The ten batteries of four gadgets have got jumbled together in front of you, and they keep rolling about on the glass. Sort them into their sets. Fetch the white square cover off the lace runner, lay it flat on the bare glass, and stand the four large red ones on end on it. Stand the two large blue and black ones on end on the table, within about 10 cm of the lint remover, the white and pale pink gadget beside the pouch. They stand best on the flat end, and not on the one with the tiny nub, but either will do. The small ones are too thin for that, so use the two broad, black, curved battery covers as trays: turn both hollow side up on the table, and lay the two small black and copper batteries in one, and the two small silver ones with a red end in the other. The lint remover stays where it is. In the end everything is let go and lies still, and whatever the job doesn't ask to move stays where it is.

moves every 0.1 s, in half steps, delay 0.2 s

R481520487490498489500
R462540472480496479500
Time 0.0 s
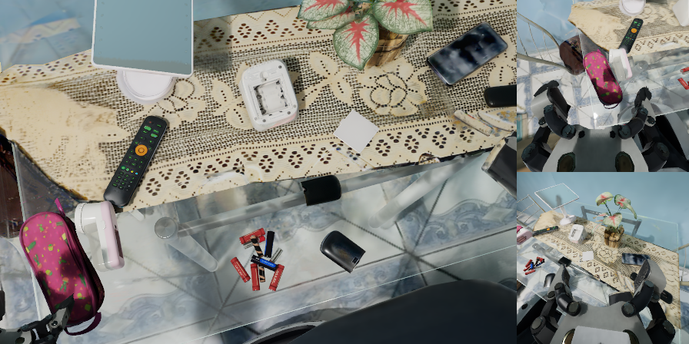C572 R605680334436529571574500567120e632691218 L418706266493558581600503507121e467693154

R466528477486496482500
R467528475487496485460
R460540470484496482460
R453542466484494482460
R453542466485496484470
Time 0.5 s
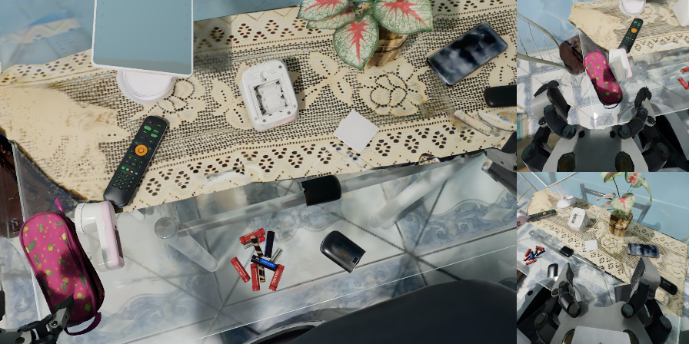C572 R598688329440546565573498568098e634689216 L418706266493558581600503507121e467693154

R451544465483496484482
R447544462483496484493e515484497
R466526477492496490500
R467528474490496489500
R460538470487498486500
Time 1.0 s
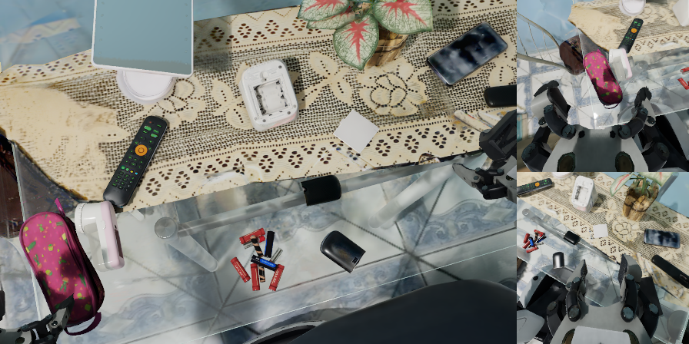C572 R587698322446562557571497570059e636687214 L418706266493558581600503507121e467693154

R447544462485494484500
R467528475492496490500
R466526477492496492500e523480516
R460536472488498489500e532474528
R450546461485494484500
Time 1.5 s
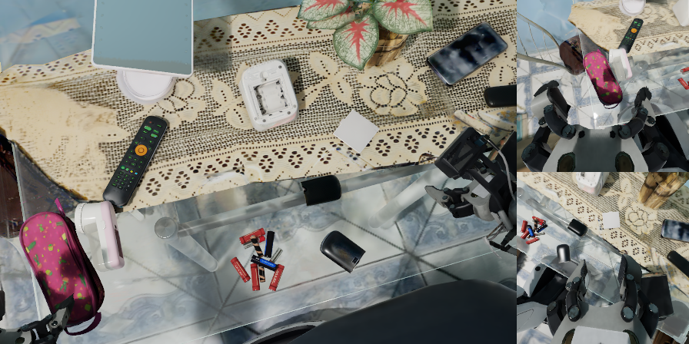C572 R578707315453573549569497572059e639685216 L418706266493558581600503507121e467693154

R467528474490494489500
R466526477492494490500
R460536472489498487500e523478559
R447542462485494486500e524472580
R468526478492494490500
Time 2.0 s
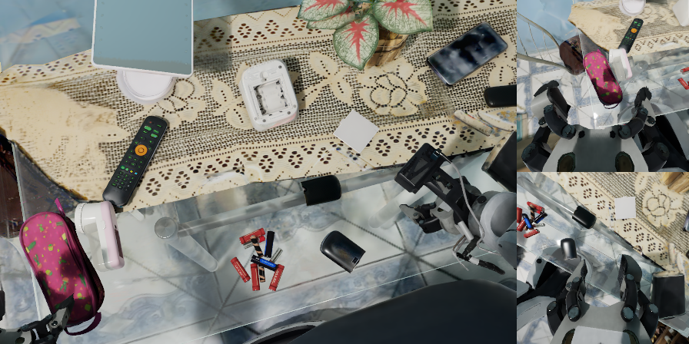C572 R569716308460582540568497573059e644681225 L418706266493558581600503507121e467693154

R470528480492496490500
R463540473487498485500
R453544466486494482500e482502590
R467524482492496490500e495486571
R473526485491496487500
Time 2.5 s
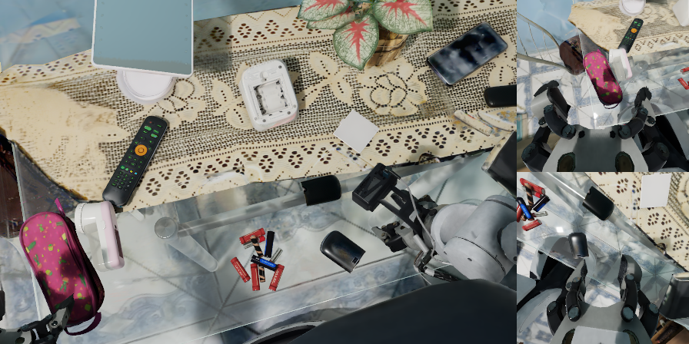C572 R560724301469590531566497575059e645680239 L418706266493558581600503507121e467693154

R464540477485496484500
R453542472485496486500e446530561
R462536478485496486500e464488588
R475530486487496485500
R484524496492496484500
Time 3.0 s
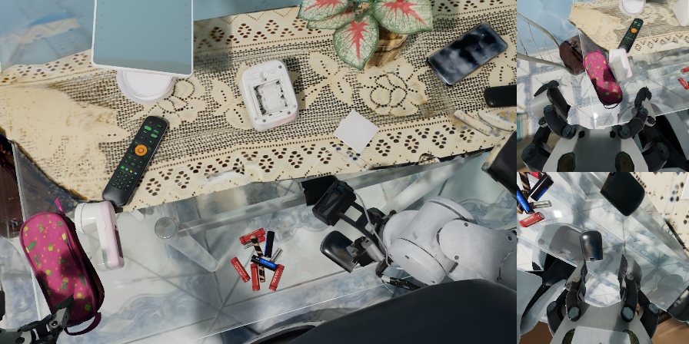C572 R550735293481597517563499577059e635683256 L418706266493558581600503507121e467693154

R483520494491496487500e472474565
R488512497496498493500
R491510502496498493500
R495512497492498492500e478480540
R496512501494500490500
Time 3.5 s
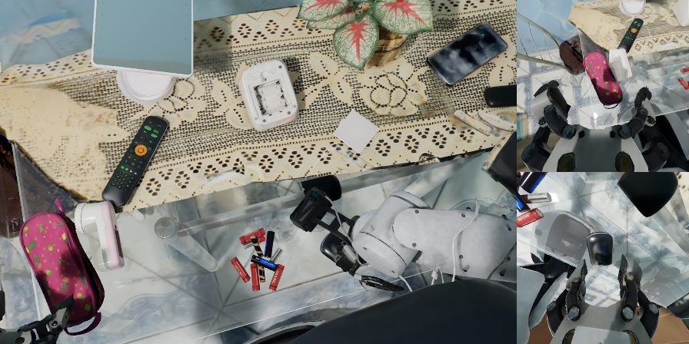C572 R546740291491599508561499579059e629678272 L418706266493558581600503507121e467693154

R497510503496500491500
R494510499494498492500
R496510499494498492500
R496508499496498493500
R498504501
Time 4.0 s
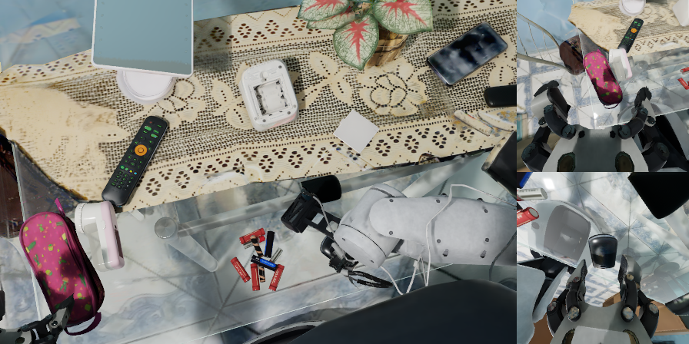C572 R545743290498600502560500580059e624675279 L418706266493558581600503507121e467693154

hold
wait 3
R500506498
R500510498498498500500
R500512498
R500514498e501480515
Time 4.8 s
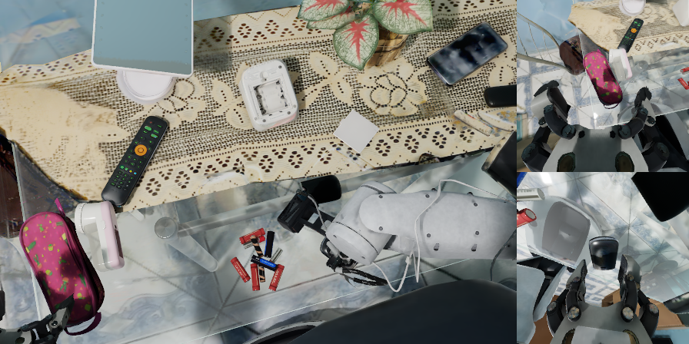C572 R545745290501600500559499580059e622674282 L418706266493558581600503507121e467693154

R499514498e500474518
R504512507
R503510505
R502510500
R500512500e499480514
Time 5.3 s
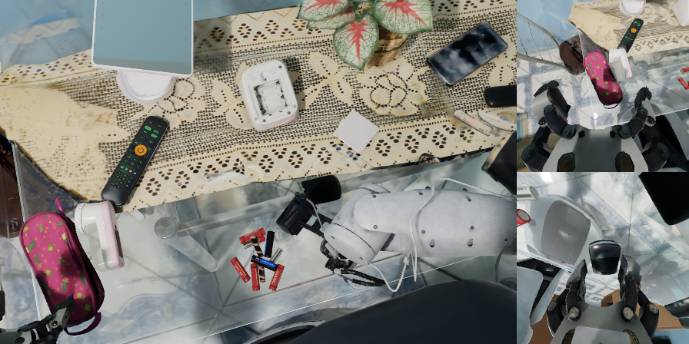C572 R545748290501600499559500581059e621671284 L418706266493558581600503507121e467693154

R500512500e496476517
R500500500
R500500500500500500500
R499510498
R500504500
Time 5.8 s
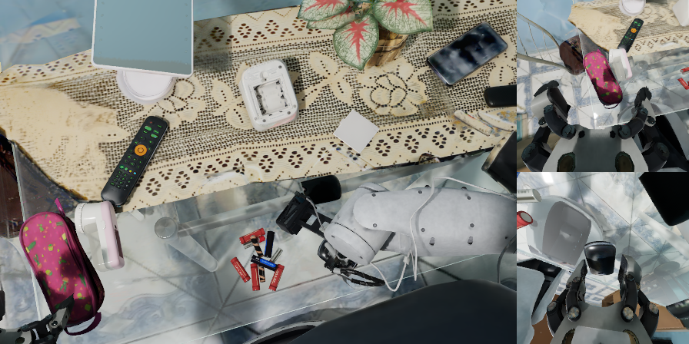C572 R544748289500600499559501580059e621670285 L418706266493558581600503507121e467693154

R501500502502498500495
R505500505504496501495
R503500503502496500494
R502500500500498500494e498488508
R501500502500500500494e498488510
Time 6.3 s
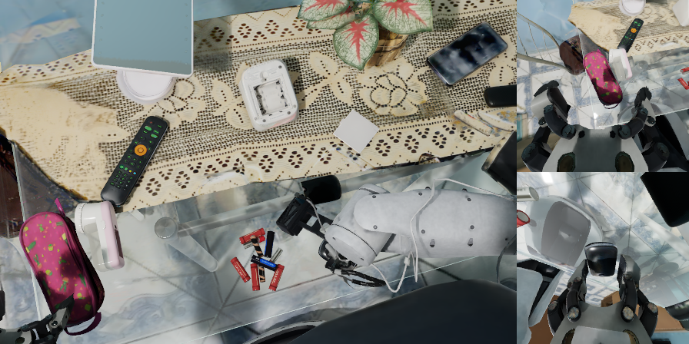C572 R544748289500600500558500581054e621671284 L418706266493558581600503507121e467693154

R503502505502500499494
R501502502502500499494
R500502500500500500495
R502502499500500500495
R502502499500500500507
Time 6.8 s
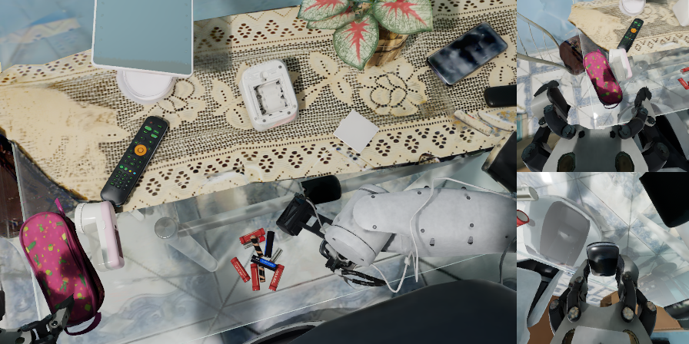C572 R545748290500600500558500582048e621669285 L418706266493558581600503507121e467693154

R500486500502496507500 L523502506498506489500
R498472500504490515500 L547504509497512477500
R496468501506484524500 L556506514496516472475
R494474499509482531500 L560508515494516474475
R495478497509482531500 L566508516494514474484
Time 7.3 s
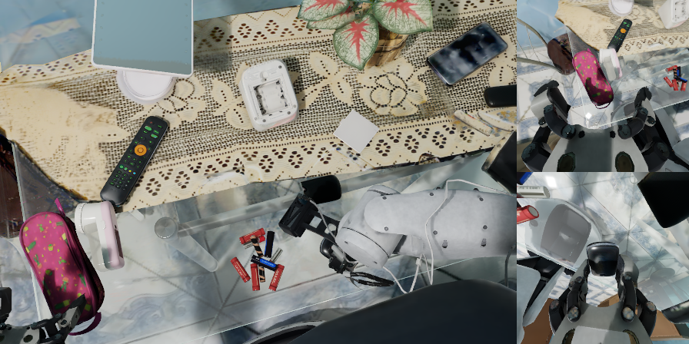C572 R544745290492600503553502585048e625667284 L425706268504559580600491501116e465693155

R495478495507482529500e552466472 L570506517496514474500
R497486497504488517500 L545504511497510485500e475490492
R496486499504490515500 L545506511497510485500e470488489
R488480499508484525500 L564510509496512481500
R494484499505488520500 L553510509496510483500
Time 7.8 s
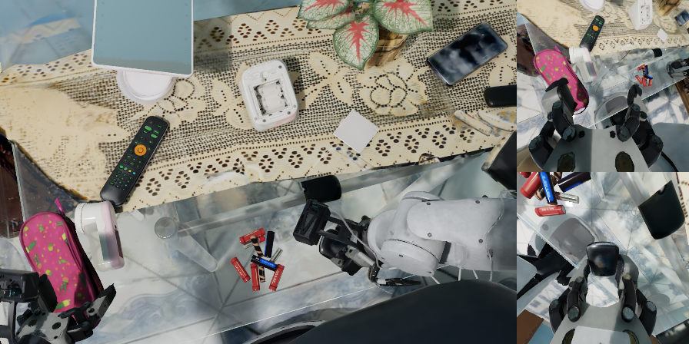C572 R542740290469595507539506592048e637661277 L440707271525559577595471491096e460693157

R495486497504490517500 L555506511498510483500
R488480499506486524500 L564506516496510481500e479496503
R492484498505488520500 L559506512496510481500e475494500
R492484500506488518500 L559508512498512483500
R486480499507486522500 L567508514496510481500
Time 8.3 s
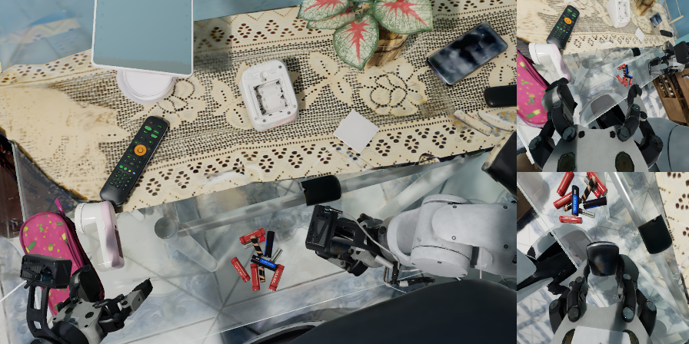C572 R539736290450586507526507596048e644656272 L455709274542555572588455483096e457693157

R490484500505488520500 L562504515498510481500
R492486498505488520500 L563506513498510481500e488502514
R488484497507486522500 L568506515496512481500e486504517
R492486498505488520500 L561508511496512483500
R490486500505488520500 L560506515496510483500
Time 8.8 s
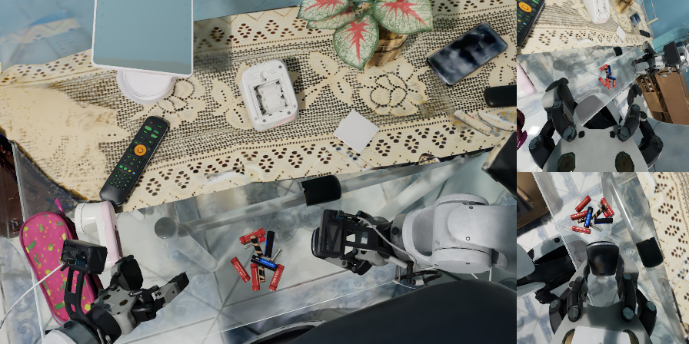C572 R536731290433574505512504599048e647653268 L471711278557548567577441477096e456694161

R487484501507486522500 L568506515497512479500
R490486500504490519500 L559504512498510481500
R490486500504488519500 L559506512496510481500e498508524
R486482499506484524500 L568504515497512479500e499510531
R490488500505488520500 L552506513497510485500
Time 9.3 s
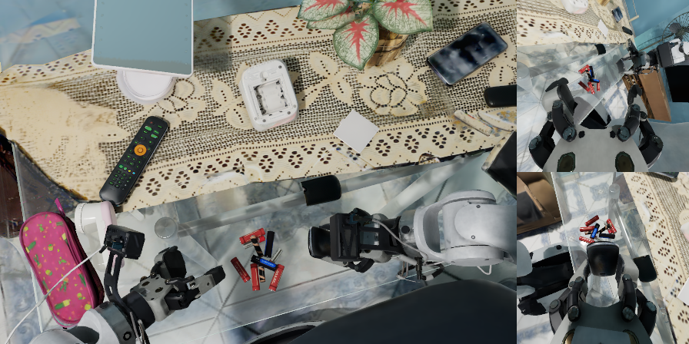C572 R533727290421561501501500600048e649652267 L485712280569540560565430473096e457696166

R488488497505488520500 L554504513496512481500
R482480498506484526500 L564504516495514476500
R488488499504488517500 L547504511498510483500
R490490500505488520500 L545502511498510483500
R482480498507482529500 L554504513495514476500
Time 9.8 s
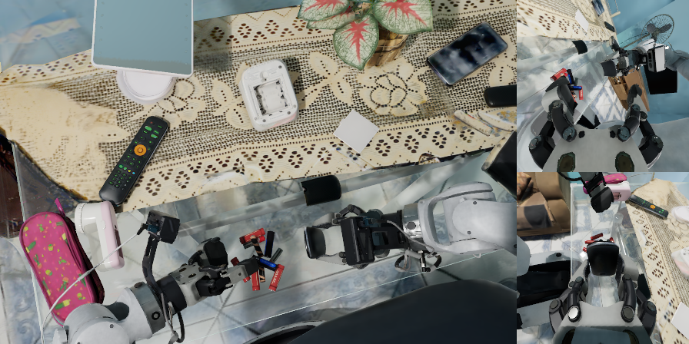C572 R529722290410543492487491599048e647654268 L501713284582527551547417469096e459699174

R482482498507480531500 L561504513496516472500e502508544
R484480500509482531500e477538509 L552504513496516472500e497504545
R485482501509482531500e475542508 L542506512495514476500
R485482501508480533500 L538504513497512479500
R485484501509480531500 L536500511497508485500
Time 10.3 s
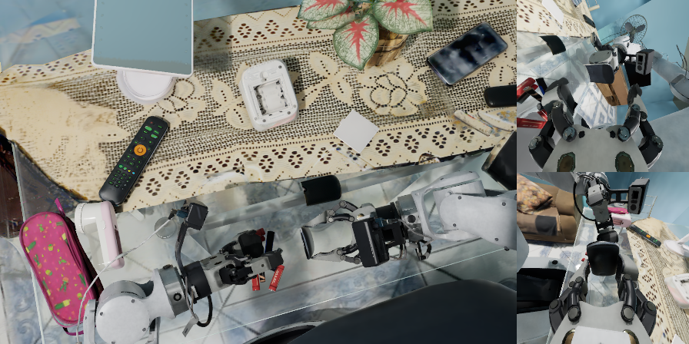C572 R525717289404520479475478594048e643660270 L514714287591509540523409467096e460701183

R487486503507482529500 L533500510498506491500e496500526
R490488506504490517500 L521500507499504494500e486498517
R495496505501498506500 L515504506
R500496502 L515502506
L515498506
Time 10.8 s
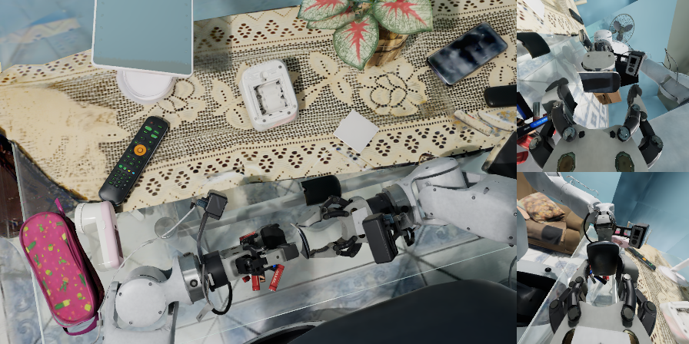C572 R522714289406501466468467589048e636668274 L521714289594500535512406467096e461701189

L513500505
L509500504
L509500504
L509500504
L511500505e495498505
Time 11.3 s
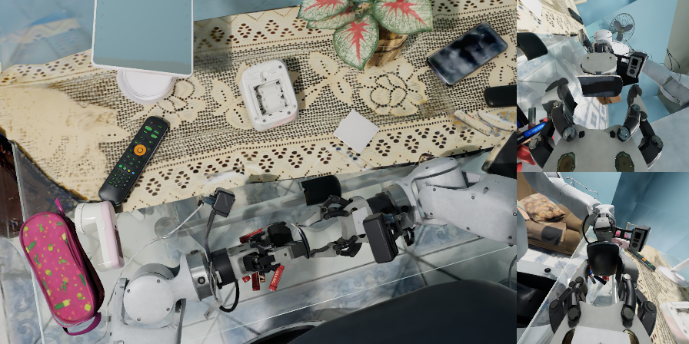C572 R523714289406500466468466588048e636668274 L524714290594500534512406467096e462702191

L509500504e495498505
L504502501
hold
hold
hold
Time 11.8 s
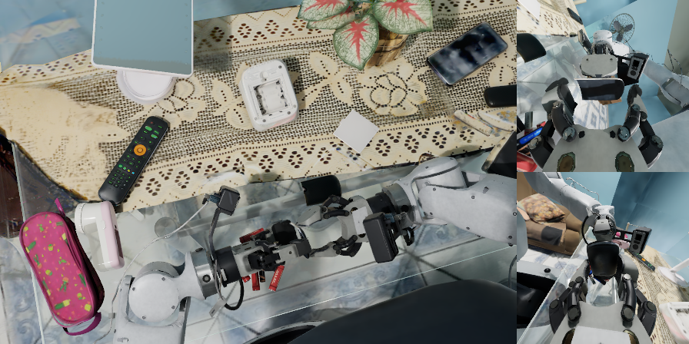C572 R522714289406500466468466589048e636668274 L526714291594500534511406467096e462702191

L502500500500500500495
L502500500500500500495
L500500500500500500494
L500500500500500500494
L500500500500500500494
L500500500500500500494
L500500500500500500494
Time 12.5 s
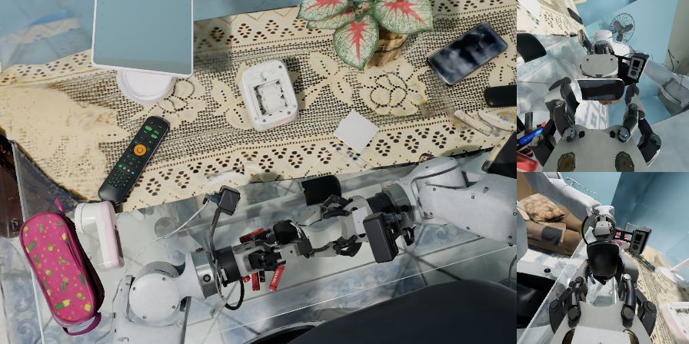C572 R522714289406500466468466589048e636668274 L526714291594500534512406467088e462702191

L500500500500500500494
L500500500500500500494
L500500500500500500494
L500500500500500500494
L500500500500500500495
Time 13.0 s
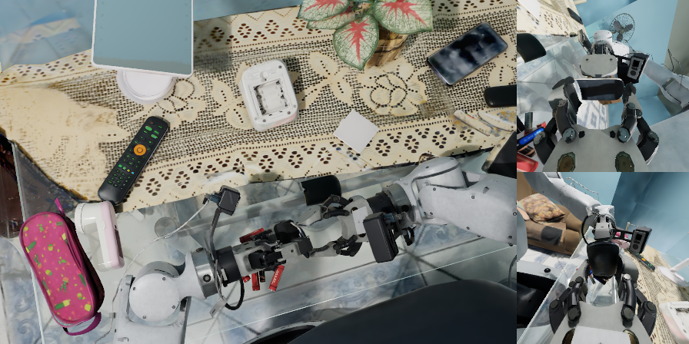C572 R523714289406500466468466589048e636668274 L526714291594500534512406467079e462702191

L500500500500500500495
L500500500500500500507
hold
hold
hold
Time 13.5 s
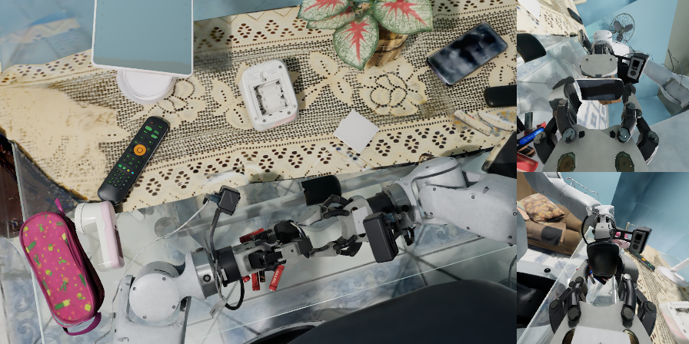C572 R523714289406500466468466589048e636668274 L526714291594500534512406467079e462702191

R498498500500500500514
R498498500500500500510
R500502502502500500505
R501504502
hold
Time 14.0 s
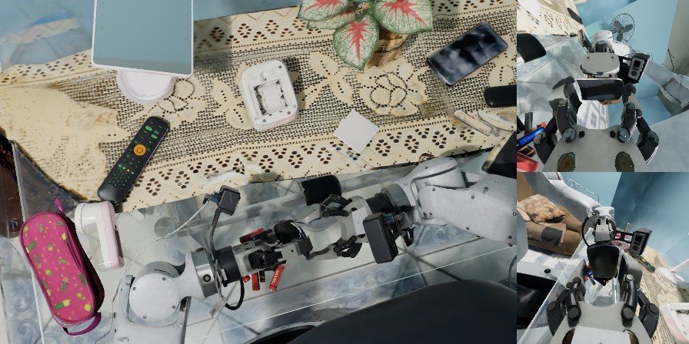C572 R522714289406500466468466588059e636668274 L526714291594500534512406467079e462702191

hold
R522502510501500496500 L479500493500502502500
R541502516499500494500 L460500486
R540504520503506480500 L456502487506510516500
R529508517504508466500 L468504486512518526500
R520504517505508464500 L468500488516520529500
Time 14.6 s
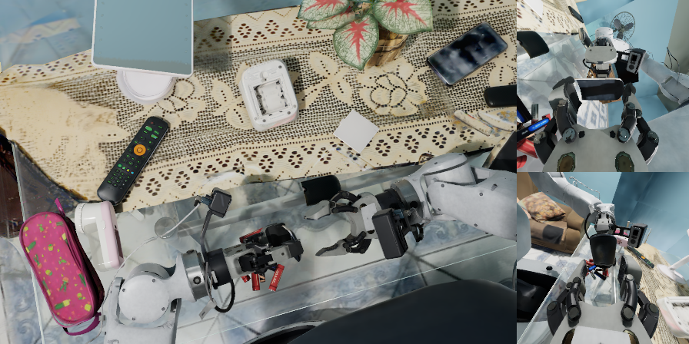C572 R527714291406504467467467589058e638665273 L521714289595502532513406467079e458701191

R517506523507508465500 L464504485513522530500e432474527
R515510524507508463500 L459508484513522530500e422468526
R512512528505508462500 L453510480513522530500
R509514529505508464500 L452514478513522530500
R509518531507508465500 L447514479513522530500
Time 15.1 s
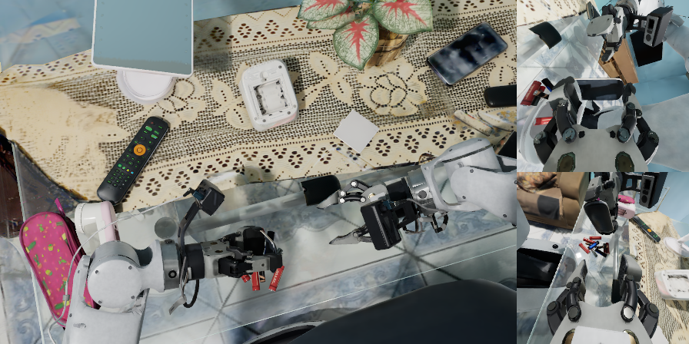C572 R532718297411538475464476590058e644657271 L512716285596524516529416453079e444695197

R507520532507506465500 L444516476513522530500e430454516
R503520532505506464500 L442516476513522530500e425448513
R498522533505508464500 L437520472513522530500
R498524533507508465500 L439520473511522530500
R499526531507506465500 L437522472511522530500e452456503
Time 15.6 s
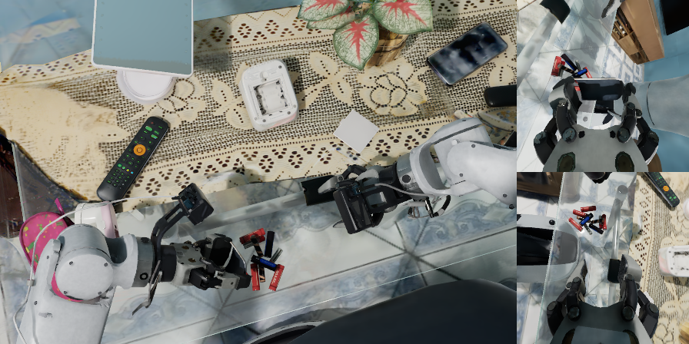C572 R535725305428568484465484592058e642656274 L498721279588548502538432438079e430686200

R497528530505506464500 L437522472514522528500e451450500
R496530532505508464500 L433526471513522530500
R495530530505508464500 L437524472511522530500
R496530524505508464500 L439524473511522530500
R497530522505508464500 L441524473511522530500e465456491
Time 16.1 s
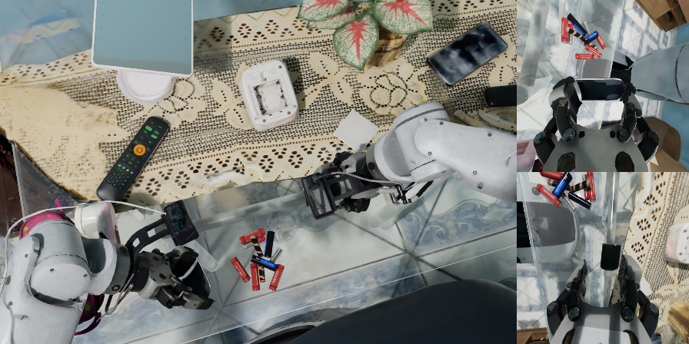C572 R536733314455589492468492594058e632658283 L481727272572569493541450424079e420677200

R498532518505508462500 L443524472511522530500e463452491
R496530516505506462500 L441524471511522530500
R496528509503506462500e425516529 L448524475512522528500
R496528507503508462500 L454524477512522528500
R496518501503504480500 L459526476510522527500e482470489
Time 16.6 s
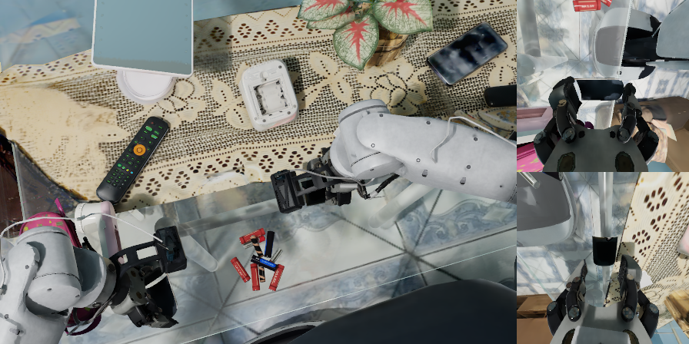C572 R536740319484599499473497596058e617661291 L467734266551585490537467413079e414669197

R496506499 L463526476510522527500e480466491
Re497474512 L464522481511524530500
Re497468514 L471522483512524528500
R505498503 L489514485505514514500
L495514486505512514500e491482504
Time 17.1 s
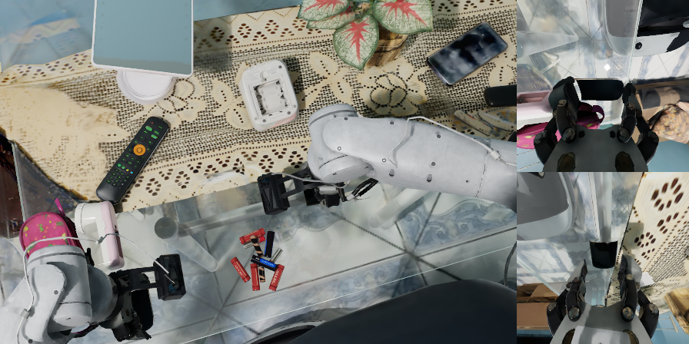C572 R535744319500600501476499597058e607661295 L454741262521597493523488403079e411664195

L488518491509518523500e490478508
Re495472511 L494510490504514515500
Re493468513 L501510494504508509500
R501498504 L496514499505508512500
L504516493502508509500e497488514
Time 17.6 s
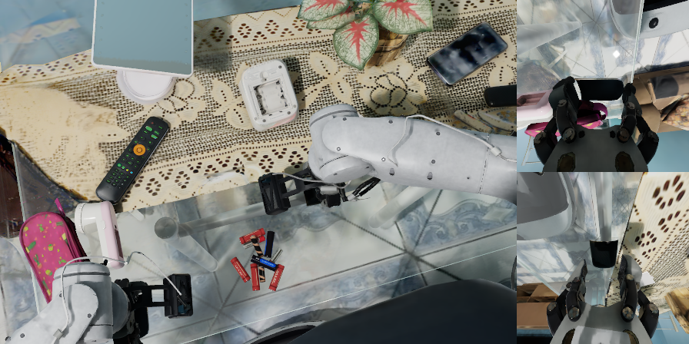C572 R536744319500600500476500597058e607658296 L452744259507600497514496401079e410662195

L506512493501506506500e494482517
L498508500501504504500
Re494476509 L500510500
Re494476509 L500512498
R503498503 L501512496e496488509
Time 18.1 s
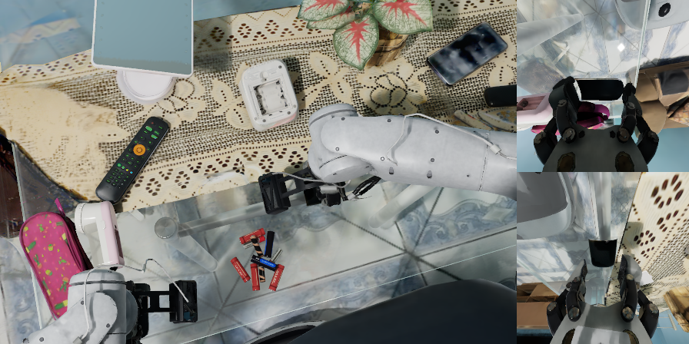C572 R536743320500600501476499597058e607656297 L451747259500600500509500400079e409661197

L503508497e496488509
L496502499
hold
hold
hold
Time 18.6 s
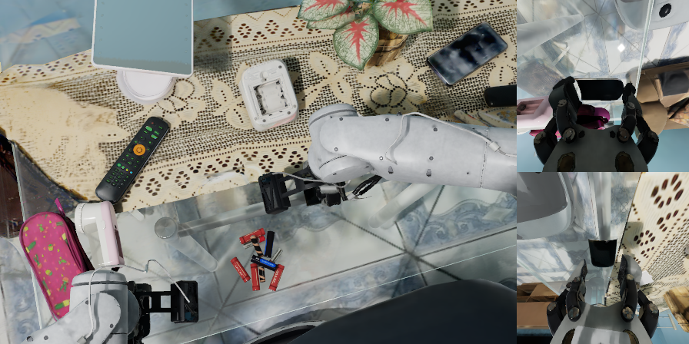C572 R536743320500600501476499597058e606654298 L451749259500600500509500400079e409660198

hold
hold
hold
R500506500
R500512498500504500500
R502514499
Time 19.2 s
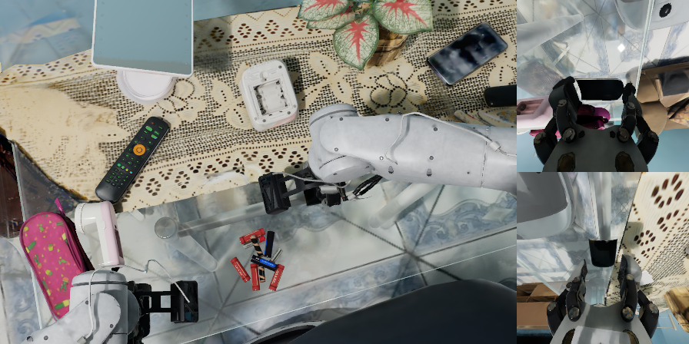C572 R536743320500600501476499597058e606653298 L451749259500600500509500400079e409660198

R501516496
R500516498
R500514498
R500512500e491494504
R500512500e491494504
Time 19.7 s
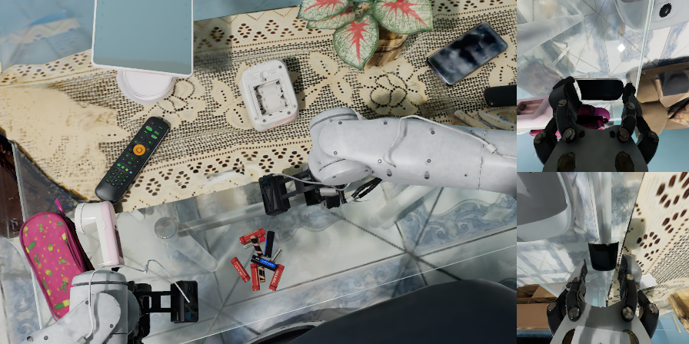C572 R536746319500600501478499597058e606654298 L451749259500600500509500400079e409660198

R501510502
R500510502
R498512500
R500500500
R500500500
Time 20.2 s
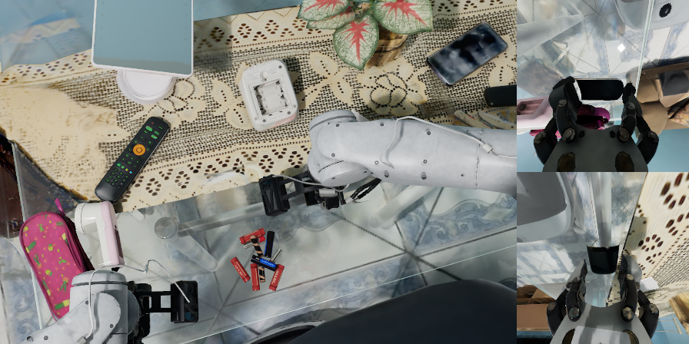C572 R536748320500600501478499597059e605654298 L451749259500600500509500400079e409660198

hold
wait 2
R502500499500500500495 L499500498500500500516
R503500497498500500495 L499500498500500500516
R502500499498500500494 L500500500500500500511
R502500500500500500494
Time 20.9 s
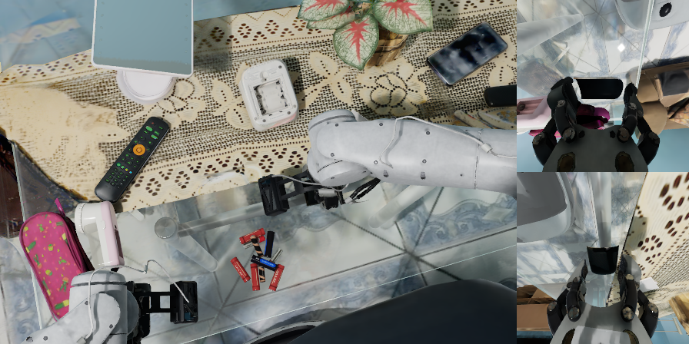C572 R536748319500600501478499597056e604654298 L451749259500600500509500400088e409660198

R502500500500500500494
R502500500500502500494
R502500500500502498494
R502500500500500498494
R498500500500500500495
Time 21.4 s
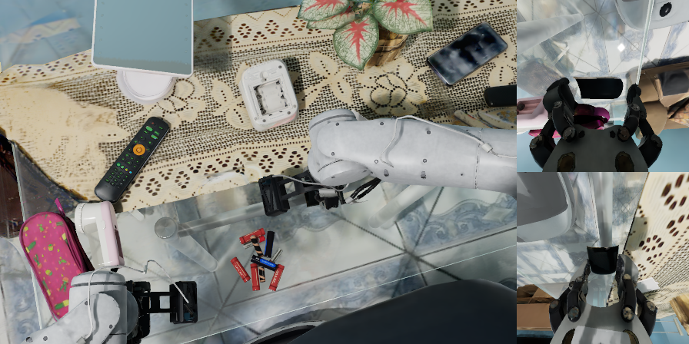C572 R536748319500600500478500598048e605654298 L451749259500600500509500400094e409660198

R498500500500500500495
R500500500500500500507
R499484498496502507500 L502478500500502498500
R497468497492504517500 L502456500503502497500
R494462499486506525500 L502454509515508487500
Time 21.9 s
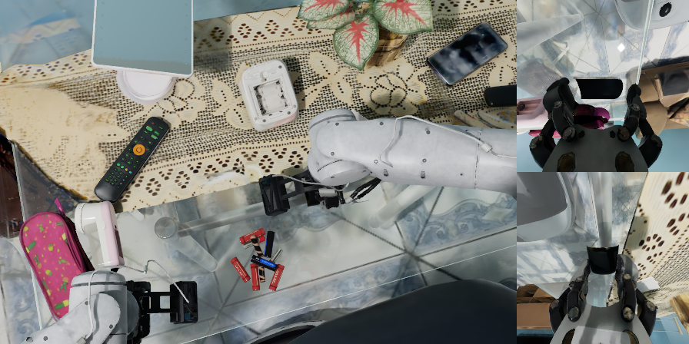C572 R536748319500600500478500598047e606654298 L451749259500600499509499400094e409659197

R491466494482506531500 L508464510524512479500
R490470489482508531500 L513470505523512475500
R488470483482508531500 L523470508523514473500e488458456
R485470476482508533500 L530470511523514475500e490462467
R484470473480508532500 L534468512523514475500
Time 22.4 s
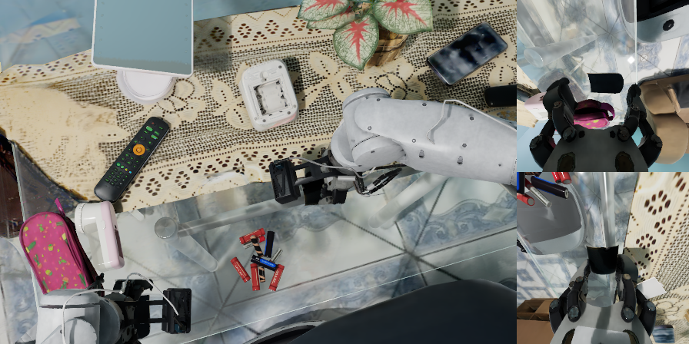C572 R534740316476596486482510598047e616652295 L455739261518597515501515401094e406652188

R483470469480508530500 L543468519525514473500
R481470469480508530500e535518474 L545470519525512475500
R479470466480508532500e533522473 L553470521523514475500
R478472464480508532500 L554470521523514473500
R478472462480508530500 L555472526523512473500
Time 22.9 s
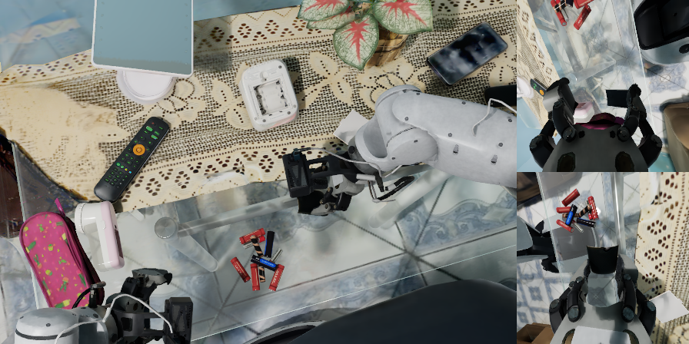C572 R528732309448581473484522596047e625654290 L466731266544584532495538408094e404646182

R478472462480508530500 L558474524523514475500
R487484476489504518500 L536486513514508485500
R489484477489504518500 L534488512512508484500
R479474468483506527500 L550480522520512478500
R489486477487504518500 L536488515514508485500
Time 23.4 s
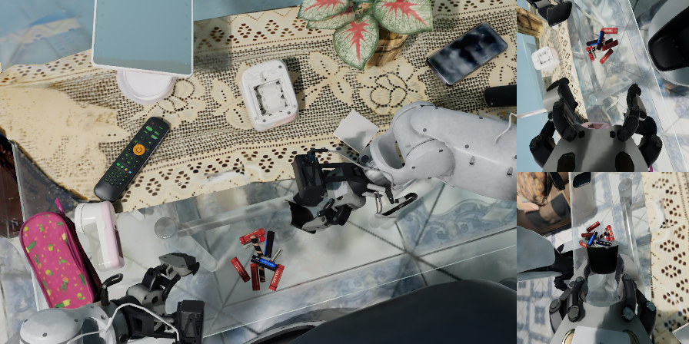C572 R523726301429561466483532593047e630657285 L480724272564566540495556417094e405649183

R487486476487504518500 L536490513512508484500
R480474471485506527500 L551482521520512478500
R480478462480506530500 L560480523523514473500
R482478463480506530500 L556484522523514473500
R483480469480508530500 L552488523523514475500e527558525
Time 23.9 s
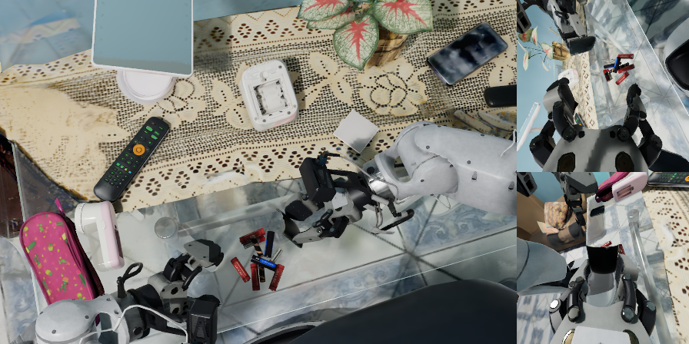C572 R519721295417542463480539590047e632660282 L490719277577547543498569427094e406655187

R482480471480508530500 L549492520523512475500e531560526
R484484473480506530500 L542490521523512473500
R485484476480506532500 L539494518523514473500
R493494486487504518500 L533500516520510478500
R499502494 L532506512514508483500
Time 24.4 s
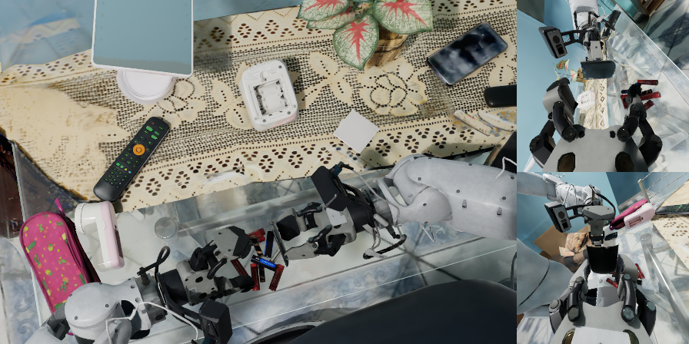C572 R514714287407506465472549583047e632667278 L505713283592513538510584446094e413669196

L517506506506506491500
L515506506
L517502508
L521500507
L515500506
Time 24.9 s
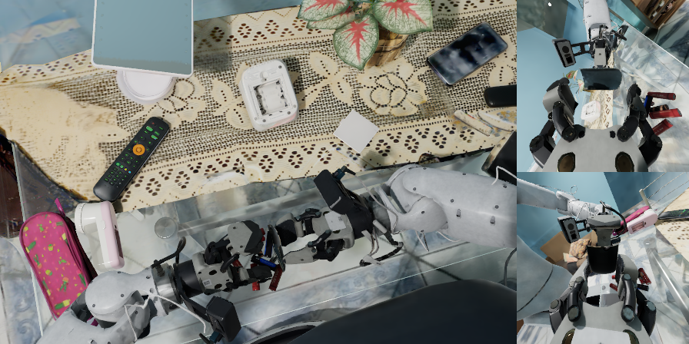C572 R513714285406500466471550581047e631670277 L511714285594500534517586453094e419676201

L511502505
L509502504
L509502504
Re498488510 L509502506
Re497488512 L509502506
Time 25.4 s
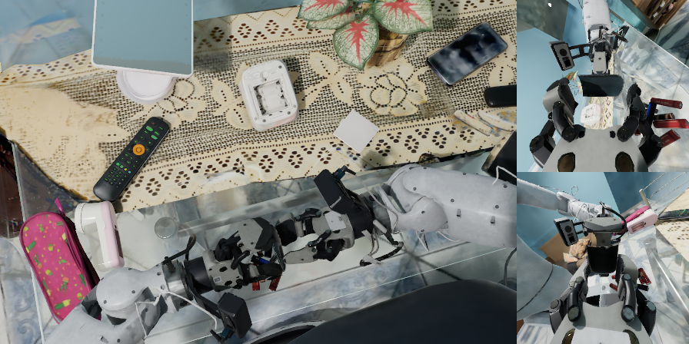C572 R513714285406500466471550581047e631670277 L515713286594500534517586453094e421677203

L507502504
hold
hold
hold
hold
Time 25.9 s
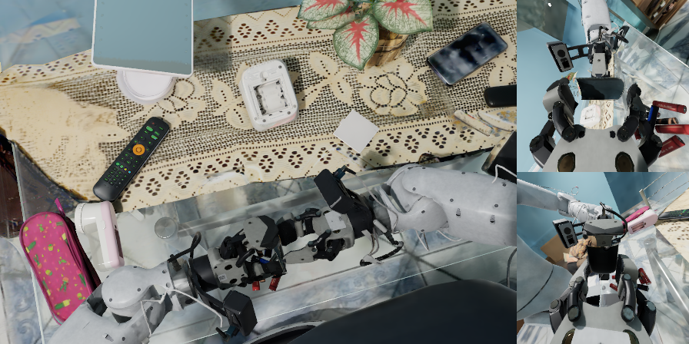C572 R513714285406500466470550581047e631669278 L517714287594500534517586453094e422678204

hold
hold
hold
L500500500500500500495
L500500500500500500495
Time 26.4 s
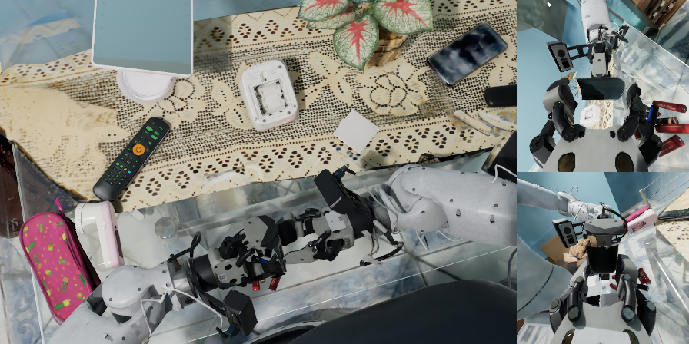C572 R513714285406500466471550581047e631668279 L517714287594501534516586453094e422678204

L500500500500500500494
L500500500500500500494
L500500500500500500494
L500500500500500500494
L500500500500500500494
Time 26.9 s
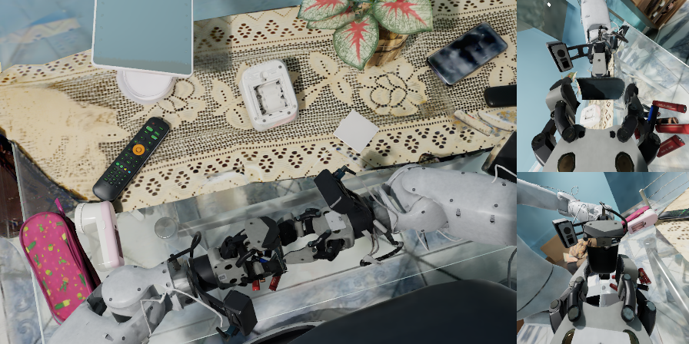C572 R513714285406500466471550581047e631668279 L517714287594501534516586452086e422678204

L500500500500500500494
L500498502502500499494
L500498502502500499494
L500498500500498500495
L500498500500498500495
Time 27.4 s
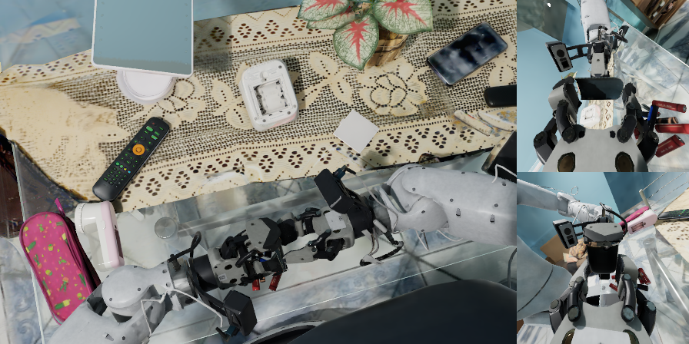C572 R513714286406500466471550581047e631668279 L517714287594500534516587453079e422678204

L500498500500500500507
hold
hold
hold
R500500500500500500514
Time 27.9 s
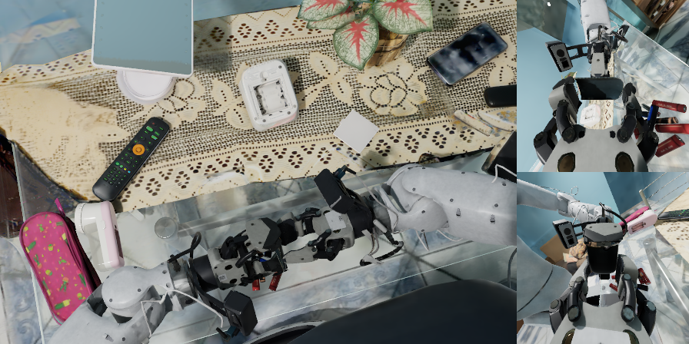C572 R513714286406500466471550581047e631668279 L517714287594501534516587453079e422678204

R500500500500500500511
R500500500500500500507
hold
hold
hold
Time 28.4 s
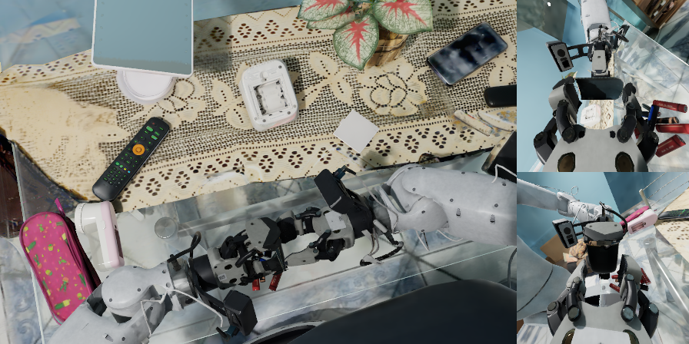C572 R513714286406500466471550581058e631668279 L517714287594501534517587453079e421677203

R519500507 L479500493
R540500514500500498500 L459502484497498503500
R543506527504508483500 L454508487486490515500
R533506533505514470500 L464510487478486523500
R530502536506512466515 L467506484477488525500
R533506543506512466515 L465508483477488527500
R536508556508512469509 L461512484477486527500
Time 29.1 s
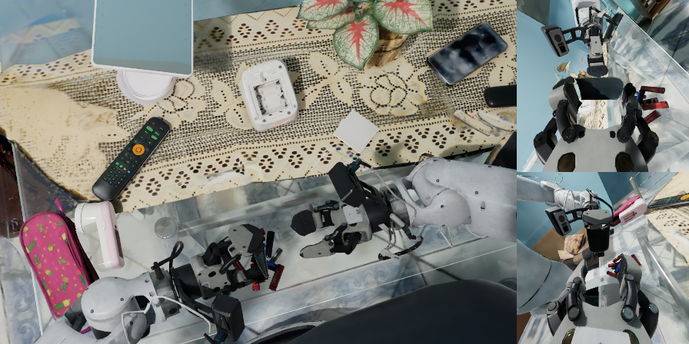C572 R521716290406515471483552583061e637662277 L508715284591516539510582444079e415671198

R539510561508512469500 L459512482477486527500
R523504541505508481500 L474506488488492516500
R521504540504508483500 L476506490490494514500
R528516554504510476500 L466518486483490520500
R527510552505510481500 L470512489486492517500
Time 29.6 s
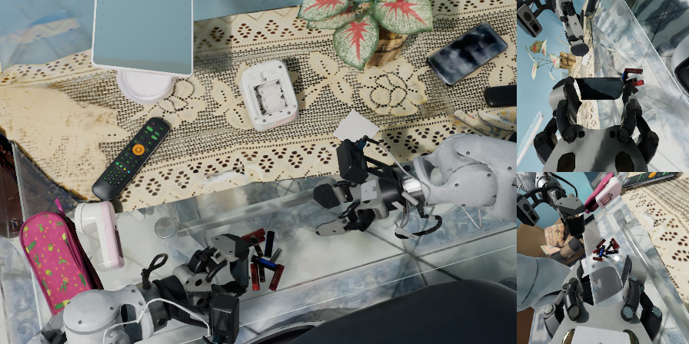C572 R529719301411540480503550586073e642654275 L500719280581541543500571430079e410662191

R524510555507510481500 L472512487488492516500
R530514563506510477500 L464520487483488520500
R525510558505508481500 L468516486486490517500
R523512557505508481500 L470514489487492518500
R526518562506510477500 L464522485483490520500
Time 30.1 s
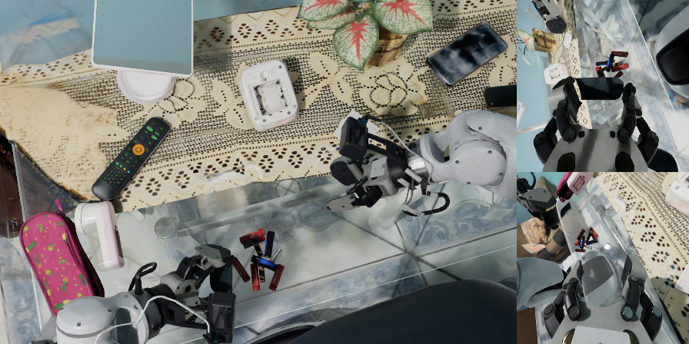C572 R537724314420558488519545587073e641652277 L492723277568560541496559420079e408658189

R523512559505510479500 L468516488486492517500e500502492
R521512559505510479500e485510511 L468518486486492517500e501504494
R526518564506510477500e480514514 L465526483483488520500
R520516552505508481500 L473520485486492517500
R523520551503510478500 L474518488484492517500
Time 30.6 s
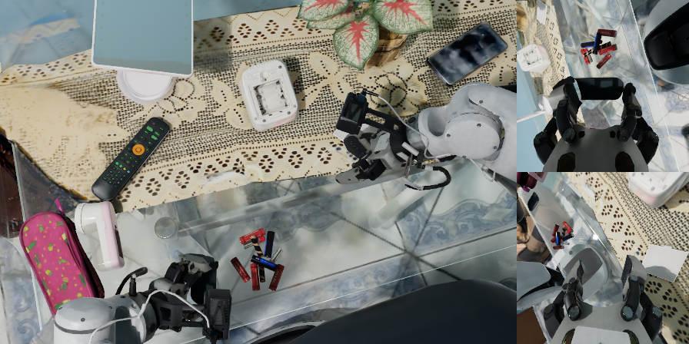C572 R543729328433574496535536587073e638652280 L484729273554576536494546411079e407657188

R525522560504512474500 L468524488480488522500
R517514547505508481500 L477518492487492518500
R514516543505508479500 L480518491486492517500
R523526551505512470500 L471528485478488523500
R519528550506512466500 L470532487477486527500
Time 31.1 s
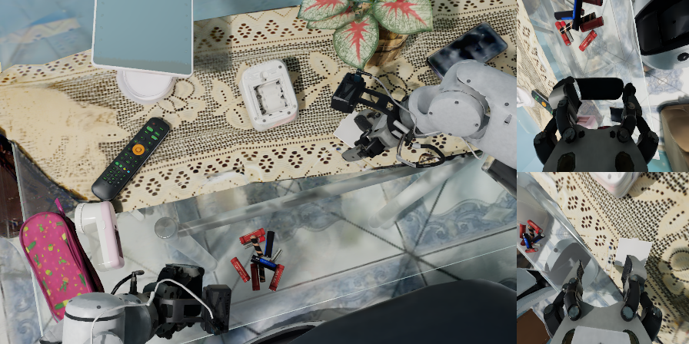C572 R549735340450586503548525584073e632654285 L477734269537589527496531405079e408659191

R514524543506512468500 L474532489477488527500e510510550
R505512524504506483500 L487520495488494516500e503498538
R504514515505506481500 L484518498487492518500
R511522515505512472500 L481524493480488524500
R498514508502506482500e470514511 L492518500486492515500
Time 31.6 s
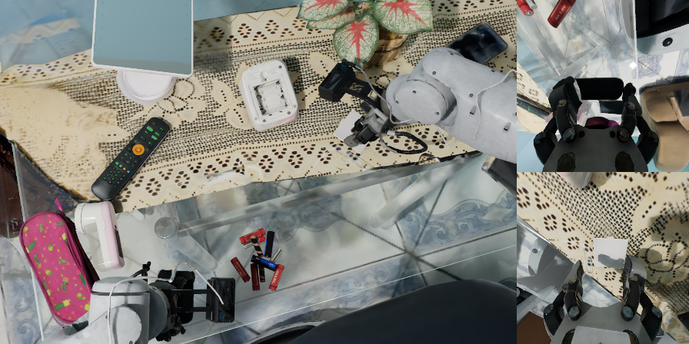C572 R554741349473596511559507580073e624655290 L471741266516598513501513401079e410662200

R497502505e489512502 L496516501491494510500
L490520498491494512500
L496520499491494510500e508490541
L496516499492496508500e503482540
L491512502496500507500
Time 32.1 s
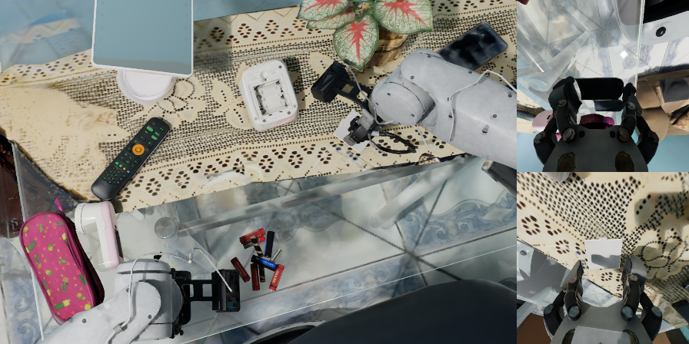C572 R554744350484598513562500578073e619657292 L470746265503600502507502400079e414665208

L494512501
L496514499
L499514498e498490510
L497512497e497486512
L494504501
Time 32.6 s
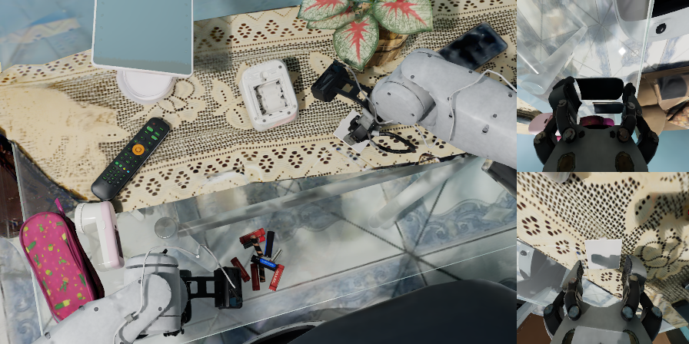C572 R554743350484598513562500578073e619657292 L469748265500600500508500400079e415663213

L496504501
L496504499
L496504499
L497504497
L497504497
L497502497
L497502497
R500506500 L497504497
R500510498 L497504497
R500512498500498500500 L497502497
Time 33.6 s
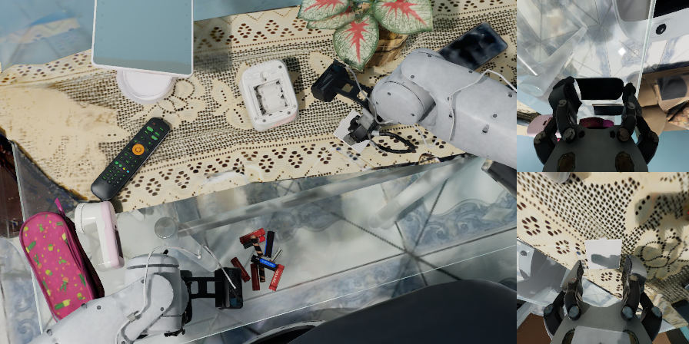C572 R554744350484598513562500578073e619657292 L469749265500600500508500400079e414661214

R500514500 L497502497
R500514500 L497502497
R500514498 L497502497
R500514498 L497504497
R500512498 L497504497
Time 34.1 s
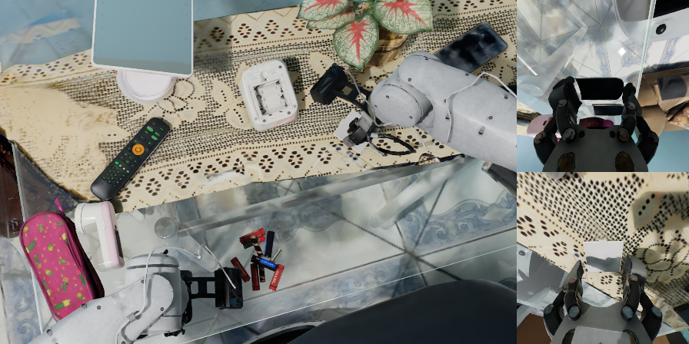C572 R554746350484598513562500579073e619658292 L469749265500600500508500400079e414661214

R500512500 L497502497
R500512500 L497502497
R500512498 L497502497
R500512498 L497502497
R500500500 L497504497
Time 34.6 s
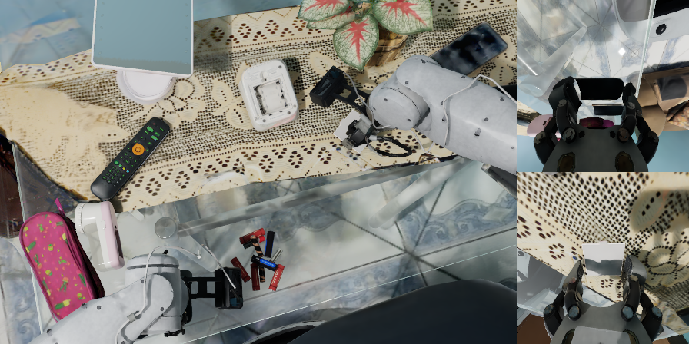C572 R554749350484598513562500579073e618659292 L469749265500600500508500400079e414661214

R500500500 L497504497
L497502497
L497502497
R503502497500500500494 L497502497500498500516
R503502495500500500494 L497502497500498500516
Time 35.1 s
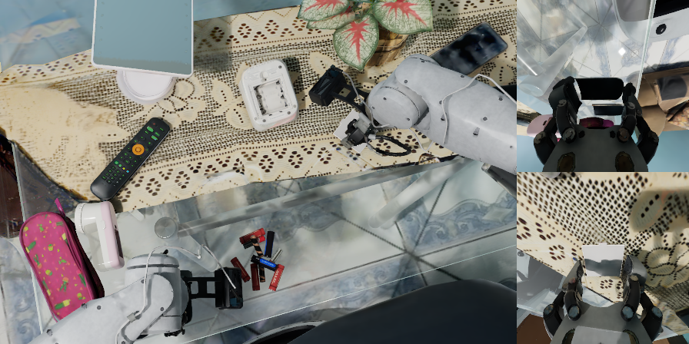C572 R554749351484598513562500579073e617659292 L469749265500600500508500400079e414661214

R505502495500500500488 L498502500500500500511
R507502498500500500488
R504504499500500500488
R504504499500500500488
R504504499500500498494
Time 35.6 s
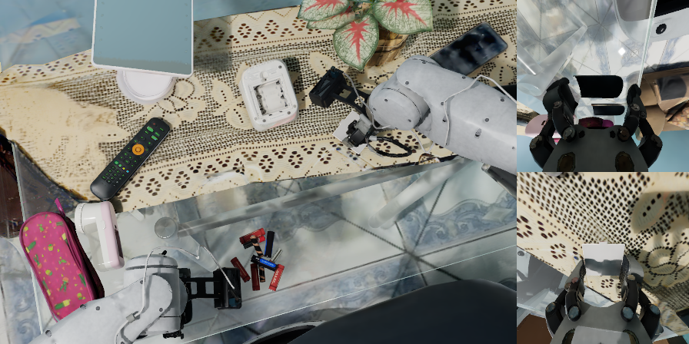C572 R554748350483598513561500579064e618658292 L469749265500600500508500400094e414661214

R504504499500502498494
R504504499500502500494
R504504499500500500504
R504504499
R504504499
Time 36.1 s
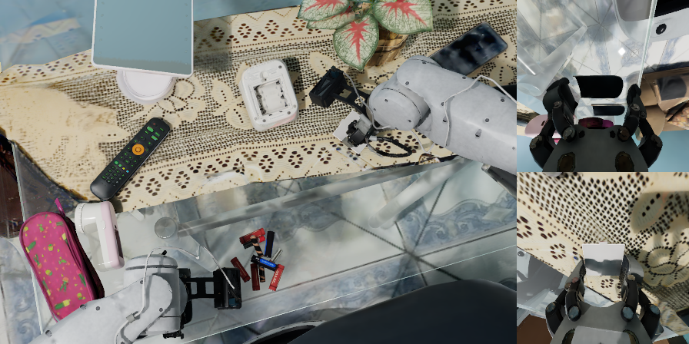C572 R554748350483598513562500579064e618658292 L469749265500600500508500400094e414661214

R504504499
R504504499e495474511
R504504499e488446522
R505502497e481434526
R507502498e476438523
R507502498
R507502498
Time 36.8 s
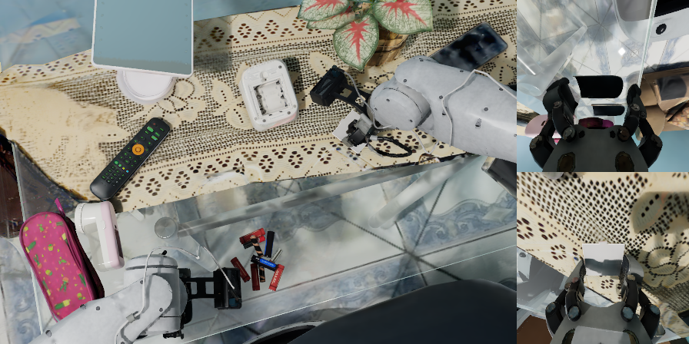C572 R554748350482597513562501578064e616650295 L469749265500600500508500400094e414661214

R503504497
R501502496
R501502496
R500502498
R500502498
R501502496
R501480496498502500500 L500478500
R501456496498504500500 L500456500
R500442482501520502500 L504454509501516502494
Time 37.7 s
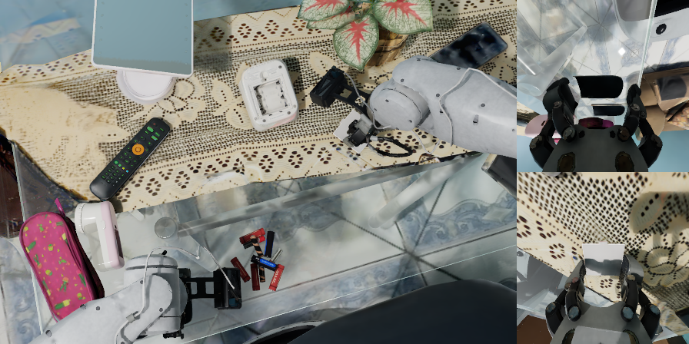C572 R555748350484598513561500579064e615646296 L469749265500600500508500400094e414661214

R499440463503534505500 L507464512503530505494
R494462466501520504500 L508478508503522503488e498468524
R495474462501514504500 L510484509501518502488e499466531
R503480447501520502500 L513482515501522504488
R504480433501522504500 L520482517501524502488
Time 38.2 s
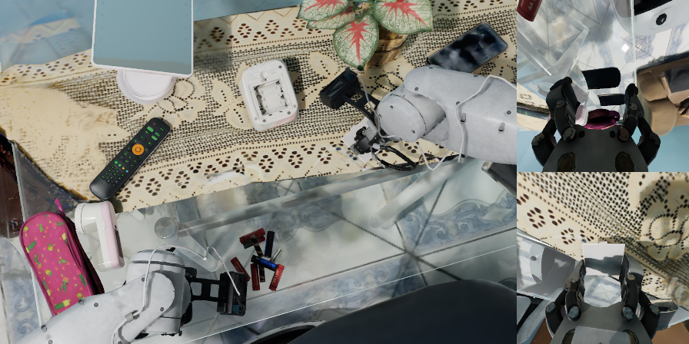C572 R557740343487598514573499569063e622642294 L471741266499600501495500400086e413657217

R498484456501512504500 L512488511501514502488
R500492457501512504500 L513490514501514502488e508468535
R505496446501518502500 L522488520501520502488e515460547
R507500428500518502500 L522484526503522505488
R501498453500512502500 L514490518503514505488
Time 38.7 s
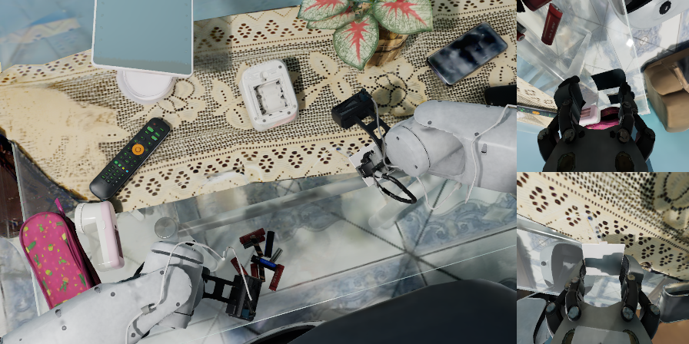C572 R560738330489598518583499556063e630642289 L475738269498600501478501402064e415652224

R501506453500514502500 L518492519501516502488
R505512444501522502500 L527490525501522504488e526468543
R508518426497522503500 L534488531503524503488e532462553
R506530440498526501500 L538488540505528505488
R505544456498530501500 L547490544502534507488
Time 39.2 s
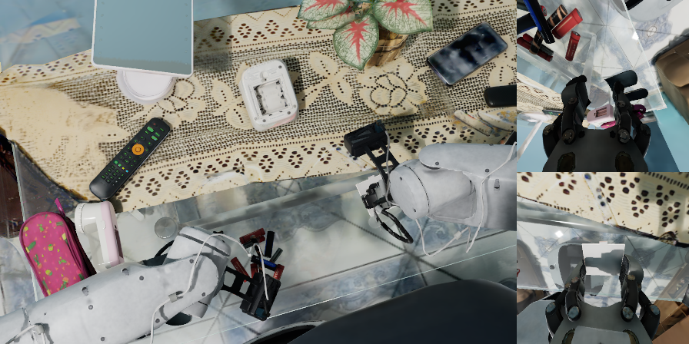C572 R563740314492598520592499540063e636644284 L483735275496600504459502409041e421647235

R500538473498516501500 L555492544503536505488
R498526491e484498515 L553494546503534503490e559462553
R498512501e486490515 L531498526501520502495e541450541
R497500503 L518498529504520507500
L524504528503524505500
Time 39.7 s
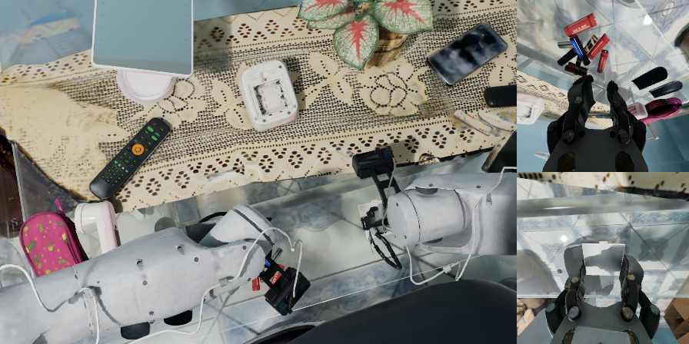C572 R564749306494598519597501526063e636649283 L496734284495600507435502424022e433641247

L523502522501520502500e544460529
L513504522503520505500e540464522
L511508521503520505500
Re491484512 L511508515503518505500
Re488482514 L508508510501514502500e530474513
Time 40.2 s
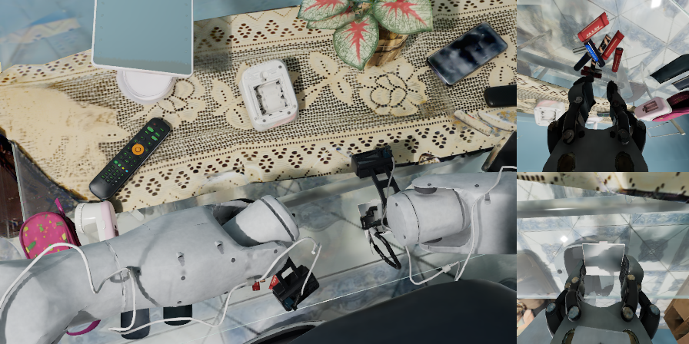C572 R563749306494598520597500526063e635648284 L502735290494599510421502439021e443633254

L505508505500514502500e532468514
L497506512503514505500
L498508508503512505500
L501510504501512502500e529472509
L501510504501512502500e535464509
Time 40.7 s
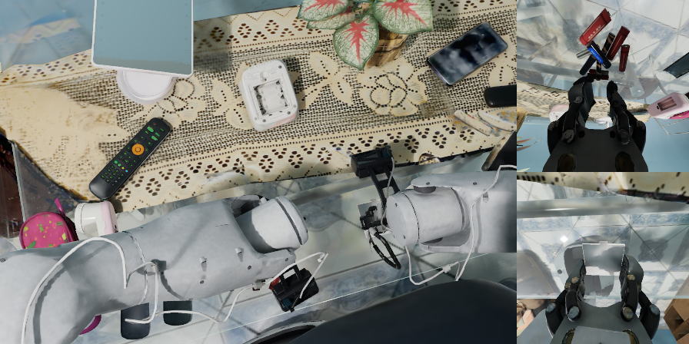C572 R563749306494598520597500526063e634646285 L504737292494599512413500450021e449629257

Re489482512 L494504509503510505500
Re489482512 L495502505
L497500503e508488502
Le506488501
L495498503
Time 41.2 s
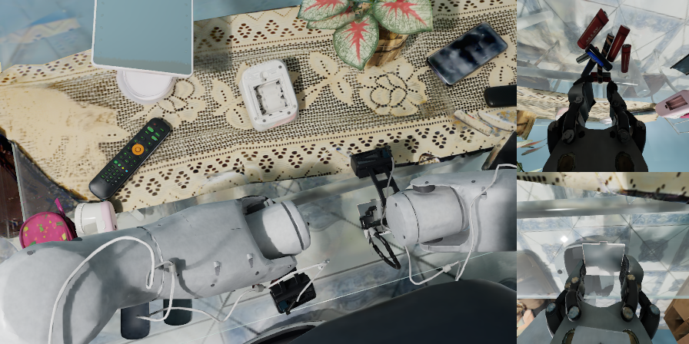C572 R563748306494598520597501526063e633645286 L505739292493599513410500457021e454625258

hold
hold
hold
hold
hold
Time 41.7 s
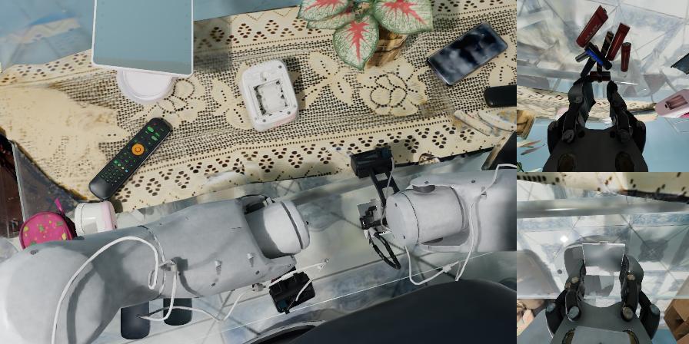C572 R563749306494598520596501526063e633645286 L504738293493599513410499456021e455624258

hold
hold
R502500500500502500514 L506498499495506497500
R502500500500502500511 L510498500491512496500
R501482502500502498507 L502496507497506497500e528470503
R501464504 L499498506e533466502
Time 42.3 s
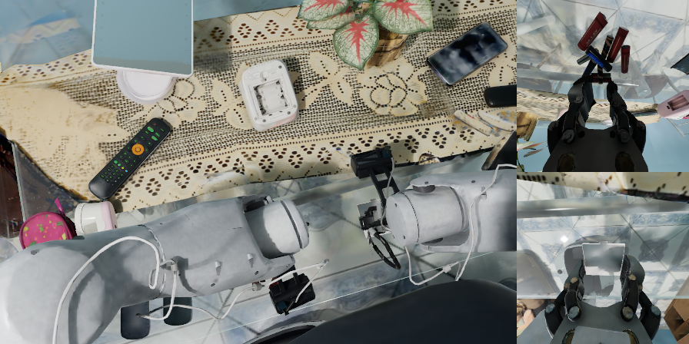C572 R563749306494598520597501526070e633644286 L505738292495599510409500460021e456623258

R499444504 L493498504
R501440504e509454496
R498446508e507454498 Le520484501
R498454508 Le525480500
R499462504 L495498503
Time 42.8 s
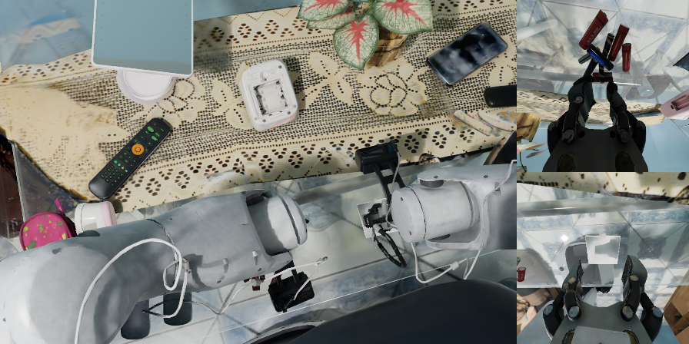C572 R564740305495598519597500525074e635640285 L506738292496599510408500461021e460619258

R501468506
R501474506
R501478502
R502482500 Le520486501
R500484502 Le518488500
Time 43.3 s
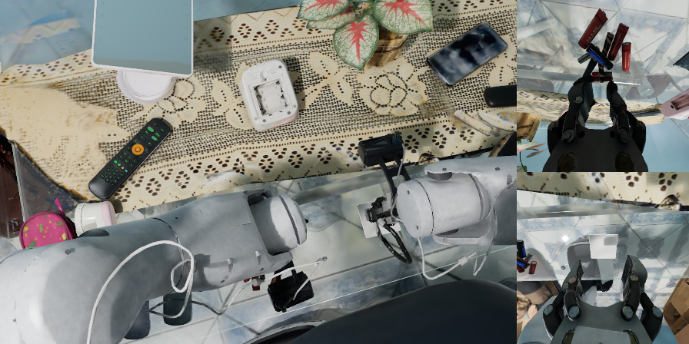C572 R563732306495598520597500525074e635632285 L505738293496599510408500461021e462616259

R500486502
R501486502
R501486502
R501488502e491468504
R501494502e491472504
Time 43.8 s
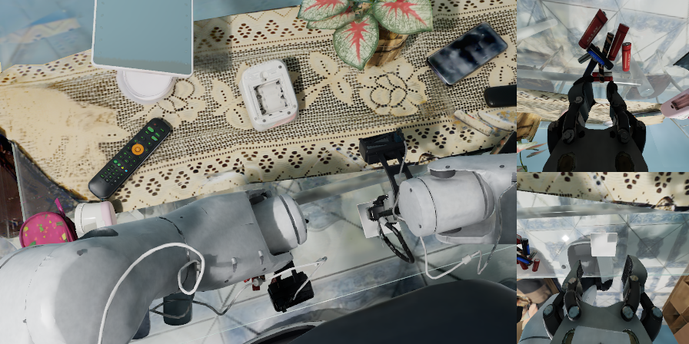C572 R563729306495598520597500526074e635629285 L505738293496599510408500461021e464615259

R503494505
R501496502
hold
hold
hold
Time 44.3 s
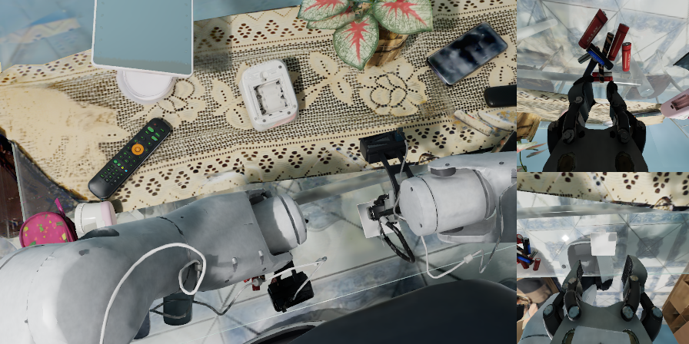C572 R564728306495598520597500525074e634626285 L505738293496599510408500461021e464615258

hold
hold
hold
L503512497496500499500
L505520495
L503522495496498499500
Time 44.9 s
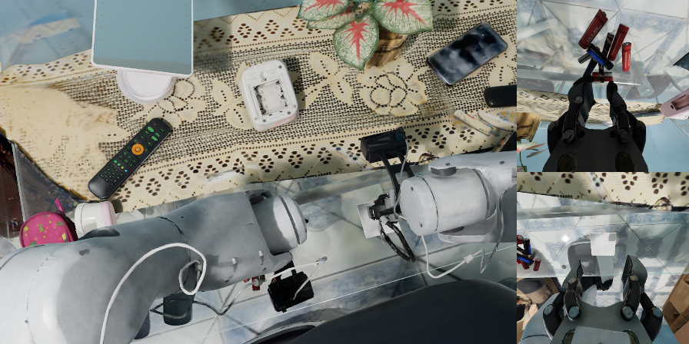C572 R564727306495598520597500525074e634626285 L505738293496599509408500461021e464615259

L503518497
L500514498
L500514498
L500514500
L500514500
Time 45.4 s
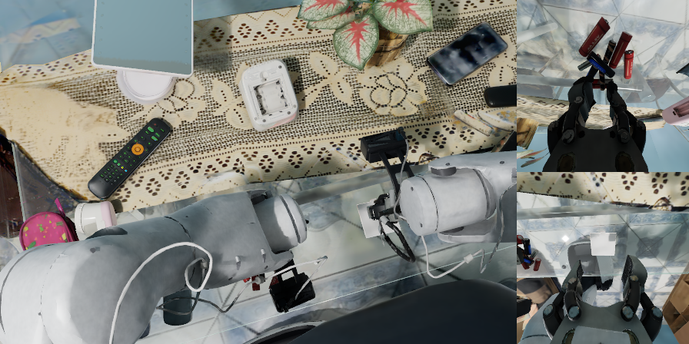C572 R564727306495598520597500525074e634626285 L506742292497600507408500460021e465618259

L500512500
L500510500
L500506500498500500494
L500504502498500500494
L500502502500500500490
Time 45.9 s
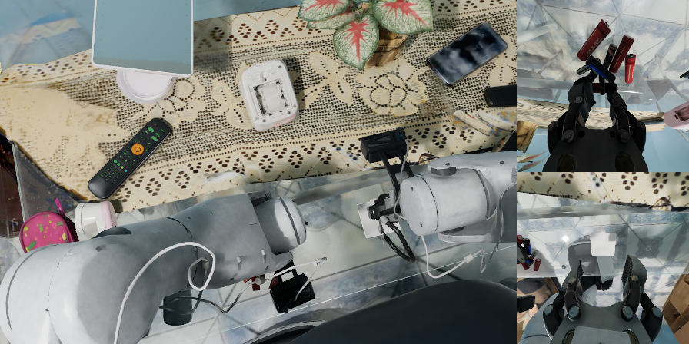C572 R564727306495598520597500525074e634626285 L506745291497600506408500460020e466620260

L500502500500500500491
L500502498500500500493
L500502498500500500495
L500502498500500500495
L500500498500500500495
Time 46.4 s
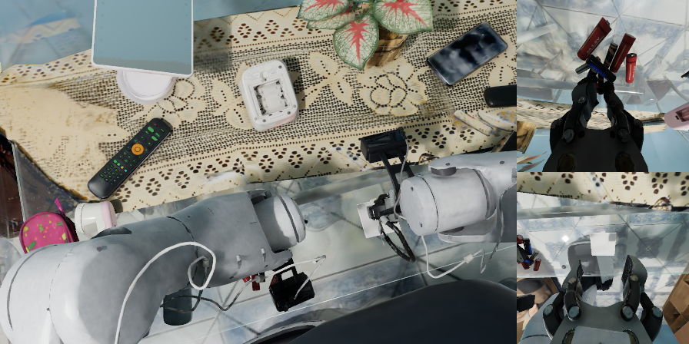C572 R564727306495598520597500525074e634626285 L506745292497600506408500460009e466620260

L500500498500500500504
hold
hold
hold
R500500500489490495500 L499480498
R500500498480480491500 L499458498
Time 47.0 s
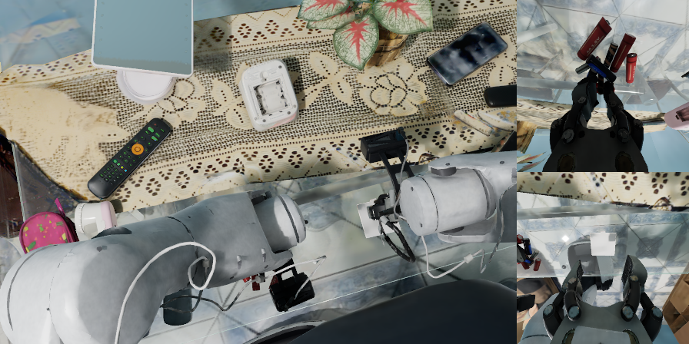C572 R564727306495598520597500525074e633625286 L506745292497600506408500460009e466620260

R502498509482480489500 L480450489500510500500
R504498509484482490500e450454521 L461454474498518500500
R504498507485486492500e453458517 L453464472496514499500
R504498507488486491500 L447478471498510500500
R503498505486484490500 L443488463500510500500
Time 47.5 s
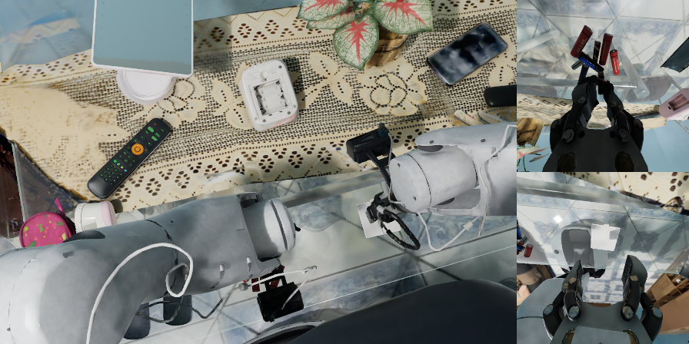C572 R563728305500600503592499540074e625617290 L502736287498600505406500467009e461612257

R503500505485484492500 L442494459498510501500
R503500505483486492500 L442498461498510500500
R504502501484486490500 L440502459498510500500
R501502504486484490500 L442504459498508501500
R501502502491490496500 L444512460498508500500e459498482
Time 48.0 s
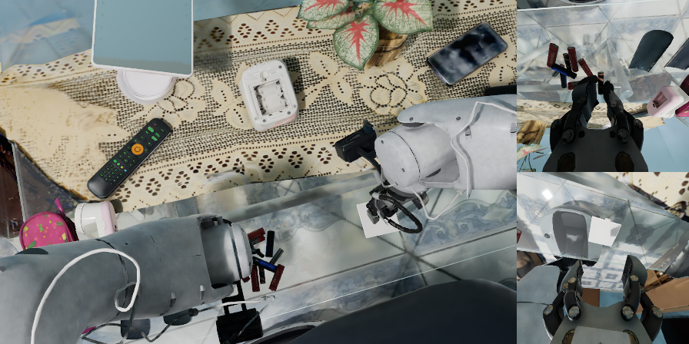C572 R564727305507599489585500552074e615612293 L488735278499600503403500477009e452605252

L445516462498510500500e457504483
L451518463496508499500
L469512476496506499500
L477518484498504501500
L484524488498506500500
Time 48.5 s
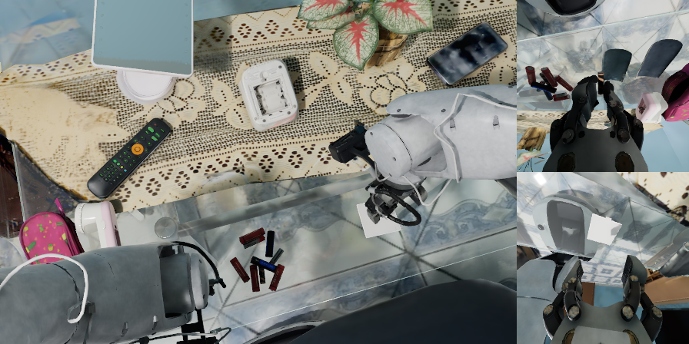C572 R564727306511598484582500557074e611612295 L475738269500600502401500485009e444605249

L486524490498506500500
L485518494500504500500
L489516495500504500500
L491512496
L492510498500504500500
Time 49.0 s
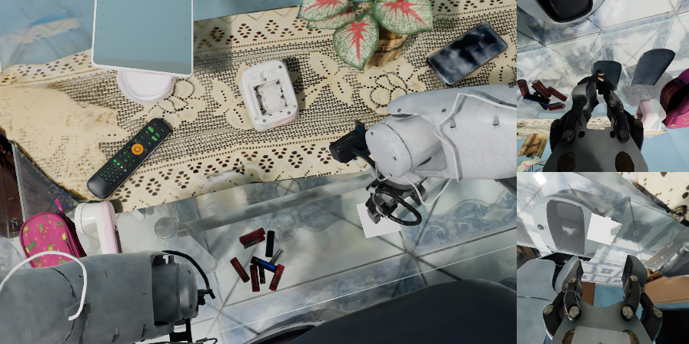C572 R564727306511598484582500557074e611612295 L472743266500600500401500490009e443607249

L495506503
L496508501
L498510500
L498514500
L499512498
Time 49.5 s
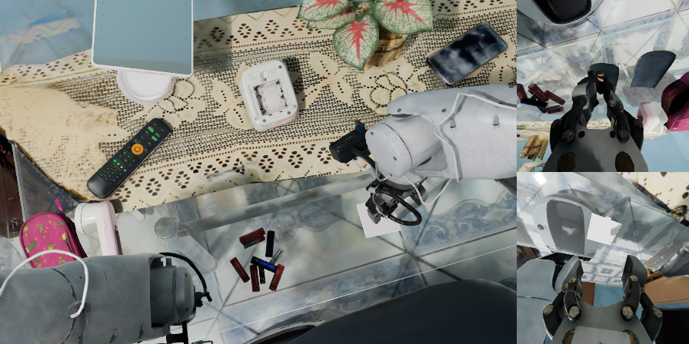C572 R564727306511598484582500557074e611612295 L471745265500600501400500492009e443609250

L498506500
L498504500
L498504500
L498504500
L498504500
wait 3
L499502498500500502514
L499502498500500502509
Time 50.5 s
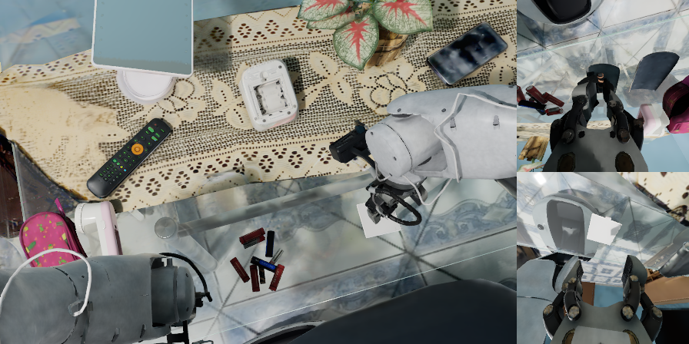C572 R564727306511598484582500557074e611612295 L471746265500600500400500492008e443610250

L499504498500500500505
L498502500
hold
hold
L499476504500498500500
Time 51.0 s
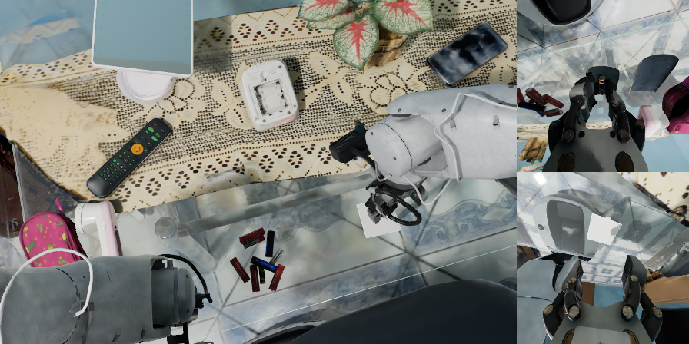C572 R564727306511598484582500557074e611612295 L471747265500600500400500492017e443610250

L500454502500496500500
L504456507500480500500
L508470508500466500500
L514478512502462499500
L517480514502462499500
L522482518500462500500
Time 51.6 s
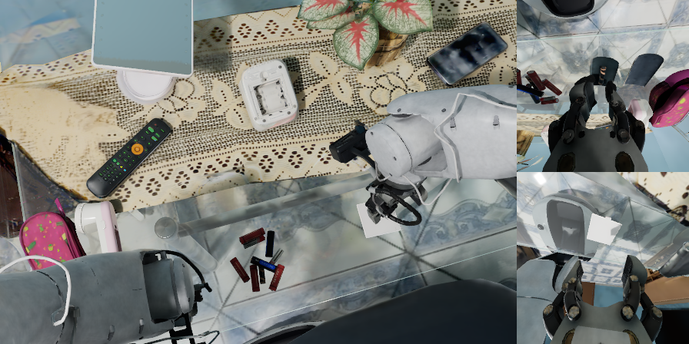C572 R564727306511598484582500557074e611612295 L471739265499600499403499477017e441605247

L528484521500462500500
L530486528502462499500e488518499
L532488528502462499500e491520502
L536490529500462498500
L538490532500462498500
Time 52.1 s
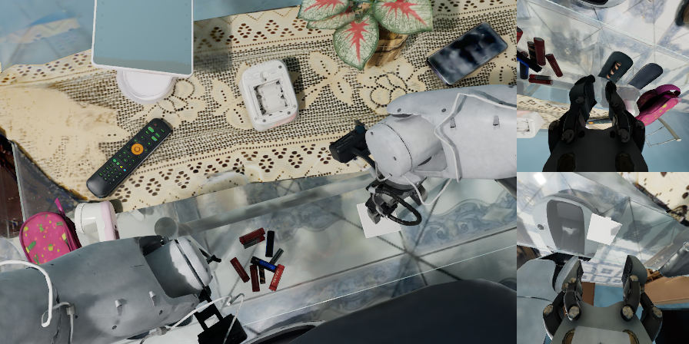C572 R564727306511598484582500557074e611612295 L476735270499600500419499441017e438607246

L539492534500464498500
L539494534502464500500
L539498536502462500500
L541498535500462498500
L539500536502462499500
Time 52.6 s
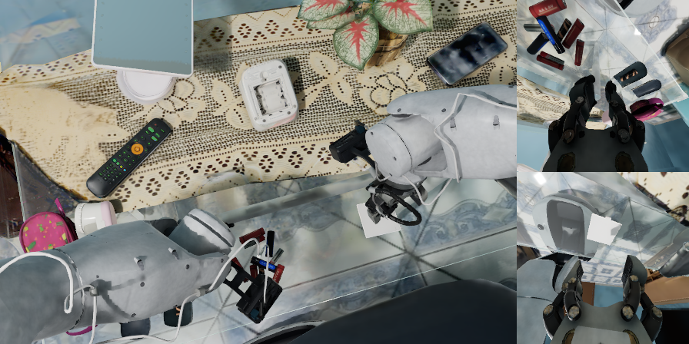C572 R564727306511598484582500557074e611612295 L484733277499600499442499418017e441610249

L539500536502462500500
L538504532500462500500
L538504532502464500500e519530515
L534506529502462500500e513534514
L537508527500462498500
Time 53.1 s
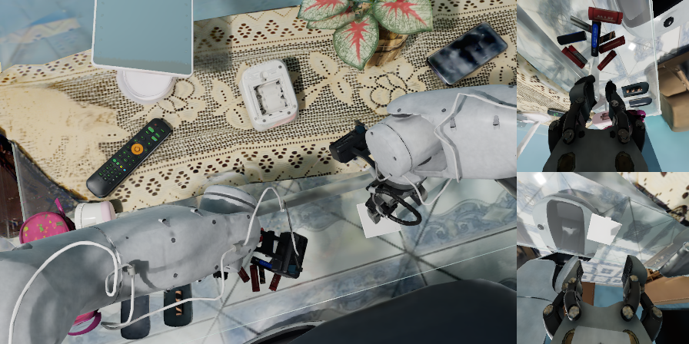C572 R564727306511598484582500557074e611612295 L494733286499600499479499402017e449614254

L531512524500462498500
L526512521500466498500
L518508513500478500500
L514508512500480500500
L512508509500476498500
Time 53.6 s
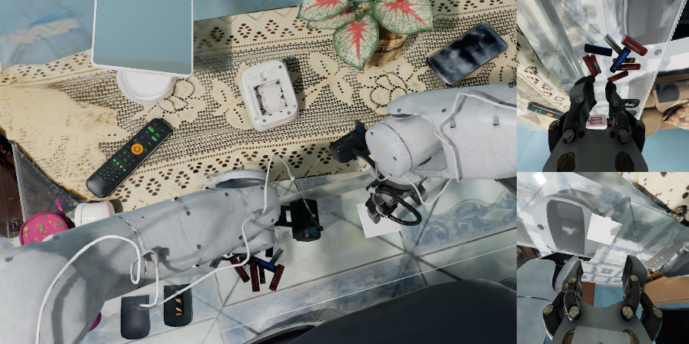C572 R564727306511598484582500557074e611612295 L501736292500600500511500401017e452621257

L510508509500478498500
L509506504500486500500
L507508504500486500500e496520501
L507510504500482500500e494524501
L505510503500478498500
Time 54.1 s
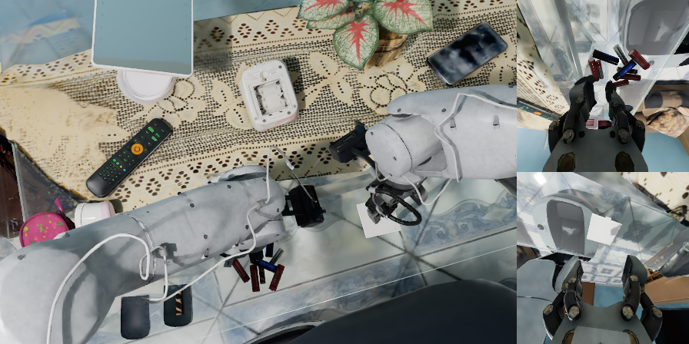C572 R564727306511598484582500557074e611612295 L503738293500600500528500404017e454624258

L505508503500480498500
L501506502500490500500
L502502500
hold
hold
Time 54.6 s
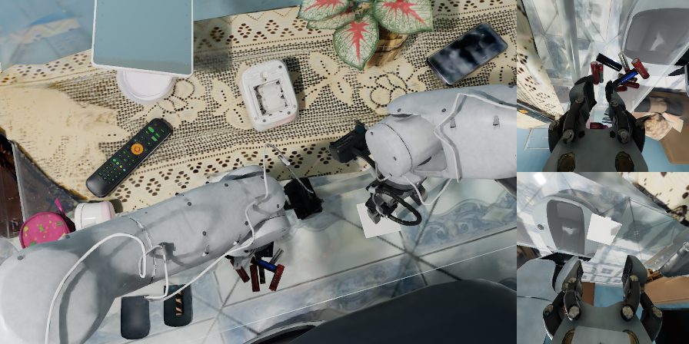C572 R564727306511598484582500557074e611612295 L503740294500600500541500409017e453628258

hold
L504512499
L507522498500502500500
L504520499
L500518500
L500518502
L500518498
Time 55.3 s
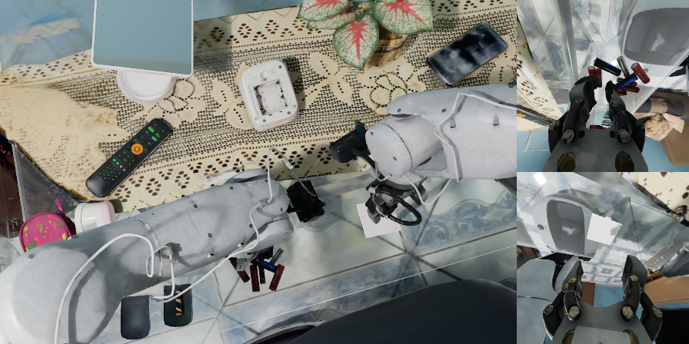C572 R564727306511598484582500557074e611612295 L504743294500600500540500409017e454630258

L500510500
L498508500
L498510501
L500514500
L500514500
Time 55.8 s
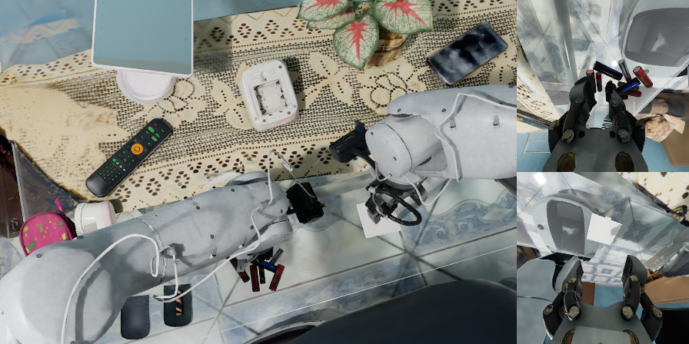C572 R564727306511598484582500557074e611612295 L504746294500600500540500408017e455632258

L500510500
L498506501500502500494
L500502502500502500494
L500502502500500500492
L500502500500500500493
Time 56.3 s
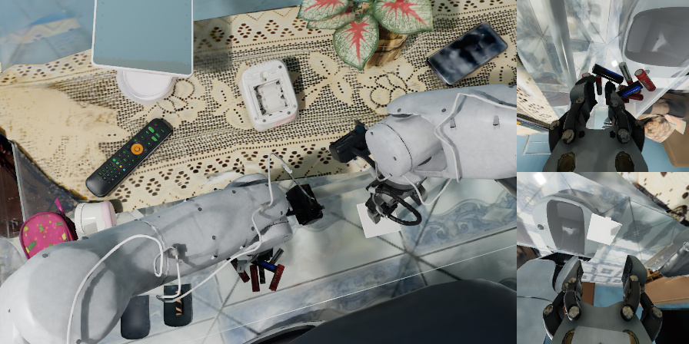C572 R564727306511598484582500557074e611612295 L504748294500600500540500408014e456633259

L500500500500500500495
L500500500500500500495
L500500500500500500495
L500500500500500500504
hold
hold
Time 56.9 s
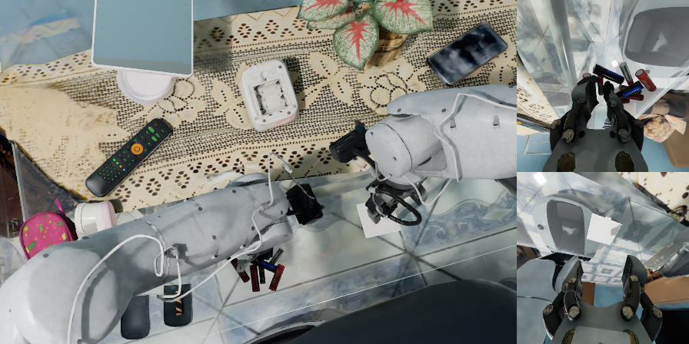C572 R564727306511598484582500557074e611612295 L504748294500600500540500408009e456633259

hold
L500478500
L500454500
R471502491500500500494 L494448501500486498500
R443506482500502500494 L488456497502472499500
R456504485502500500488 L488476497502482500500
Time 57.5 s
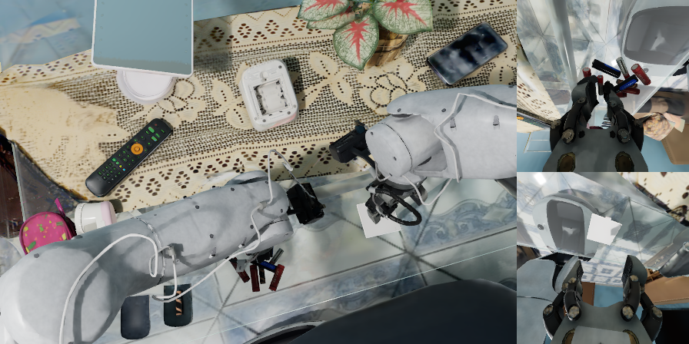C572 R563727305511598484582500557073e610612295 L504743293500600499542499409009e454630258

R459506484500498500488 L479480487500480500500e464496487
R444506478500500500488 L463478476500466500500e446496479
R456504485500498500488 L474486481498478500500
R460504486500498500488 L471488476498482500500
R450506484500500500488 L454486468500472498500
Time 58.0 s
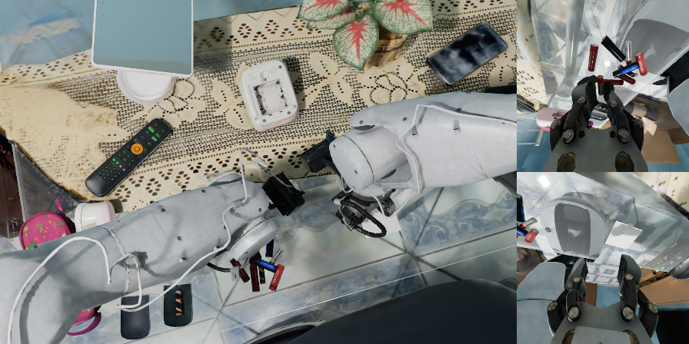C572 R551728301511598484582500557054e601615298 L498737290500600500562500421009e445627254

R455504483500500500488 L457488475502476499500
R460504486500500500488 L456492471500480500500
R454504485500500500488 L449492465500476500500
R452504484500500500489 L443494465500474500500e441504457
R453504482500500500493 L445496464500476500500e442510453
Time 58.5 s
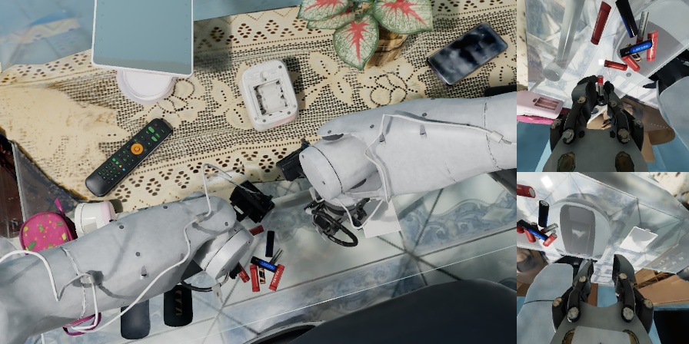C572 R540729298511598484583500556032e593617300 L487735283500600500577500436009e434625248

R453506482 L446500460498474500500
R453506482 L446502460498474500500
R452506484e450500496 L444504460500474500500
R448506483e444498495 L440506459500472500500
R456504487 L447504464500474498500
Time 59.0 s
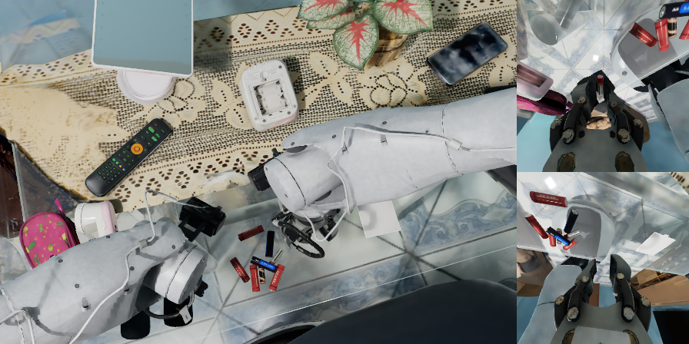C572 R528730293511598484583500556023e584620301 L473735273500600500589500455009e421626237

R452506484 L447508464500472500500e457516438
R443508480 L443512462500468500500e459522432
R455506483 L462510468499476498500
R453508482e446502485 L466514477500474498500
R441512479e433504480 L463520475500466500500
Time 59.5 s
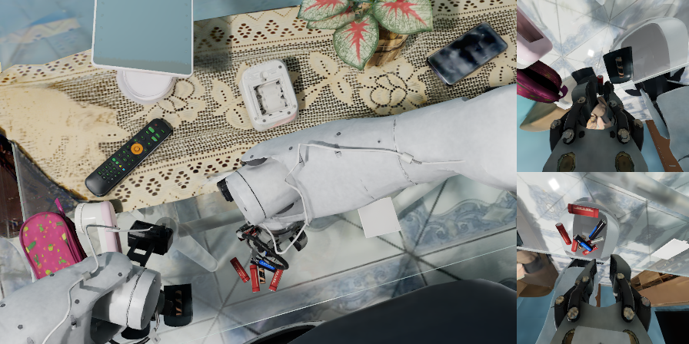C572 R517732290511598484583500556023e573622299 L459738265500600500597500477009e411629223

R460510488 L474514479500478500500
R467514490 L490514489500484500500
R464516489 L493518496500480500500
R461516482e455508481 L491520496500480500500
R478510488e467496484 L494512499500490500500
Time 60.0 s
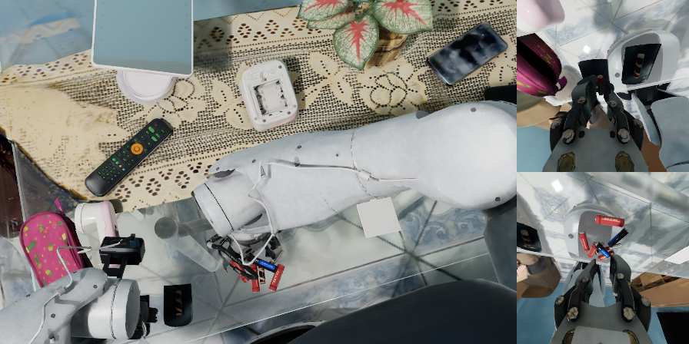C572 R505734286511598484583500556023e561624296 L452742260500600500600500500009e407632215

R486510499 L498506500
R484512500 L499504504
R483512494 L501506504
R487512493 L501504504
R491510496 L501504502
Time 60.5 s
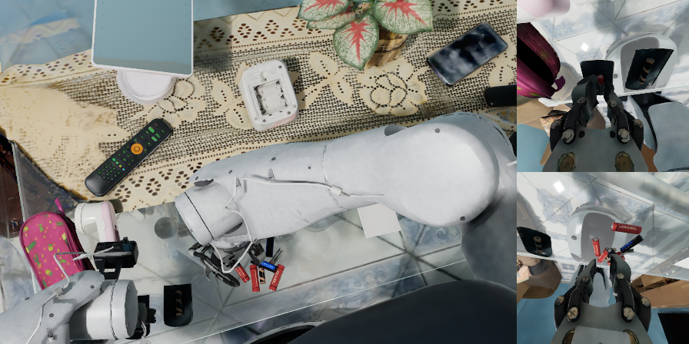C572 R499737284510598484583500556023e554626293 L451745259500600499600500506009e407634215

R493508494 L501502504
R493508494e484500490 L501502502
R493508496e484500490 L501502504
R492506500 L499502504
R494504501
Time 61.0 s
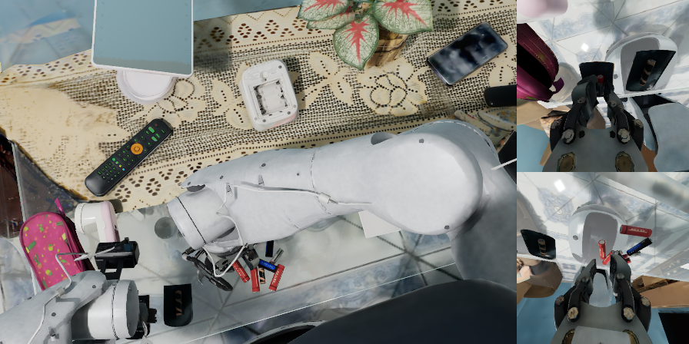C572 R496739282511598484583500556023e551627291 L451746259500600499600500506009e407635215

R499502498
hold
hold
hold
R501514496 L500500502500498500514
R501524494500498498500 L500500500500498500508
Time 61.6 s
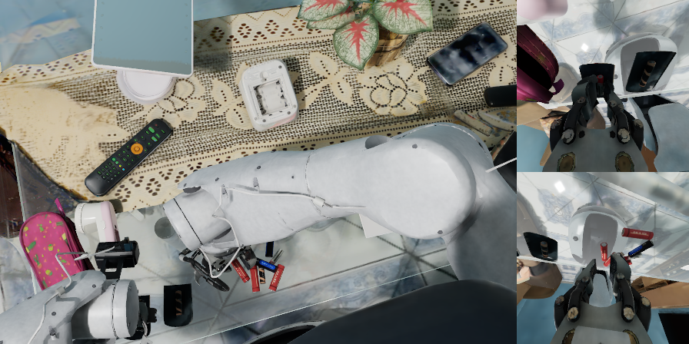C572 R495740283511598484583500556023e549628290 L451746259500600499600500506009e407635215

R501522494
R501518496
R500516500
R500516500
R500510500
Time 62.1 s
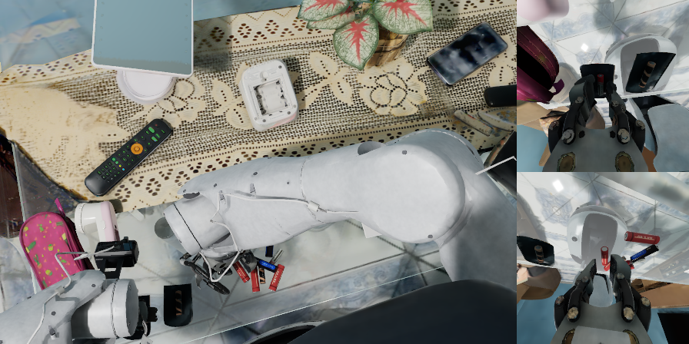C572 R496744282512598484582499557023e548631290 L451746259500600499600500507018e407635215

R500510500
R500512502
R500512500
R500512500
R500510500
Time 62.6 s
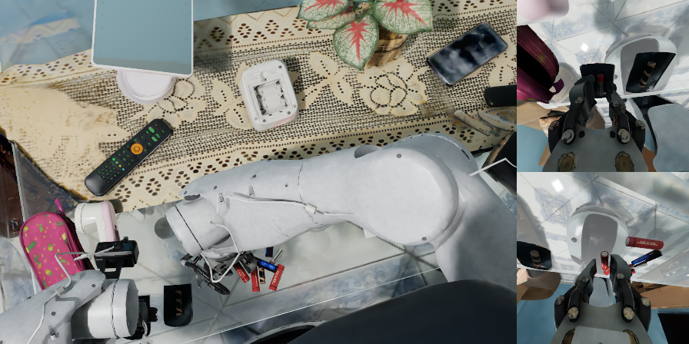C572 R496746282512598484582499557023e548633290 L451746259500600499600500507018e407635215

R500506500500498500494
R500502500500498500494
R500500500500500500488e507506504
R500500500500500500490e507506506
R499500498500500502492
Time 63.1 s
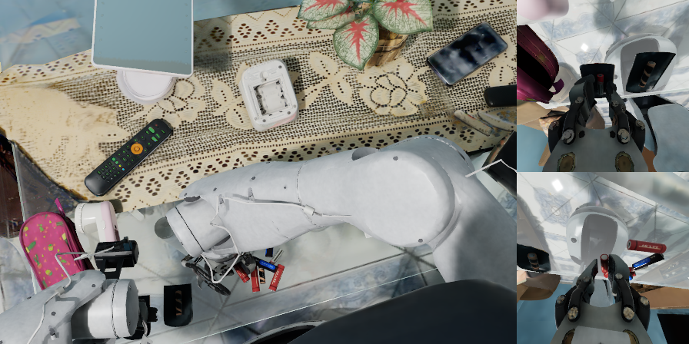C572 R496748282512598484582499557018e547634289 L451746259500600499600500507018e407635215

R500500500500500500493
R500500500500500500495
R500500500500500500495
R500500500500500500504
hold
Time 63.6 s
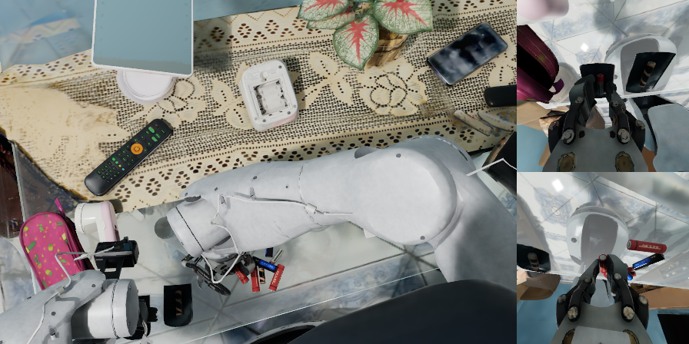C572 R495748282512598484582500557013e548635290 L451746259500600499600500507018e407635215

hold
hold
R502480500501500502500 L500478500500502500500
R502458500503498503500 L502456500500504500500
R502456507513494515500 L502458507501520502500
R508466510521492526500 L506472508499534504500
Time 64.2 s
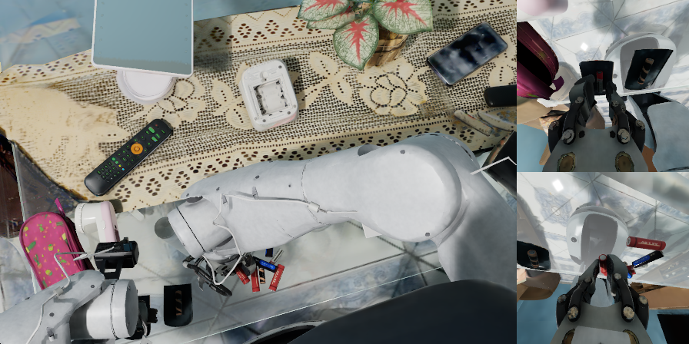C572 R496747281511598484582500558013e549634291 L452745259501600499600499507018e407634215

R526470511522492528500 L515480506497540503506
R535470510522490528500 L520482509497540503506
R548472516522490526500e574452518 L526484511497540505500
R553474519522490526500e573454512 L532484514499540506500e520494538
R566478524522490526500 L537484515499538504500e522498538
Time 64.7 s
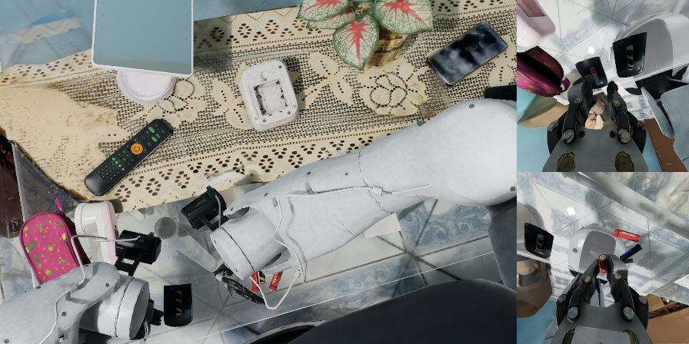C572 R500738285491600502577505563013e564624297 L455738260498600498598501480022e409628219

R568480525521490526500 L546486515497538503500
R548488514511496515500 L530492511497524503500
R546488515511496515500 L529492517500522502500
R554484523518492521500 L535492519499530504500
R555492520513496514500 L531492518499526504500
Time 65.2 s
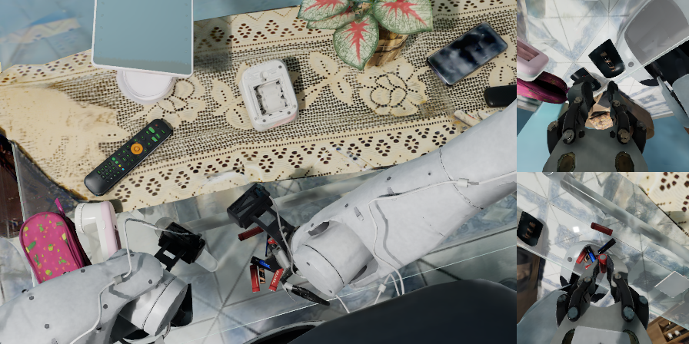C572 R513733290469593518570510570013e583617300 L464735263494600497587504451023e414626229

R555494518513496515500 L533494518500524502500e524504528
R560488525517494523500 L538494522499528504500e529506534
R559496521513498515500 L537496515500524502500
R557496520513498515500 L539496516500526502500
R562494525518494521500 L543496519497530503500
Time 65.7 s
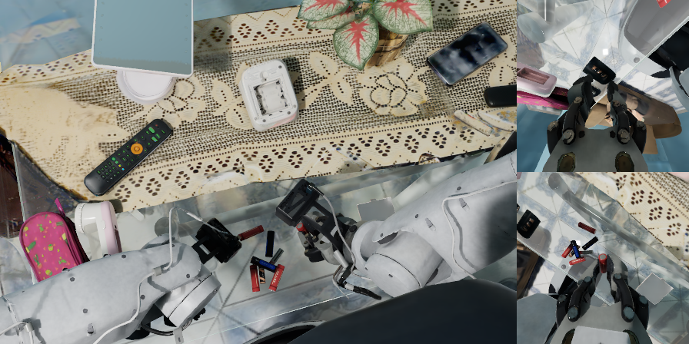C572 R526730296450581530563511577013e601615298 L474733268491600498571504430023e422626238

R559500521513496514500 L537496517499524504500
R559502521515496516500 L538496522501526504500
R561498527519494523500 L548498524499534504500
R554508521511498513500 L536498519500524502500
R551510521513498515500e542528490 L535498519499524504500e534510523
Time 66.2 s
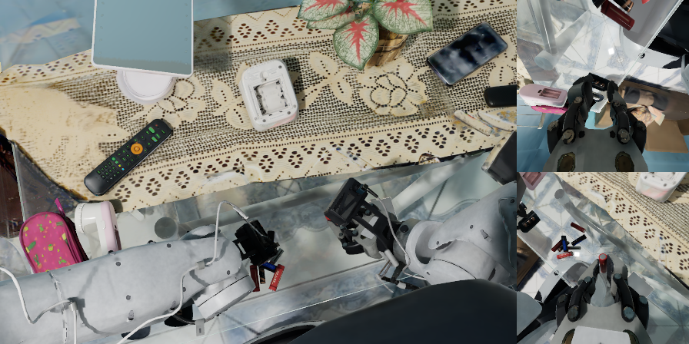C572 R539728302434565537556510583013e613616295 L485732271489599498552504415023e431626246

R554506523521492526500e548542487 L544500523499534506500
R568520525521494524500 L558504524499538504500
R559524521521494524500 L554504523499538504500
R546528515522492526500 L548506522497538503500
R536532511521492526500 L544508521497538505500
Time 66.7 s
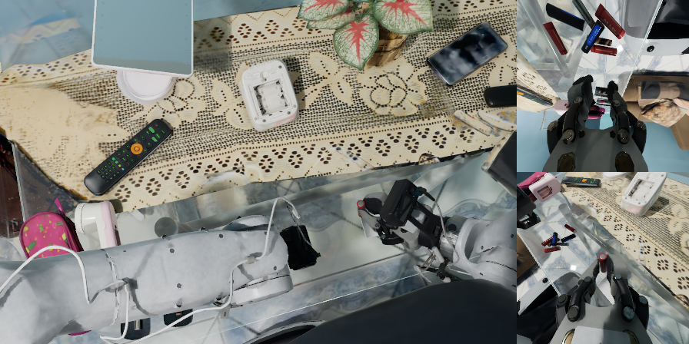C572 R551729307420543542548506587013e623626293 L497733276486599501525504403023e443628254

R521524505511496513500 L525506514499522504500
R510528500508498508500 L520506511501522502500
R501524502509496513500 L521508513499528504500
R504528499506496508500e512548486 L521508507499524504500
R502522499e516530483 L515508508500520502500
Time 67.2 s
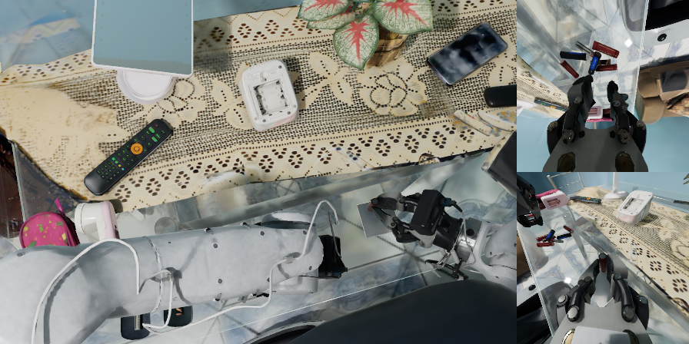C572 R557734310412522542544501590013e626641291 L506734280484599503498503400023e452629258

R503516503 L511510507499522504500
R500512500 L508510508499520504500
R500510500 L507508506500516502500
R500504502e511508490 L503508505500516502500
Re515506487 L503510503499520504500
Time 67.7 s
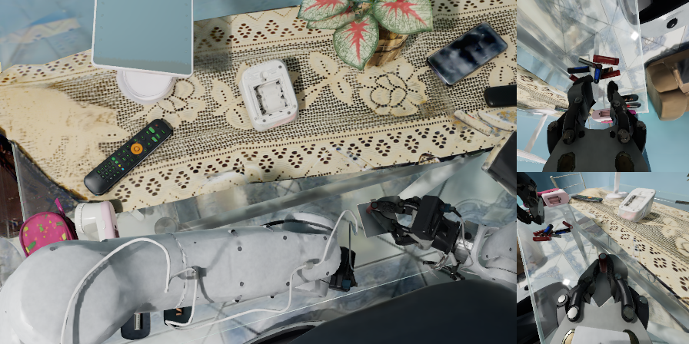C572 R558739309411520541542500591013e628648290 L510736281483598505480501402023e458630259

L503512503499522504500
L503512503500518502500
L500506502500510502500
L498502501
L497500503e496508499
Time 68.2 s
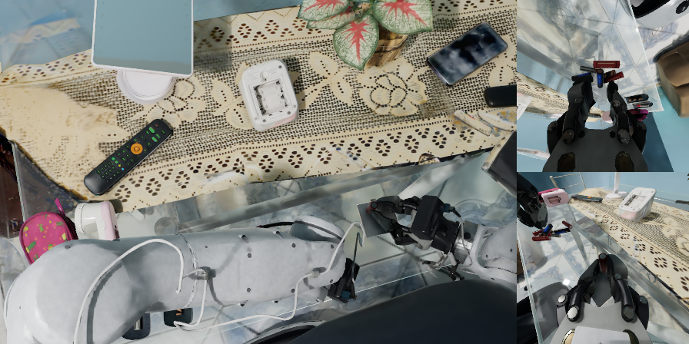C572 R558739310411520541542500591013e629649288 L512738282483598507463500407023e460630260

L497500503e496508499
hold
hold
hold
hold
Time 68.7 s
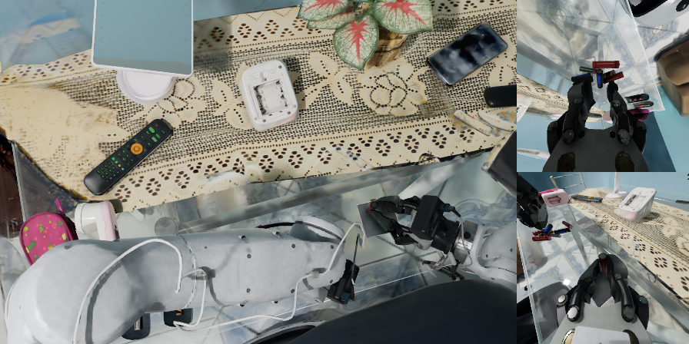C572 R558739310411520541542500591013e629649288 L511738282483598507463500407023e460631260

hold
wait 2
R500500498500500500514 L499512504499500498500
R500500498500500500511 L499520506497502495500
R500500500500500500507 L495522503497502495500
L496518501
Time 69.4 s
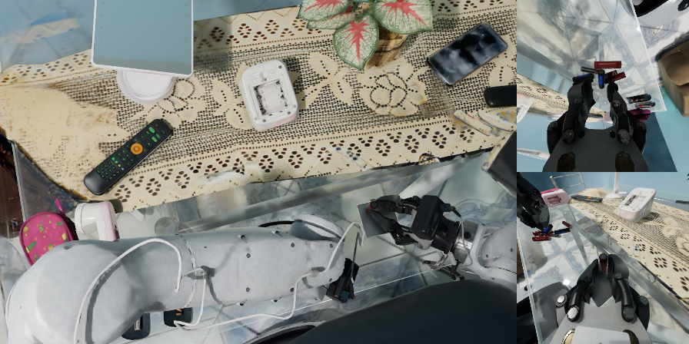C572 R558739310411520541542500591019e630649288 L511739283484598507462500408023e460632260

L498514500
Re513504491 L499514498
Re513504489 L501514496
L500514498
L500512498
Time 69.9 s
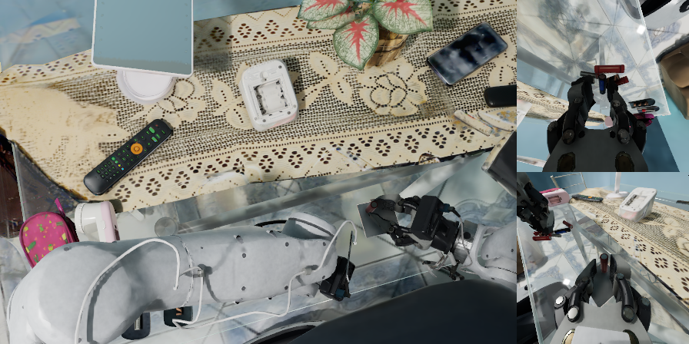C572 R558739310411520541542500591023e630649287 L511743283485599506461500408023e459634259

L500510498
L500506498498502500494
L500502498500502500494e494508499
L499502498500500500489
L501502496499500498490
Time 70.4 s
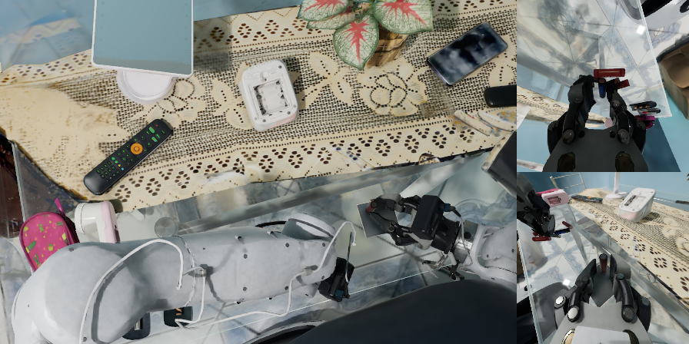C572 R558739310411520541542500591023e631649287 L511745283485599506460500408020e460636259

L503500497499500498492
L500500498500500500493
L500500498500500500495
L500500500500500500495
L500500500500500500504
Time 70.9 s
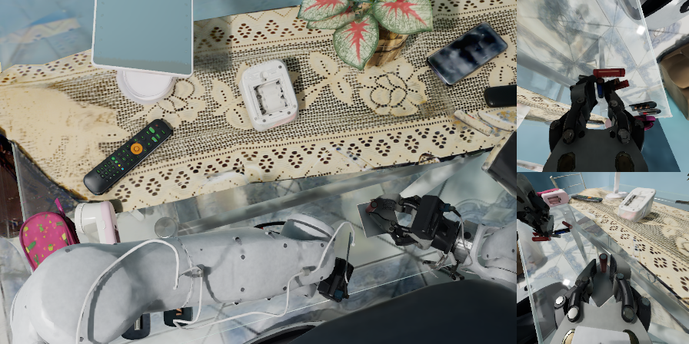C572 R558739310411520541542500591023e631649287 L511745283486599506460500408013e459637259

hold
hold
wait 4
R514484493 L500478500502498499500
R528468486 L500458500503496497500
R525472492500496484500 L499462506511486490500
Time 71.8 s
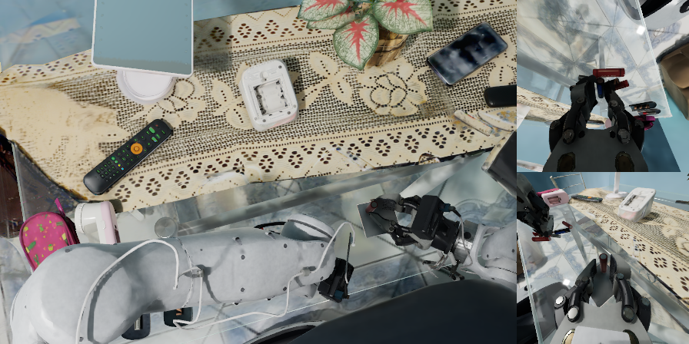C572 R558739309411520541542500591023e632648286 L511745283486599506461500408013e458636259

R511480498499488469500 L494474507519476482500
R501476506502486466500 L487482503519474480500
R500476508504486466500 L487484501517474480500
R501478506504486466500e487420503 L485484503518474478500e433512469
R501480506502484466500e475422508 L481486504518474478500e432516465
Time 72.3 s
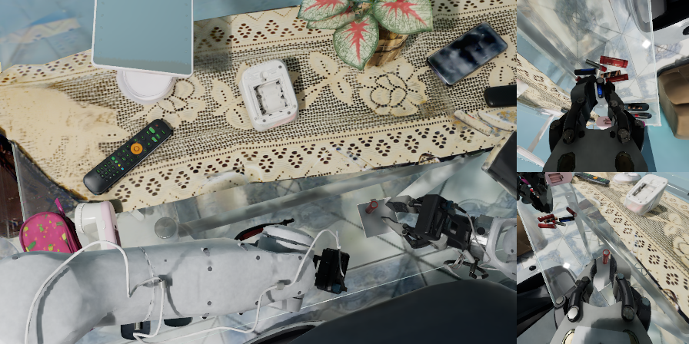C572 R562735307414540533533493594023e636633284 L509737284496598517478516404013e447633256

R499482504502484466500 L475490500518474478500
R499482504502484466500 L473490502517474480500
R500486502500484465500 L467492502517474480500
R499488504501484463500 L464492504517474480500
R499488504503484464500 L460494503517474480500
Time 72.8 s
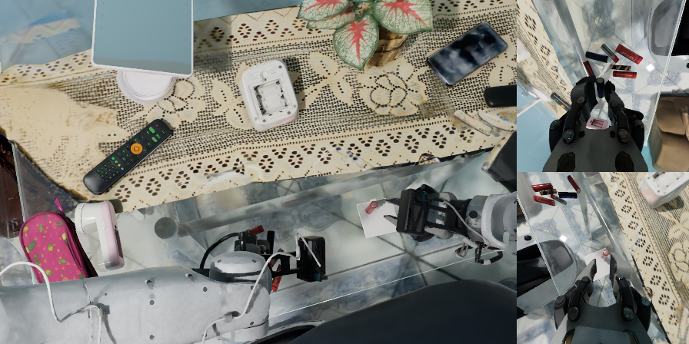C572 R563732307428565522516485597023e628614286 L503733287508593536507535407013e432636247

R498488501502484466500 L460496503517474480500
R498488501500484465500 L456498502517474480500e451526441
R497490503500484465500 L456498504517474480500e453528439
R495490505502484466500 L455498506518472478500
R496490501502484466500 L457496508518472478500
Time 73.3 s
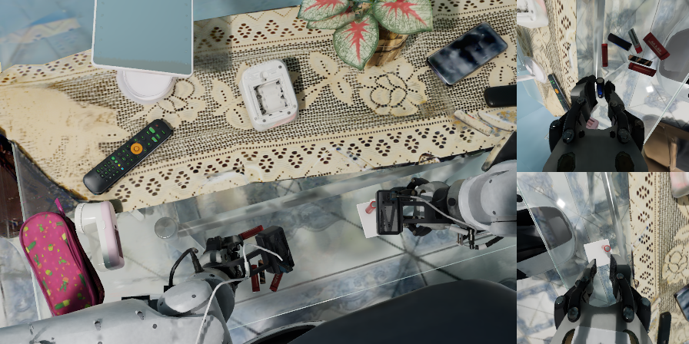C572 R564730307451586513497483599023e612600288 L492731289514583555536547419013e419640234

R496490501500484465500 L452500505517472480500
R495492503500484465500 L451502507517474480500
R495492505502482466500 L452504505517474480500
R497492505503482464500 L451502509517472480500
R497494503501484463500 L451504509517472480500
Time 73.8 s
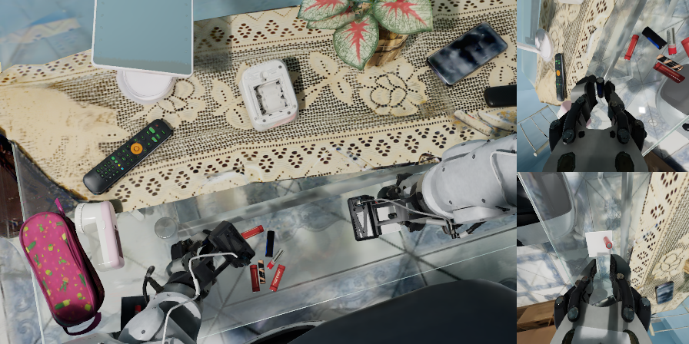C572 R564729307480598508479487597023e594592287 L481730292514568572563550440013e411645219

R495496503500484465500 L450504510517472480500e491540442
R497496503500484465500e434504494 L451506509517472481500e495546443
R497494503500484465500 L453506509519472480500
R495496503500490482500 L457510508519472480500
R493500502501496496500 L455510506517472480500
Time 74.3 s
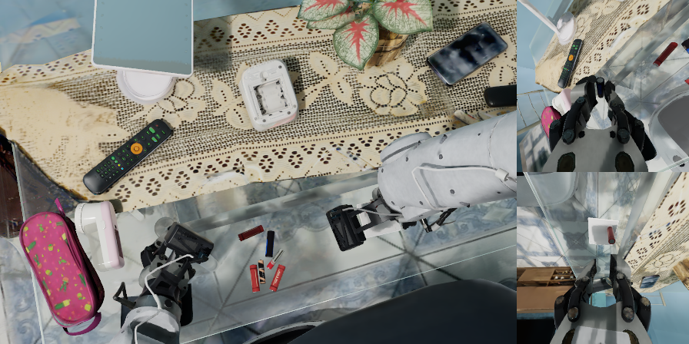C572 R565728307510599507464496593023e578590285 L470729295507554584582545464013e408653207

L460510505517472480500e515550456
L461510507519472480500e520556453
L464516504517472480500
L468516505517472480500
L474514504519472480500
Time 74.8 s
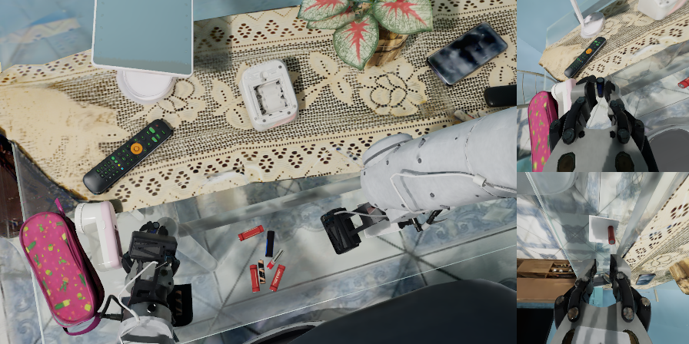C572 R564727307517598508459500591023e573591284 L459730298492537593595530496013e412665197

L479516503519472480500e545566459
L484518500517472480500e556568458
L484520498518472478500
L490522498514478483500
L495524497509486490500
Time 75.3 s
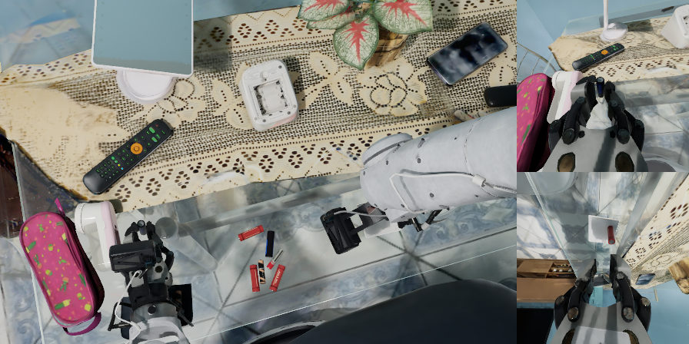C572 R564727307517598508459500591023e572591284 L453733299476524594597513521013e421679189

L496520499506490493500
L498512500503492495500e529522482
L500510500e525518483
L499514498
L498514500
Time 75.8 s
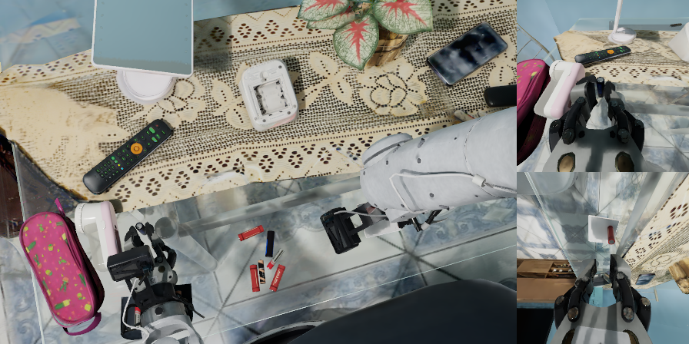C572 R564727307517598508459499591023e572591284 L452737299467518592594500534013e431688185

L500512500
L500508500
Le511506490
Le511506490
hold
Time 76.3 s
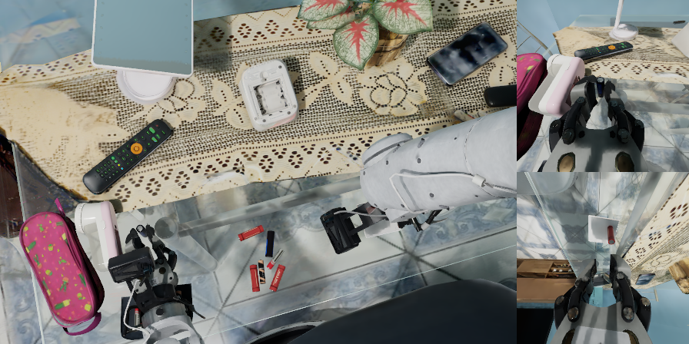C572 R564727307517598508459499591023e572591284 L452739299466519592594500534013e433689184

hold
hold
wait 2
R472504495 L501498502500500500514
R443508490 L500498502500500500511
R425510486 L500498500500500500507
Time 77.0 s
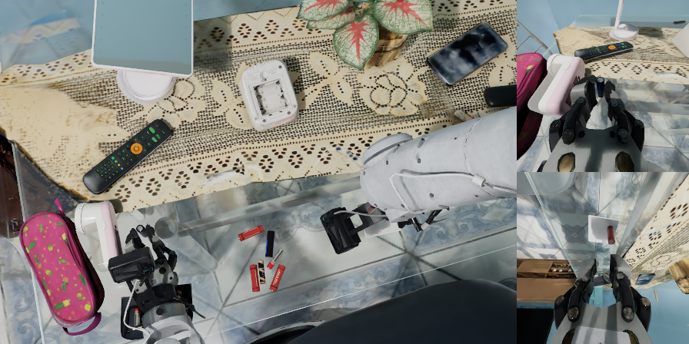C572 R563727307517598508460499592023e572591284 L452740298466519592594500535015e434690183

R453506491
R455506491 L504488491
R441506490 L507478479e504498468
R423508485 L511476472e506498460
R455504491 L503490480
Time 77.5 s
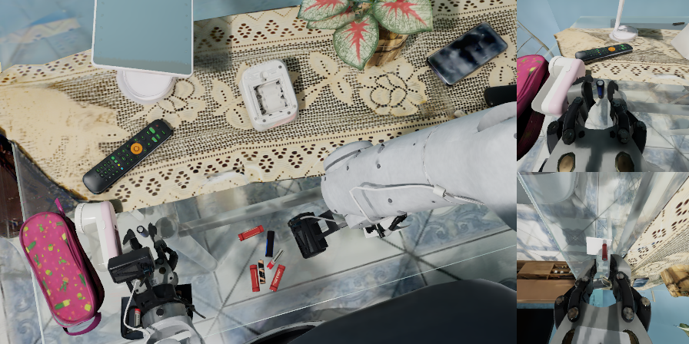C572 R549729305517598509460499592023e565594284 L452738298466518592594500534024e433689182

R457504490e490518508 L495478468
R443506488e485524511 L491462451
R424510483 L494456441e487470435
R453506491 L497472462e505486448
R455506491 L490478458
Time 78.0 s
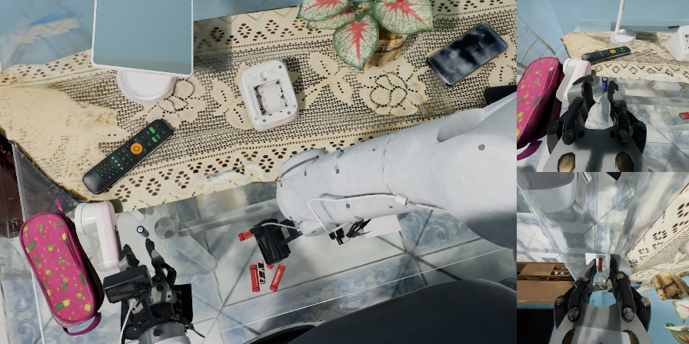C572 R535730303518598509460499592023e559599285 L452730289466519592594501534024e431686173

R443508490e485534511 L484468447
R428510484e484542515 L482462438
R451508488 L490476458e502472449
R449510488 L496492485e519494464
R439514487 L497502495
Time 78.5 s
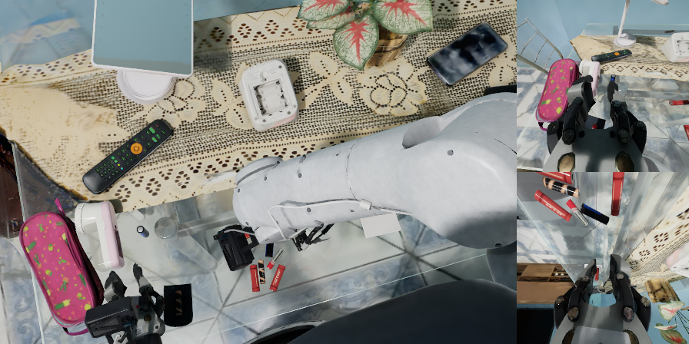C572 R521732301517598509460499591023e554606286 L450722277466518592594500534024e429679161

R434516484e481552510
R457510490e500544518
R465516491 Le521506480
R468520494 Le527508476
R473520493 L497502495
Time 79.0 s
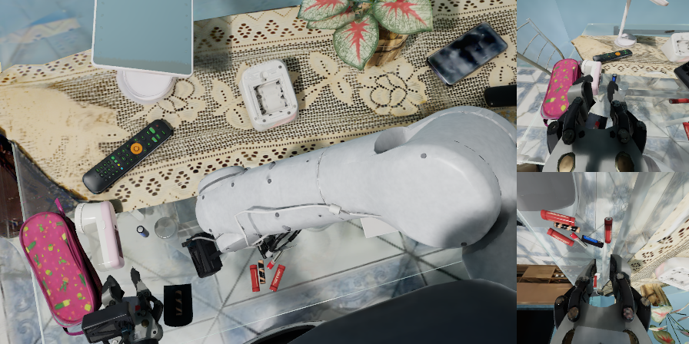C572 R509735298517598509460499591023e550615287 L449722276466519592594500534024e431678157

R479514493e501538513
R483512494e508538516
R483512492 Le530508478
R487508495 Le535510476
R490506500 L497504497
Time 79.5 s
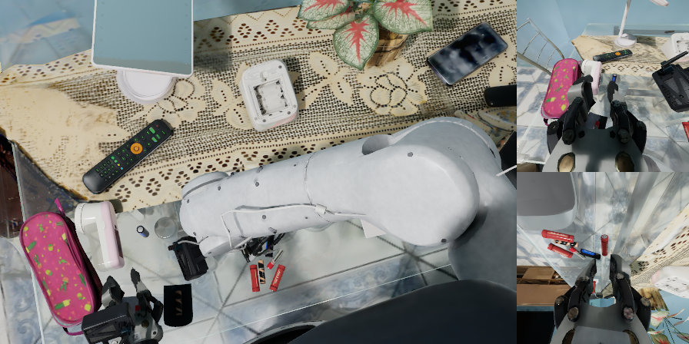C572 R503739297517598509460499591023e548622289 L449722276466519592594500534024e434679155

R490506498e506526510
R492506498e508528510
R489508495 Le529506480
R494504499 Le529506482
L495504497
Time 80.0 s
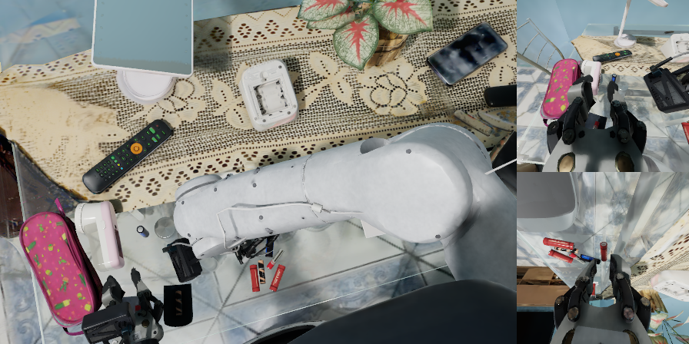C572 R500741297517598508460499591023e548627290 L450722276466519592594500534024e437680152

hold
hold
hold
hold
hold
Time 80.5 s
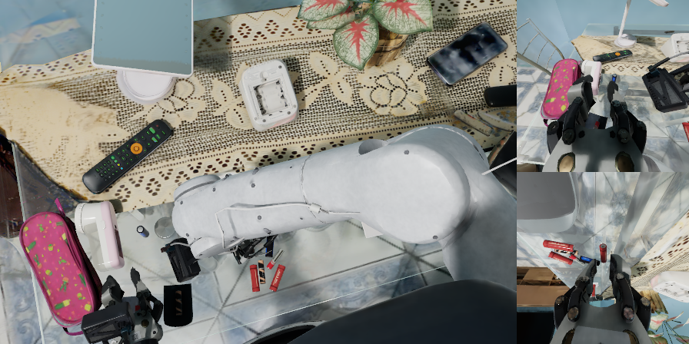C572 R500741297517598508460499592023e548628290 L449722276466519592594500535024e440681151

hold
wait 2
R502510500
R502520500
R502522500500498498500
R502516500
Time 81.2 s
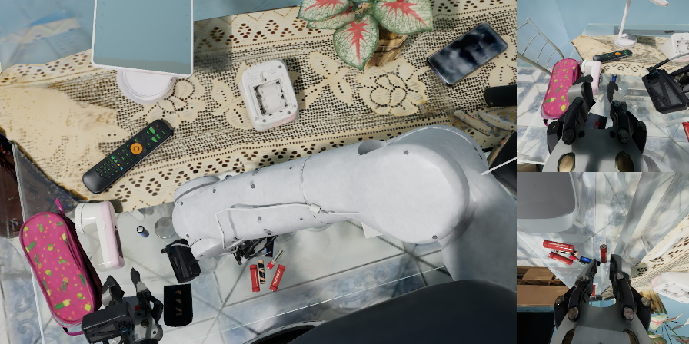C572 R500742297517598508459499591023e548628290 L449722276466519592594500535024e441681150

R500514500e510526509
R500514502e514530512
R499516496
R499514498
R500512502
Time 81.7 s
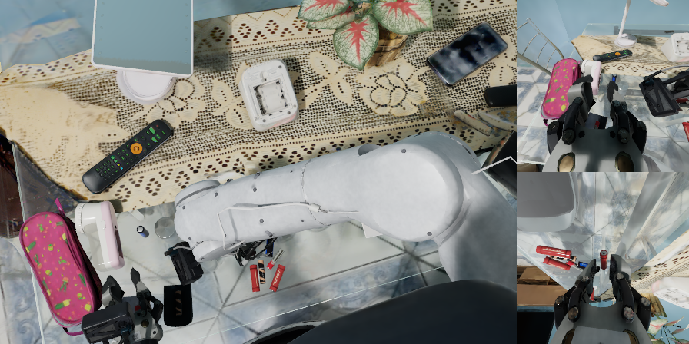C572 R500746297518598509458500591023e549633291 L449722276466519592594500534024e441681150

R500506502500502500494
R500502502500500500494e505510503
R500502502500500500488e505508503
R498502500500502502490
R500500500500502500492
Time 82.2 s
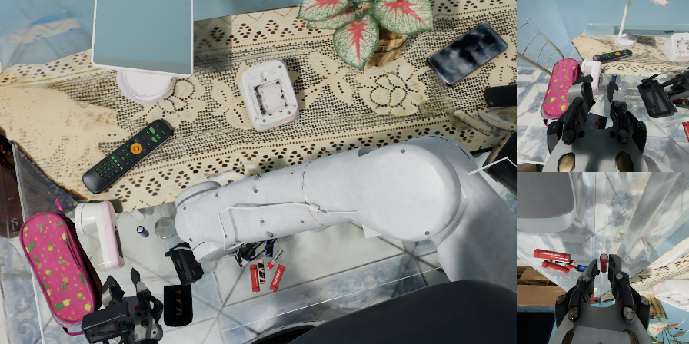C572 R500748297518598509458500591016e549636291 L449722276466519592594500534024e441681150

R500500500500500500493
R500500502500500500495
R500500502500500500495
R500500500500500500504
hold
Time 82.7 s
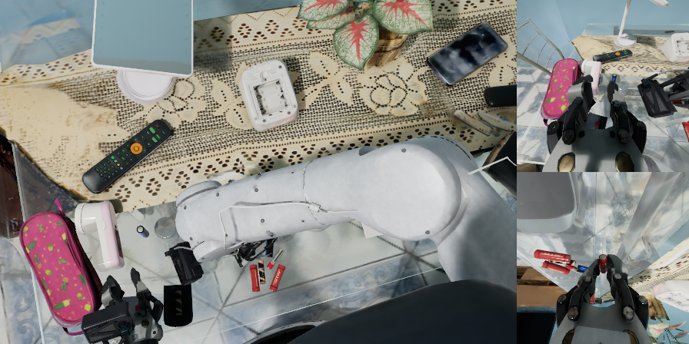C572 R500748297518598508459500591013e549636291 L449722276466519592594500534024e440681150

hold
hold
R500478500500500502500 L512504503490514498500
R500456500501502506500 L523506508481526495500
R503456503501508521500 L526498512479528495500
R510468502500512533500 L531496516477528494500e457474516
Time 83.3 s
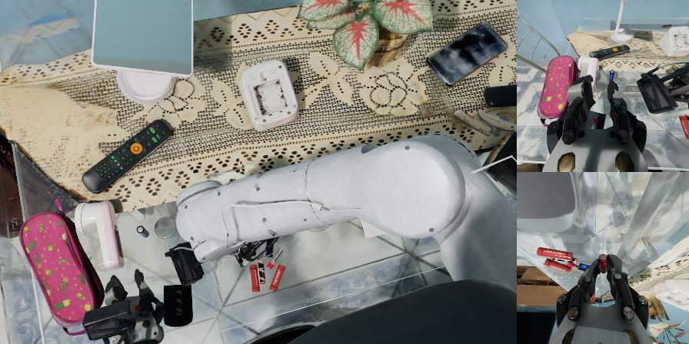C572 R501745296517598508459500591013e552634292 L451724276473525593596500528024e438679151

R528474505498514534500 L537496517476528496500e464482522
R534474504497514536500 L537494517476526498500
R544476505499514537500 L544496521475524500500
R555478503498514534500 L550498522475524500500
R563480503498514534500e635496510 L556498524473524500500
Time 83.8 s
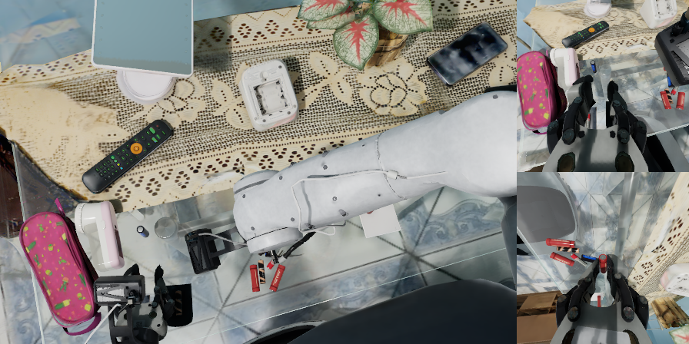C572 R505738297488599507471489595013e572625299 L460726279496549587600500504024e427674157

R567482504497516536500e643504498 L557498526473522502500
R572486501495516536500 L563496530472520504500
R575486504498516534500 L565498530472520504500
R547492501499510520500 L541494524487512503500
R547494501497510520500 L540498522485508504500e524532561
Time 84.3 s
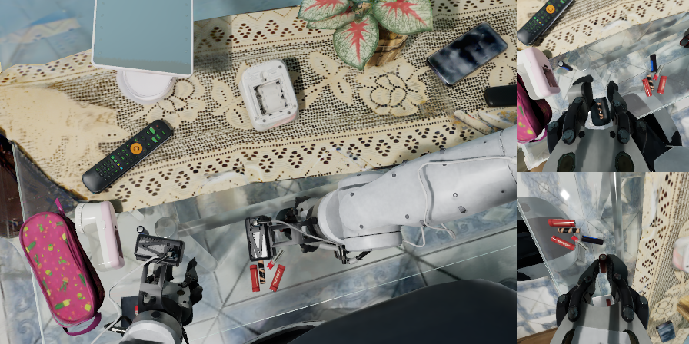C572 R520733298457590509487484598013e605624299 L474729283511572569599500485024e426681173

R556488505499512531500 L555510518472510506500
R552498505497510520500 L546498523483508502500
R551498502497510522500 L543500525483506504500
R558492506499512531500 L556512522471506507500
R553502503497512520500 L546500522483506504500
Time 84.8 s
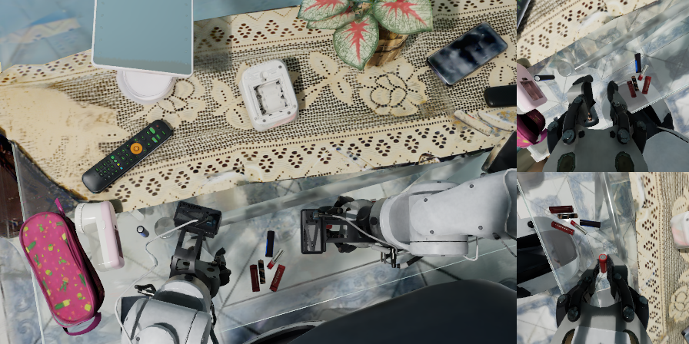C572 R532732299442581512498484599013e626627291 L485729287513582555597499477024e431688189

R547500503499512522500 L542502523480504505500e519488591
R556496507498512533500 L553514519469502509500e511460630
R572506509496518534500 L561508529469500511500
R567506512498518534500 L549512528468496515500
R558510508497518536500 L537514527468494515500e531408633
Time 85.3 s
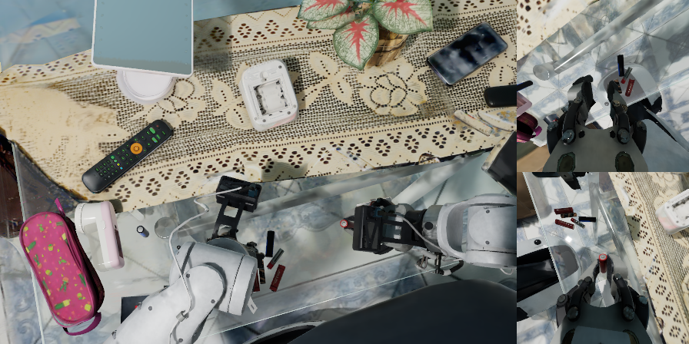C572 R546730300422561518512486598013e646634274 L500734291510595529597497475024e439686217

R552516506498516534500 L529514526468492513500
R533518498498510518500 L511506521483494510500
R525520498498508518500 L509508513482490508500
R522512503499510531500 L513516505474486506500e547456551
R520522495496506516500 L507510512484490506500
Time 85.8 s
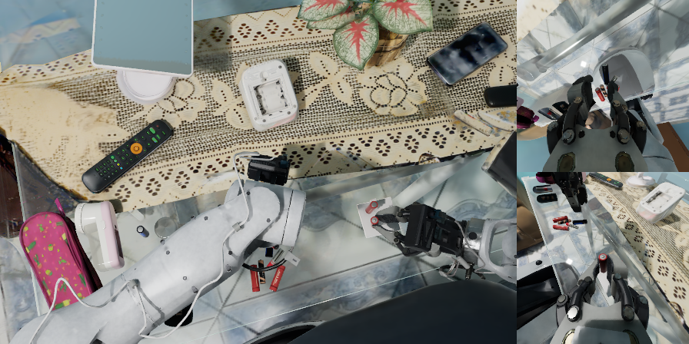C572 R557731301411536528527493596013e650640267 L509737294502600503598499481024e447670243

R509526490496504507500 L499510514486490505500
R502518500499506512500 L501512504483488504500
R502522499499504512500 L501510504485488504500e532476522
R503518497500502508500 L499506504489492503500
R501516496 L494504507495496503500
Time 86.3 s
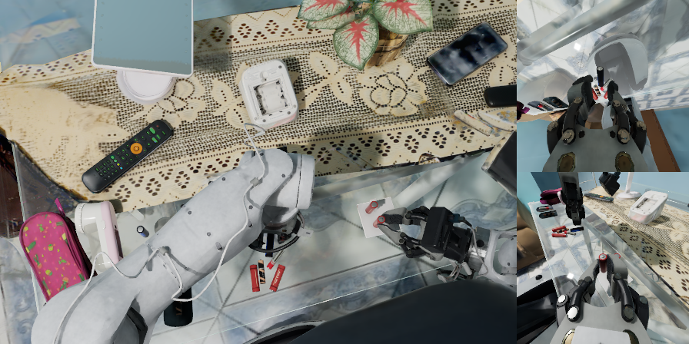C572 R559735302408522534534499594013e643645276 L512740295500599484600499491024e457664250

R500512500
R500512502 Le495476511
R500510502 Le495470513
R500508500 L490498508
hold
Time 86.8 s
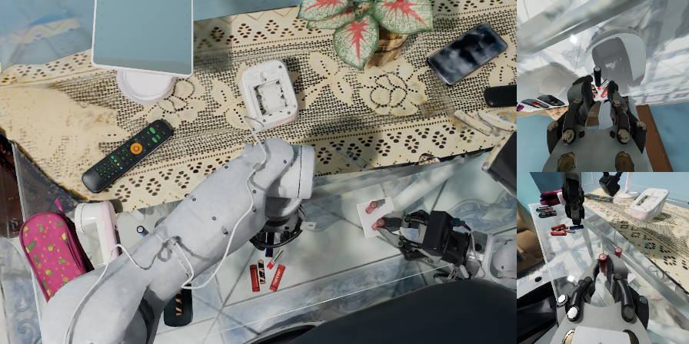C572 R560738301408520534535500594013e640649279 L512741295500598480600499494024e459660253

hold
hold
hold
hold
hold
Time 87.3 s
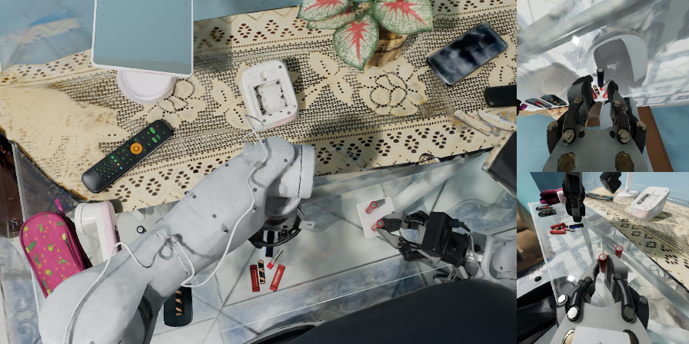C572 R560739301408520534535500594013e639650279 L511741295499598480600500494024e459659254

hold
hold
R500500500500500500514 L498512500502502500500
R500500500500500500511 L498520500502504500500
R500500500500500500506 L499522496
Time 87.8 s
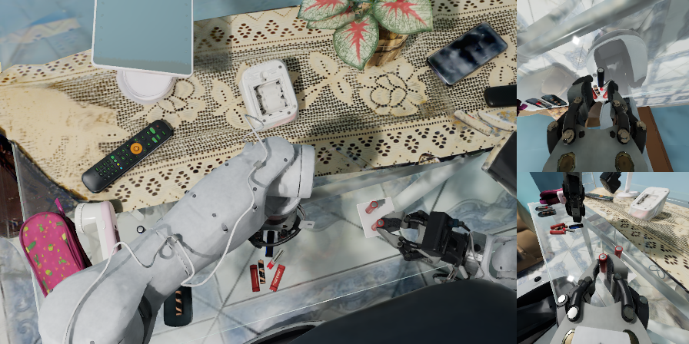C572 R560739301408520534535500594014e639650280 L511741296499598481600500494024e459658254

L499518498498504500500e507488506
L500516498e506482510
L493512504
L495512503
L500512502
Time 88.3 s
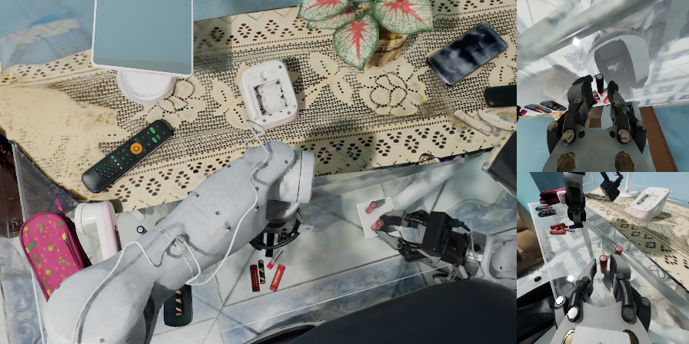C572 R560739301408520534535500594023e639650280 L511745295499598481600500491024e460657254

L500512498
L500510498e503488505
L500506498500500500494e502486507
L493500504501500502494
L498500501500500500489
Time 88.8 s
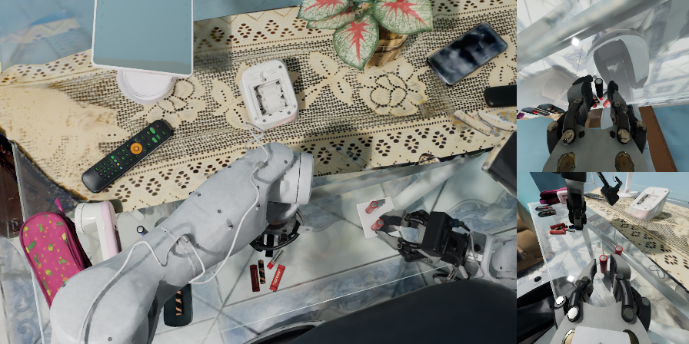C572 R560739301408520534535500594023e639650280 L511748295499598481600499491023e461657255

L498500500500500500490
L498500500500500500492
L498500500500500500493
L500500500500500500495
L500500500500500500495
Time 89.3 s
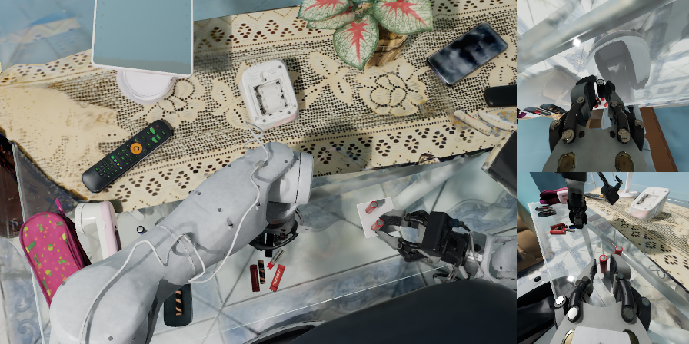C572 R560739301408520534535500594023e639650280 L511748295498598481600500491013e461656255

L500500500500500500504
hold
hold
hold
R515484496 L500480500502500500500
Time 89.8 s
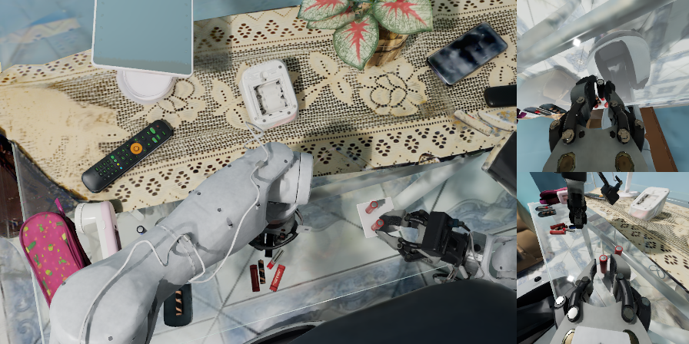C572 R560739301408520534535500594023e640649279 L511748295498598481600500491013e461656255

R530468489 L500458500
R525466490503492486500 L496458501518498500500
R510468492510482476500 L491468504533496500500
R496464501516480477500 L479474495535498500500
R490466500516482477500 L475474494535498500500e427492472
R482468498514482475500e552540356 L465476491535498500500
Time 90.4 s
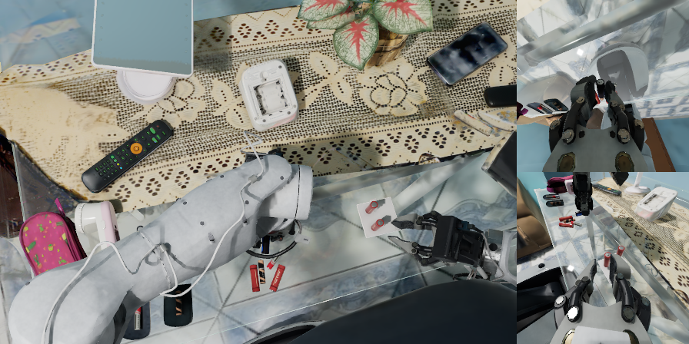C572 R564734298408530525524493597023e650642267 L508741296497600497600503494013e451652254

R474464506518486478500 L455478489535498500500
R470470497518480478500 L441482490538494503500e471358509
R468484480514478477500 L418478497545492509500e467374498
R462488478512478474500 L395478493549490510500e448412475
R459490476513478472500 L390478488548492507500e438448460
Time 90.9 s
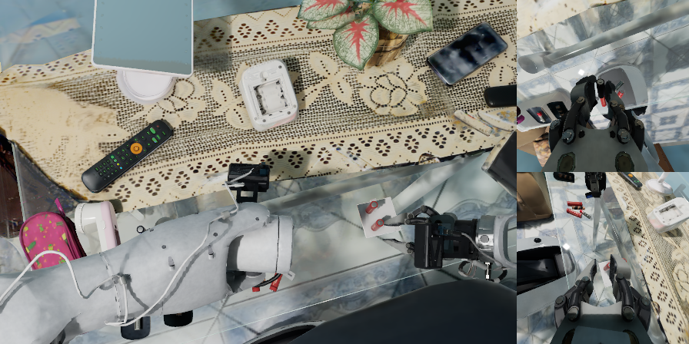C572 R560729296414548515505478597023e658646245 L504736295500598522600501496013e439642251

R453492474513476472500 L399484482544494507500e432482450
R449494473512476474500 L417492478536496505500
R467494484508486485500 L461500482516498500500
R467498482508484485500 L459504482516496500500
R458504479512480476500 L445496491531496499500e467512465
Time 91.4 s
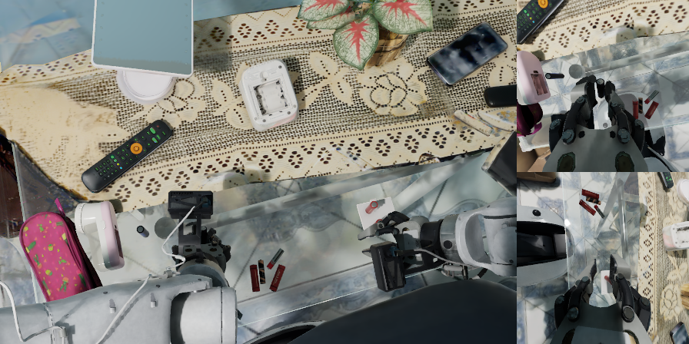C572 R549728290427568506479469593023e654641258 L480731294492580559600506505013e424632241

R445504470513474472500 L429508479533494502500e466516461
R446506468513474472500 L432508481532496504500
R446508468513474472500 L438512483533496502500
R446510468511474472500 L440514483533494500500
R445512470513474472500 L446518485531494501500
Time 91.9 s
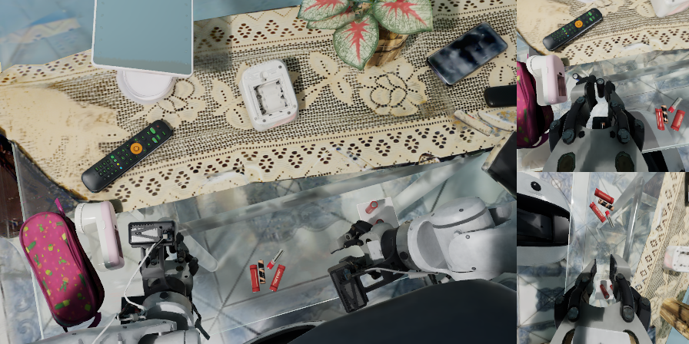C572 R538729285443582503457467584023e639633280 L466730293490559580599505509013e417638231

R446512475513476472500 L452522486533494502500e499554477
R448514475513476472500 L464524489534494502500e507564481
R450514478512476474500 L474528489533494502500
R456516479512476474500 L487532493525496500500
R459518482513476472500 L495536495518496500500
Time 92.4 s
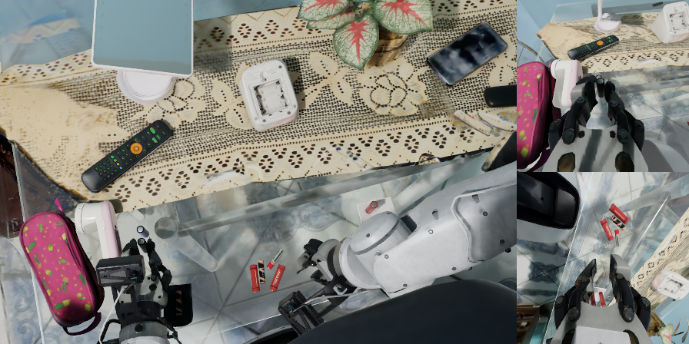C572 R526732279466594503433473569023e609628299 L454732291485530594599502515013e414651223

R474510489508484483500 L500524498510498500500e508546469
R477510492508486485500 L502520499e498532465
R483514494509484480500 L492518498
R478510490508486483500 L496516499
R485510494508488485500 L500508500
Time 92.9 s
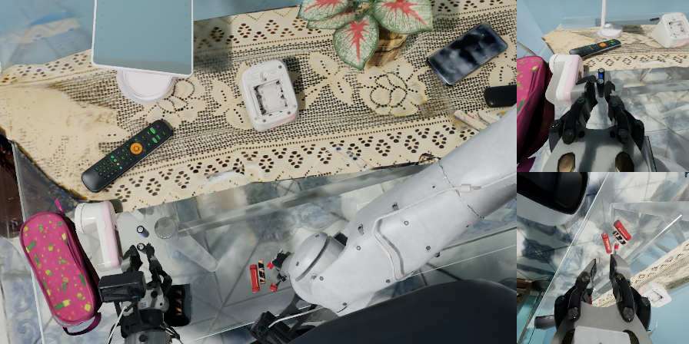C572 R519736276482598507420482557023e587628302 L453737290484519597599500517013e417663218

R489512495508486483500e449512492 L504502501e496510481
R489512495508488485500 Le495510476
R491508496505490489500 L496504499
R495508497505490487500
R496510499505490487500
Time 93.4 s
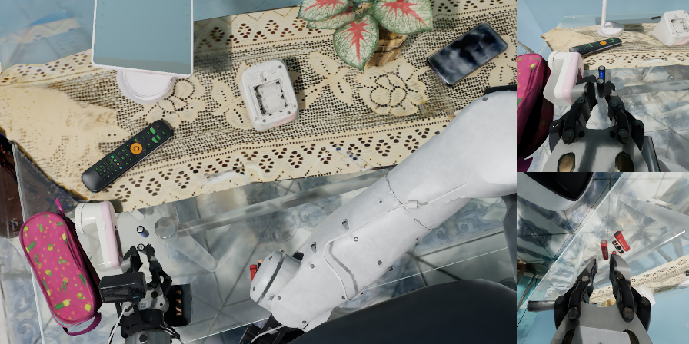C572 R515738275497599513411491545023e571630300 L452739290483519597599500517013e417665215

R496510499506488485500
R498510501508488485500 Le495508478
R498508500504494493500 Le495508478
R502504499 L495502497
R504502501
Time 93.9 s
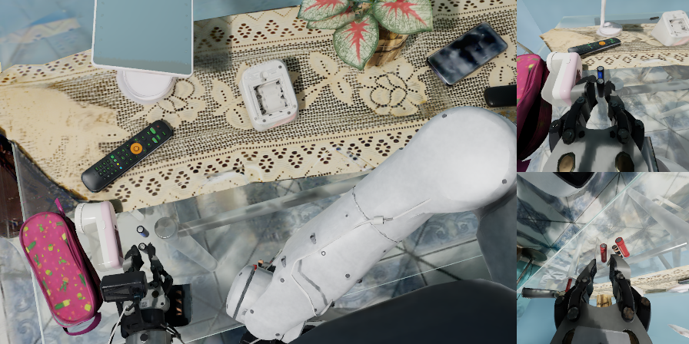C572 R514740274506598518407499537023e562631297 L453739290484519597599500517013e416666214

R504500501
R503500503
hold
hold
hold
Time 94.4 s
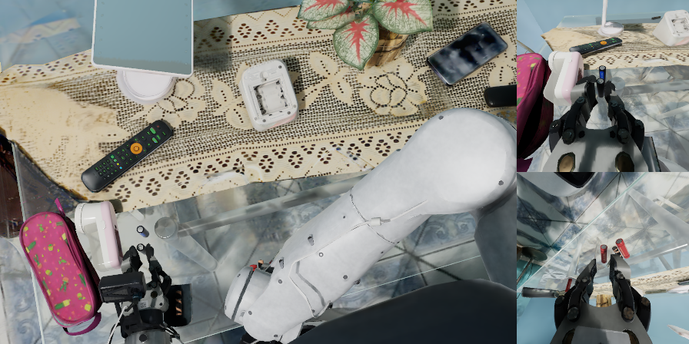C572 R514741274507598518407500536023e561631297 L452739290483519597599500517013e416666213

hold
hold
R501512502 L500500500500500500514
R503520505 L500500500500500500511
R503522503 L500500500500500500507
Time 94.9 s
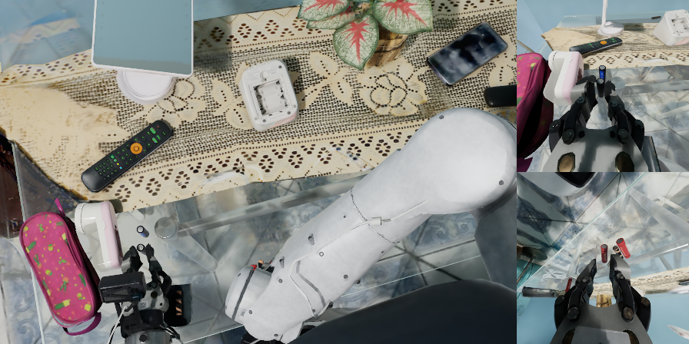C572 R514741274507598518407500536023e561631297 L452739290483519597599500517015e416666212

R500516500
R500514498
R499514498 Le497506485
R499514498 Le497506485
R499512498
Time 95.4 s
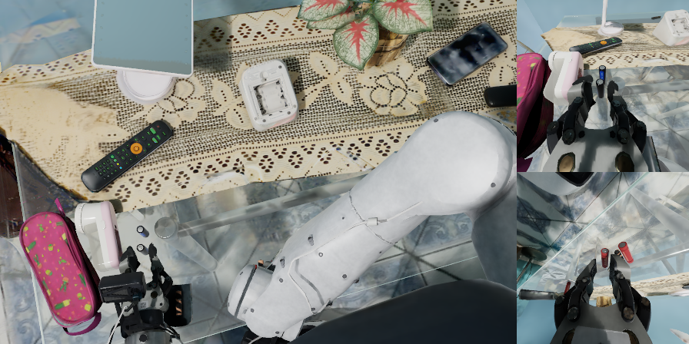C572 R515745275507598518407500536023e561634297 L453739290483519597599500517024e416666212

R499512498
R499510498
R499506498500500500494
R497502497500500500494
R497502497500500500489
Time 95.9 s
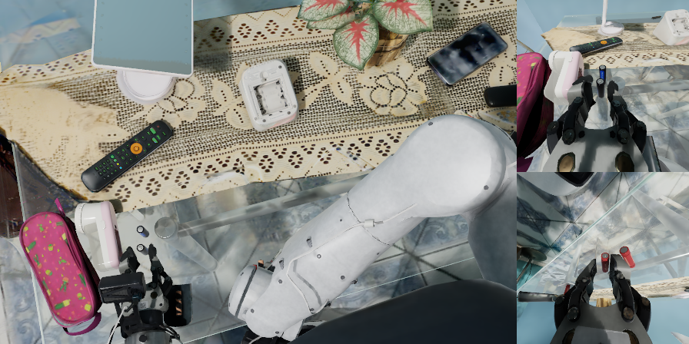C572 R515748275507598518407500536022e560635297 L452739290483519597599500517024e416667211

R499502498500500500490
R499500498500500500492
R499500498500500500493
R500500498500500500495
R500500498500500500495
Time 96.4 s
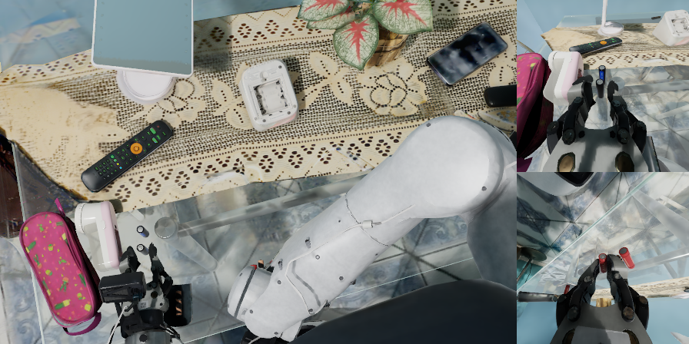C572 R515748275507598518407500536013e560635297 L452739290483519597599500517024e416667211

R500500498500500500504
hold
hold
hold
R500478500500502502500 L504484484
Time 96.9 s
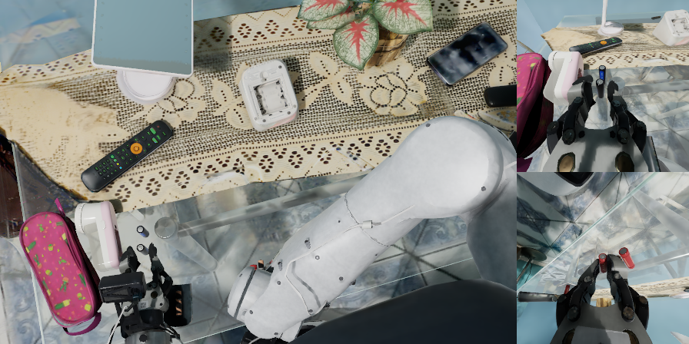C572 R515748275507598519407500536013e561635297 L452739290483519597599500517024e415666210

R500456500499504504500 L506468468
R498448508496512517500 L511472472490502498500
R502454511491520527500 L513484482480502497500
R513460515489524530500 L517484490476502496494
R516460518489524530500 L521484491476502496494
R525462523489524530500 L525484492477502494494
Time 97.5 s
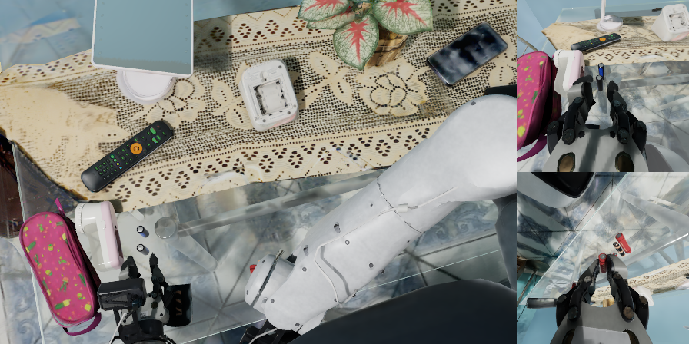C572 R515739275496599513412490546013e572630300 L454735285484529594599501517023e412661208

R529462526489524530500 L529486493477500494500
R537466527489524528500 L534488494478500497500
R538468530491524529500 L542488496478502497500
R543470533489524528500 L548488497479504495500
R547472536489524528500 L551484502480506497500
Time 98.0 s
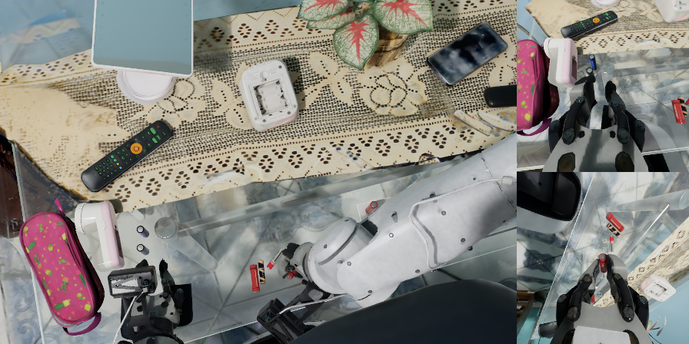C572 R522730280471596506428474565013e601627300 L461734281485551585599501517016e410653212

R550476539489526528500 L549490500478504497500e533450582
R551478537489526530500 L553486503480506497500
R553480538489526530500 L553490503480504497500
R555484538489526528500 L555494501478502497500e542460564
R554486540489526528500 L557492504478504497500e547458561
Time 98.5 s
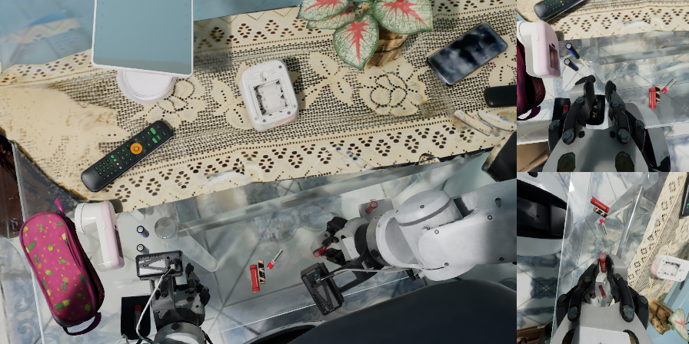C572 R532724287450586504450466580013e631629288 L471733280488567573599501515016e416643229

R555488544489526530500 L556492505478504497500
R555494544489526530500 L554496505478502497500
R555498544489526528500 L554498505478502497500e551464545
R554504542489526528500 L552500506480502497500e555458546
R552508539487526528500 L549500510480502497500
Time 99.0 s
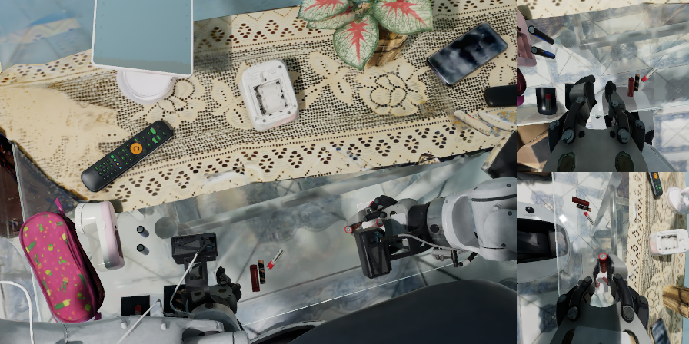C572 R546720297428568509480466592013e654640261 L486734278491584553599501514016e427635243

R552514533487526528500 L545502509478502497500
R548516532487524528500 L543502508478502497500
R545524527487524528500 L539504508480502497500e560454531
R543528527488524526500 L539506509480502497500e567450531
R538536520488524526500 L526508511480502499500
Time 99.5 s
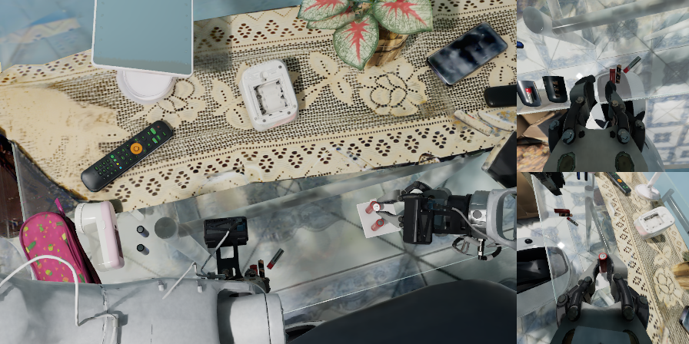C572 R557721306414548520509475596013e657644251 L499735277496594533599500512016e439628252

R533538518488522526500 L522510510478500499500
R527548509486520525500 L521512507478500499500e554472515
R520550503487518521500 L518512509482500498500e558468514
R509544488489508510500 L503508511490502500500
R505536489494504507500 L498506510492500500500
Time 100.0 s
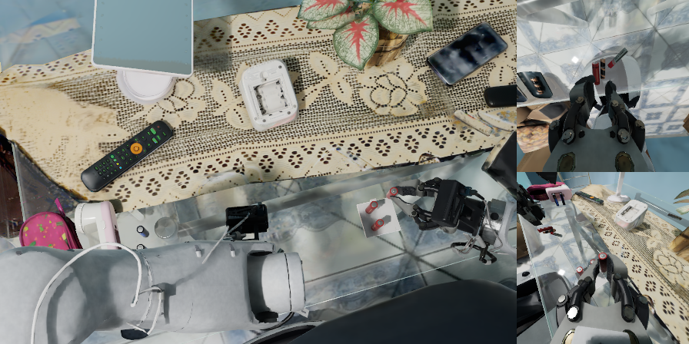C572 R564728313411526537536491593013e650641267 L507738276499599512599500511016e452621257

R502526500496506507500 L501508506490500500500
R502526499497504505500 L503508505490500500500e535486507
R502518499499504506500 L501508502492500500500e536484505
R502516500499504506500 L496504507496502501500
R502514500 L496502507
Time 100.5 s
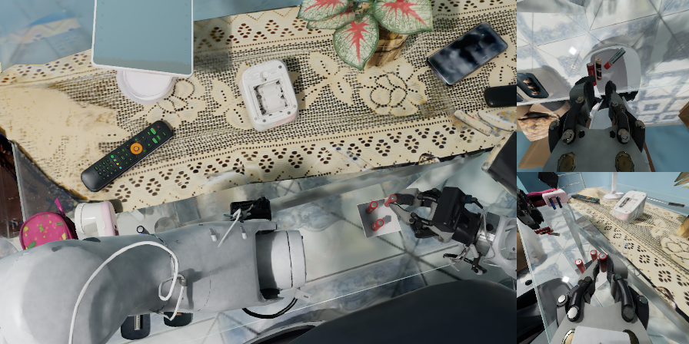C572 R565735312411521541541499591013e643645277 L508741277501600501599499510016e459618258

R500512500 L499500506
R500510500
R500510502
R501508502
Le510492500
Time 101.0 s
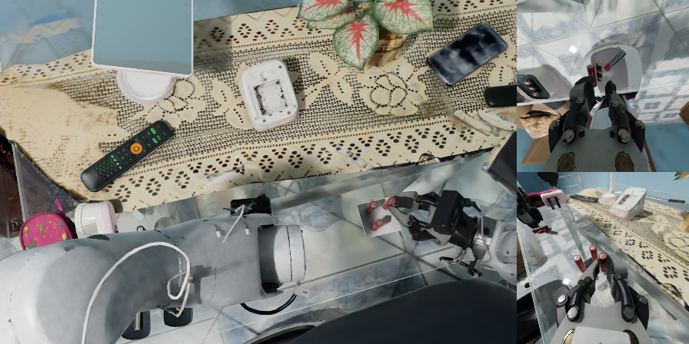C572 R566738311411520542543500590013e640649279 L508741277501600500600499510016e461617258

Le510492500
R499498504
R499498504
hold
hold
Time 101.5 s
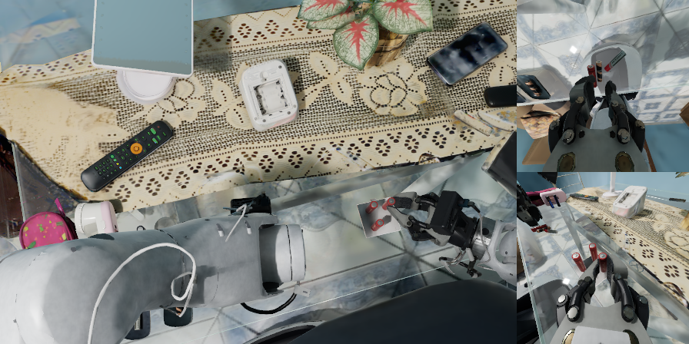C572 R566739312411520542543500590013e639649280 L508741278500600500600500510016e462616258

hold
R500498500500500500514 L500512500
R500500500500500500511 L498520500
R500500500500500500507 L499524496
L501518496
L501514496
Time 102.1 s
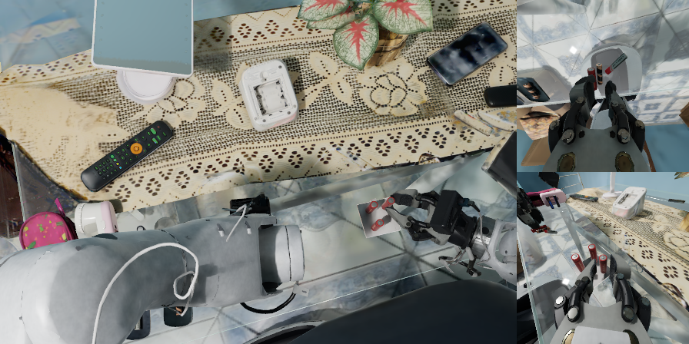C572 R566739312411519542543500590023e639649280 L508743278500600500599500510016e462618259

L500514498
L500514498
L500514498
L500512498
L500510498
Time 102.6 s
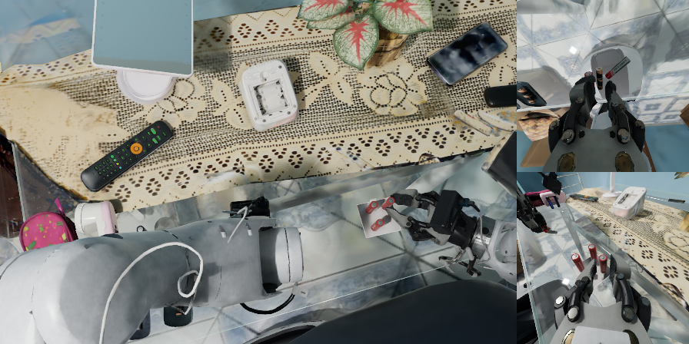C572 R566739312411519542543500590023e639649280 L508746278500600500599500510016e463620259

L500506498500500500494
L500502498500500500494
L501502496500500500492
L501502496498500500494
L501502494498500501495
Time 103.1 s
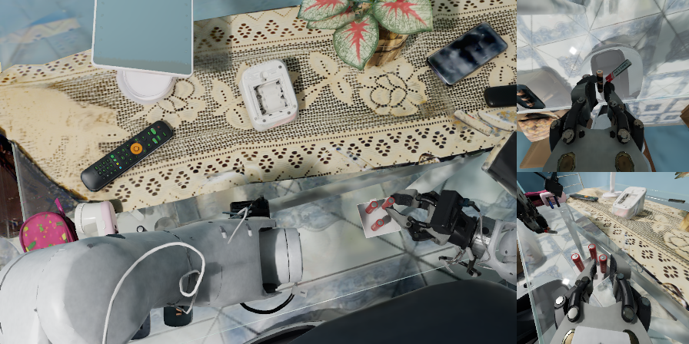C572 R566739312411519542543500590023e639649280 L508748278500600501599500510010e463621260

L501502496500500500495
L501502496500500500495
L501502496498500500504
hold
hold
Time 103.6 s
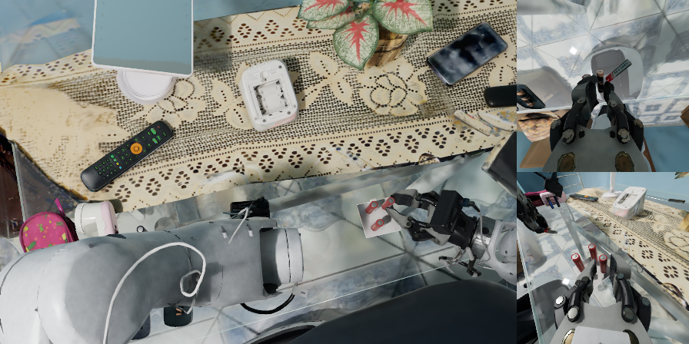C572 R566739312411519542543500590023e639649280 L508748278500600501599500510009e463621260

hold
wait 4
R516484494 L501480496
R530468487 L501458496
R523466489489506493500 L477448494
R508470494482512487500 L453452489
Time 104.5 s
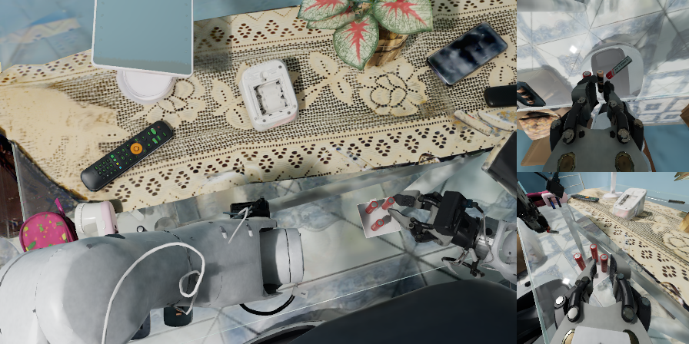C572 R567737311411520541542500591023e642648277 L508746277500600499599500510009e462620259

R498466500486512490500 L450460486502502500500
R490468500485512492500 L445474482
R484470498484514490500 L437484479
R482468500485514492500 L433490478
R476468498485514492500 L433494478e445488474
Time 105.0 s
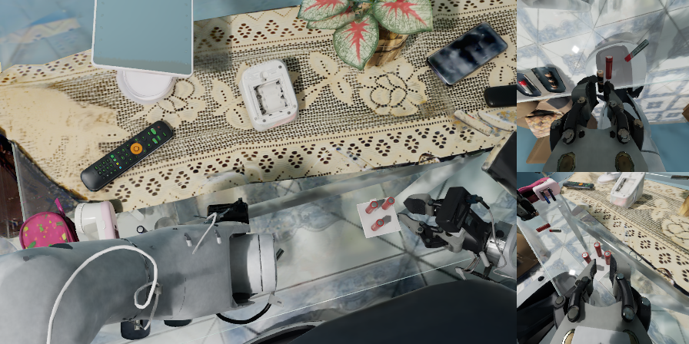C572 R569733307418538544550508586023e655643256 L497737273500600500600500509009e454610255

R470476489484512490500 L431498477e443494472
R469480484484510490500 L436500476
R465484483482510489500 L436506474
R459486482482510489500 L434512476
R456486479484508490500 L436514476
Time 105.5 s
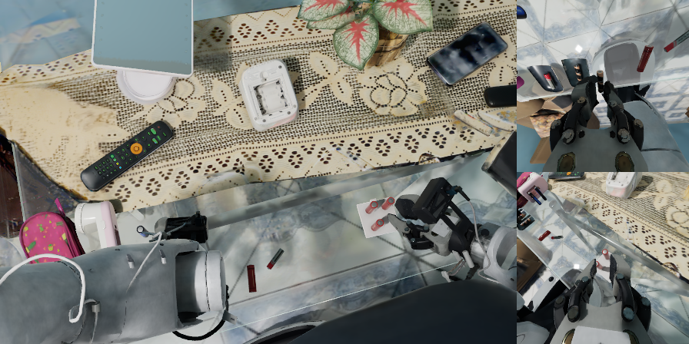C572 R564729305429553546561515578023e659645242 L480736268500600501600500509009e442607249

R445486474481510487500 L447530483e464522485
R433490469475514484500 L456548487e470540495
R448490475484504490500 L476536488
R448494475486500490500 L491520496
R445502474479512485500 L499514504
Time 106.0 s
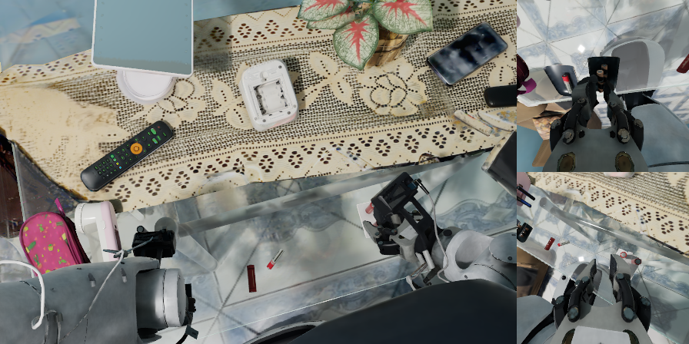C572 R552726300442569543572520566023e654642258 L467744263500600500600500509009e435610245

R445496474486502488500 L498512501
R441498471486502490500 L500504502
R439506473479512485500
R440500475484506490500
R442502478483506492500
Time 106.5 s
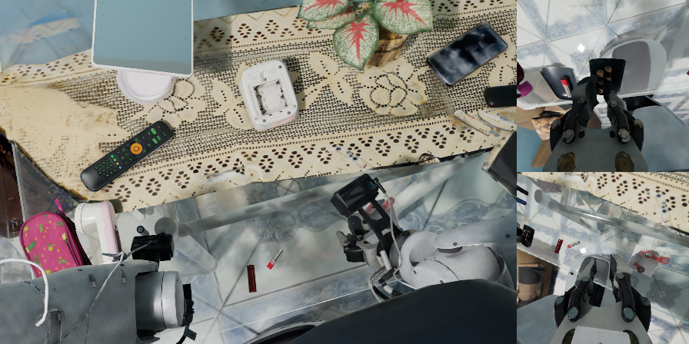C572 R542727295454581537580520557023e640636281 L467746262500600500600500509009e434613246

R440508475479512487500
R443504480486506490500e417504546
R441508479484508490500e403482544
R441512481479512485500
R450504492488508489500
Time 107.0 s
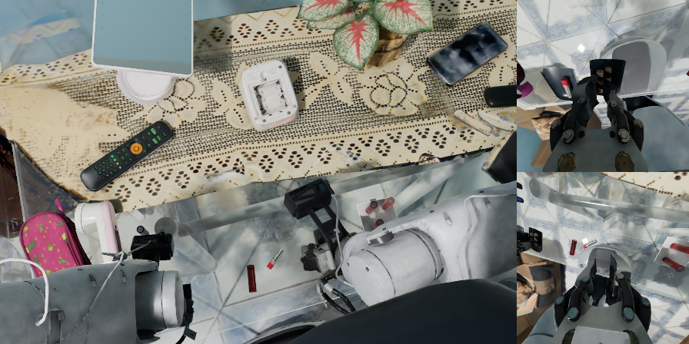C572 R527729288467592523587520544023e617640296 L467746263500600500600500509009e434613246

R451508490486510488500e415480518
R445516480478514482500e396478514
R456508493488508491500
R462510497488508491500
R466518488481512485500e428484499
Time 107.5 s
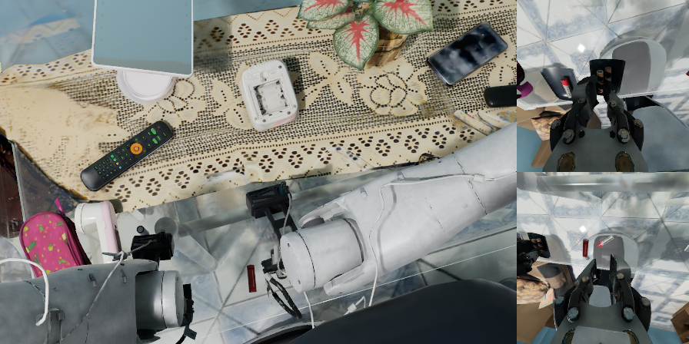C572 R515732283482598510594514532023e593636302 L467746263500600500600500509009e434613246

R465514490486508490500e431474498
R476514498488508489500
R482516498486510488500
R483516496486510490500e449484490
R487512495490508491500e451470490
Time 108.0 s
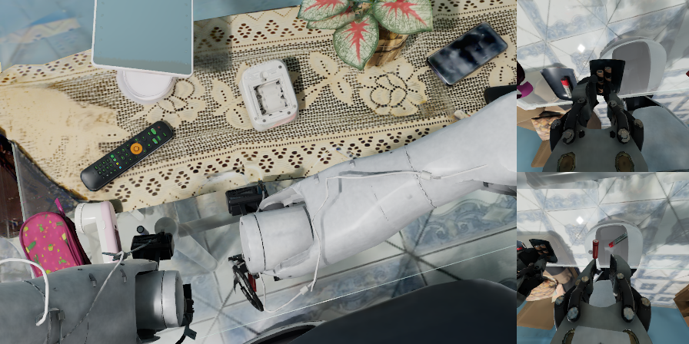C572 R507736280492600497597508522023e579634302 L467746263500600500600500509009e434613246

R492510506494504492500
R495510505491504494500
R497512503494506492500e465482490
R496512499494506492500e458474486
R497510505494504492500
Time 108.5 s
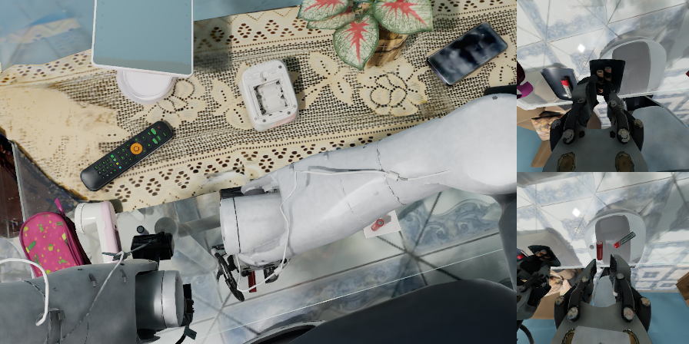C572 R505739279498599486599504515023e570632300 L467746263500600500600500509009e434613246

R497510505493506494500
R499508504497504497500e472482487
R500504500e476476488
R502500509
R501500504
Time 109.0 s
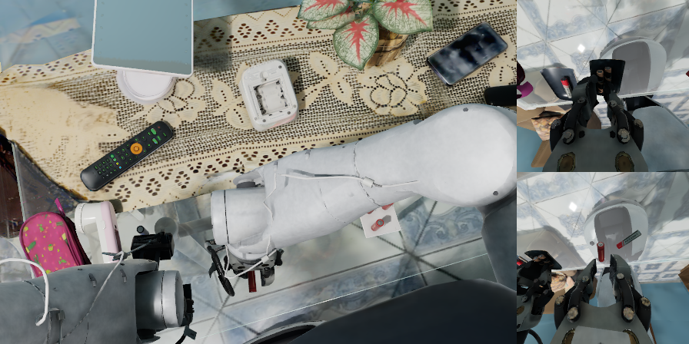C572 R504741278502598480599500511023e563628297 L467746263500600500600500509009e434613246

hold
hold
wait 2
R494510499 L500500500500502500514
R490518498500502500500 L500500500500502500508
R491522496e467496484
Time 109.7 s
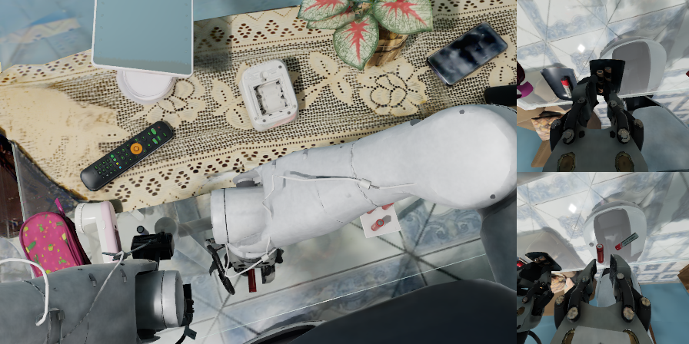C572 R504741279502598481599500511023e561627297 L467746263500600500600500509011e434613246

R495516497e464486481
R501512504
R501512506
R500512500
R500512498e480496489
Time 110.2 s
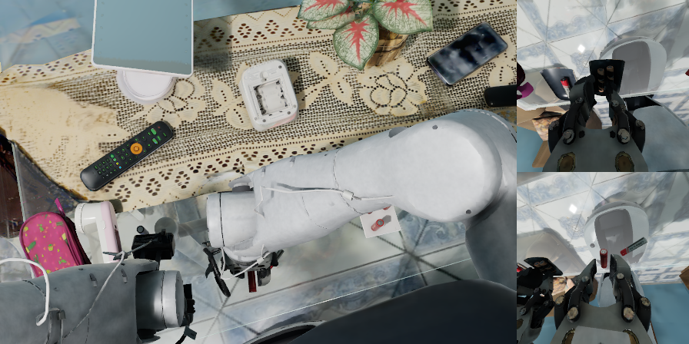C572 R502745279502598481599500511023e556626294 L467746263500600501600500508018e434613246

R500514500e479494487
R503510505
R501504504500502498494
R500502500498502500494
R500502500500500500488
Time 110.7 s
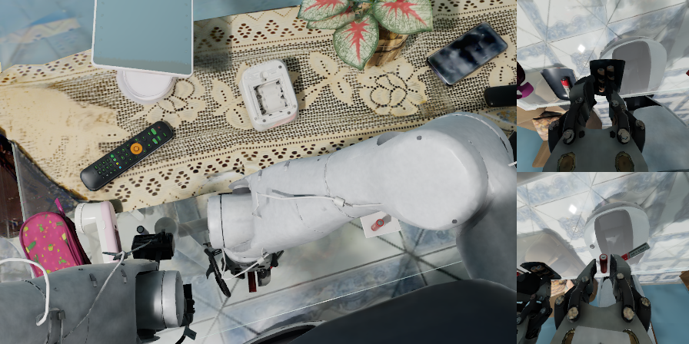C572 R502748279502598481599500510022e553626293 L467746263500600500600500508018e434613246

R502502500500500500490
R502502500500500500492
R500500500500500500493
R500500498500500500495
R500500498500500500495
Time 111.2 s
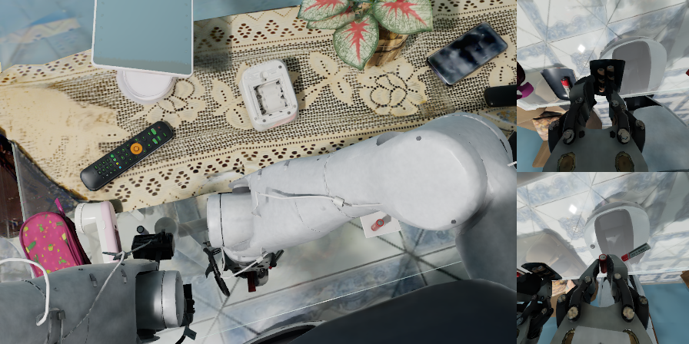C572 R502748279502598481600500510013e553627293 L467746263500600500600500508018e434613246

R500500498500500500504
R500500500
hold
hold
R500478502502498500500 L500480500
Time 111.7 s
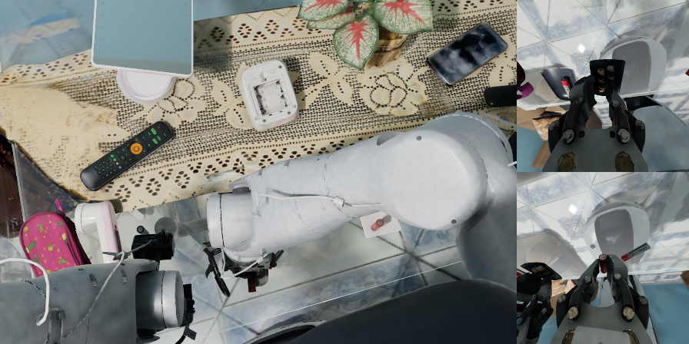C572 R502748279502598481599500510013e554626293 L467746263500600500600500508018e435612246

R499454504504498501500 L500458500
R498442524518494511500 L507458504500508500500
R501444539529488515500 L518470509500516500500
R515444541533486516500e531424491 L524478510500518500500
R523444541533486518500 L524478510500518498500
R541448543531486516500 L534482514500518498500e513492505
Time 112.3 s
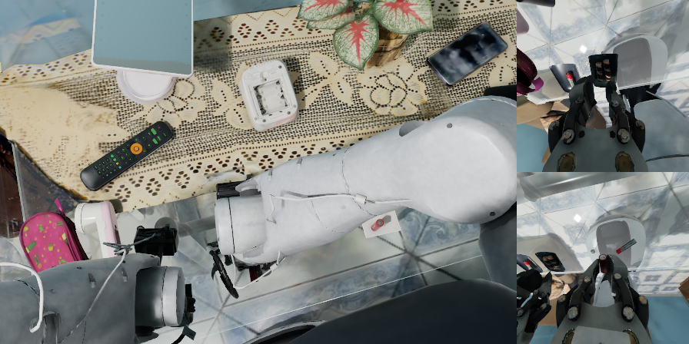C572 R503737283496600495599505516013e558615292 L468739264500600500600500501018e436606245

R548452540531486516500 L541486518500516500500
R533468525520492509500 L532492514500510500500
R537472524518494509500 L530494513500510500500
R546468532526490512500 L533492516500512500500
R547474526520492509500 L531492516502510499500
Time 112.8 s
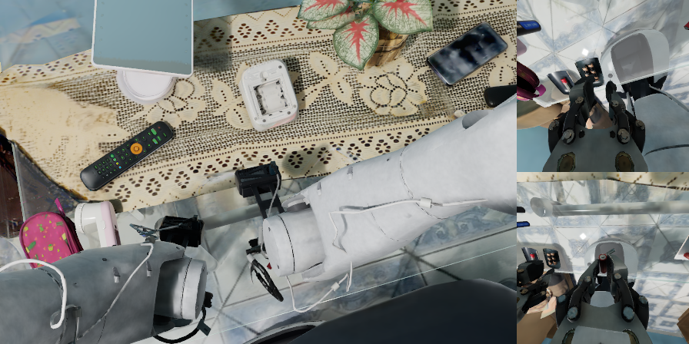C572 R511727292481597518595513529013e568602291 L476735267500600500599500488018e441604247

R548476524518492509500 L533494516502510499500
R555472530524490512500 L539496518500512500500
R552478523520492509500 L535498517500510500500
R554482521520492509500e548490499 L535498517500510498500e510512511
R562480525523490514500e553496501 L539498516500510498500e512514511
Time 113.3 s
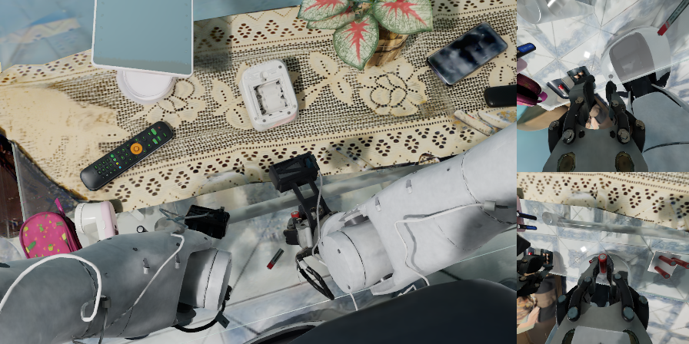C572 R523720299469588535590515541013e579595289 L484734271500600500598501478018e447604250

R559488519518494511500 L536498513500508498500
R561492519518494509500 L534502512500510500500
R565490522524492512500 L539504518500512500500
R562496517518496509500 L536502515498510500500
R561506511518494509500 L537502515498510500500
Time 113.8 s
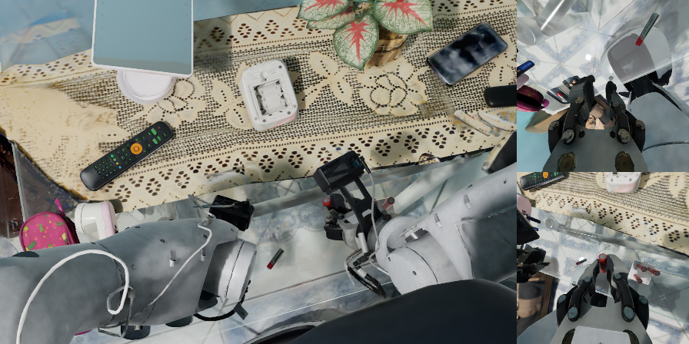C572 R536716305455575548584516552013e589595290 L492734275500600500595501470018e451606253

R567506512526490512500 L543504519500512498500e519518513
R560512506517494506500 L534504512500508498500e512518509
R561520504519494507500 L534506512500508498500
R562518509527490515500e558586531 L541510518500514500500
R555526503515496506500e564562516 L532508512500510500500
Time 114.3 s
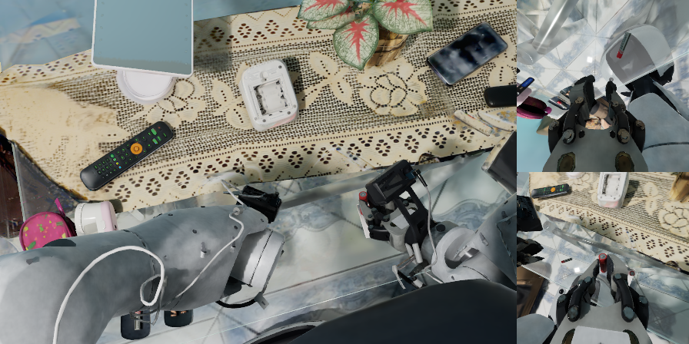C572 R550716307444559558578513561013e594604294 L500734279500600500592500461018e458609255

R549534502517496506500 L532508512500510500500
R548536497530488513500 L539510516498514500500
R559560488528488513500e590626495 L540516514499516498500e516532510
R545562484524490512500e596614478 L524518510500514498500e502532509
R534546494518496509500 L518516502499510498500
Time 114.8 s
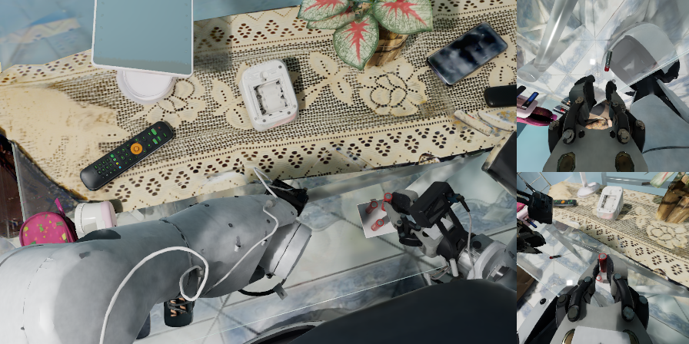C572 R561722307432537563570507571013e607624299 L508736283499600500587501450018e465612258

R518538492513496505500 L516512502500508498500
R508534492511496505500e541552475 L512510501500508500500
R508530494509498504500e544544472 L510510502500508500500
R509524498508500502500 L508510502e491522502
R504520499506498501500 L506508499498504500500e485524503
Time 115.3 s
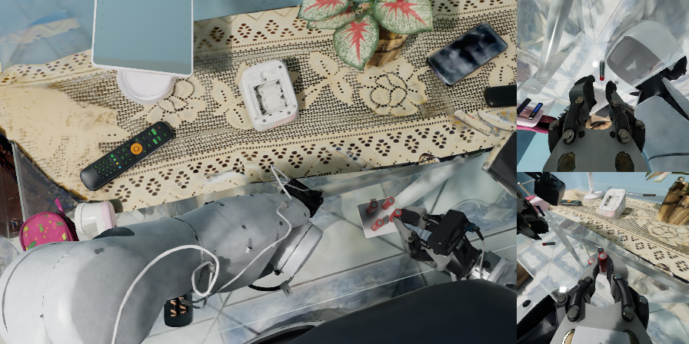C572 R567732304426523563565502576013e622644294 L512739285500600500582500442018e467617259

R500514498e528520478 L509506498
R500508500504498501500e537512474 L506504499
R505506505 L504502499
R501510504
R500512502e523510481
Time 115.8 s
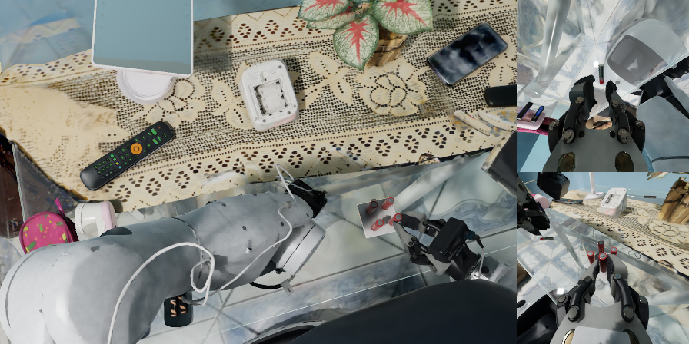C572 R568736303425520563564500577013e628649289 L513741285500600500580500440018e466620260

R500512502e531510475 L502500499e485512501
R505508505 Le484514500
R501504504
hold
Re508500494
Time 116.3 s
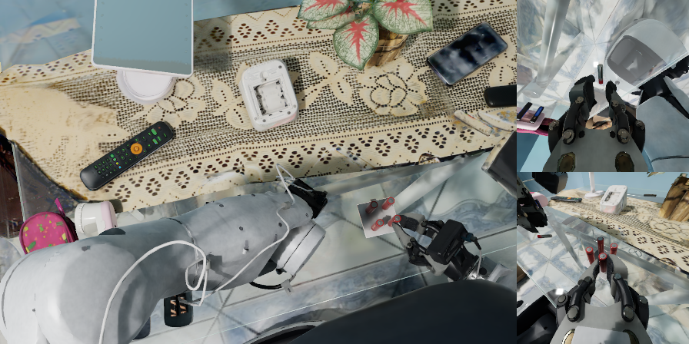C572 R568739303425520563564500577013e632652285 L513741285500600499580500440018e464621260

Re508500494
R503498505
hold
hold
hold
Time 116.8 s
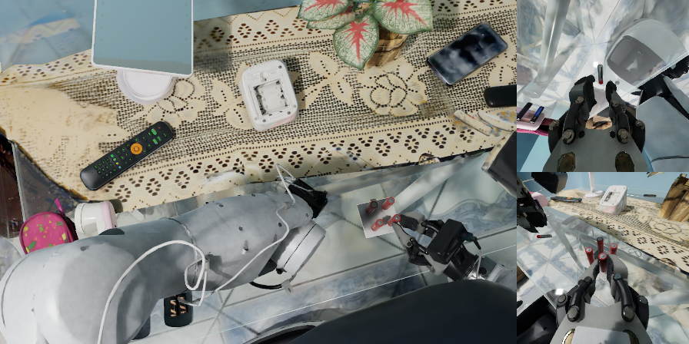C572 R568739304425519563564500577013e633652285 L513741285500600500580500440018e464622260

hold
hold
hold
R500500500500500502514 L501512502
R500500500500500502511 L503520503
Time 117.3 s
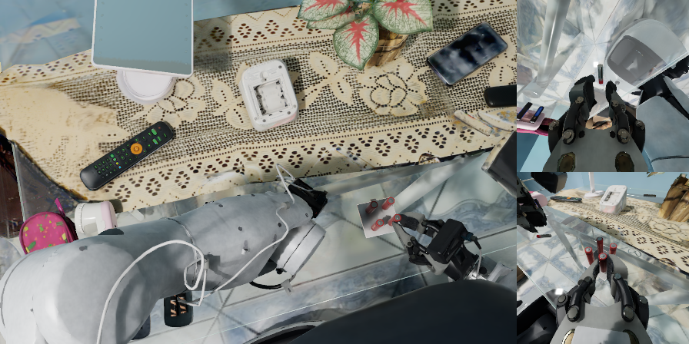C572 R568739304425520563564500577013e634652284 L513741285500600500580500440018e464622260

R500500500500500500507 L501522502
R498500500e527500476 L501518502
Re532502471 L500514502e492522500
R506500501 L500514500e490522500
L502512499
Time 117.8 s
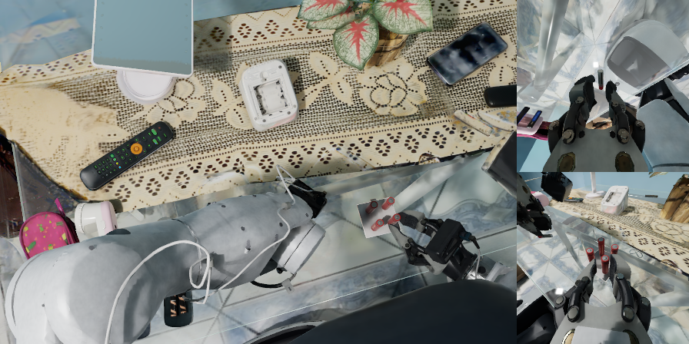C572 R567739304424519562563500577023e635652283 L513744286500600499580500440018e465625260

L502512500
Re522500479 L501512502
Re522500477 L500510500
R503500503 L500504500502502500494
L500502500502502500494e492508498
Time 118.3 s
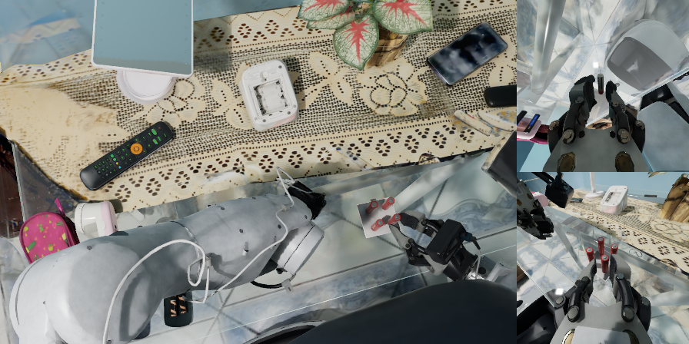C572 R568739304425519563564500577023e638652280 L513747286500600499580500440018e464629260

L500502498500502500492e492508498
L503502497499500498493
L502500499500500500495
L500500500500500500495
L498500500500500500495
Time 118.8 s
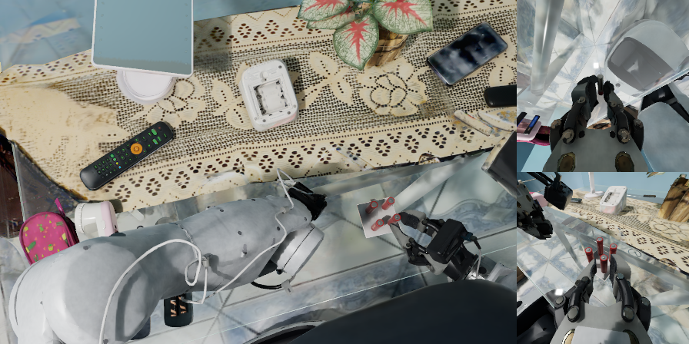C572 R568739304425519563564500576023e639652279 L514748286500600500580500440010e463630260

L498500500500500500504
hold
hold
hold
R511484490 L500478500
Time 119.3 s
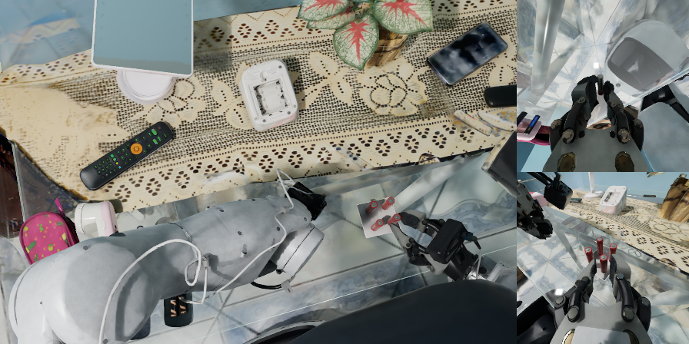C572 R568739304425519563564500576023e639652279 L513748286500600500580500440009e463630260

R521470480 L498454500500496500500
R519450488 L477450494502484500500
R507432498 L454460485500476500500
R501430506e583464362 L453470482500478498500e436486482
R500458508e555490394 L451480482502482499500e433494478
R508480516503508503500 L445486474500484498500
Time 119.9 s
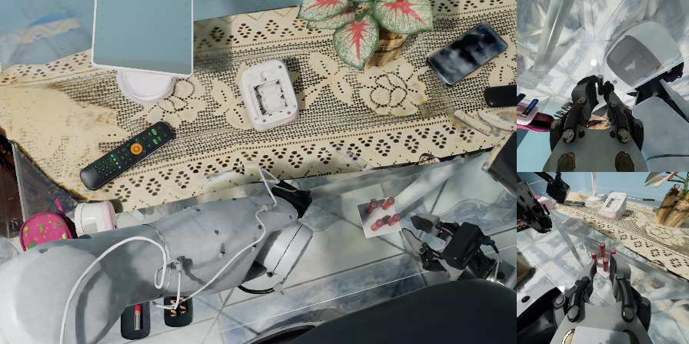C572 R571729300424521561563500578023e649644268 L507739283499600500586500450009e455624258

R499494506 L437490470498484500500
R498496501 L457492483500488500500
R498496501 L455494483500490500500
L442496476500488500500
L428496474500484500500e434498457
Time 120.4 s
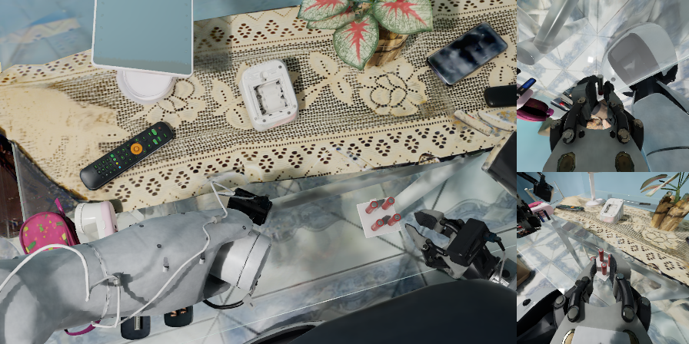C572 R571726301425520563565500576023e655643256 L494736278500600500592500461009e440621252

L455498483500490500500e456504471
L458500479500490500500
L447500473500488500500
L429502472500486500500
L454500485500492500500
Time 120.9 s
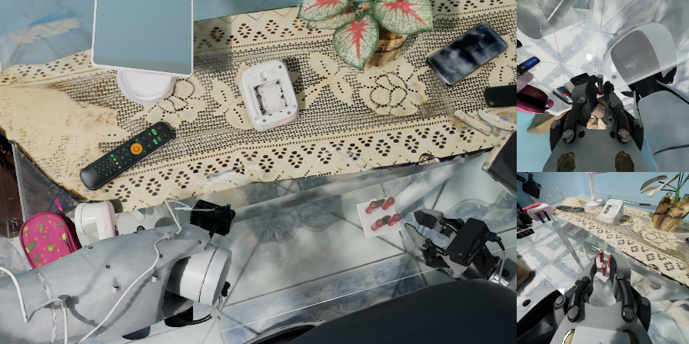C572 R571725301425520563565500576023e655643256 L481736272500600500596500471009e429621244

L455502483500490500500
L444504478500488500500e456506452
L429506470500484500500e451510441
L458506477500488500500
L460510480500488500500
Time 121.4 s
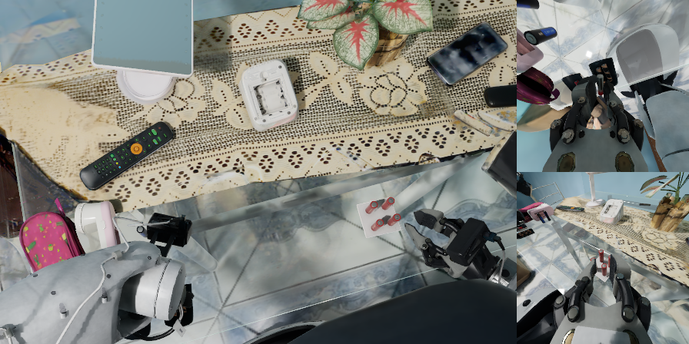C572 R571725301425519563565500576023e655643256 L466736267500600500598500481009e419620234

L447512481500486500500
L442514478500484500500
L455510483500486500500
L468514488500486500500
L477518492500486500500e487522478
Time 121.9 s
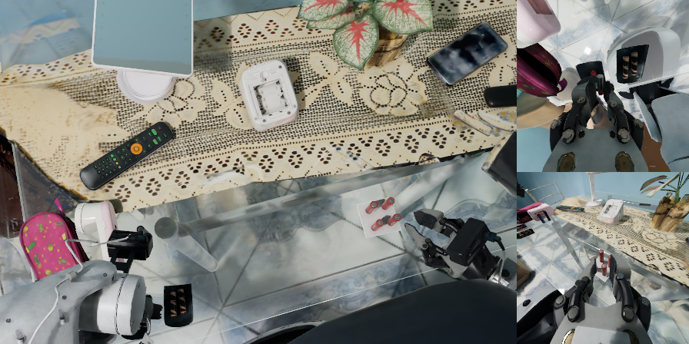C572 R571725301425519563565500576023e655643256 L454739261500600500600500494009e412621224

L482522491500488500500e488524483
L487518495500490500500
L488514499500490500500
L490510500500492500500
L492506500
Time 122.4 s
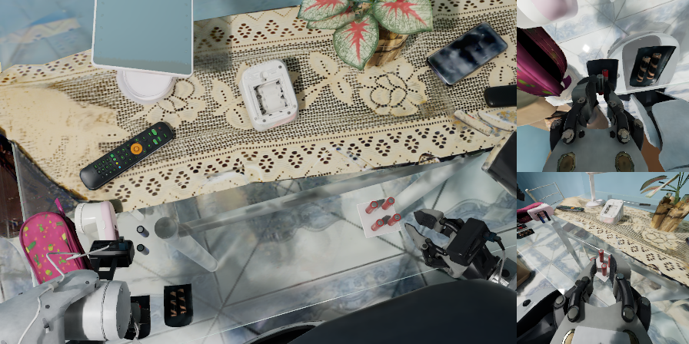C572 R571725301425519563565500576023e655643256 L449743259500600500600500504009e409625219

L496506501
L498510501
L500512502
L501512502
L501508502
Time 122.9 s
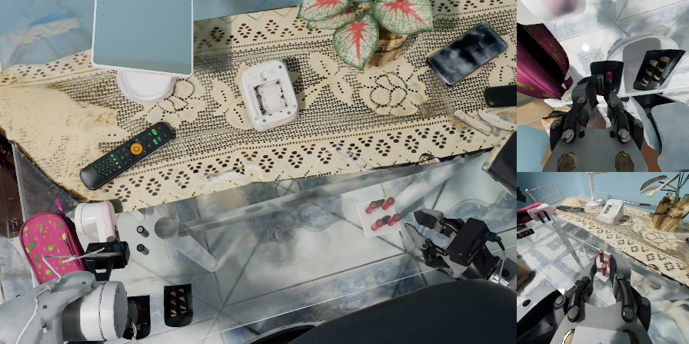C572 R571725301425519563565500576023e655643256 L448745259500600500600500506009e409626219

hold
hold
hold
hold
hold
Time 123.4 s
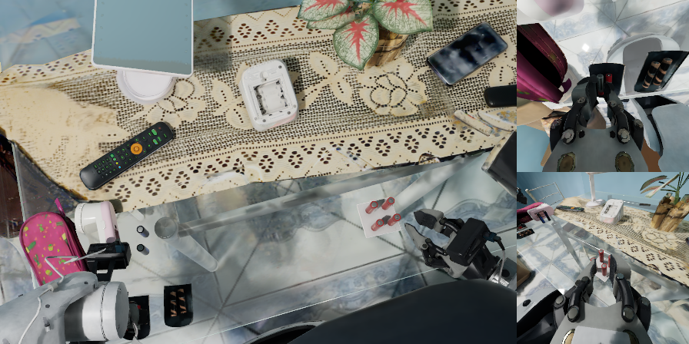C572 R571725301425519563565500576023e655643256 L448747259500600500600500506009e409627219

hold
hold
L500500500500500500514
L500500500500500500508
hold
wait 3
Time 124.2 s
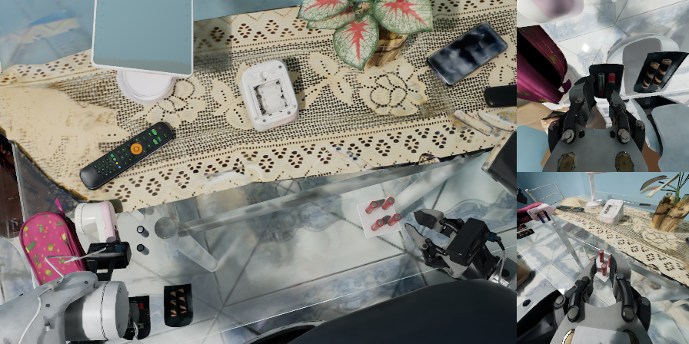C572 R571725301425519563565500576023e655643256 L448747259500600500600500506018e409627219

L500480500
L500462500
L498436500502500500533
L498420500502500500533
L498408501502500500522
L497404503502500500505
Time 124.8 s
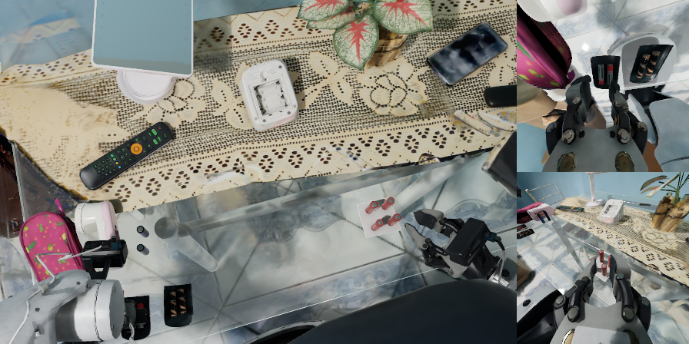C572 R571725301425519563565500576023e655643256 L448738259500600500600500506037e408622216

L497442503e492486465
L499480504e494504484
hold
hold
hold
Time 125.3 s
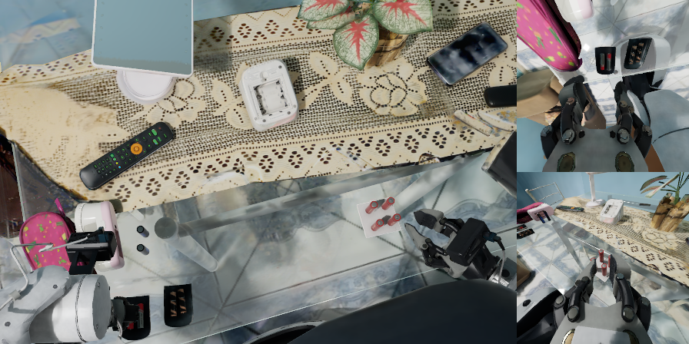C572 R571725301425519563565500576023e655643256 L448724259500600501600500506050e406616208

hold
hold
hold
hold
hold
hold
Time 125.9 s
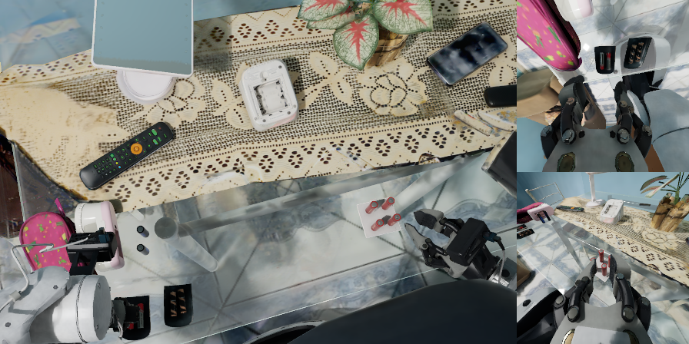C572 R571725301425519563565500576023e655643256 L448723259500600501600500506050e406616208

hold
hold
hold
hold
hold
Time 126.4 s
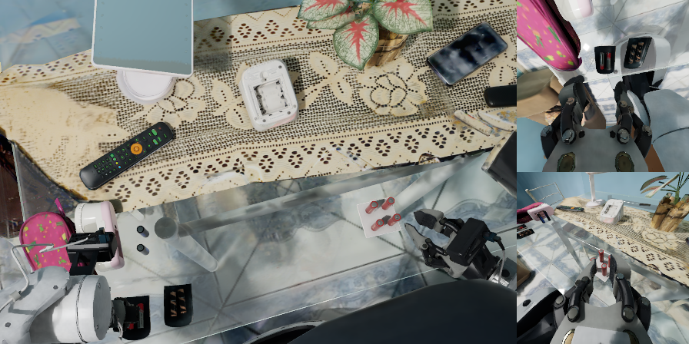C572 R571725301425519563565500576023e655643256 L448723259500600501600500506050e406616208

hold
hold
hold
hold
hold
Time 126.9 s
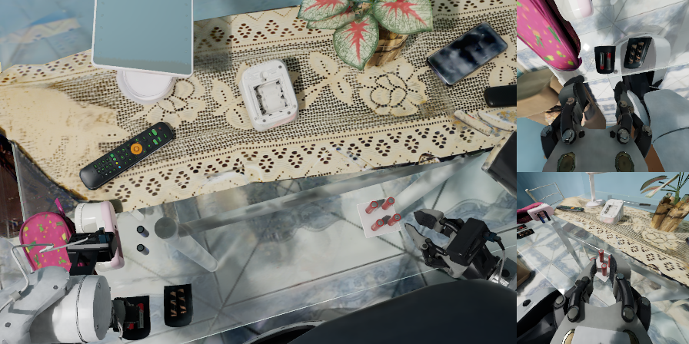C572 R571725301425519563565500576023e655643256 L448723259500600501600500506050e406616208

done
